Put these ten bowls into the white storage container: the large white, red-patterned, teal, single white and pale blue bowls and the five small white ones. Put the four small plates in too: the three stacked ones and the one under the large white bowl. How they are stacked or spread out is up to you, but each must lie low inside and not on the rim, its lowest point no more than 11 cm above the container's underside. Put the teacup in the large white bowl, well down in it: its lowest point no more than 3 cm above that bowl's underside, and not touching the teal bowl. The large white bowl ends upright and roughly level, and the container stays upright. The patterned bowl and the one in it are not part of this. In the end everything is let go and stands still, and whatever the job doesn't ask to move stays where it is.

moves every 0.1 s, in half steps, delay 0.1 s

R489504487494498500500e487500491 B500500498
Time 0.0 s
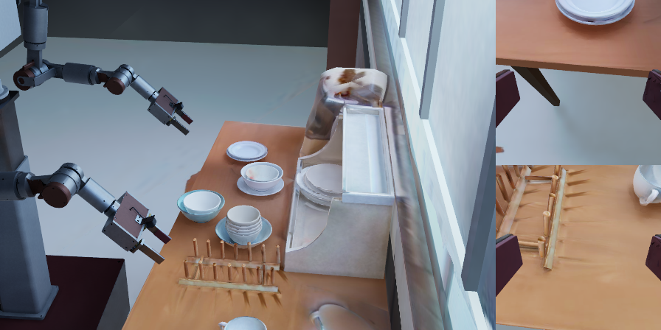C528 R449744604572569493493497400084e310702609 L449755817572569495492501400084e312705833 E500547

R466506457476490498500e459500461
R427518420454480500500e416496427
R388524401436470503500e377482398
R358524403426456506500e351460376
R336522427423442510500e338430363
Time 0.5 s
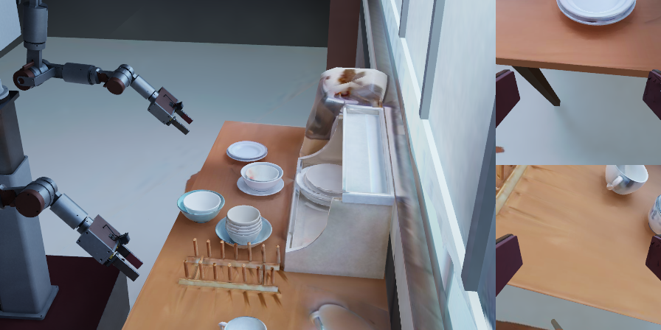C528 R425750584573565479515455412084e289696591 L449755817572569495492501400084e312705833 E500547

R318520462423430516500e340398358
R305520500431422520500e356370363
R298520530444418523500e381352375
R301516548456422524500e413348393
R320510553470432521500e445362414
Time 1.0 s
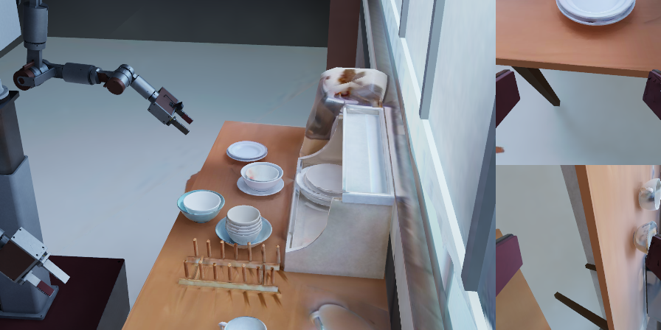C528 R374756584572569492566428479084e256669561 L449755817572569495492501400084e312705833 E500547

R357502546481446518500e469390438
R412498531491466511500e487432465
R467496517498486504500e497474486
R497496508
R505496508
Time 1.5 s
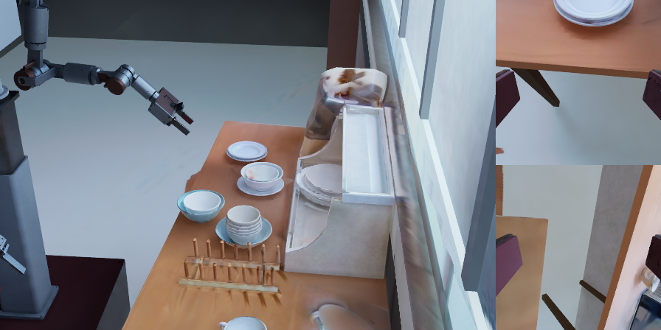C528 R352757590566575503575434504084e248650550 L449755816572569495492501400084e313705833 E500547

R505496508
R505496508
R505496508
R502496504
hold
hold
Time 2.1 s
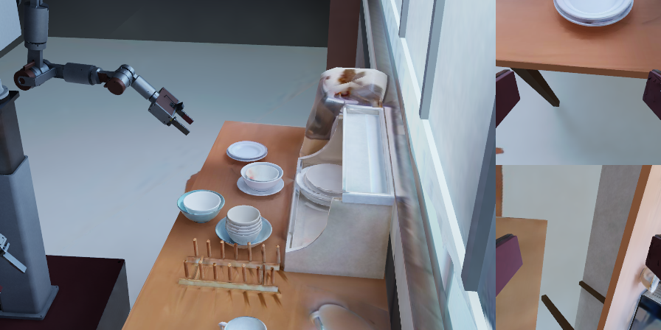C528 R353756591566575504575434505084e249650550 L449755816572569495492501400084e313705833 E500547

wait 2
B504502501
B509505502
B513507503
B516510503
B517511503
B517511504
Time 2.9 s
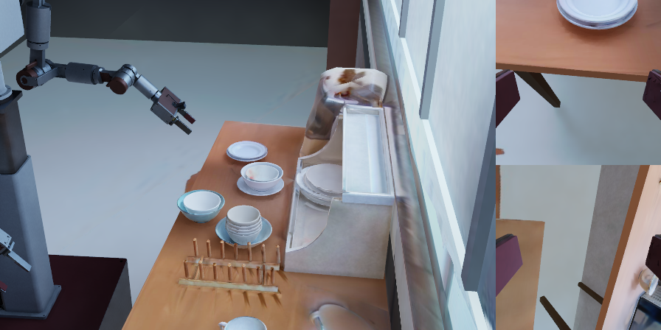C528 R357756592566575504575434505084e252650551 L452755818572569495492501400084e316705835 E500547

B517511504
B517511504
B517511504
B517511504
B517511504
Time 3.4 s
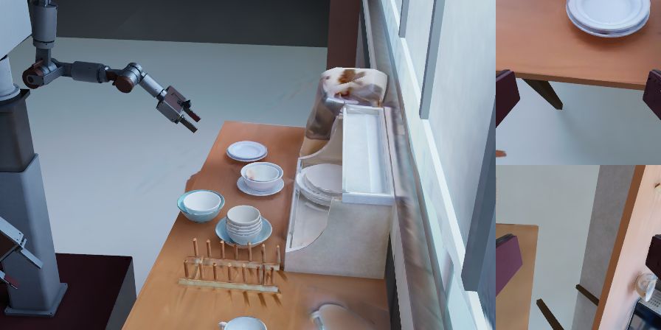C528 R363756595566575505575434506084e259650553 L457755822572569496493501400084e320705838 E500547

B517511504
B517511504
B517511504
B517511503
B517511504
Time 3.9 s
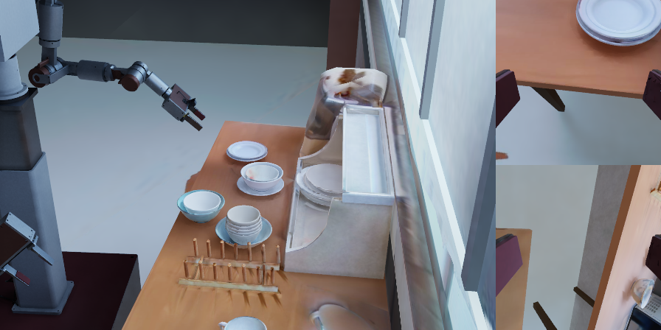C528 R370756599566575505575434506084e266650556 L461755826572569496494501400084e324705840 E500547

B517511504
B517512504
B517512504
B517512504
B517511503
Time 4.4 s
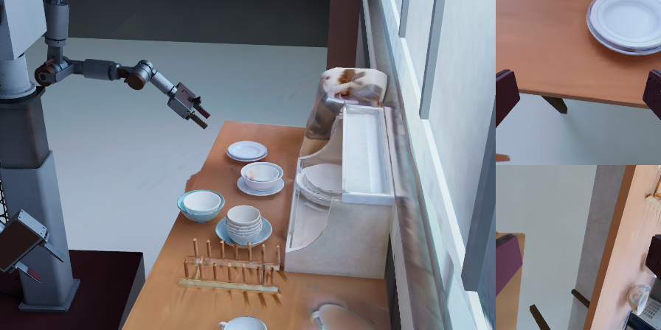C528 R376756602566575506575434507084e273650558 L466755831572569497495501400084e329705843 E500547

B517511503
B517511504
B517511504
B517511504
B517511504
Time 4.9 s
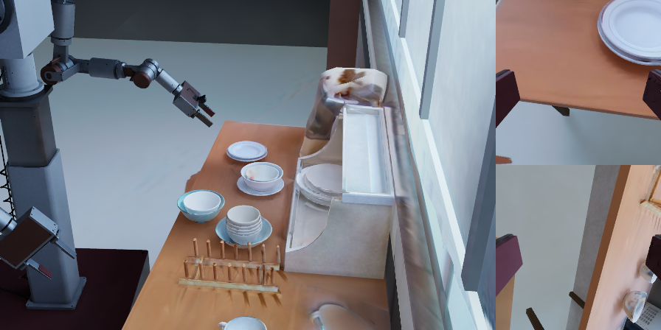C528 R383756606566575506575434507084e280650561 L470755835572569497496501400084e333705847 E500547

B517511504
B517511504
B517511504
B517511504
B517511504
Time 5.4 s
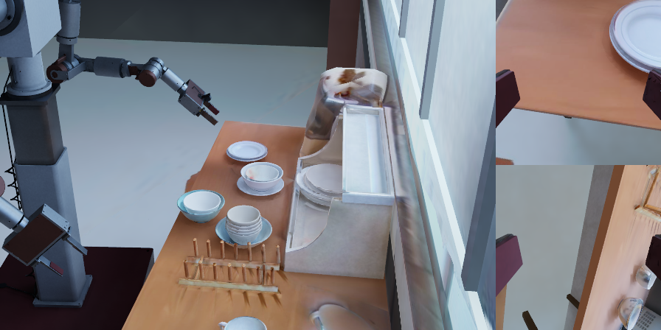C528 R389756609566575507575434508084e286650563 L474755839573569498496501400084e338705850 E500547

B517511503
B517511504
B517511504
B517511504
B517511504
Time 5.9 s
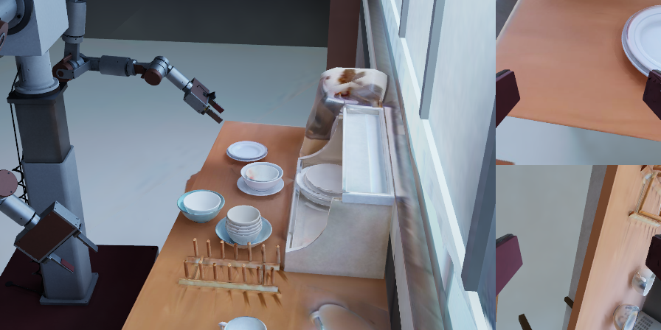C528 R395756612566575507575434509084e293650566 L479755843573569499497501400084e342705853 E500547

B517511504
B517511504
B517511504
B517511503
B517511504
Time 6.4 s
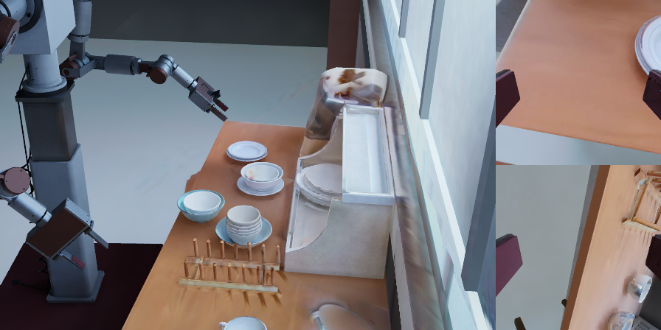C528 R402756616565575508575434509084e300650569 L483755847573569499498501400084e346705856 E500547

B517511504
B517511504
B517511504
B517511504
B517511504
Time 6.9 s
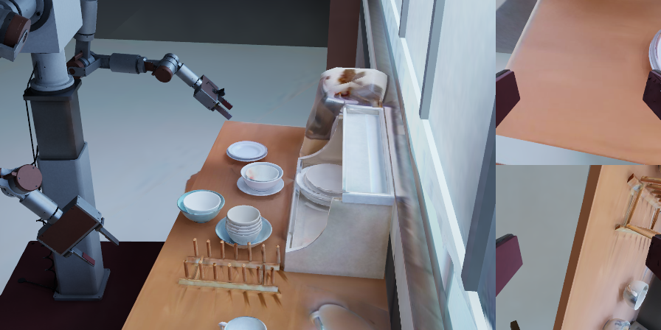C528 R408756620565575509574434510084e307650571 L487755852573569500499501400084e350705859 E500547

B517511504
B517511504
B517511504
B517512503
B517512503
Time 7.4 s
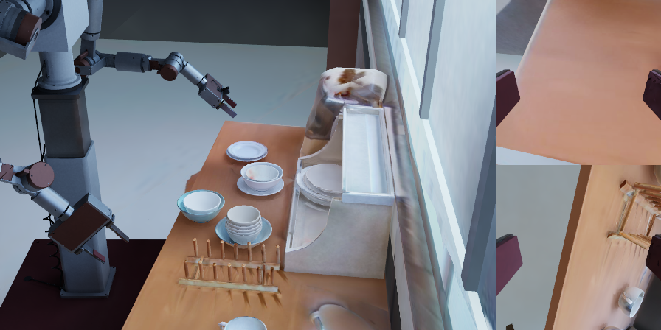C528 R414756623565575509574434511084e313650574 L492755856573569501500501400084e355705862 E500547

B517511504
B517511504
B517511504
B517511504
B517511504
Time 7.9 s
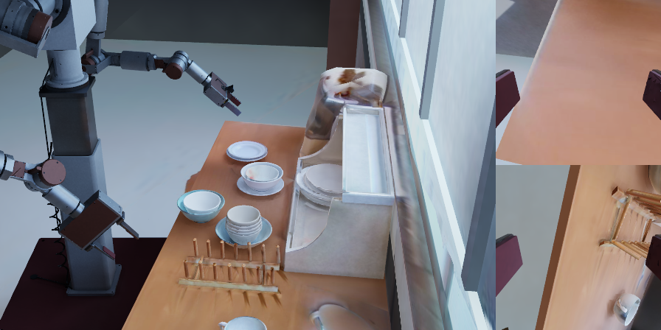C528 R420756627565575510574434511084e320650577 L496755860573569501501501400084e359705865 E500547

B517511504
B517511504
B517511504
B517511504
B517511504
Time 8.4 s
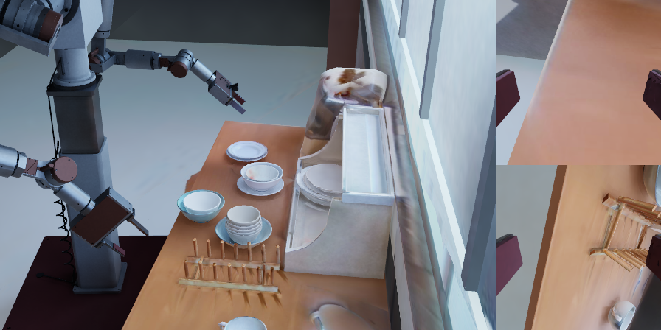C528 R427756631565575510574434512084e327650580 L500755865573569502502501400084e363705868 E500547

B517511504
B517511504
B517511504
B517511503
B517511503
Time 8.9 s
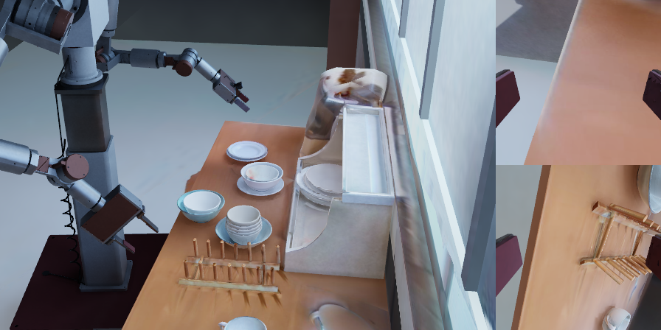C528 R433756635565575511574434513084e333650583 L504755869572569502502501400084e367705872 E500547

B517511504
B517511504
B517511504
B517511504
B517511504
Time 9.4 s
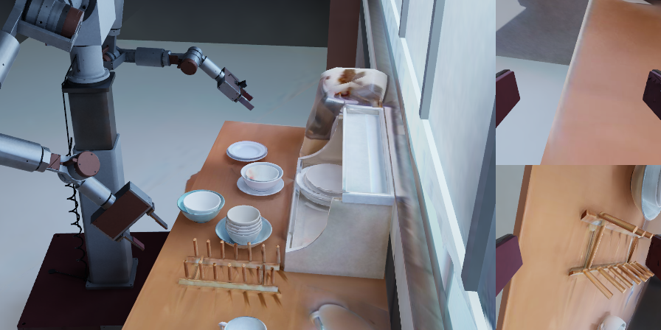C528 R439756639565575511574434513084e340650586 L508755874572569503503501400084e371705875 E500547

B518511504
B518511504
B518511504
B517511504
B517511504
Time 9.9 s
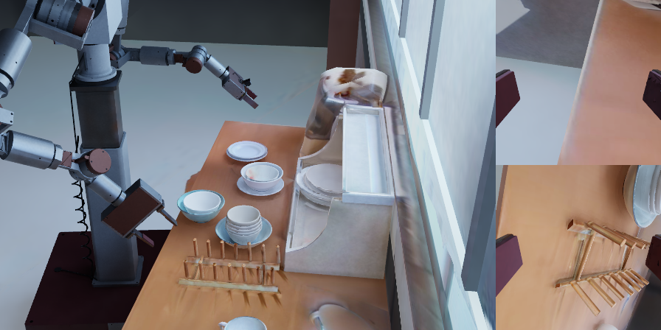C528 R445756643565575512574434514084e346650589 L513755878572569504504501400084e375705878 E500547

B517511504
B517511504
B517511504
B517511503
B517511504
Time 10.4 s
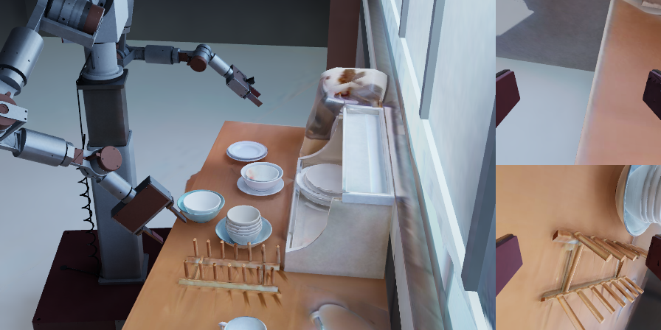C528 R451756647565575513574434514084e353650592 L517755883572569504505501400084e379705882 E500547

B517511504
B517511504
B517511504
B517511504
B517511503
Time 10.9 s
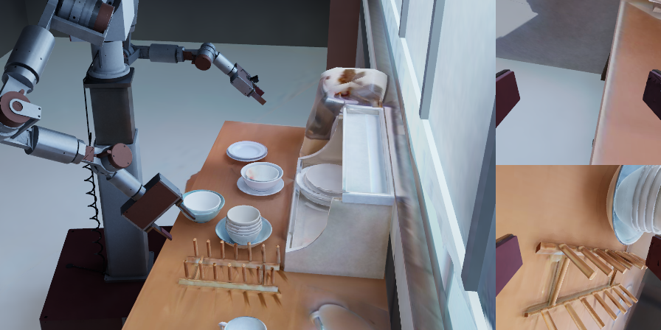C528 R457756651565575513574434515084e359650596 L520755888572569505506501400084e383705885 E500547

B517511504
B517511504
B517511504
B517511504
B517511504
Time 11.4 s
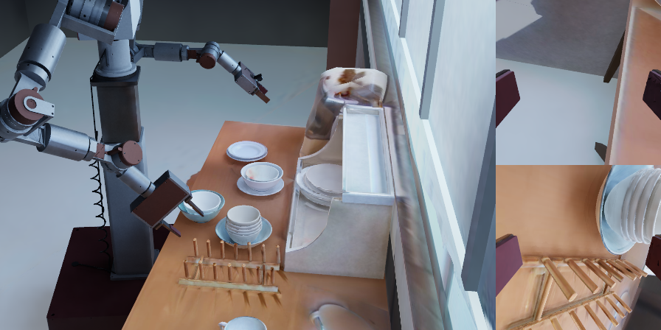C528 R463756655565575514573434516084e365650599 L524755892572569506507501400084e387705889 E500547

B513508503
B509506502
B505504501
hold
hold
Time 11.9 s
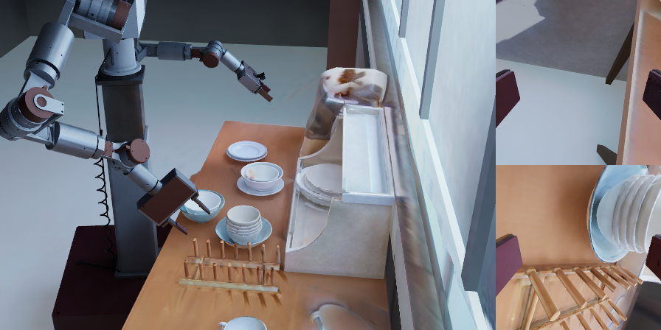C528 R466756657564575514573434516084e369651601 L527755895572569506507501400084e389705891 E500547

hold
hold
R508508503500500498460
R516514505498500498460
R520514507500500500460
R520514507500500500469
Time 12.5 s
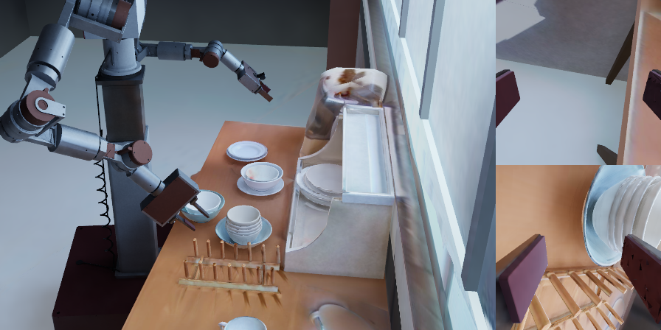C528 R469758659565574514572433516037e370653602 L527755895572569506507501400084e389705891 E500547

R520514505500500500482
R520514507500500500493
R522514505
R522516505
R520516505
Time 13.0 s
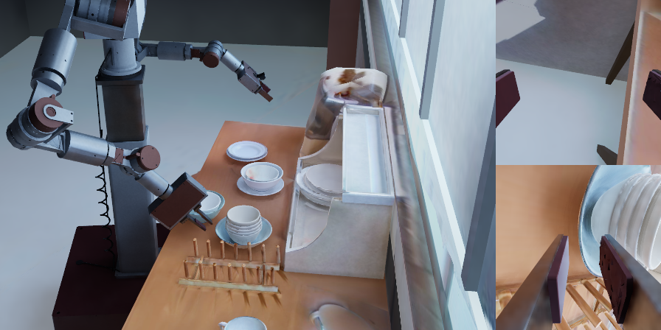C528 R475762660565574514572433517020e374659604 L527755895572569506507501400084e389705891 E500547

R520514507
R520514507
R520514505
R520516505
R520518505
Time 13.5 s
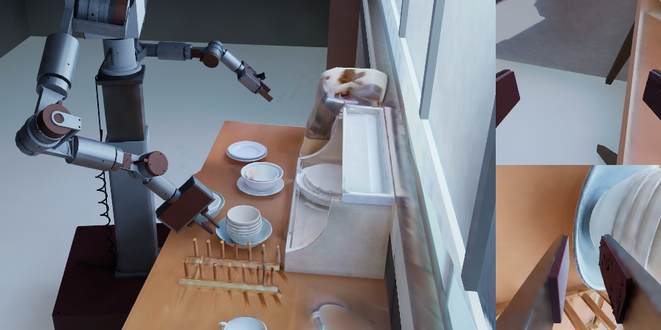C528 R479766661565574514573433517019e378663606 L527755895572569506507501400084e389705891 E500547

R518518505
R518518505
R518520505
R518518505
R512510503
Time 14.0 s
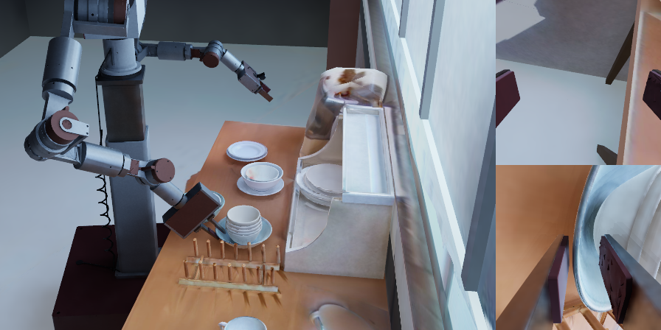C528 R484771662565575513573433517019e381668608 L527755895572569506507501400084e389705891 E500547

R510510503
R512514503
R512510503
R506504502500500498481
R502502502500500500481
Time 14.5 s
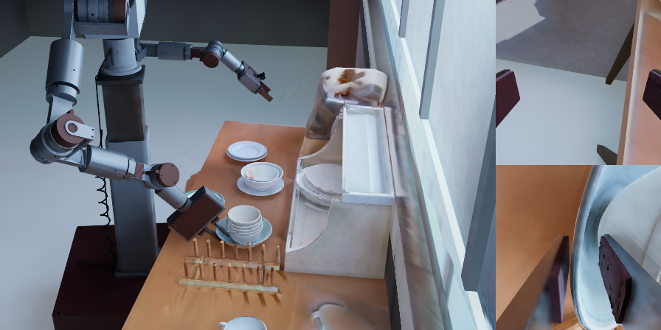C528 R485774663565575514572433518005e383670609 L527755895572569506507501400084e389705891 E500547

R498500502
hold
hold
R500488500500502498497
R500476500
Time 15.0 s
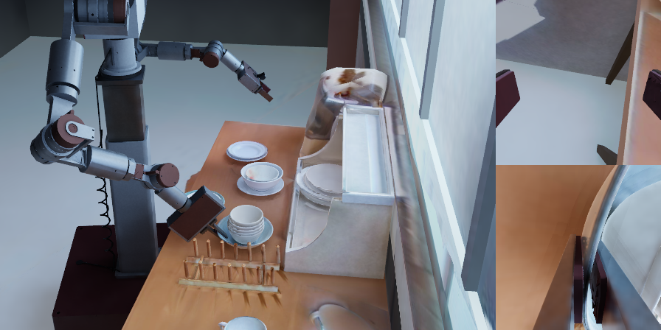C528 R485774663565575513573434517004e383670609 L527755895572569506507501400084e389705891 E500547

R500472500500500498497
R500472500
R502470500500498496497
R502470500
R500482500
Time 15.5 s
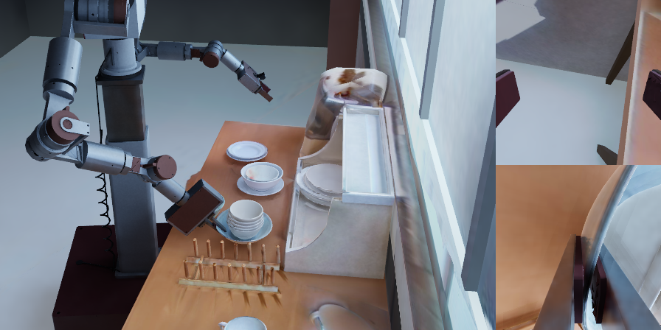C528 R485767663566574514572432517004e382667607 L527755895572569506507501400084e389705891 E500547

R500494500
hold
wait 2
R515494509502504500497e508510507
R556484536506510500497e537536521
R597468575510514503497e574564539
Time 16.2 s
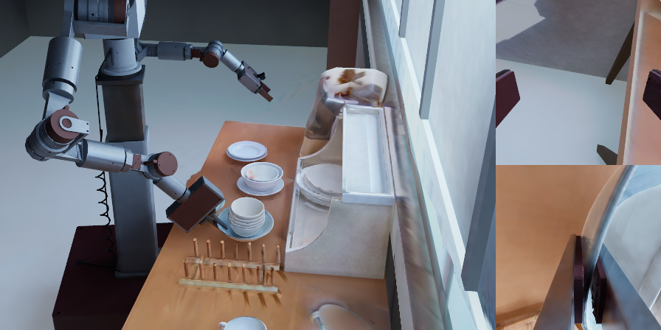C528 R489765665566574512573433513004e387670610 L527755895572569506507501400084e389705891 E500547

R619450604512514505497e605574551
R615436618512510507497e619566556
R593432606512504507497e609548549
R557450572508500505497e574526533
R522478530e531508514
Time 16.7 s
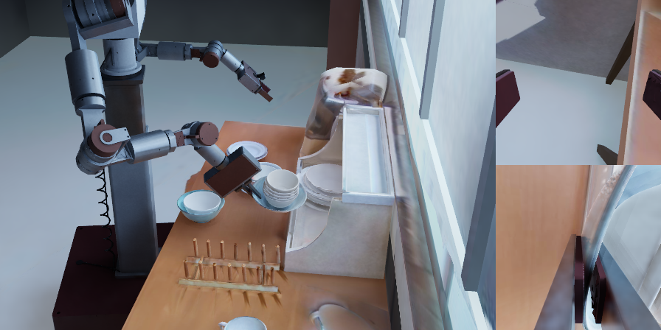C528 R514752691563577514577437501004e407683620 L526755896572569506508501400084e389705891 E500547

R506496506
hold
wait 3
R515502491498502498497e504504504
R555508466496510496497e521510518
R601514435492520495497e544518533
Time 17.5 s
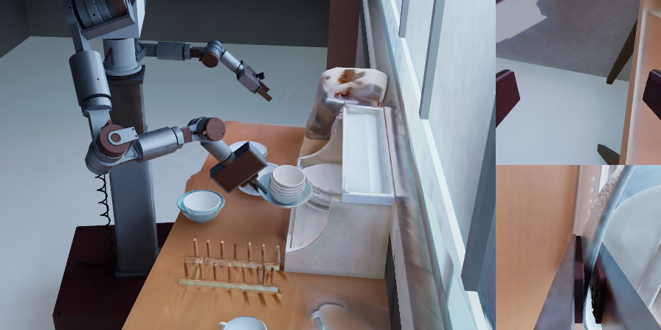C528 R519753688564576511577436500004e415685624 L526755896572569506508501400084e389705891 E500547

R633518411490528497497e565522547
R643518402492532497497e576522556
R637516401492532499497e582518560
R617518412494530502497e580510560
R593516428496526504497e572504553
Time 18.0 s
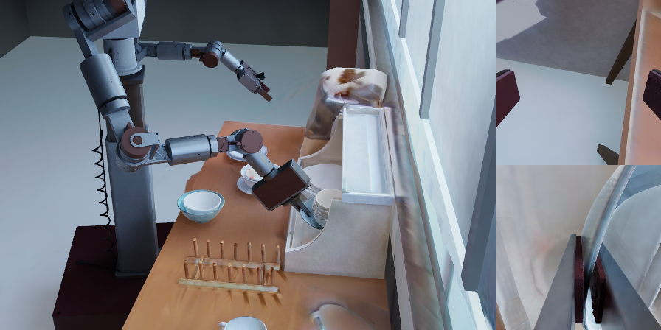C528 R553758663564576487574435484004e430690635 L526755896572569506508501400084e389705891 E500547

R566514449498520504497e557500542
R538508473500512502497e536498527
R513502491e513500511
hold
hold
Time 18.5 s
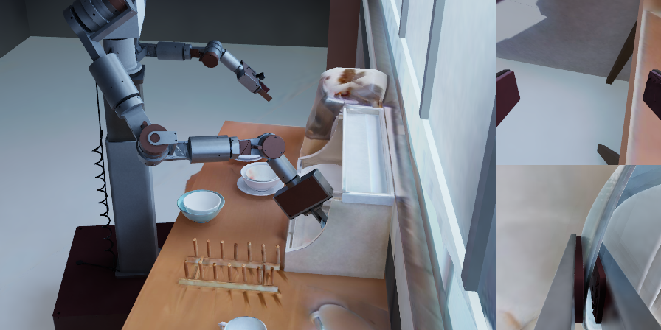C528 R562760656561577480573436478004e440690642 L526756896572569506508501400084e389705891 E500547

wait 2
R500508500500500502497
R502516500
R502520502502500504497
R500520502
R500518502502500504497
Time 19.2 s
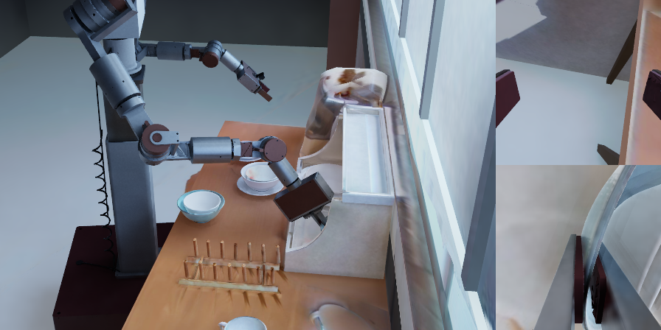C528 R562764656559578481575438477004e441690644 L526756896572569506508501400084e389705891 E500547

R500518502500500506497
R502516500
R502514500
R500508500500500500514
R498502500502500500513
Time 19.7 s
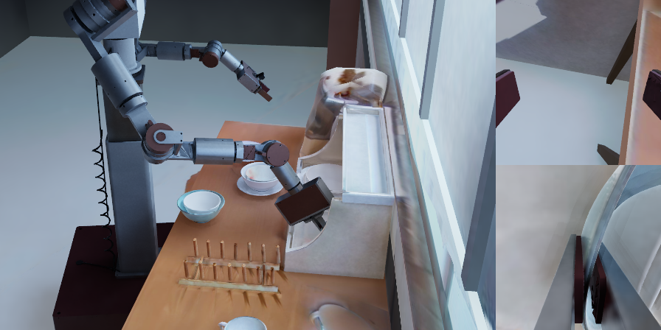C528 R562768656557580481576440478011e442690645 L526756896572569506508501400084e389705891 E500547

R498500500502500500506
hold
hold
hold
R494492502
R488484503
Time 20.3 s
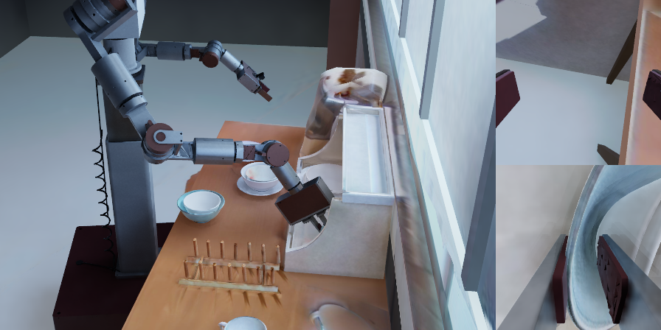C528 R562767657558580482576440478017e442690645 L526756896572569506508501400084e389705891 E500547

R486482505
R484482503
R484482503
R486482503
R486480505
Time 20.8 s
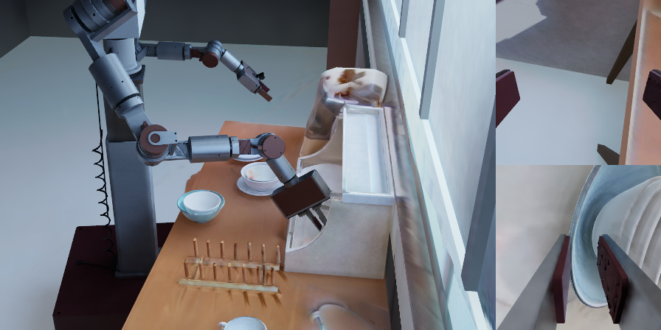C528 R559761659558579482576439478017e439690642 L526756896572569506508501400084e389705891 E500547

R484480503
R490480501500500500538
R498478500500500500538
R500476498500500500520
R498476498
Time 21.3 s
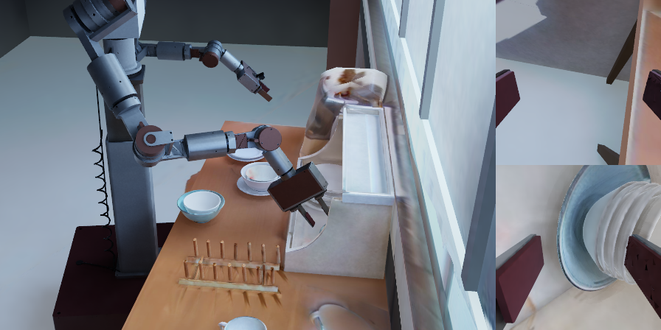C528 R557756659558579482576439478055e438690640 L526756896572569506508501400084e389705891 E500547

R498476500
R500474500
R500486500
hold
hold
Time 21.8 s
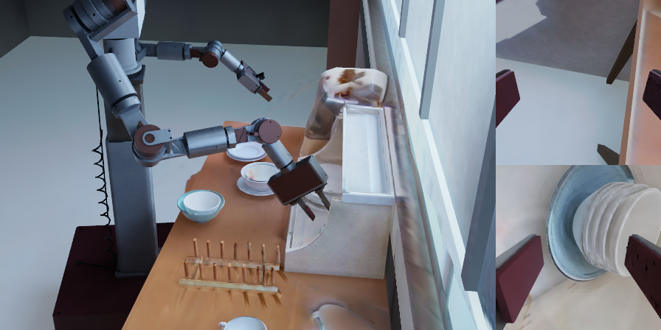C528 R557751659558579482576439477055e438689640 L526756896572569506508501400084e389705891 E500547

hold
R495506516500500504500e505502508
R486518557503496512500e518508529
R472530612506490523500e532514556
R454534661508484533500e545516579
R438526696509476539500e553512598
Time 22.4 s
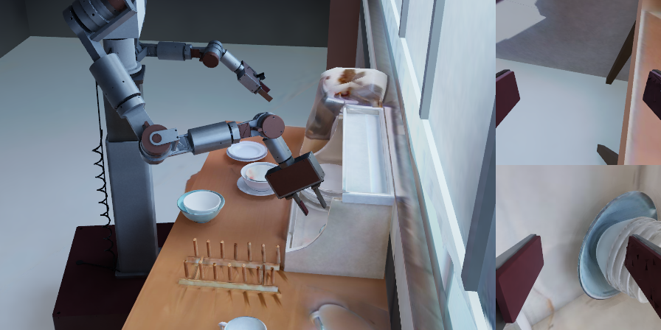C528 R550756679546588488586453480055e444691650 L527756895572569506507501400084e389705891 E500547

R423512715507470543500e557506612
R409494719505466542500e556500620
R400474706503464540500e550492618
R400462678502464536500e543486609
R410456644500466530500e534484594
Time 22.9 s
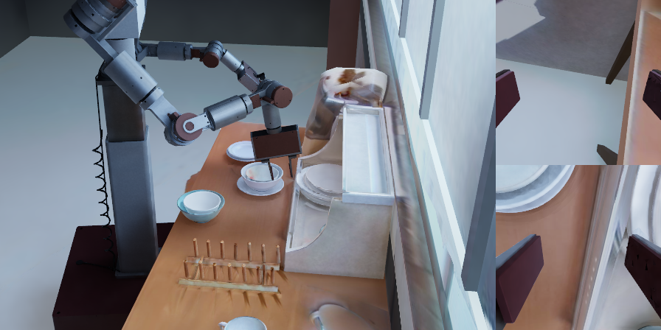C528 R526754731511599500599489508055e456691676 L527756895572569506507501400084e389705891 E500547

R427460603499472522500e523484574
R456474559499482512500e513490545
R484490523500494504500e505496518
R498498506
hold
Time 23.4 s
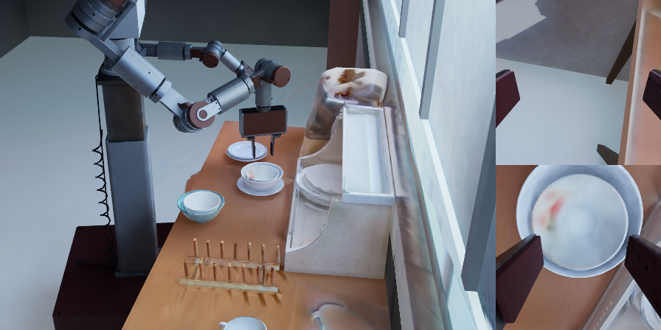C528 R515748746500600500598500522055e460689689 L526756895572569506508501400084e389705891 E500547

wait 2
R500510498
R498522498
R498526498
R498526498
R500526498
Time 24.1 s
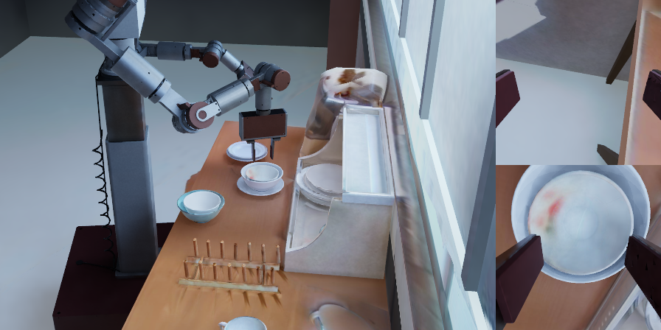C528 R515753746500600500598500522055e459689689 L526756895572569506508501400084e389705891 E500547

R500528498
R498528498
R498526498
R498526498
R498526498500500502500
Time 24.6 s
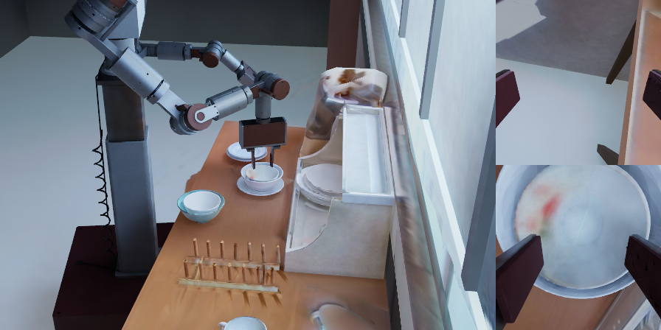C528 R515760745500600500598500521055e457691689 L526756895572569506508501400084e389705891 E500547

R500526500
R500526502
R498526500
R500526500
R500526500
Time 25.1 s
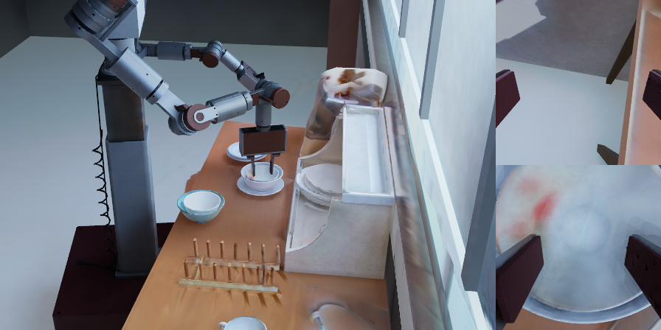C528 R515767745499600500598501521055e456691690 L526756895572569506508501400084e389705891 E500547

R498526500
R498516500500500500529
R500504502500500500529
R500500502500500500514
R500500500500500500514
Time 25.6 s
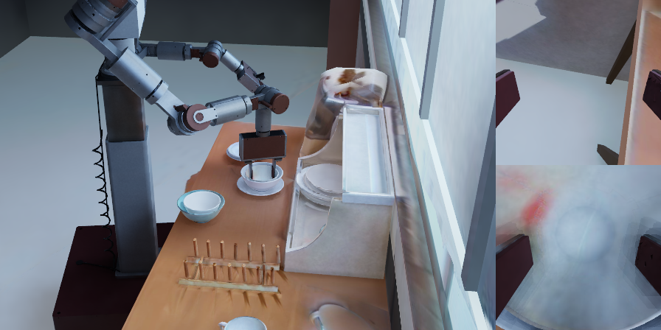C528 R515770745499600500598501522070e456691690 L526756895572569506508501400084e389705891 E500547

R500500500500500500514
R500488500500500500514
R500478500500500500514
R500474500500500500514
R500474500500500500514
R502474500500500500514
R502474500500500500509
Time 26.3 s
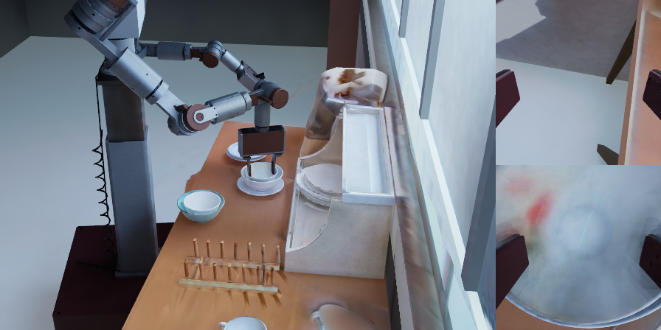C528 R514765745499600499597501523084e456691690 L526756895572569506508501400084e389705891 E500547

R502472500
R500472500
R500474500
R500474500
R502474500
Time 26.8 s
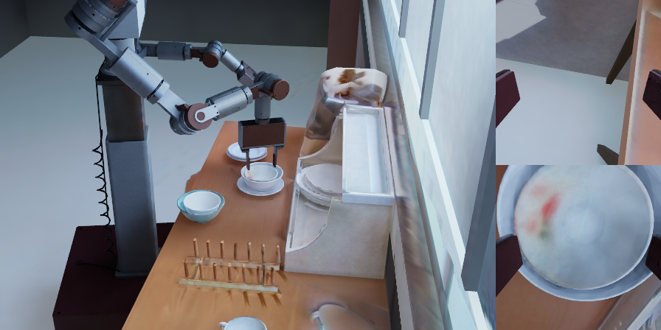C528 R514757745499600499597501523084e458690689 L526756895572569506508501400084e389705891 E500547

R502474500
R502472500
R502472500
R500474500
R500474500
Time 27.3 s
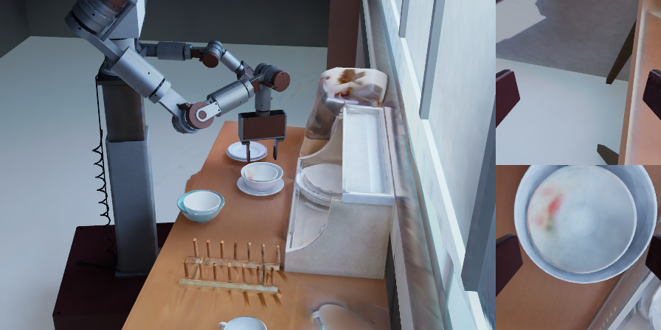C528 R514751745499600499597501523084e459689689 L526756895572569506508501400084e389705891 E500547

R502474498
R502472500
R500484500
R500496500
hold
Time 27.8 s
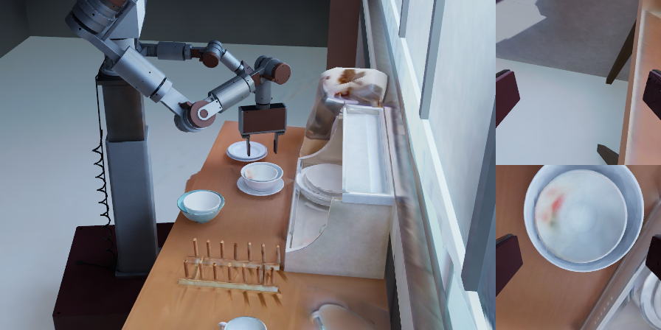C528 R515746745499600499597501523084e461688689 L526756895572569506508501400084e389705891 E500547

hold
R500510500500500500471
R500522500500500500471
R500526502500500500488
R498526502
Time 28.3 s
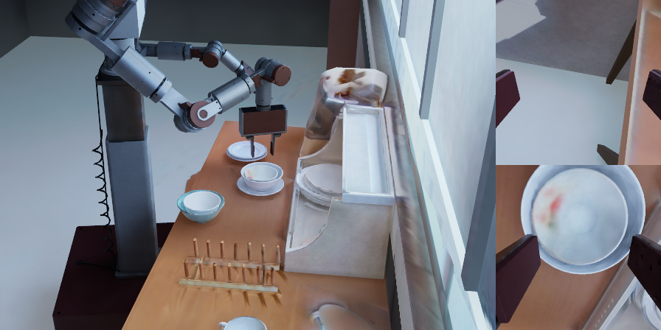C528 R515748745499600500598501522058e460689689 L526756895572569506508501400084e389705891 E500547

R498526500
R500526500
R500526502
R498526502
R498524502
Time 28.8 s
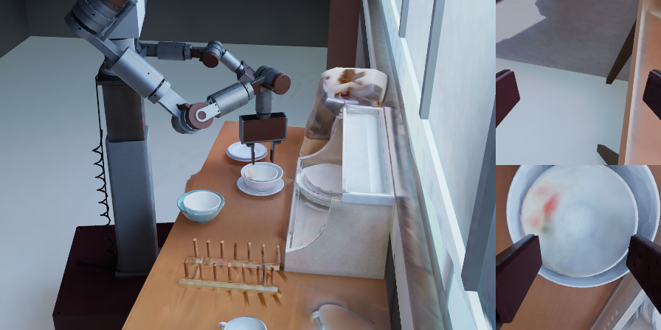C528 R515755745499600500598501521057e458690689 L526756895572569506508501400084e389705891 E500547

R498524500
R500516500
R500514502
R498516502
R498516500
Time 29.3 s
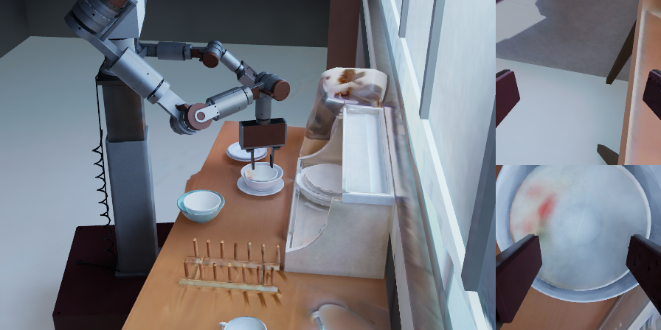C528 R515760745499600500598501521057e457690689 L526756895572569506508501400084e389705891 E500547

R500516500
R500514502
R500512502
R500512500
R500510500
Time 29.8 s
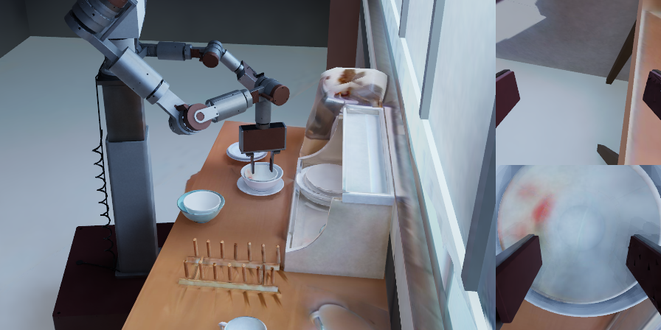C528 R515764745499600500598501521057e456691690 L526756895572569506508501400084e389705891 E500547

R500510500
R500510500
R498508500
R498508500
R500508500
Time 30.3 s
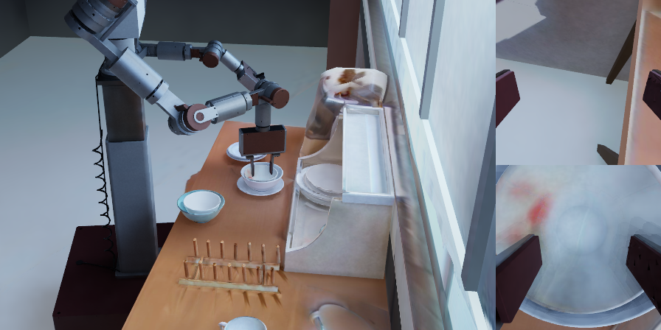C528 R515766745499600500598501521057e456691690 L526756895572569506508501400084e389705891 E500547

R500506500
R500504500
R500504500
R500504500
R500504500
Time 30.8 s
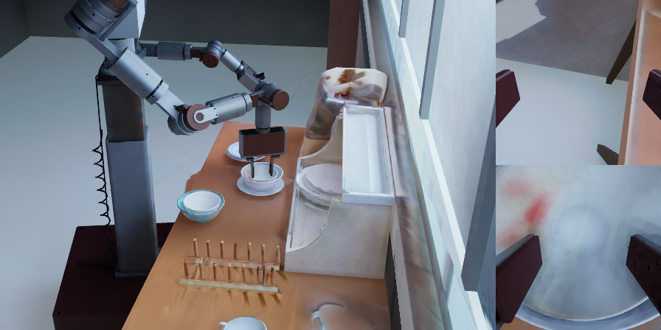C528 R515767745499600500598501521057e456691690 L526756895572569506508501400084e389705891 E500547

R500506500
R500506502
R500504502
R500504500
R500506500
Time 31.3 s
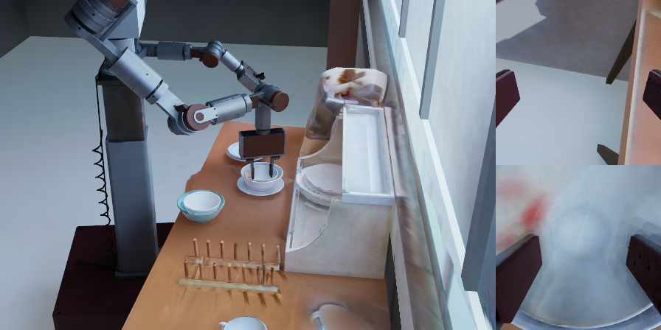C528 R515769746499600500598501522057e456691690 L526756895572569506508501400084e389705891 E500547

R500504500
R500504500
R500502500500500498527
R500502500500500500527
R500500500500500500512
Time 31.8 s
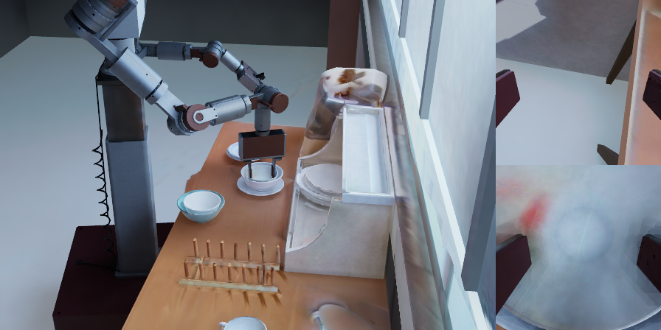C528 R515770746499600500598501522072e455692690 L526756895572569506508501400084e389705891 E500547

R498500500498500500512
R498502500498500500512
R500500500500500500512
R500500500500500500512
R500500500500500500512
R500500500500500500512
R500488500500500500512
R500478500500500500512
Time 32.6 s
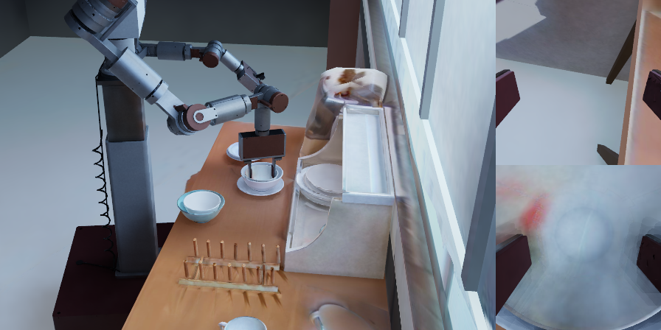C528 R515769746500600499598500522072e455692690 L526756895572569506508501400084e389705891 E500547

R500474500500500500512
R500474500500500500512
R502474502500500500512
R502474500500500500512
R500472500500500500512
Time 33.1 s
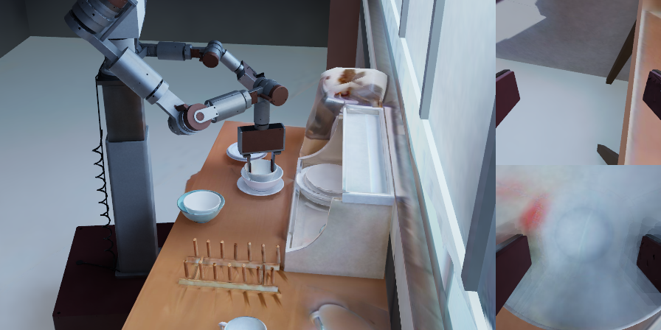C528 R514763746499600499597501523072e456691690 L526756895572569506508501400084e389705891 E500547

R500472500500500500512
R502474500502500500512
R502474500502500500512
R502474500500500500512
R500472500500500498512
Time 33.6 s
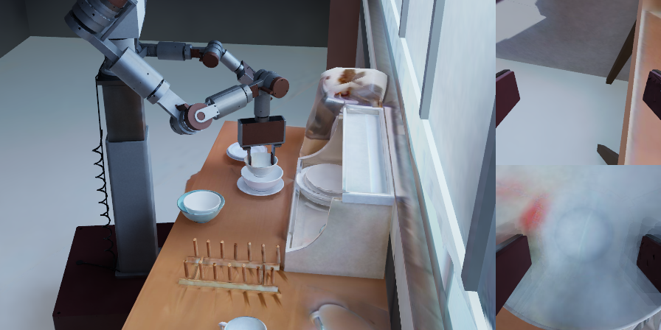C528 R514756746499600499597501523072e458690689 L526756895572569506508501400084e389705891 E500547

R500472500500500498512
R502474500500500500512
R502474502500500500512
R502472500500500500512
R500472500500500500512
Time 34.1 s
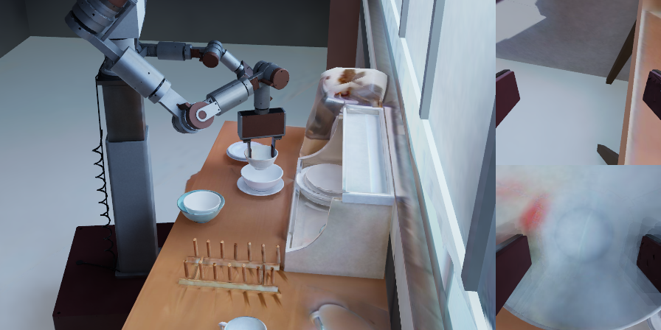C528 R514749746499600499597501523072e459689689 L526756895572569506508501400084e389705891 E500547

R502472502500500500512
R502486500500500500512
R500496500500500500512
R500500500500500500512
R500498500500500500512
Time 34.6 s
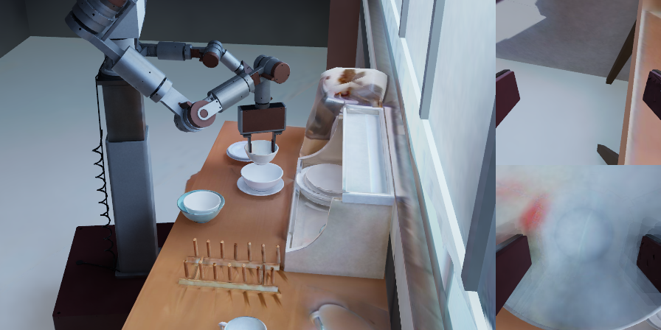C528 R514746746499600499597501523072e460689686 L526756895572569506508501400084e389705891 E500547

R499500492502498498512e497504490
R490506469502488496512e487510463
R478512440500476496512e477516428
R460516415500466496512e465518399
R437516397500458494512e449518374
R414516387498450496512e434510361
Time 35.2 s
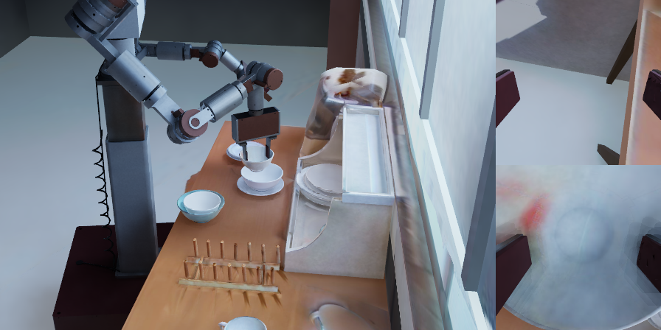C528 R507747730504600502588496547072e453691669 L526756896572569506508501400084e389705891 E500547

R392514386496444500512e428500358
R378510393496444502512e424488364
R371506404496446504512e425478376
R378500419496452506512e434474395
R400496437496464506512e448474422
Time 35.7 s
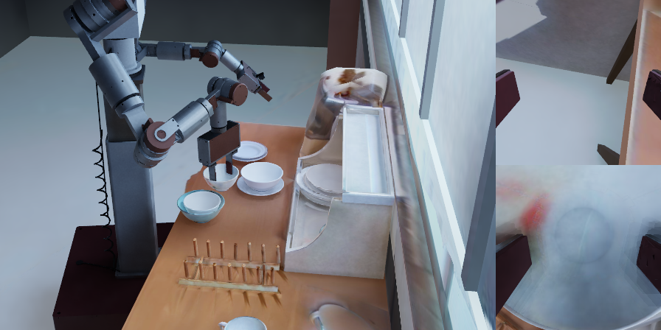C528 R476749704502600500554499584072e436689638 L526756896572569506508501400084e389705891 E500547

R439498461498480504512e467482453
R477500484500492502512e487492481
R496500498500498500512
R500500500500500500512
R500500500500500500512
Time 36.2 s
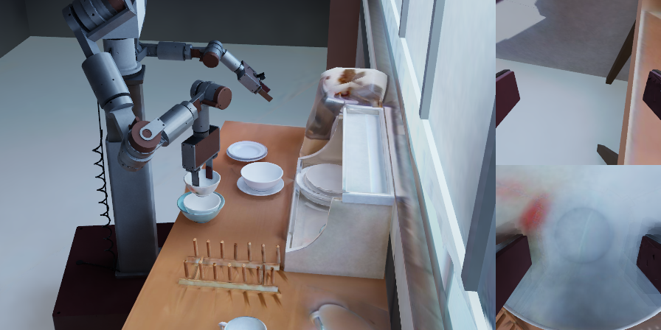C528 R468748699500600499546501589072e430687629 L526756895572569506507501400084e389705891 E500547

R500498500500500500512
R500510500500500500512
R500522500500500500512
R500524498500500500512
R500524498500500500512
R498526500500500500512
R500526500500500500512
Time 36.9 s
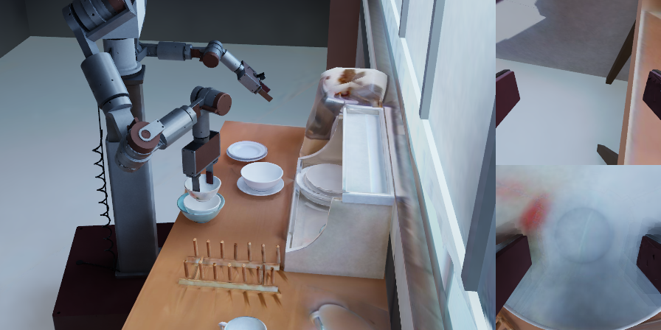C528 R468754699500600500547500588072e428687629 L526756895572569506507501400084e389705891 E500547

R500524500500500500512
R500524500500500500512
R500526500500500500512
R500526500500500500512
R500524500500500500512
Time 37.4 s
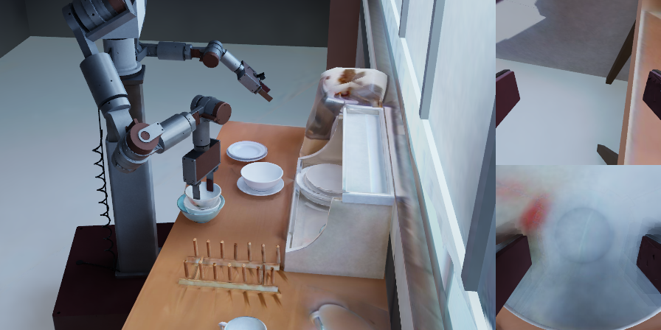C528 R468761699500600500547500588072e426688630 L526756895572569506507501400084e389705891 E500547

R500524500500500500512
R500520500500498500512
R498516500500498502512
R500508500500500500495
R500502500500500500495
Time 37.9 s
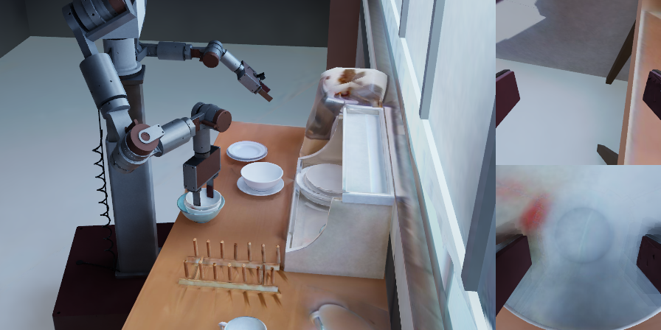C528 R468766699500600499546500589071e425688630 L526756895572569506507501400084e389705891 E500547

hold
hold
hold
hold
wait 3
R500490500500500500462
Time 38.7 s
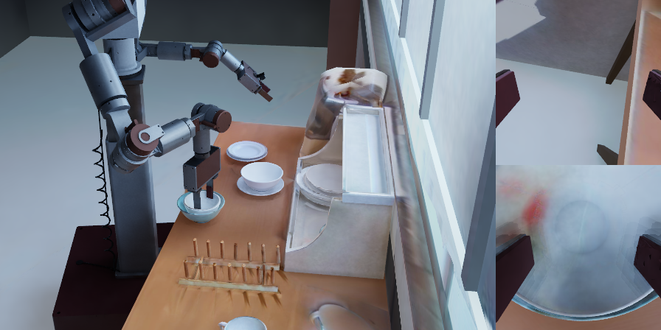C528 R468766699500600499546500589068e425688630 L526756895572569506507501400084e389705891 E500547

R500480500500500500462
R500476500500500500481
R500474500
R502474500
R502476500
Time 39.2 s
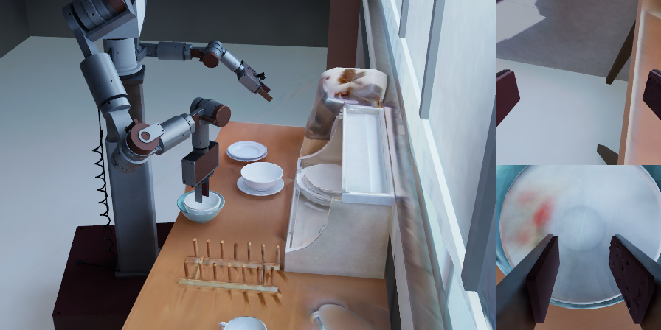C528 R467760699499600500545501589032e426688630 L526756895572569506507501400084e389705891 E500547

R502476500
R502474500
R502474498
R502476498
R500476500
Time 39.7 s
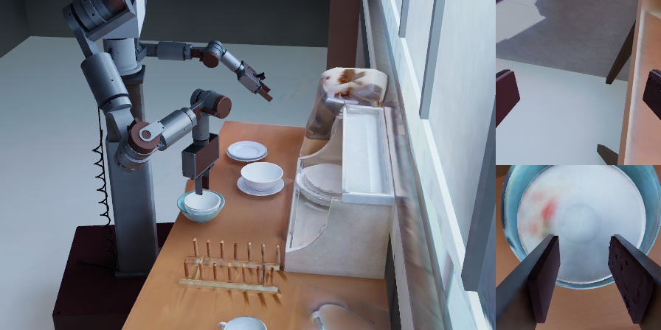C528 R467754699499600500545501589032e428687629 L526756895572569506507501400084e389705891 E500547

R500474500
R502486500
hold
hold
hold
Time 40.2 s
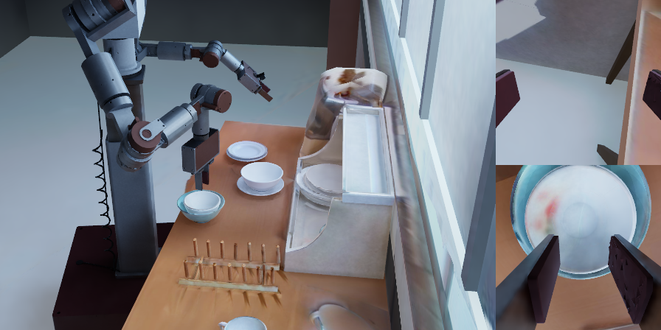C528 R467751699499600500545501589032e430687630 L526756895572569506507501400084e389705891 E500547

R515502513504502498500e504502504
R555512550517500493500e515506517
R602520589531498488500e528510530
R633518607537500484500e537512541
R641510606537502480500e539510545
R627502587529502480500e536508538
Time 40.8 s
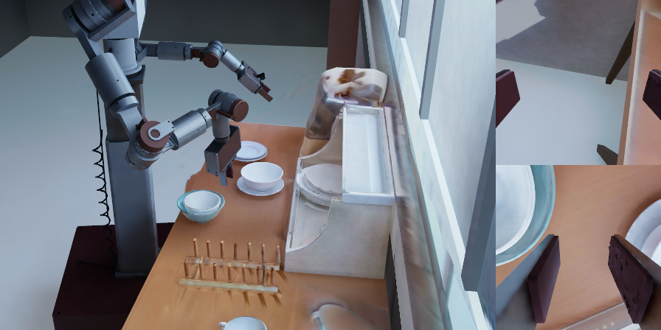C528 R494755720511596525544473586032e435689636 L527756895572569506507501400084e389705891 E500547

R583498552519502487500e524504526
R533498522508502497500e511502511
R506500504
hold
hold
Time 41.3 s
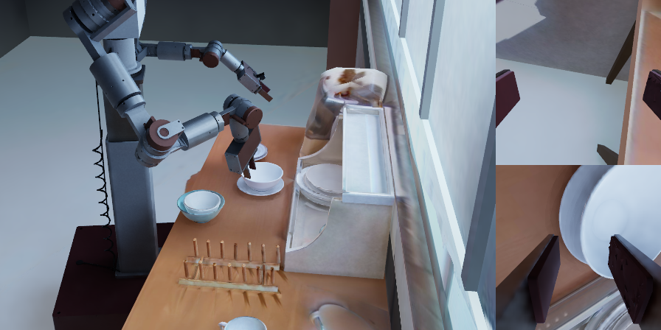C528 R505755727517593533543463582032e439689640 L526756895572569506507501400084e389705891 E500547

hold
R502508502
R504516504
R504520506
R503520508500498498500
R504520506
R504520506
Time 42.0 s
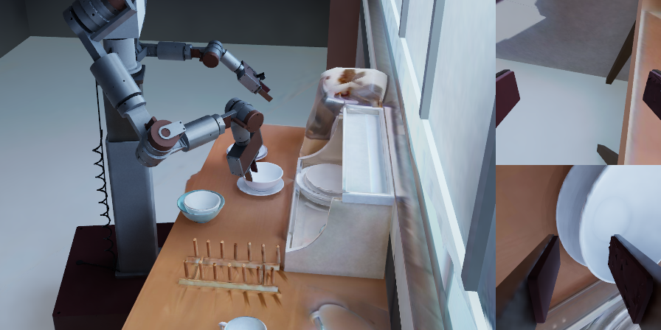C528 R507759728517593533543462582032e439690642 L526756895572569506507501400084e389705891 E500547

R504520506
R504520506
R503522508
R505524508
R503524508
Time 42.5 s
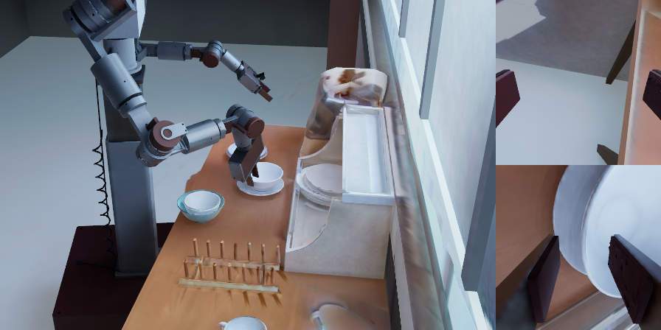C528 R508765730517593533543462582032e439692645 L526756895572569506507501400084e389705891 E500547

R503522510
R503522510
R503524510
R502514506498500500469
R500504502498500500469
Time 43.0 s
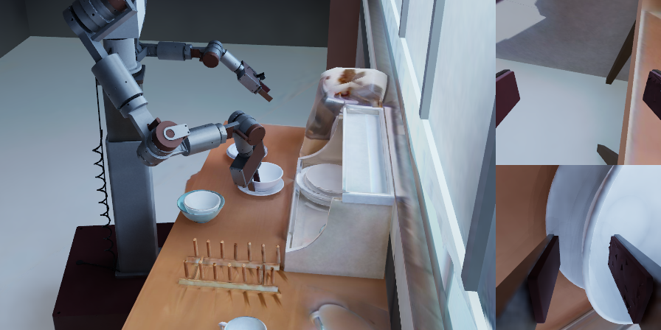C528 R509770732518593533542463583013e440693647 L526756895572569506507501400084e389705891 E500547

R500500500500500500487
R500500500500500500494
R500500500500500500494
R500500500500500500494
R500488498
R500476500
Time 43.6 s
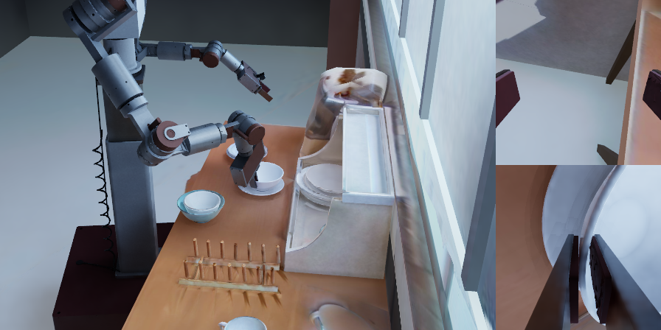C528 R508769733518593533542462583006e440693648 L526756895572569506507501400084e389705891 E500547

R502472500502500500495
R502470500504500498495
R500482500502500498495
R500484500
R500476500
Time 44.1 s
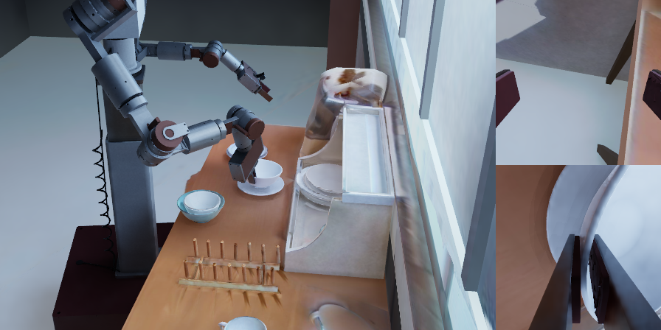C528 R507765732517593533542463583006e440692646 L526756895572569506507501400084e389705891 E500547

R500482500
R502482502
R500474502502500498495
R502470502
R500472500
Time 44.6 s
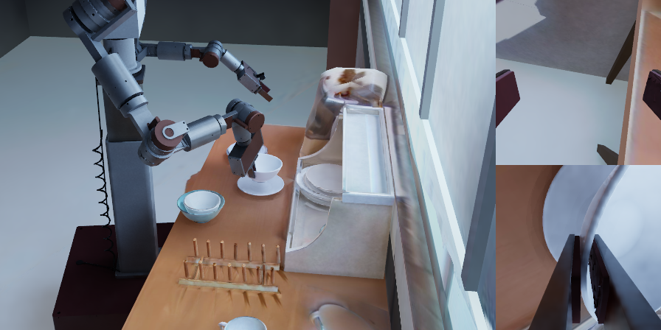C528 R507759732518592534542462582006e441691645 L526756895572569506507501400084e389705891 E500547

R500482500
R502482500502500500495
R502474500
R502482502
R500482502502500498495
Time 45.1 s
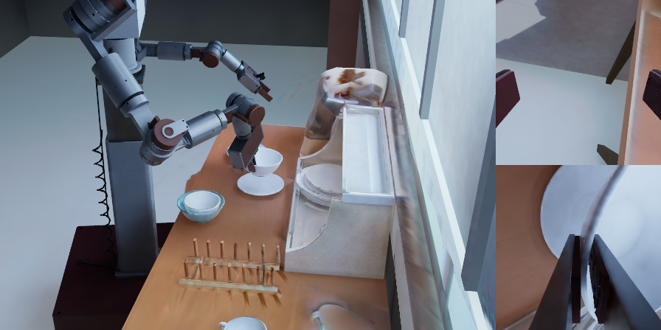C528 R507753732518592535542461582006e442690643 L526756895572569506507501400084e389705891 E500547

R500474502
R500482500
R500494500
hold
hold
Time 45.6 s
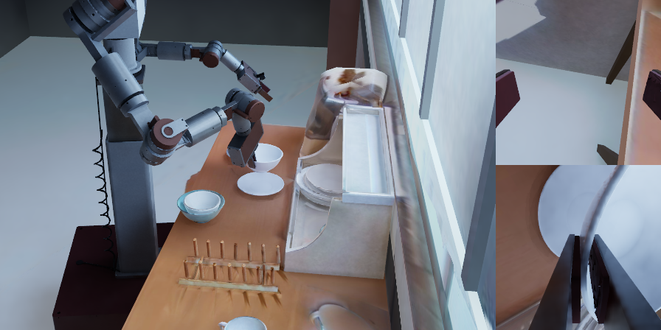C528 R507750732518592535542460582006e442689642 L526756895572569506507501400084e389705891 E500547

hold
R558502446500524500495e505492488
R673500313498580502495e512474465
R637498345498564500495e512478473
R636484307498570498495e512472467
R631484290502578500495e514472467
R573484375500542498496e508482478
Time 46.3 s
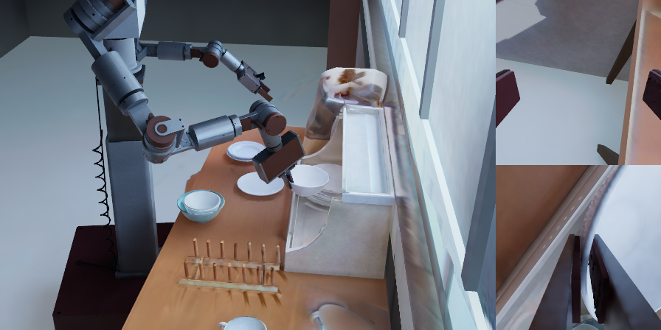C528 R545748685537592516584460537006e444684636 L526756895572569506507501400084e389705891 E500547

R512496479500506500495
hold
hold
hold
hold
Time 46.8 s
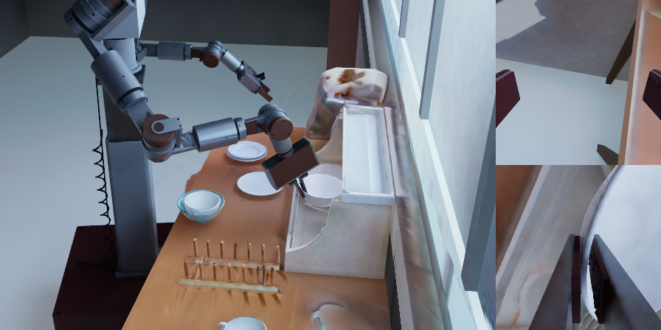C528 R545749682536592515585461535006e445683634 L526756895572569506507501400084e389705891 E500547

R500510500
R502520498
R500524500
R500524500
R500524500
R500524500
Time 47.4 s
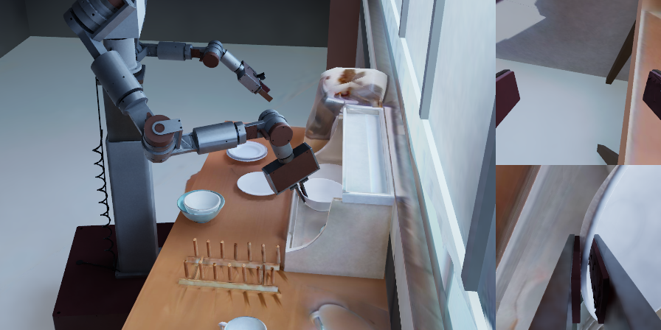C528 R546754682536592515585461536006e445684635 L526756895572569506507501400084e389705891 E500547

R500524500
R500524500
R500524500
R500524500
R500524500
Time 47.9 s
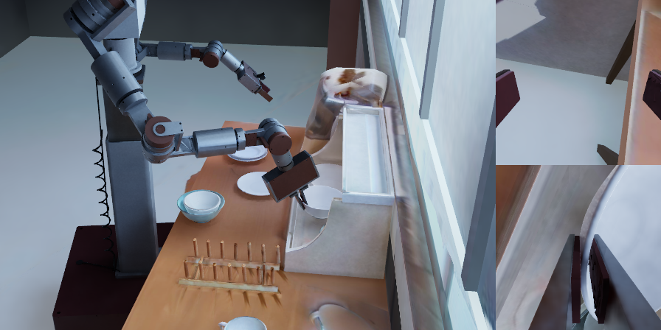C528 R546760682536592515585461536006e444685637 L526756895572569506507501400084e389705891 E500547

R500524500
R500520500
R500516500
R500508500500500498515
R500502500500500498515
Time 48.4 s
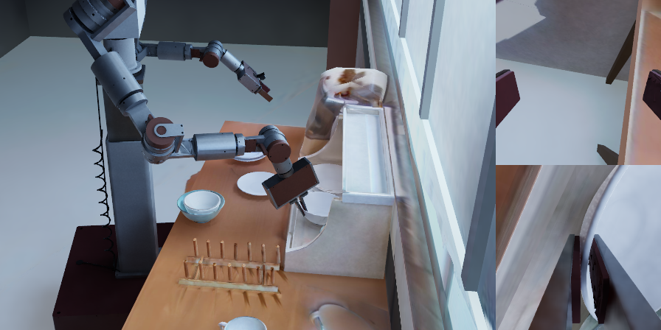C528 R546765682537592515585460536013e443686638 L526756895572569506507501400084e389705891 E500547

R500502500500500500507
hold
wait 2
R496490500
R492480497
R490476495
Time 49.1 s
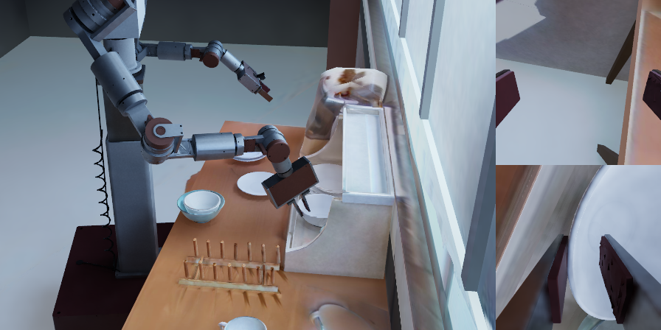C528 R546763682537591515584460536020e443686637 L526756895572569506507501400084e389705891 E500547

R490476493
R490476493
R490476495
R490478495
R490478493
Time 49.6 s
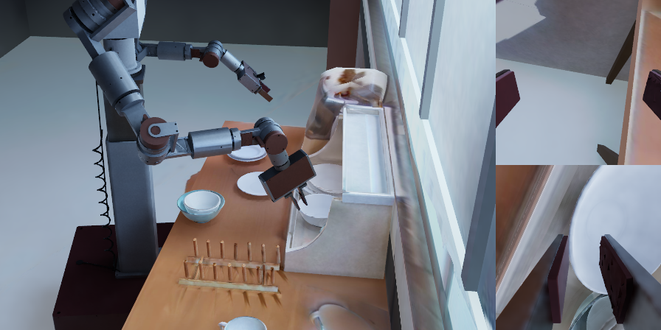C528 R543756681537591515584460536020e441684634 L526756895572569506507501400084e389705891 E500547

R490476495
R490476495
R490476493
R488476495
R490478495
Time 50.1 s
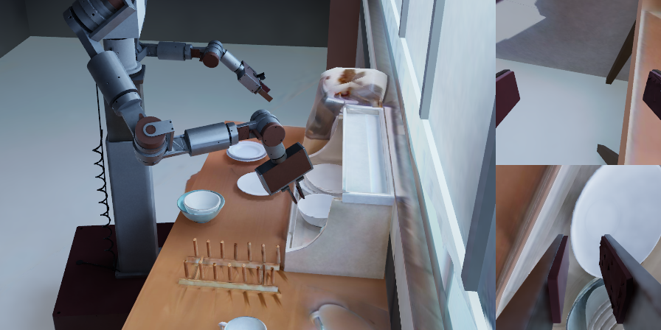C528 R540750680537591515584460536020e440683630 L526756895572569506507501400084e389705891 E500547

R490478495
R494478496500500500516
R498480498500500500516
R500488498500502500506
R502496500
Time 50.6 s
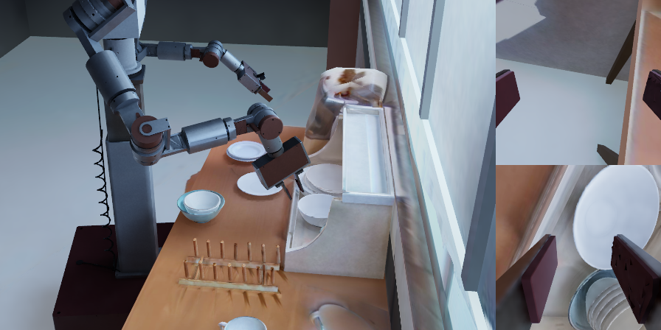C528 R539745679537592515584460536036e439682629 L526756895572569506507501400084e389705891 E500547

hold
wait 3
R495514520500496498500e495506508
R483546575501488492500e488526529
R462576652503478486500e476550559
R429592726507468480500e460566584
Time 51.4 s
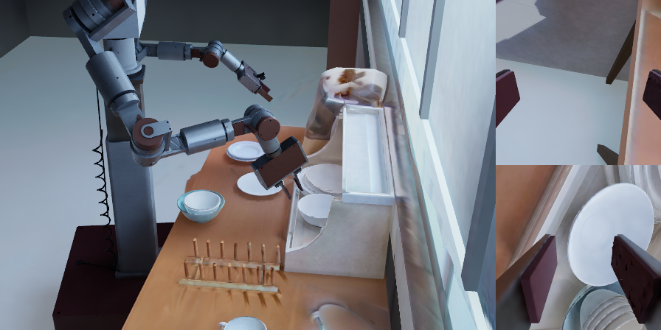C528 R536753694542589519579455542036e436687635 L526756895572569506507501400084e389705891 E500547

R395580782514460473500e445570601
R361548813524456472500e433568608
R407516688517474485500e457536565
R398490679519476485500e456530561
R364464731528470476500e442534580
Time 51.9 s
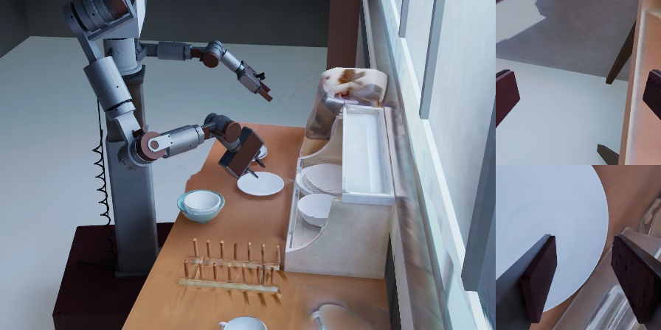C528 R510763756550574545552433553036e423700656 L527756895572569506507501400084e389705891 E500547

R352450728531470480500e441530578
R405460636521480487500e463516548
R463480550508492495500e485506519
R491498509
hold
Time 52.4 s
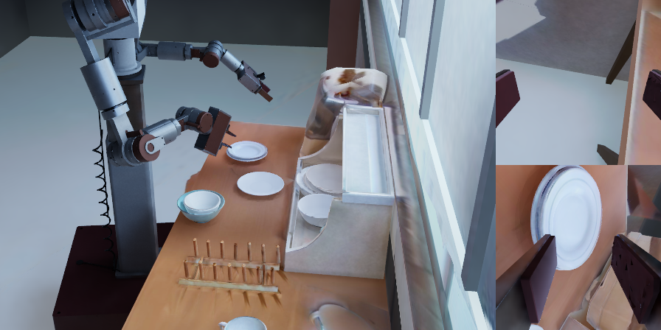C528 R488756789548560563536420548036e415705667 L527756895572569506507501400084e389705891 E500547

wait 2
R504510500
R504522502
R504526502
R504526504
R506526504
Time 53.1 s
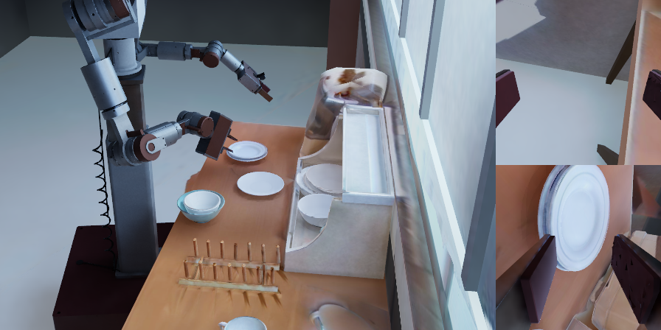C528 R490761789548561563537421548036e416705668 L527756895572569506507501400084e389705891 E500547

R506524504
R506524504
R506526504500502502500e495502516
R504526504e493502516
R502524504
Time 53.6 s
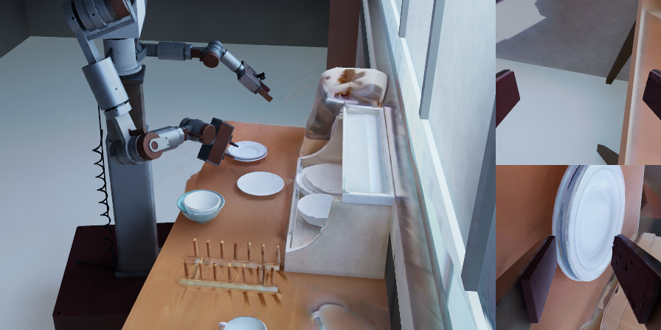C528 R491768790548561563537421548036e417705671 L527756895572569506507501400084e389705891 E500547

R506524502
R506526502
R507516509
R509506513
R511502515e499502522
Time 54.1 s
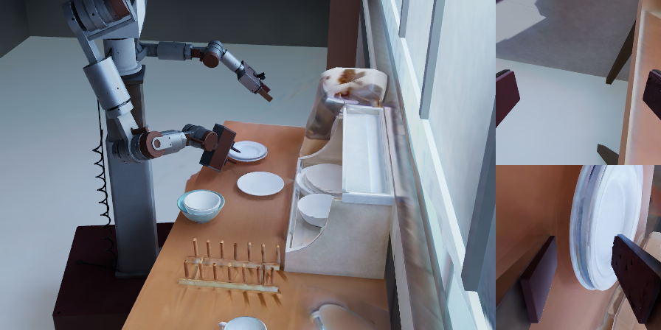C528 R493773791548561563538421548036e418705674 L527756895572569506507501400084e389705891 E500547

R511504515e496502524
R509504517
R509504517
R505502508500500500464
R504498502500500500464
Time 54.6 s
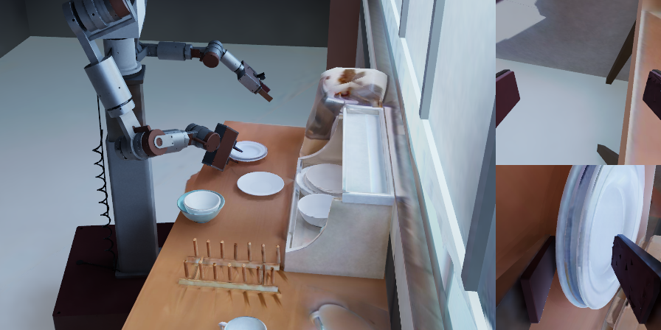C528 R495775794548561563538421548018e419705678 L527756895572569506507501400084e389705891 E500547

R502500500500500500482
R500500500500500500487
R500500500500500500487
R500500500500500500487
R500488500506500496490
R500476500511500493490
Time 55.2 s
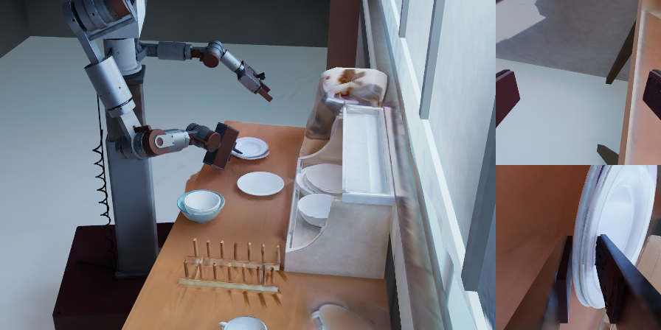C528 R495773795549559564536420547014e419705677 L527756895572569506507501400084e389705891 E500547

R500484500506500494490
R500484500506500494489
R500474500511500493489
R500484498506500494490
R500482500506500494490
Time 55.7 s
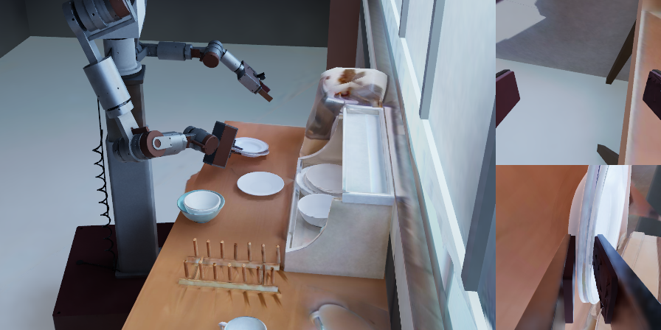C528 R495769794552552568532415542010e417705674 L527756895572569506507501400084e389705891 E500547

R500472502511500493490
R500482502506500494491
R500496500
hold
hold
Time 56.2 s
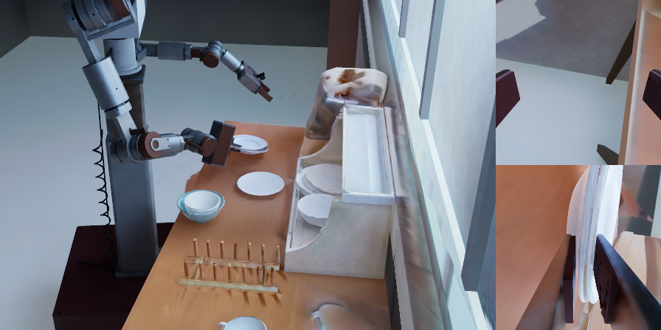C528 R495766795553548570529412538010e416705672 L527756895572569506507501400084e389705891 E500547

hold
hold
hold
hold
hold
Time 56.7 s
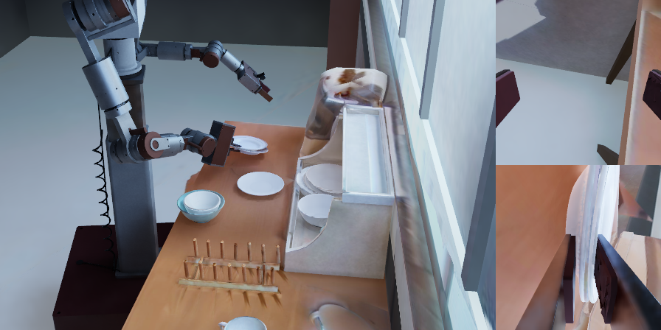C528 R495766795553548570529412538010e416705669 L527756895572569506507501400084e389705891 E500547

R505496484e501498486
R516488441496504496491e501492452
R530478386491508489491e496484410
R539464346485508483491e492472379
R538448326485510481491e487460365
R534432324483510479491e483448365
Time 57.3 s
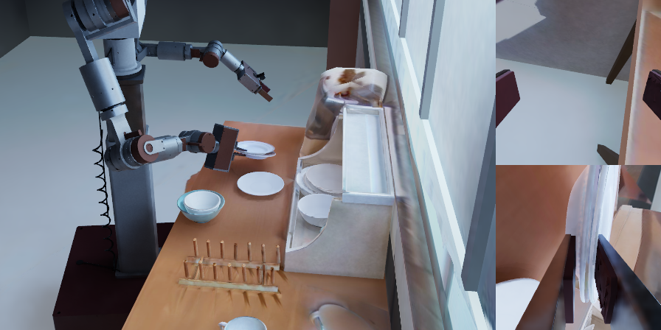C528 R502757765563547563523412543010e415700651 L526756895572569506507501400084e389705891 E500547

R527426343485510479491e482444378
R516432379489508483491e483450405
R507456426493504487491e488466443
R504484470e496486478
R500498494
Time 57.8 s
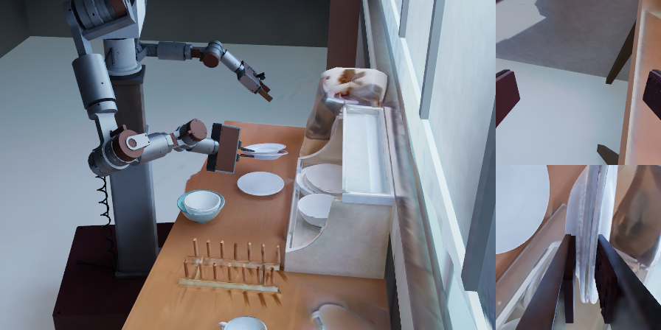C528 R506743739572543555514414548010e412690629 L527756895572569506507501400084e389705891 E500547

hold
hold
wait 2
R520500499500504500491e509504509
R573502495504518500491e522520538
R631502491510534499491e535540577
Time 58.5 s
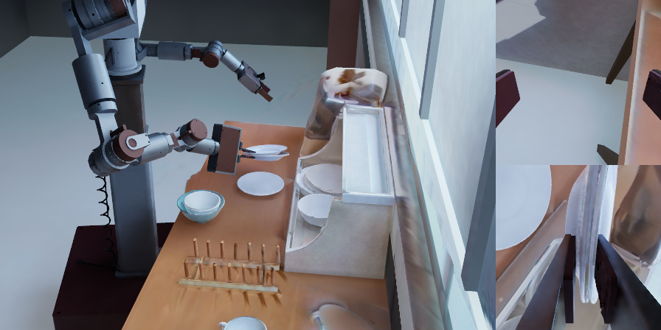C528 R513744738575542551517413546010e414692635 L527756895572569506507501400084e389705891 E500547

R667502487514546499491e547548609
R677504486518554501491e555548634
R663504487522558503491e556538648
R633508493524554506491e550526648
R596514500522546505491e541512633
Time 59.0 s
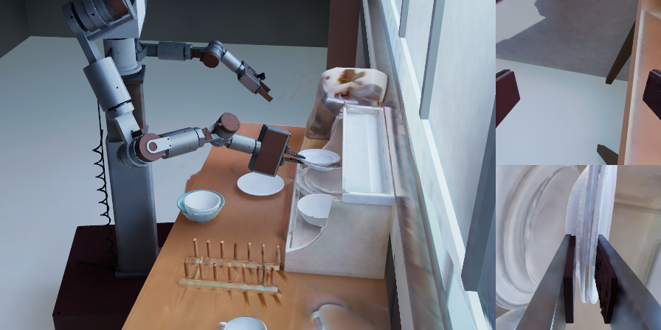C528 R555747733591539516536408517010e425701662 L527756895572569506507501400084e389705891 E500547

R562516506518534505491e531504604
R532510508510520505491e518500565
R510504507504508502491e506498526
hold
hold
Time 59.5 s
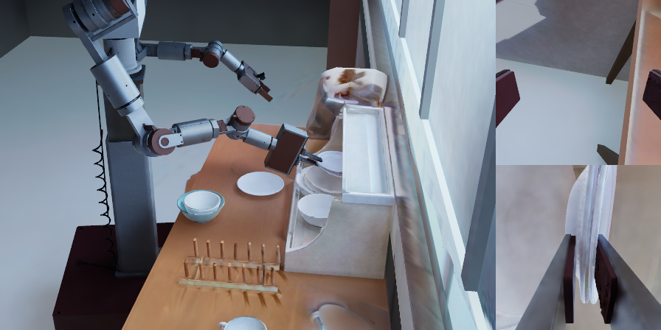C528 R563749734591540504540408503010e431703680 L527756895572569506507501400084e389705891 E500547

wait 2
R502510498
R504520496
R504524498
R504522500
R504522498
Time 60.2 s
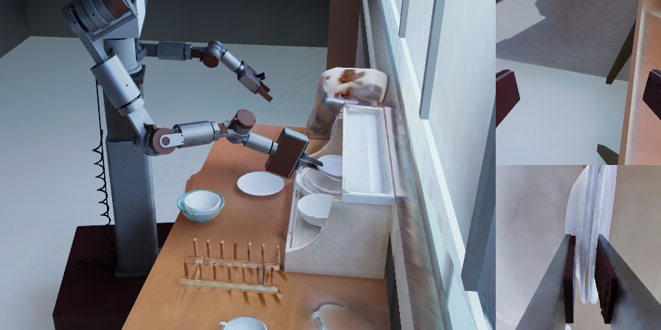C528 R563754734591540504540408503010e431702682 L527756895572569506507501400084e389705891 E500547

R504524496
R502518498
R500514500
R500508502500500500514
R500502502500500500513
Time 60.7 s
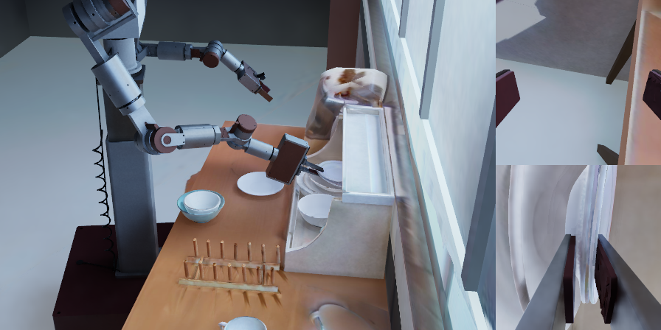C528 R564758733592540504540408503017e432702683 L527756895572569506507501400084e389705891 E500547

R500500500500500500505
hold
hold
hold
R498502500499500514500
R496502500498500528500
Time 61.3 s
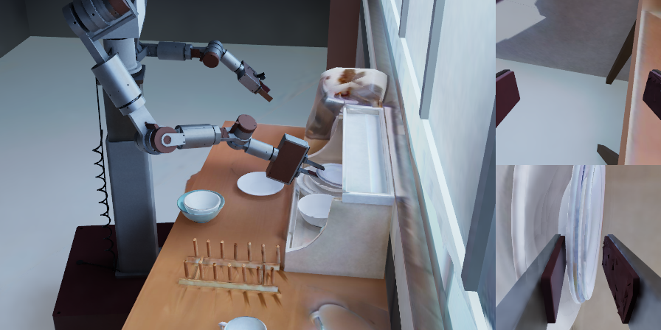C528 R564758734590544504544410504024e434702683 L527756895572569506507501400084e389705891 E500547

R498498500502500532500
R498500500502500534500
R498498498500502534500
R500498500500502532500
R498498502500500532500
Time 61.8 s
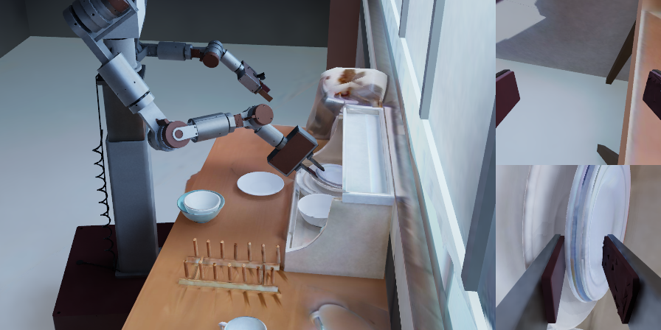C528 R563758734572569503569428504024e444698680 L527756895572569506507501400084e389705891 E500547

R498498500498500532500
R494488500499500518500
R488478501
R484480501
R482482497
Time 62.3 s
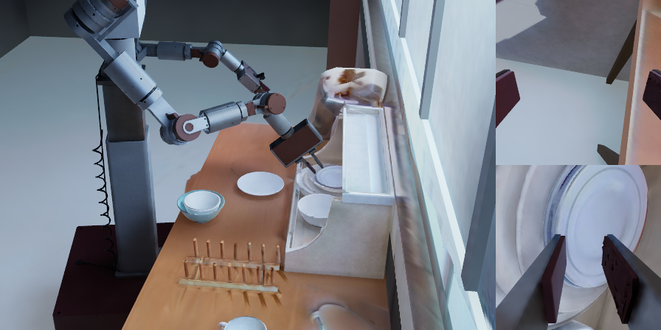C528 R561754734562579503579438505023e450695680 L526756896572569506508501400084e389705891 E500547

R482480499
R482480499
R490482497500500500505
R498482498500500500505
R500490500
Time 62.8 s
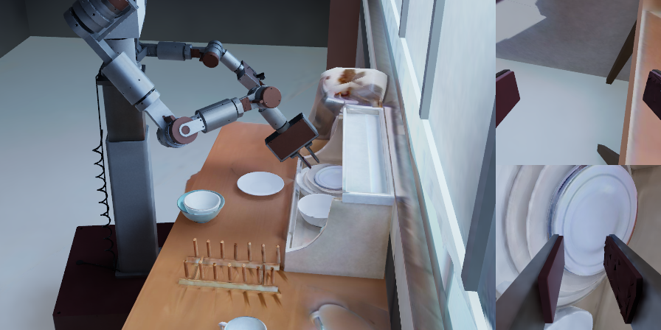C528 R557749734562579503579438505028e448696678 L526756896572569506508501400084e389705891 E500547

hold
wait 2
R488510495e488506497
R457534489496500494500e451522487
R413560484493500485500e402540473
R370572489491496479500e358546464
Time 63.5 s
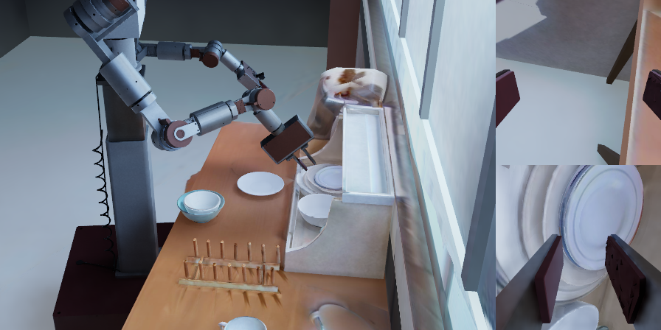C528 R549755732566575501575434505028e436699675 L526756896572569506508501400084e389705891 E500547

R335566502496490478500e329538455
R310546520502484478500e315522452
R301522531505480480500e319504452
R315502540507480484500e339488458
R349490537509484491500e376482469
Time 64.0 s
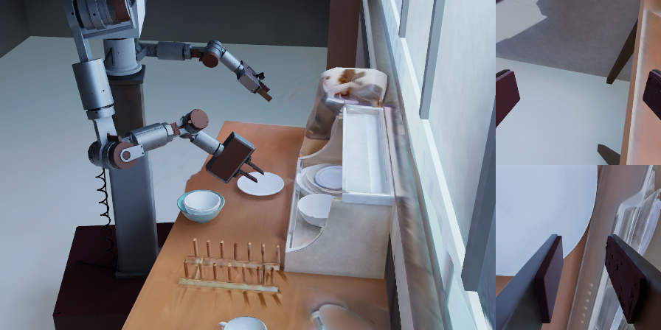C528 R504763738579560512559420513028e398704665 L526756896572569506508501400084e389705891 E500547

R404490525506490494500e423484480
R461496509e471492492
R494500502
hold
hold
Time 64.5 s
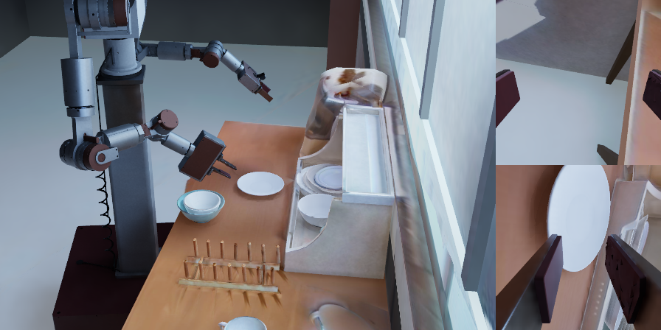C528 R490762741580558517556418513028e384702662 L527756895572569506507501400084e389705891 E500547

hold
R504510500
R506522500
R504516500
R506516502
R508522503
R504514500
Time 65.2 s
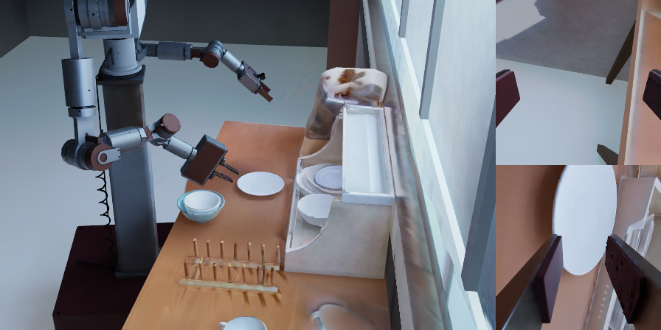C528 R492767741580558517556418513028e385703663 L527756895572569506507501400084e389705891 E500547

R506514500
R508522503
R506516502
R504516502
R508522503
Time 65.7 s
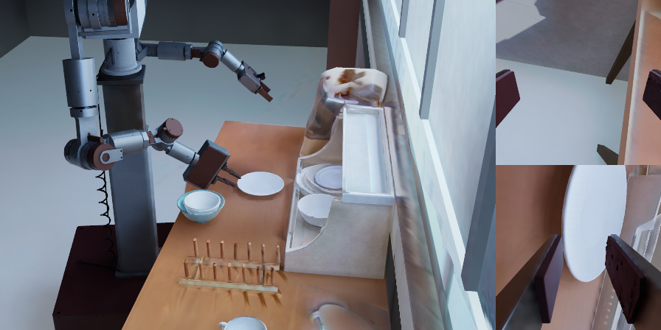C528 R494771741580558517556418513028e387703665 L527756895572569506507501400084e389705891 E500547

R506514500
R508504503
R512504503
R514502503
R514502505
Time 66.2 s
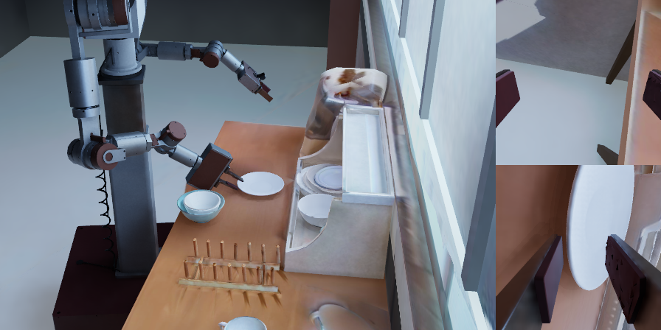C528 R497773741580558517556418512028e389704666 L527756895572569506507501400084e389705891 E500547

R514502505
R516502503
R516504503
R516504505
R508500503500498502472
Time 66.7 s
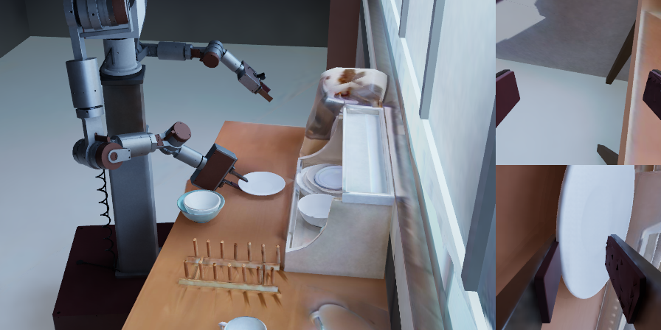C528 R501774742580558517556418512028e392704667 L527756895572569506507501400084e389705891 E500547

R502498502500498502472
R500500500500500500490
hold
hold
hold
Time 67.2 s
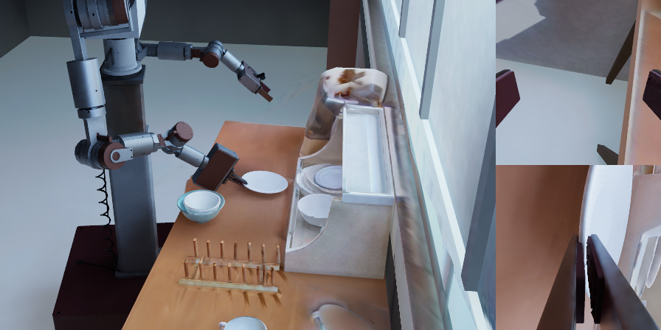C528 R501774743580558518556418513003e393705667 L527756895572569506507501400084e389705891 E500547

R500488500500500498498
R500476500500500496498
R500472500500500494499
R500472500502500494499
R500484500
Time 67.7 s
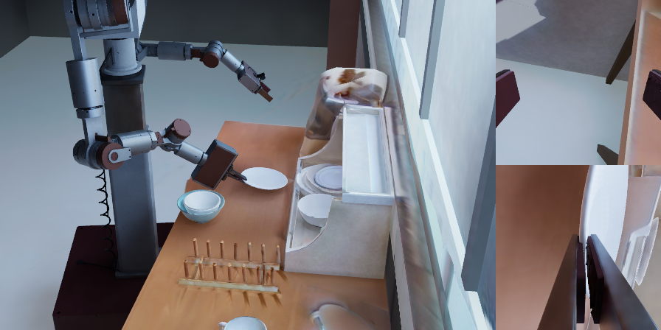C528 R500769744581555518554417513002e391704667 L527756895572569506507501400084e389705891 E500547

R500484500500500498499
R500476500500500496499
R500484500
R500484498500500496499
R500476498500500494499
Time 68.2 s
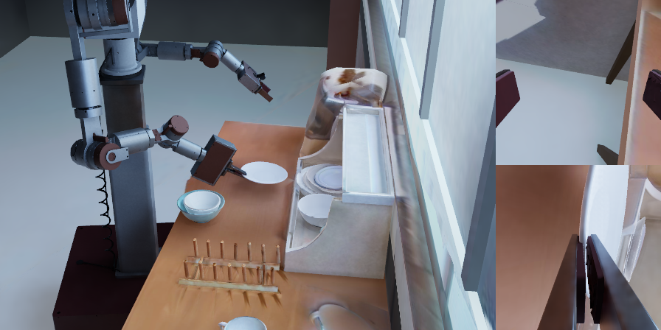C528 R501764744583553519551415512002e390704665 L527756895572569506507501400084e389705891 E500547

R500472500
R500470500502500496499
R500470500502500494499
R500472500500500494499
R500484500
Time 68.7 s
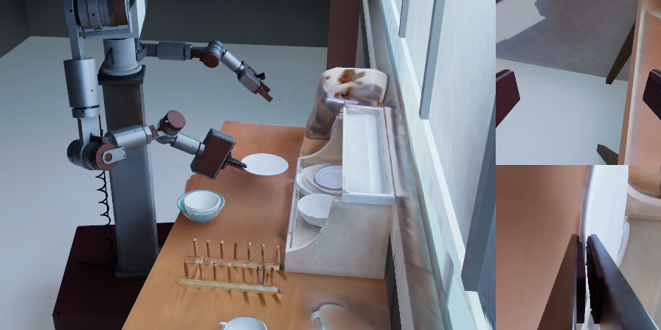C528 R501757744585549519547413511002e388703664 L527756895572569506507501400084e389705891 E500547

R500484500500500496499
R500476500500500494499
R498484500
R500496500
hold
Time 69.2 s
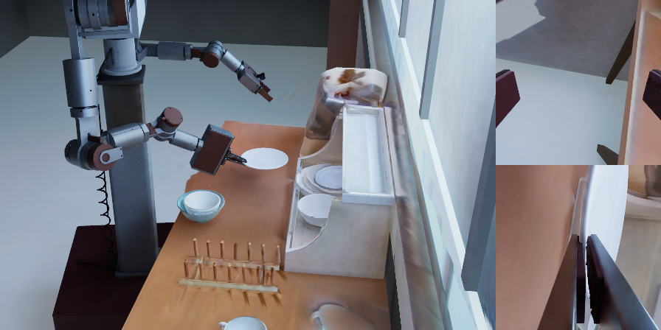C528 R501753744587546519545411511002e389704665 L527756895572569506507501400084e390705891 E500547

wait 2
R526498494500506500499e519504509
R596492480498520502499e572516537
R670476471498532504499e632520567
R706452475500538506499e669508585
R695434487501536508499e677490590
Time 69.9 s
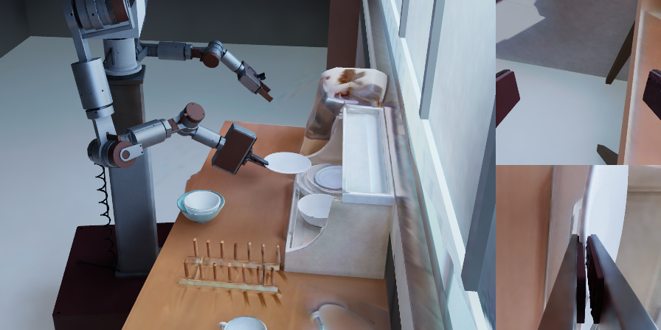C528 R530750737587550499550413503002e407705674 L527756895572569506507501400084e389705891 E500547

R656428502503528508499e651476578
R596446508504518504499e597476550
R538474507502506502499e539488521
R508494503
hold
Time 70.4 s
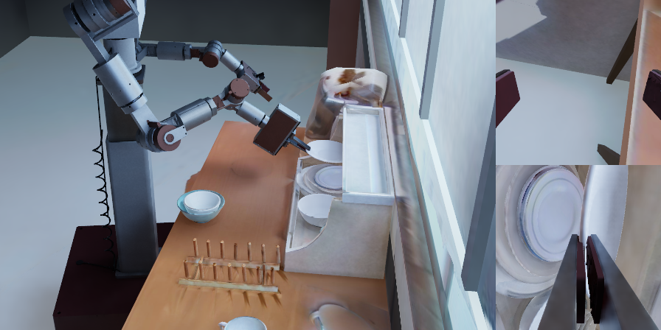C528 R553740738584554489553416494002e433702687 L526756896572569506508501400084e389705891 E500547

hold
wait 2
R508508499
R514518495
R508512497
R510512497
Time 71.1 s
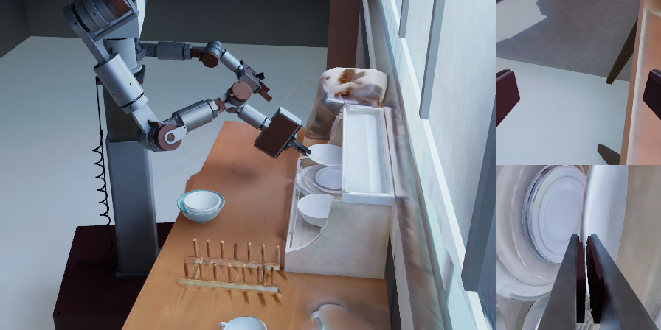C528 R554743738583554489554416494002e433702687 L526756896572569506508501400084e389705891 E500547

R514518495
R510510497
R510512495502500498499
R515518493
R510512495
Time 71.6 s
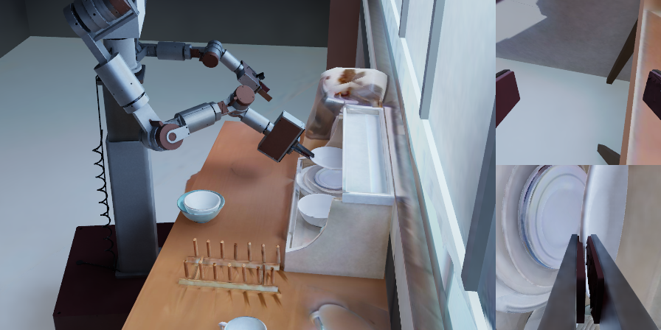C528 R557747736584554489553416493002e435701687 L526756896572569506508501400084e389705891 E500547

R512512497
R516518495
R510510497
R502510500
R500518500
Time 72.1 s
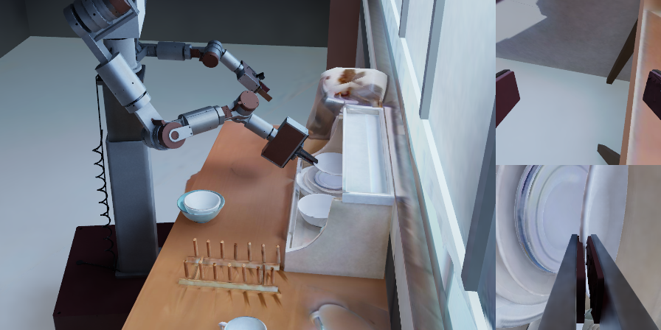C528 R560750735584553489553415493002e436701688 L526756896572569506508501400084e389705891 E500547

R500522500
R500522500
R500512500
R500512500
R500516500
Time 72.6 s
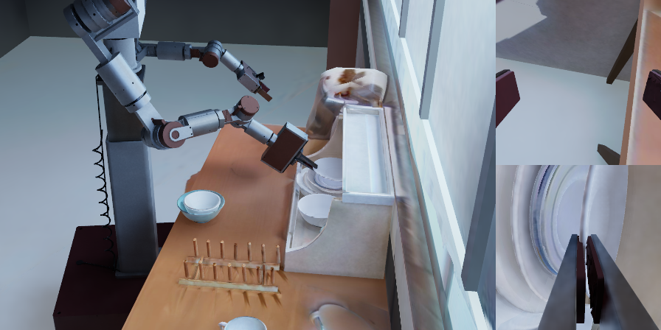C528 R559755735584553489553415493002e436701688 L526756896572569506508501400084e389705891 E500547

R502514500
R502510502
R500512500
R500508500
R500502500500500500519
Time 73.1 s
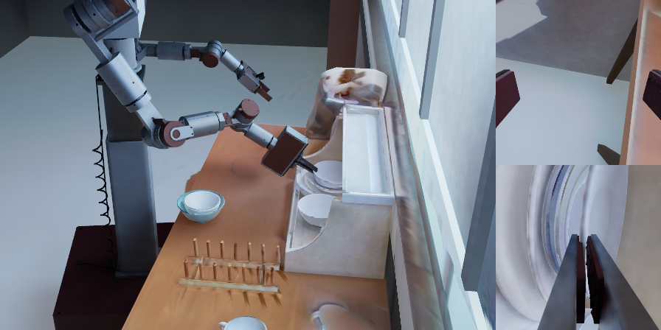C528 R560758735584553489553415493002e436701689 L526756896572569506508501400084e389705891 E500547

R500500500500500500519
R500500500500500500508
hold
hold
hold
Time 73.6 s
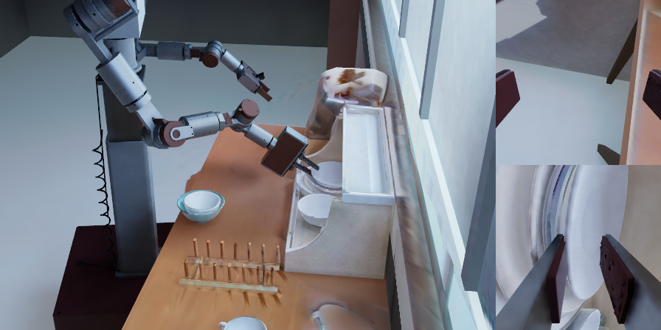C528 R560758735584553489553415493021e437701689 L526756896572569506508501400084e389705891 E500547

R498500500501500514500
R494502502502500526500
R496498502506502529500
R494500500506502531500
R494500500504500530500
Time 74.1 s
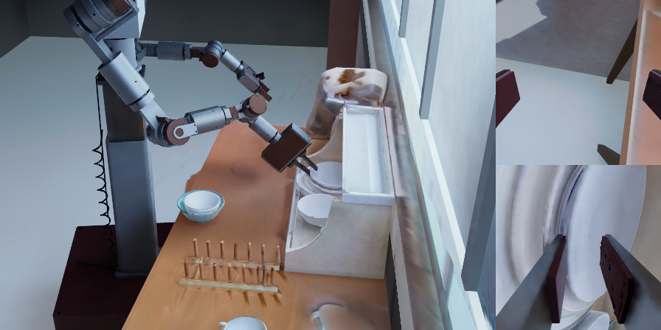C528 R558759737571570491569429492021e441699690 L526756896572569506508501400084e389705891 E500547

R494500502504500530500
R492490501503500518500
R488482501
R492482501500500500522
R496484500500500500522
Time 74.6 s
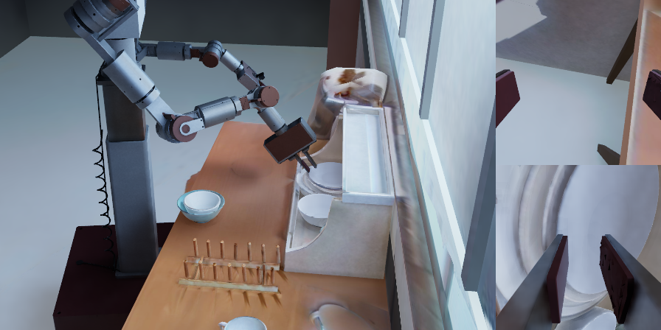C528 R556755737561579493578438490035e447696690 L526756896572569506508501400084e389705891 E500547

R500490500500500500507
hold
hold
hold
R490504499502504500500e494504502
R464512497504510504500e478510504
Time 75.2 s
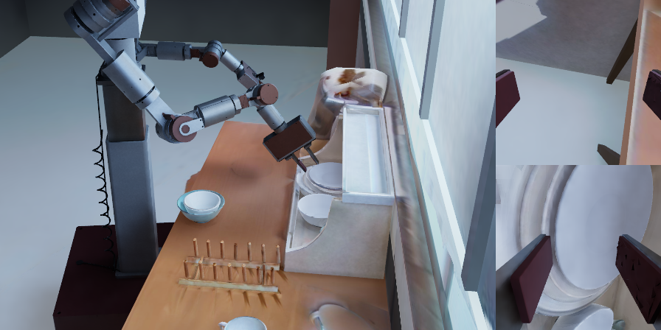C528 R555754737561579492578438489042e444697691 L526756896572569506508501400084e389705891 E500547

R430524497505520508500e459516511
R398530495507530511500e441522518
R372532489507540513500e424524523
R351530481509548515500e410524525
R337524476509554515500e400522527
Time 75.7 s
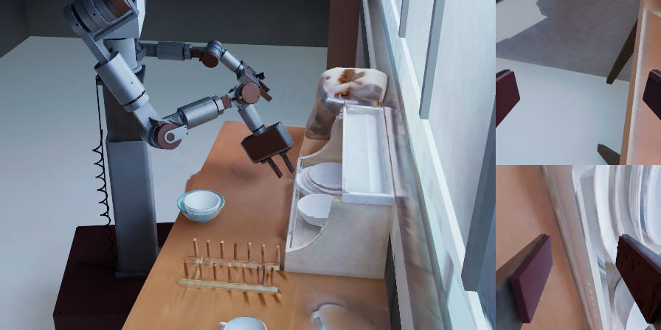C528 R527761734549585480576448460042e429702695 L526756896572569506508501400084e389705891 E500547

R328516469507560513500e394516528
R324504465505564510500e392510528
R328494461503564508500e396504526
R339488460499562508500e402498525
R352484463497556508500e414494524
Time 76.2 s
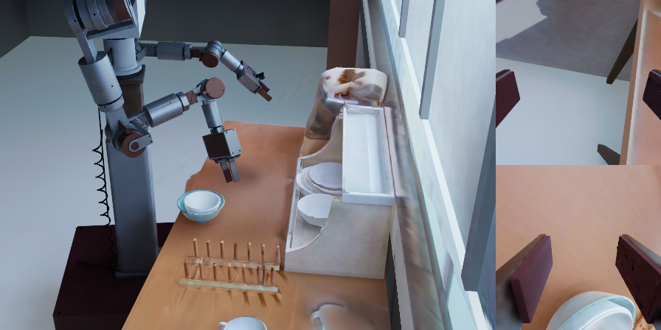C528 R483761724524589462543455422042e404704701 L526756896572569506508501400084e389705891 E500547

R376480471498548506500e428492519
R407482477498536504500e445492512
R445490486498520502500e467494508
R478498494498508500500e486498501
hold
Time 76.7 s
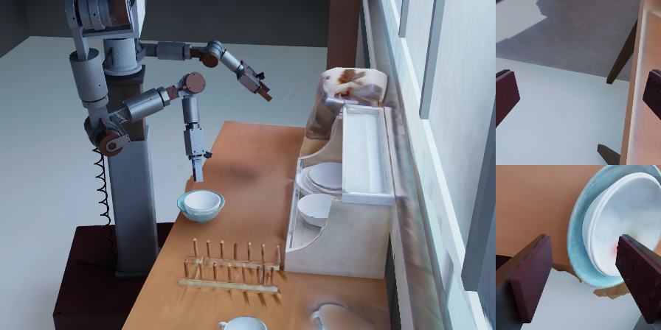C528 R463757719510589455521454414042e391703705 L526756896572569506508501400084e389705891 E500547

hold
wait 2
R498510496
R497520492
R497524488
R497524488e502506472
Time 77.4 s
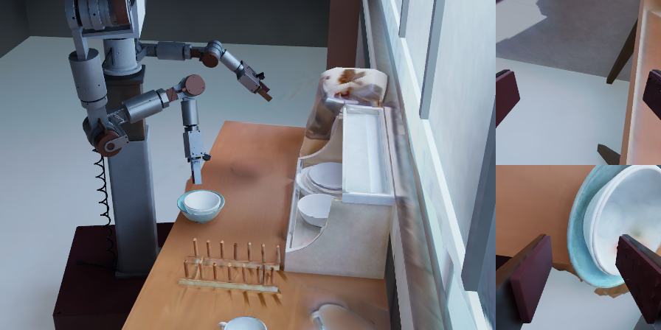C528 R462760717510589455520454414042e390703703 L526756896572569506508501400084e389705891 E500547

R499526488e504506472
R503526486
R503524486
R501524486
R501516492
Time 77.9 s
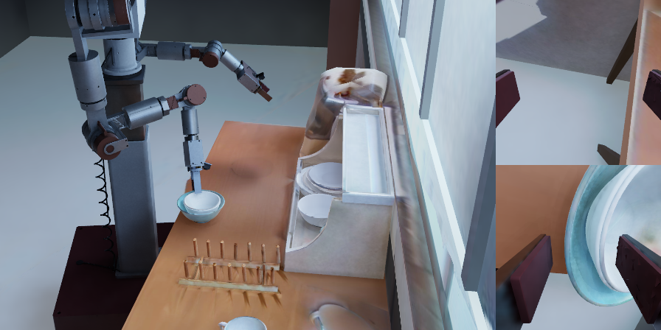C528 R462767714510589455520454414042e390704699 L526756896572569506508501400084e389705891 E500547

R500514494
R503516492
R503516490e505504482
R500508494502500500460e503502486
R500502496502500500460
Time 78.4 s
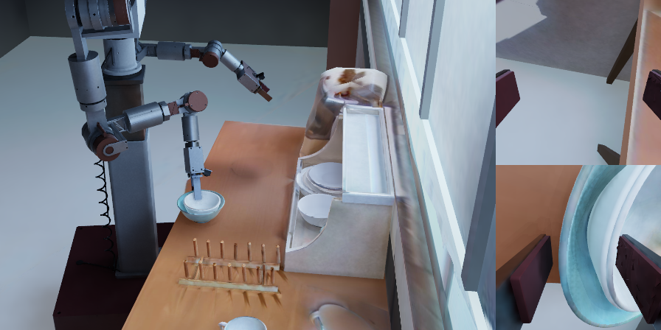C528 R462770712509589455520454413024e391704697 L526756896572569506508501400084e389705891 E500547

R500500500500500500477
R500500500500500500491
R500500500500500500491
R500500500500500500491
R500488500496500500491
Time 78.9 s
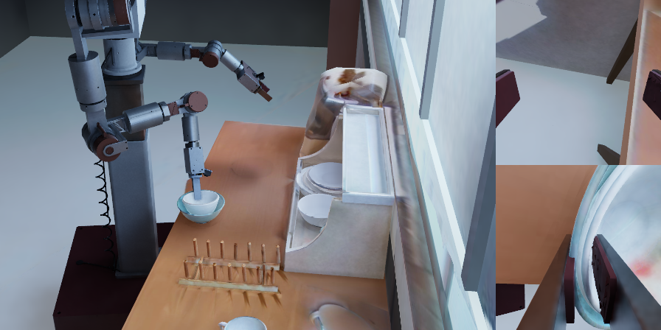C528 R462770712509589456520455413010e391704697 L526756896572569506508501400084e389705891 E500547

R500476498492500497491
R500470500490500497491
R500470500490500497492
R502470500490500497492
R502472500490500497492
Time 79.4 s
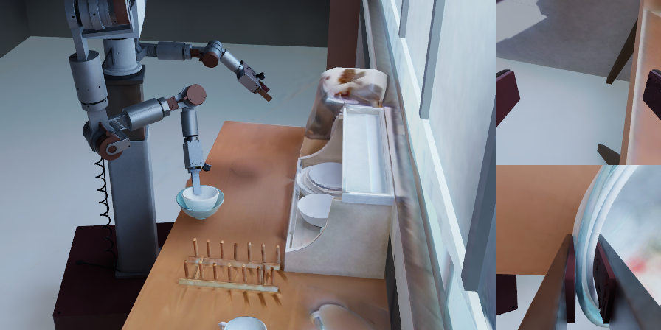C528 R462764711511585448519447417009e392704698 L526756896572569506508501400084e389705891 E500547

R502484500494500500492
R500494500
hold
hold
hold
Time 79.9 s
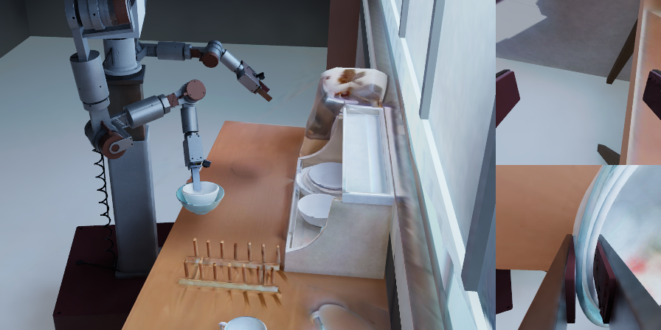C528 R462762712511584446519445419009e396704700 L526756896572569506508501400084e389705891 E500547

R516500507500496500492e510500501
R556498524504484500492e542502505
R609494548508470503492e583502510
R656482565508458503492e623498517
R687466579508450503492e649486521
R707444586506446500492e663470523
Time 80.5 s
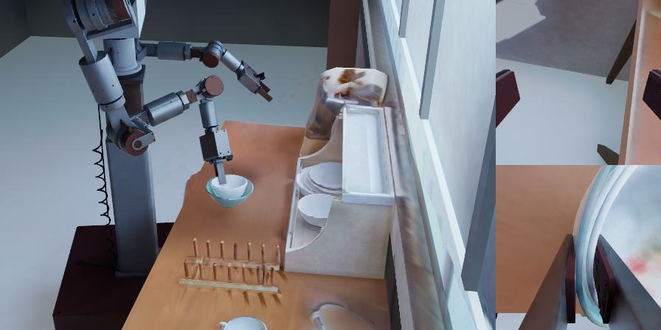C528 R492759724522587456546451426009e416702703 L526756895572569506507501400084e389705891 E500547

R711422587504446498492e667454523
R701406582502448496492e659440521
R679396574500452494492e641432520
R648398562498458494492e617432516
R611414546498468494492e587442512
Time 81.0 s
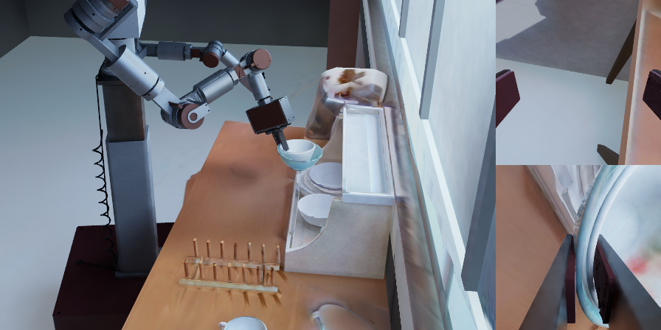C528 R541736745541587473574451454009e451690708 L526756895572569506507501400084e389705891 E500547

R566446527498482496492e552462508
R525478510e520484505
R506494502
hold
hold
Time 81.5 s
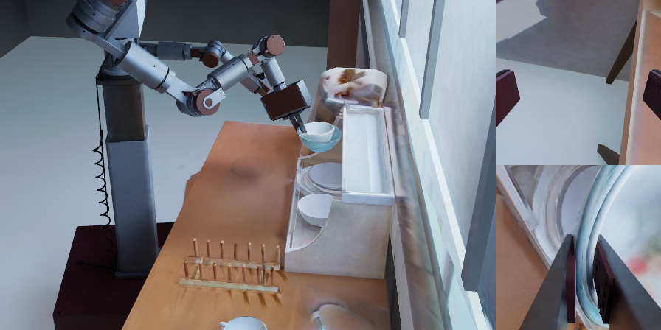C528 R549730748545586476577449461009e461684709 L526756896572569506508501400084e389705891 E500547

hold
R508508497
R515514491
R517516489
R517516487
R517516487
R517518489
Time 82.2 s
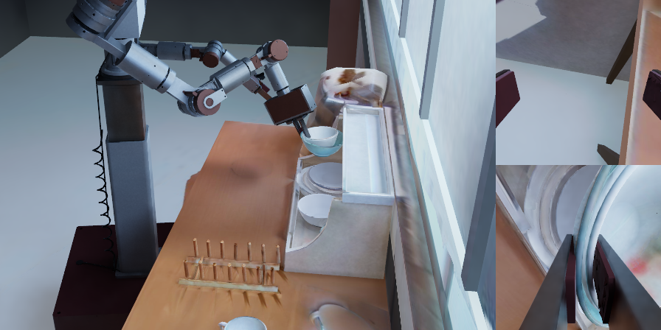C528 R553734746545586476577449461009e462683708 L526756896572569506508501400084e389705891 E500547

R517518489e515494487
R519516487e515492485
R519514485
R517516489
R517516489
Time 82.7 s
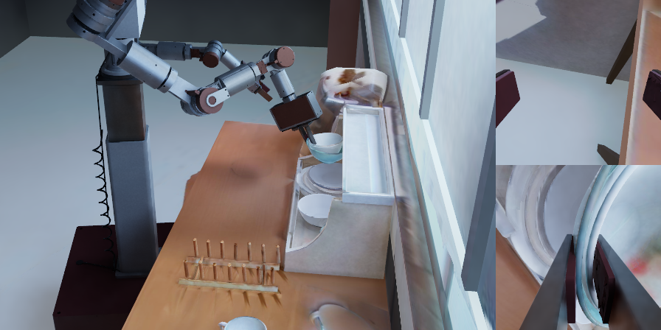C528 R557739743545586476577449461009e464682705 L526756896572569506508501400084e389705891 E500547

R519516487
R519516487
R517516487
R511520493
R502526498
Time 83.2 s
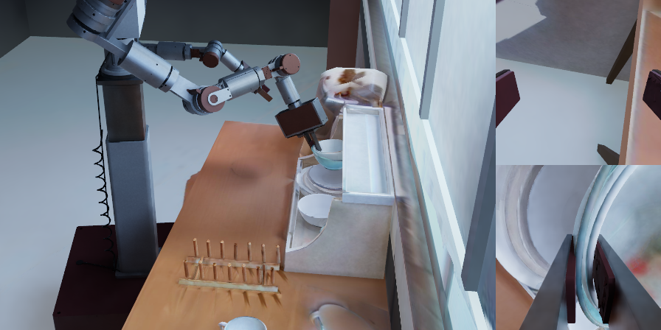C528 R561743740545586476577449461009e466682705 L526756896572569506508501400084e389705891 E500547

R500526500
R500526500
R500526500
R500526500
R500516500
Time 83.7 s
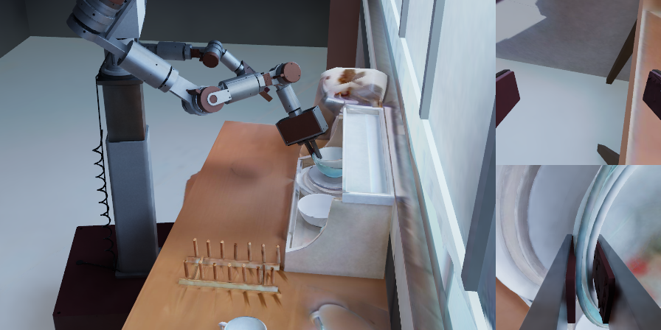C528 R561750740545586476577449461009e465682705 L526756896572569506508501400084e389705891 E500547

R500510502
R500512502
R500508500502502500532e506496494
R500502500502502500532e507496492
R500500498500500500518
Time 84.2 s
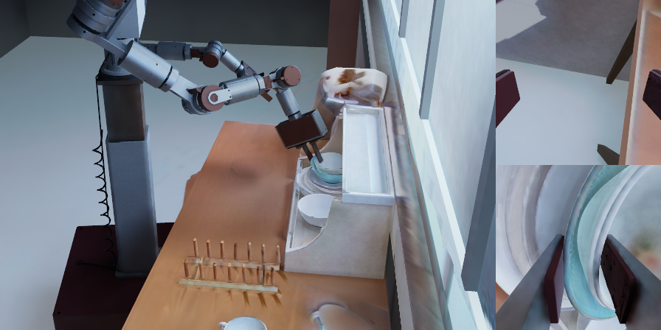C528 R562752740545586476577449460040e465682705 L526756896572569506508501400084e389705891 E500547

hold
hold
hold
R496490502
R490480505
R488478505
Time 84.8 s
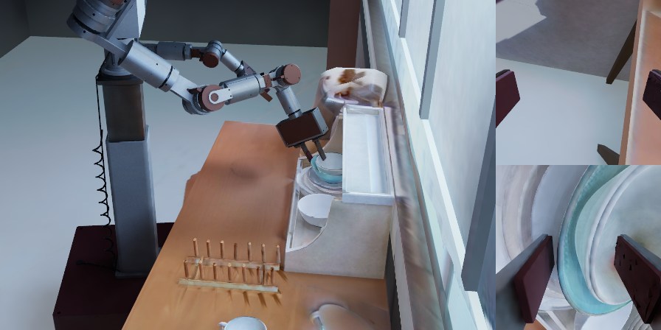C528 R561749741546586477576449460040e465682705 L526756896572569506508501400084e389705891 E500547

R488480505
R488478505
R487478507
R492480503500500500485
R498480500500500500485
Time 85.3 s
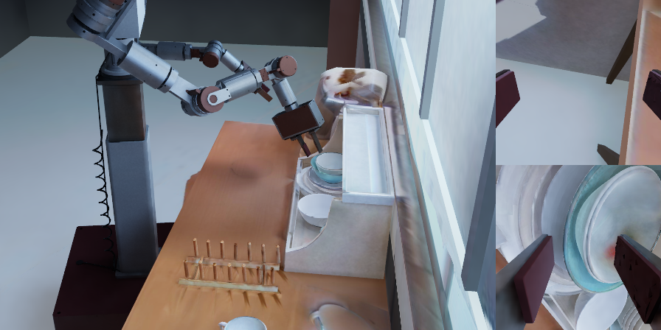C528 R558744743546586476576449461032e465683704 L526756896572569506508501400084e389705891 E500547

R500490498500500500494
hold
hold
hold
R500498476502504504500e505498488
R502490414505516514500e515496455
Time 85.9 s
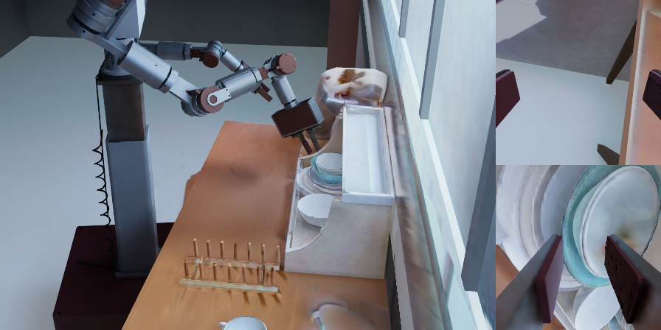C528 R558742741544586476576450460027e466682699 L526756896572569506508501400084e389705891 E500547

R502474338512530523500e526492412
R498448287520536528500e529488374
R485420266526538528500e525478353
R475396271528534522500e517470349
R469386299527526514500e506466360
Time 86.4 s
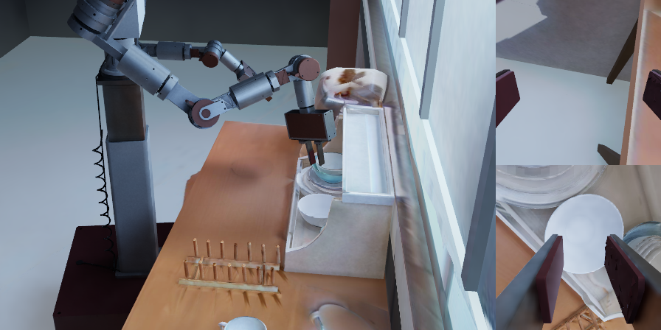C528 R555726690516598486569479431027e471679675 L526756896572569506508501400084e389705891 E500547

R468398343521518508500e498468388
R475432404512510503500e497478432
R489472461e498492474
R498496494
hold
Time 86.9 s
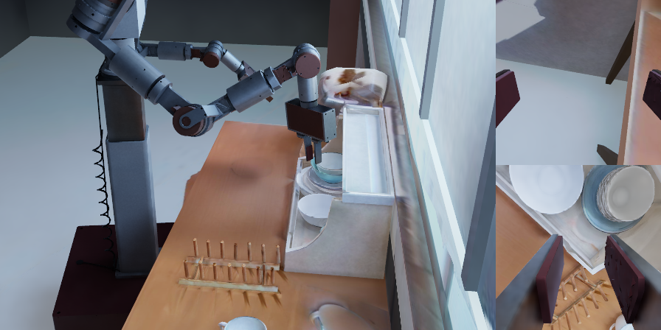C528 R549711667512599495562489423027e470674655 L527756895572569506507501400084e389705891 E500547

hold
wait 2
R495520478502504502500e491504485
R482574413506514506500e463512451
R453634328507530513500e428518409
R414668253505544514500e399514378
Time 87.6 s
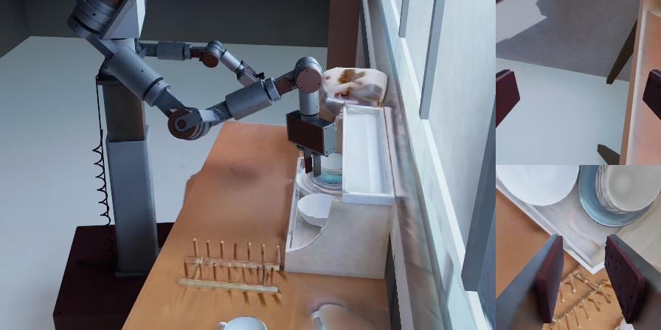C528 R546726651506600497556494417027e464675646 L526756896572569507508501400084e389705891 E500547

R436602337501530508500e432506423
R412594315500534506500e422496418
R359618232496550504500e389484390
R393572312494534504500e421486424
R395544329492532501500e433478437
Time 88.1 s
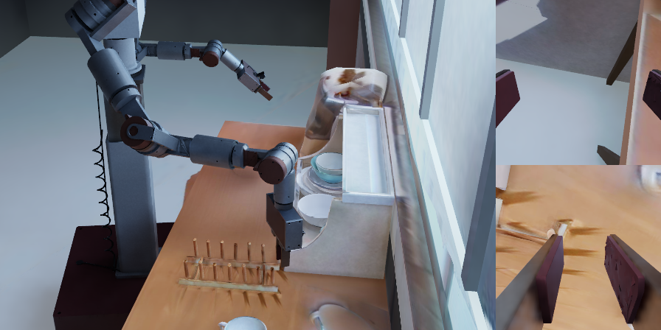C528 R518754595500600495523495403027e442674623 L527755895572569506507501400084e389705891 E500547

R375540299490538499500e424470431
R395522340490528499500e441472448
R458504439496512500500e473490480
R491500489
hold
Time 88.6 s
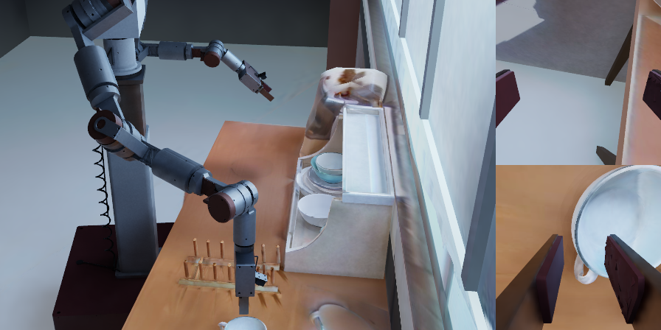C528 R500760566499599490504490401027e430670613 L528755894573568505507501400084e390705891 E500547

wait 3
R504508502
R504518502498498498500
R504520504
R502520504
R502522502
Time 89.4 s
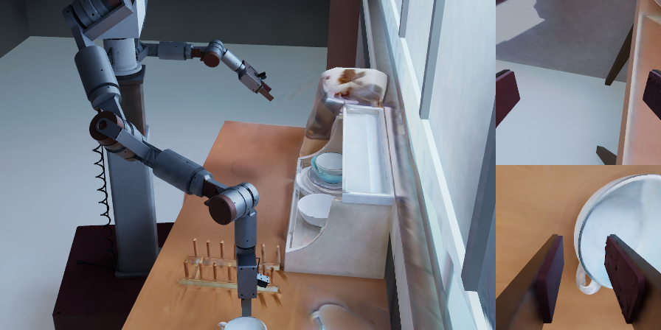C528 R501763567500599489504489401027e431671614 L528755895573568506507501400084e390705891 E500547

R502522500
R502520498
R502520498
R502520500
R502520500
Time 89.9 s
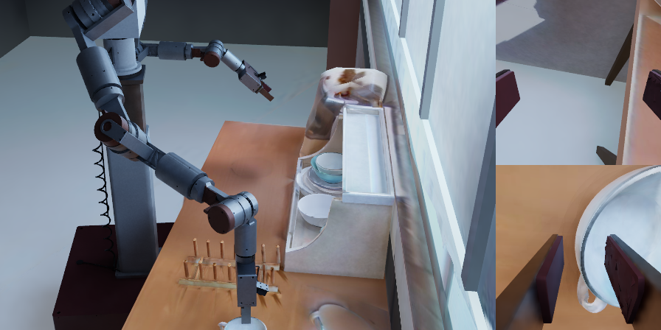C528 R501768567500599489504489401027e433672615 L528755895573568506507501400084e390705891 E500547

R502512500
R502502500500500500474
R500500500500500500474
R500500500500500500492
hold
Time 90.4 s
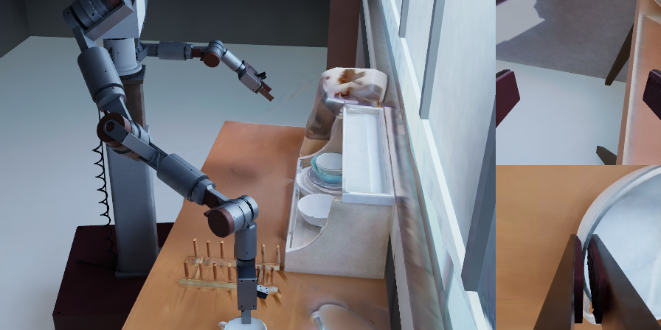C528 R501770567500599489504489401004e434672616 L528755895573568506507501400084e390705891 E500547

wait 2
R500488500
R500476500
R502472500502500500497
R500472500
R500472500
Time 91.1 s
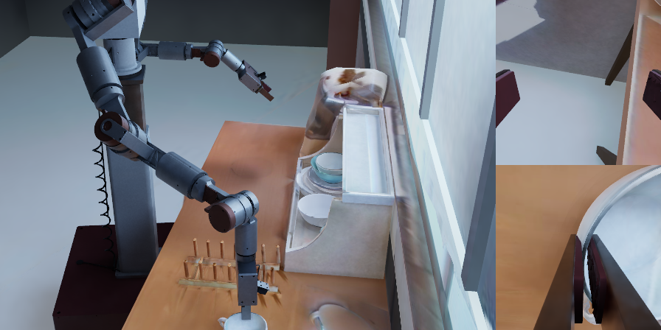C528 R502765567500599490505490401004e433671614 L528755895573568506507501400084e390705891 E500547

R500472500502500500497
R500484500
R500494498
hold
hold
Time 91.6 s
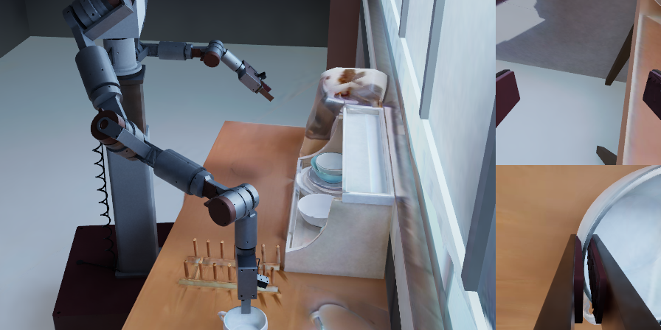C528 R501762567500600491505491401004e432670614 L528755895573568506507501400084e390705891 E500547

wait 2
R513494515500492500497e504502502
R544476555502472500497e511504509
R577452607504448498497e521508515
R598432655506426498497e530512524
R592418686504412500497e536512528
R575410699502408500497e538512531
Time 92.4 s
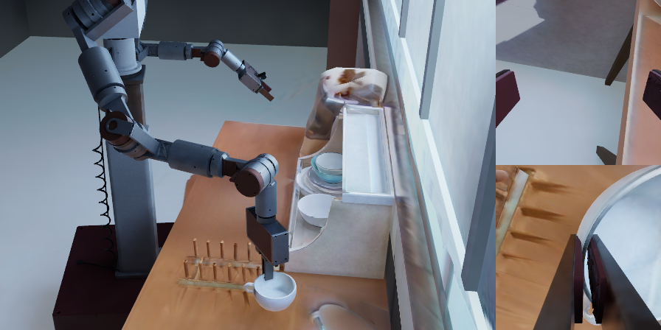C528 R520747597504600495555494417004e437672617 L528755895573568505507501400084e390705891 E500547

R547414694498410500497e534512530
R523422670496420500497e530508526
R505440631496436500497e525506520
R501464576498462500497e515504513
R500488528500486500497e506502504
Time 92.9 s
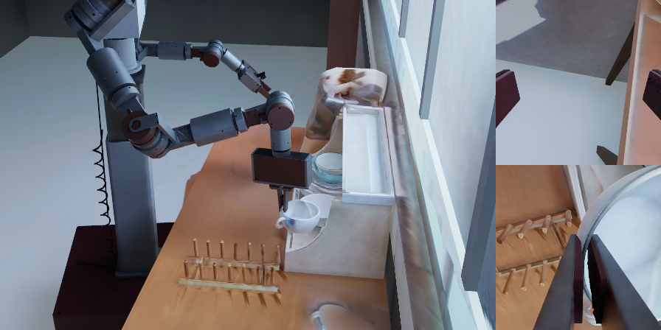C528 R527729637506600497594493468004e444674623 L527755895573568506508501400084e390705891 E500547

R500498506
hold
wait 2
R516514527500494498497e513508517
R553548598500480496497e540524559
R587574681503464492497e568536607
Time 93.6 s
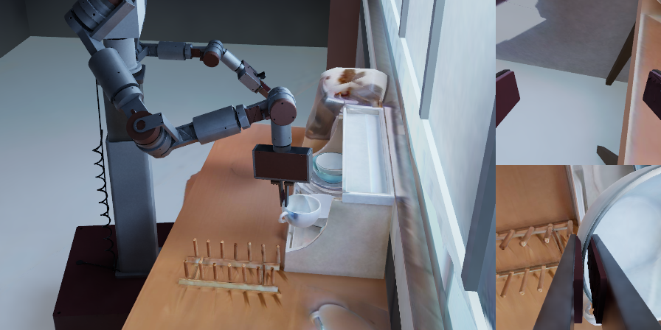C528 R530734644507600497596492474004e449676631 L528755895573569505507501400084e389705891 E500547

R601574729501456488497e579534635
R588554724499456486497e570524633
R556528658499468490497e544512591
R522510566498488496497e518502537
R505500512
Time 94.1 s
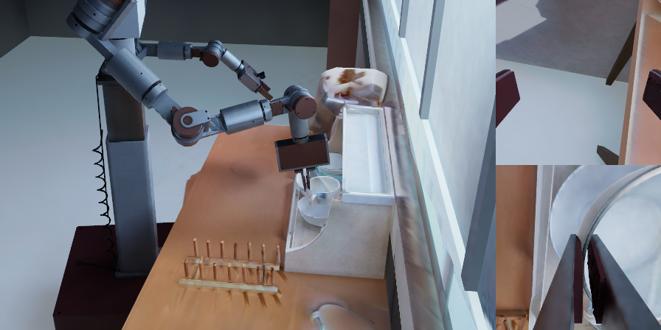C528 R549747689516599500599484506004e463682654 L526755896573569506508501400084e389705891 E500547

hold
hold
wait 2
R500512500
R500524500
R498528500
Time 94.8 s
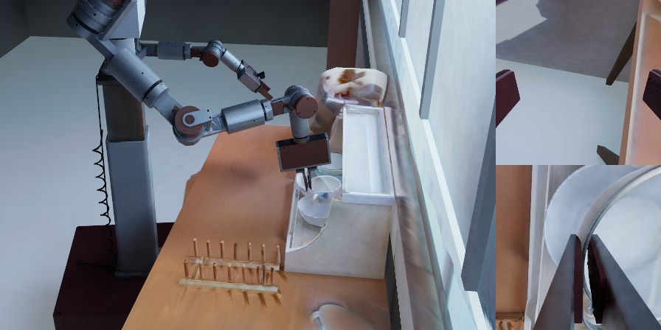C528 R549748689517599500599483505004e463682655 L527755896573569506508501400084e389705891 E500547

R498528502
R498528502
R498528502
R498528500
R500528502
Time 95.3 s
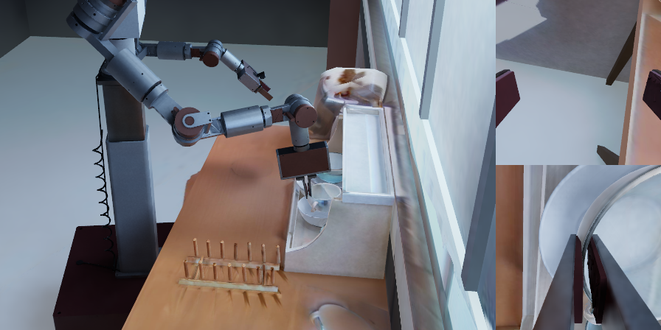C528 R549755689517599500599483504004e462683656 L527755896573569506508501400084e389705891 E500547

R498516500
R498514500502500498497
R500520500
R498518500
R498514502
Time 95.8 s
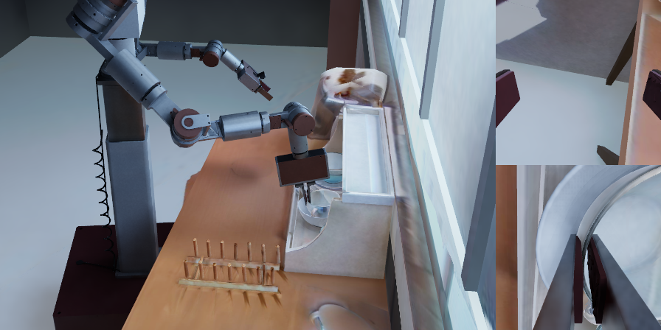C528 R549760689517599501598483504004e461684657 L527755896573569506508501400084e389705891 E500547

R500514500
R500508500500500500514
R498502500500500500511
hold
hold
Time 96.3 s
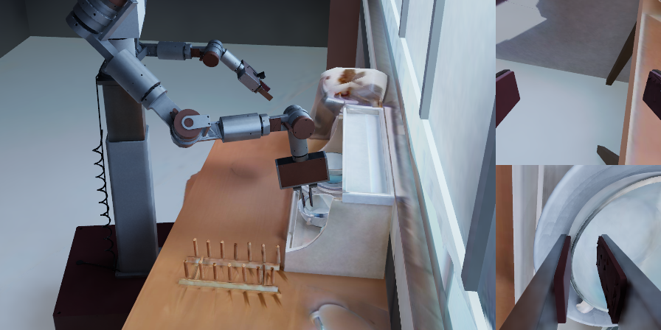C528 R549762689517599501598483504016e460685658 L527755896573569506508501400084e389705891 E500547

hold
hold
R498488500
R496476500
R494472500
R494472498
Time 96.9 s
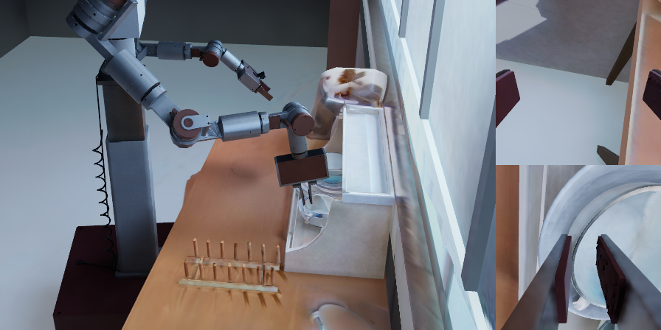C528 R548758690518598501598482506016e460685657 L527755896573569506508501400084e389705891 E500547

R498476498500500500540
R500480498500500500540
R500490498500500500540
R500498498500500500526
R498500498500500500513
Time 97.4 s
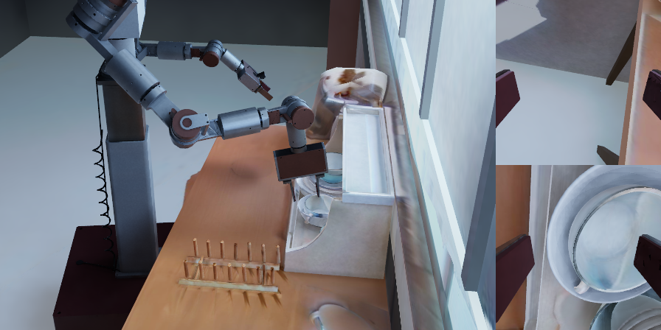C528 R548755689517599501598483506078e460684655 L527755896573569506508501400084e389705891 E500547

hold
hold
hold
R494502494502498498500e489504489
R480510472509490493500e457512457
R460512445513482483500e412518415
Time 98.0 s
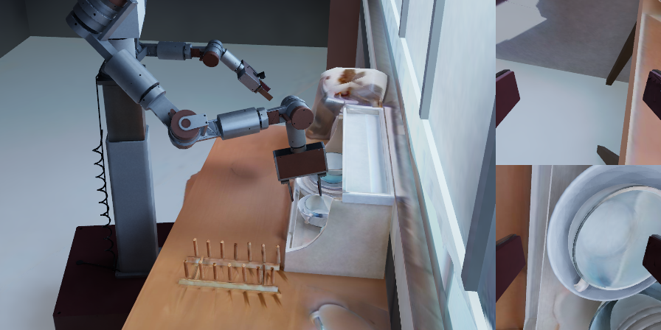C528 R546755688520598505598480509080e453684649 L527755896573569506508501400084e389705891 E500547

R438502421516474475500e373512382
R420480412512468469500e348494366
R408456415509466467500e340468363
R403434430505464466500e349444372
R407426453500466470500e372430392
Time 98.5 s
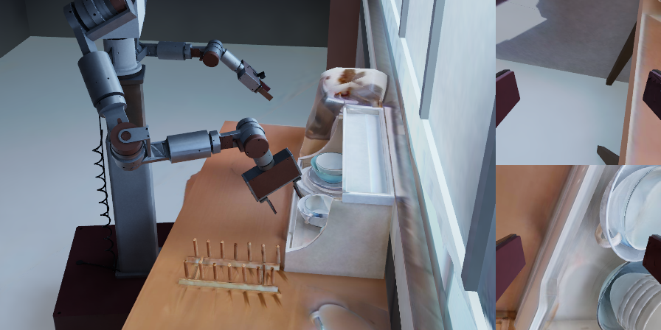C528 R527746669542587525581451534080e423681622 L527755896573568506508501400084e389705891 E500547

R424434474498472478500e406432421
R453458489499484488500e447454454
R480486495500494496500e481480483
R494498500
hold
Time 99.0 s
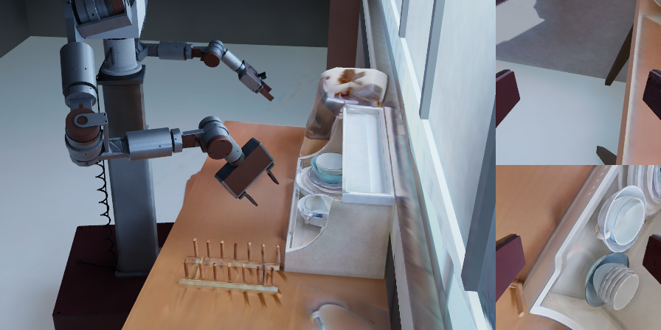C528 R516737665548582530570443544080e405671608 L528755895573568505507501400084e390705891 E500547

hold
hold
hold
hold
hold
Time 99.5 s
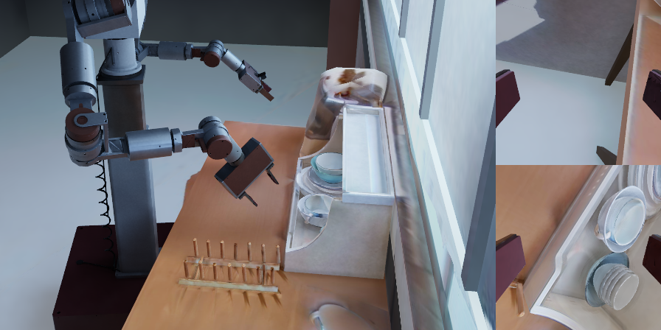C528 R515737665548582531570443544080e405671608 L528755895573568506507501400084e390705891 E500547

hold
hold
hold
hold
hold
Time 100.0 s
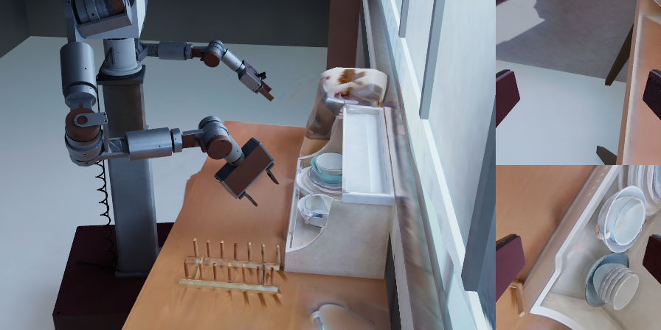C528 R515737665548582531570443544080e405671608 L528755895573568506507501400084e390705891 E500547

hold
hold
hold
hold
hold
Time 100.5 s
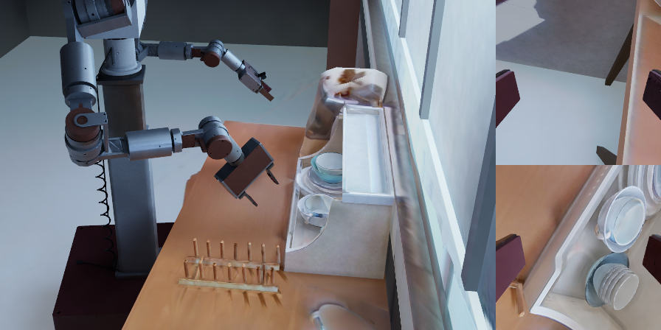C528 R515737665548582531570443544080e405671608 L528755895573568506507501400084e390705891 E500547

done
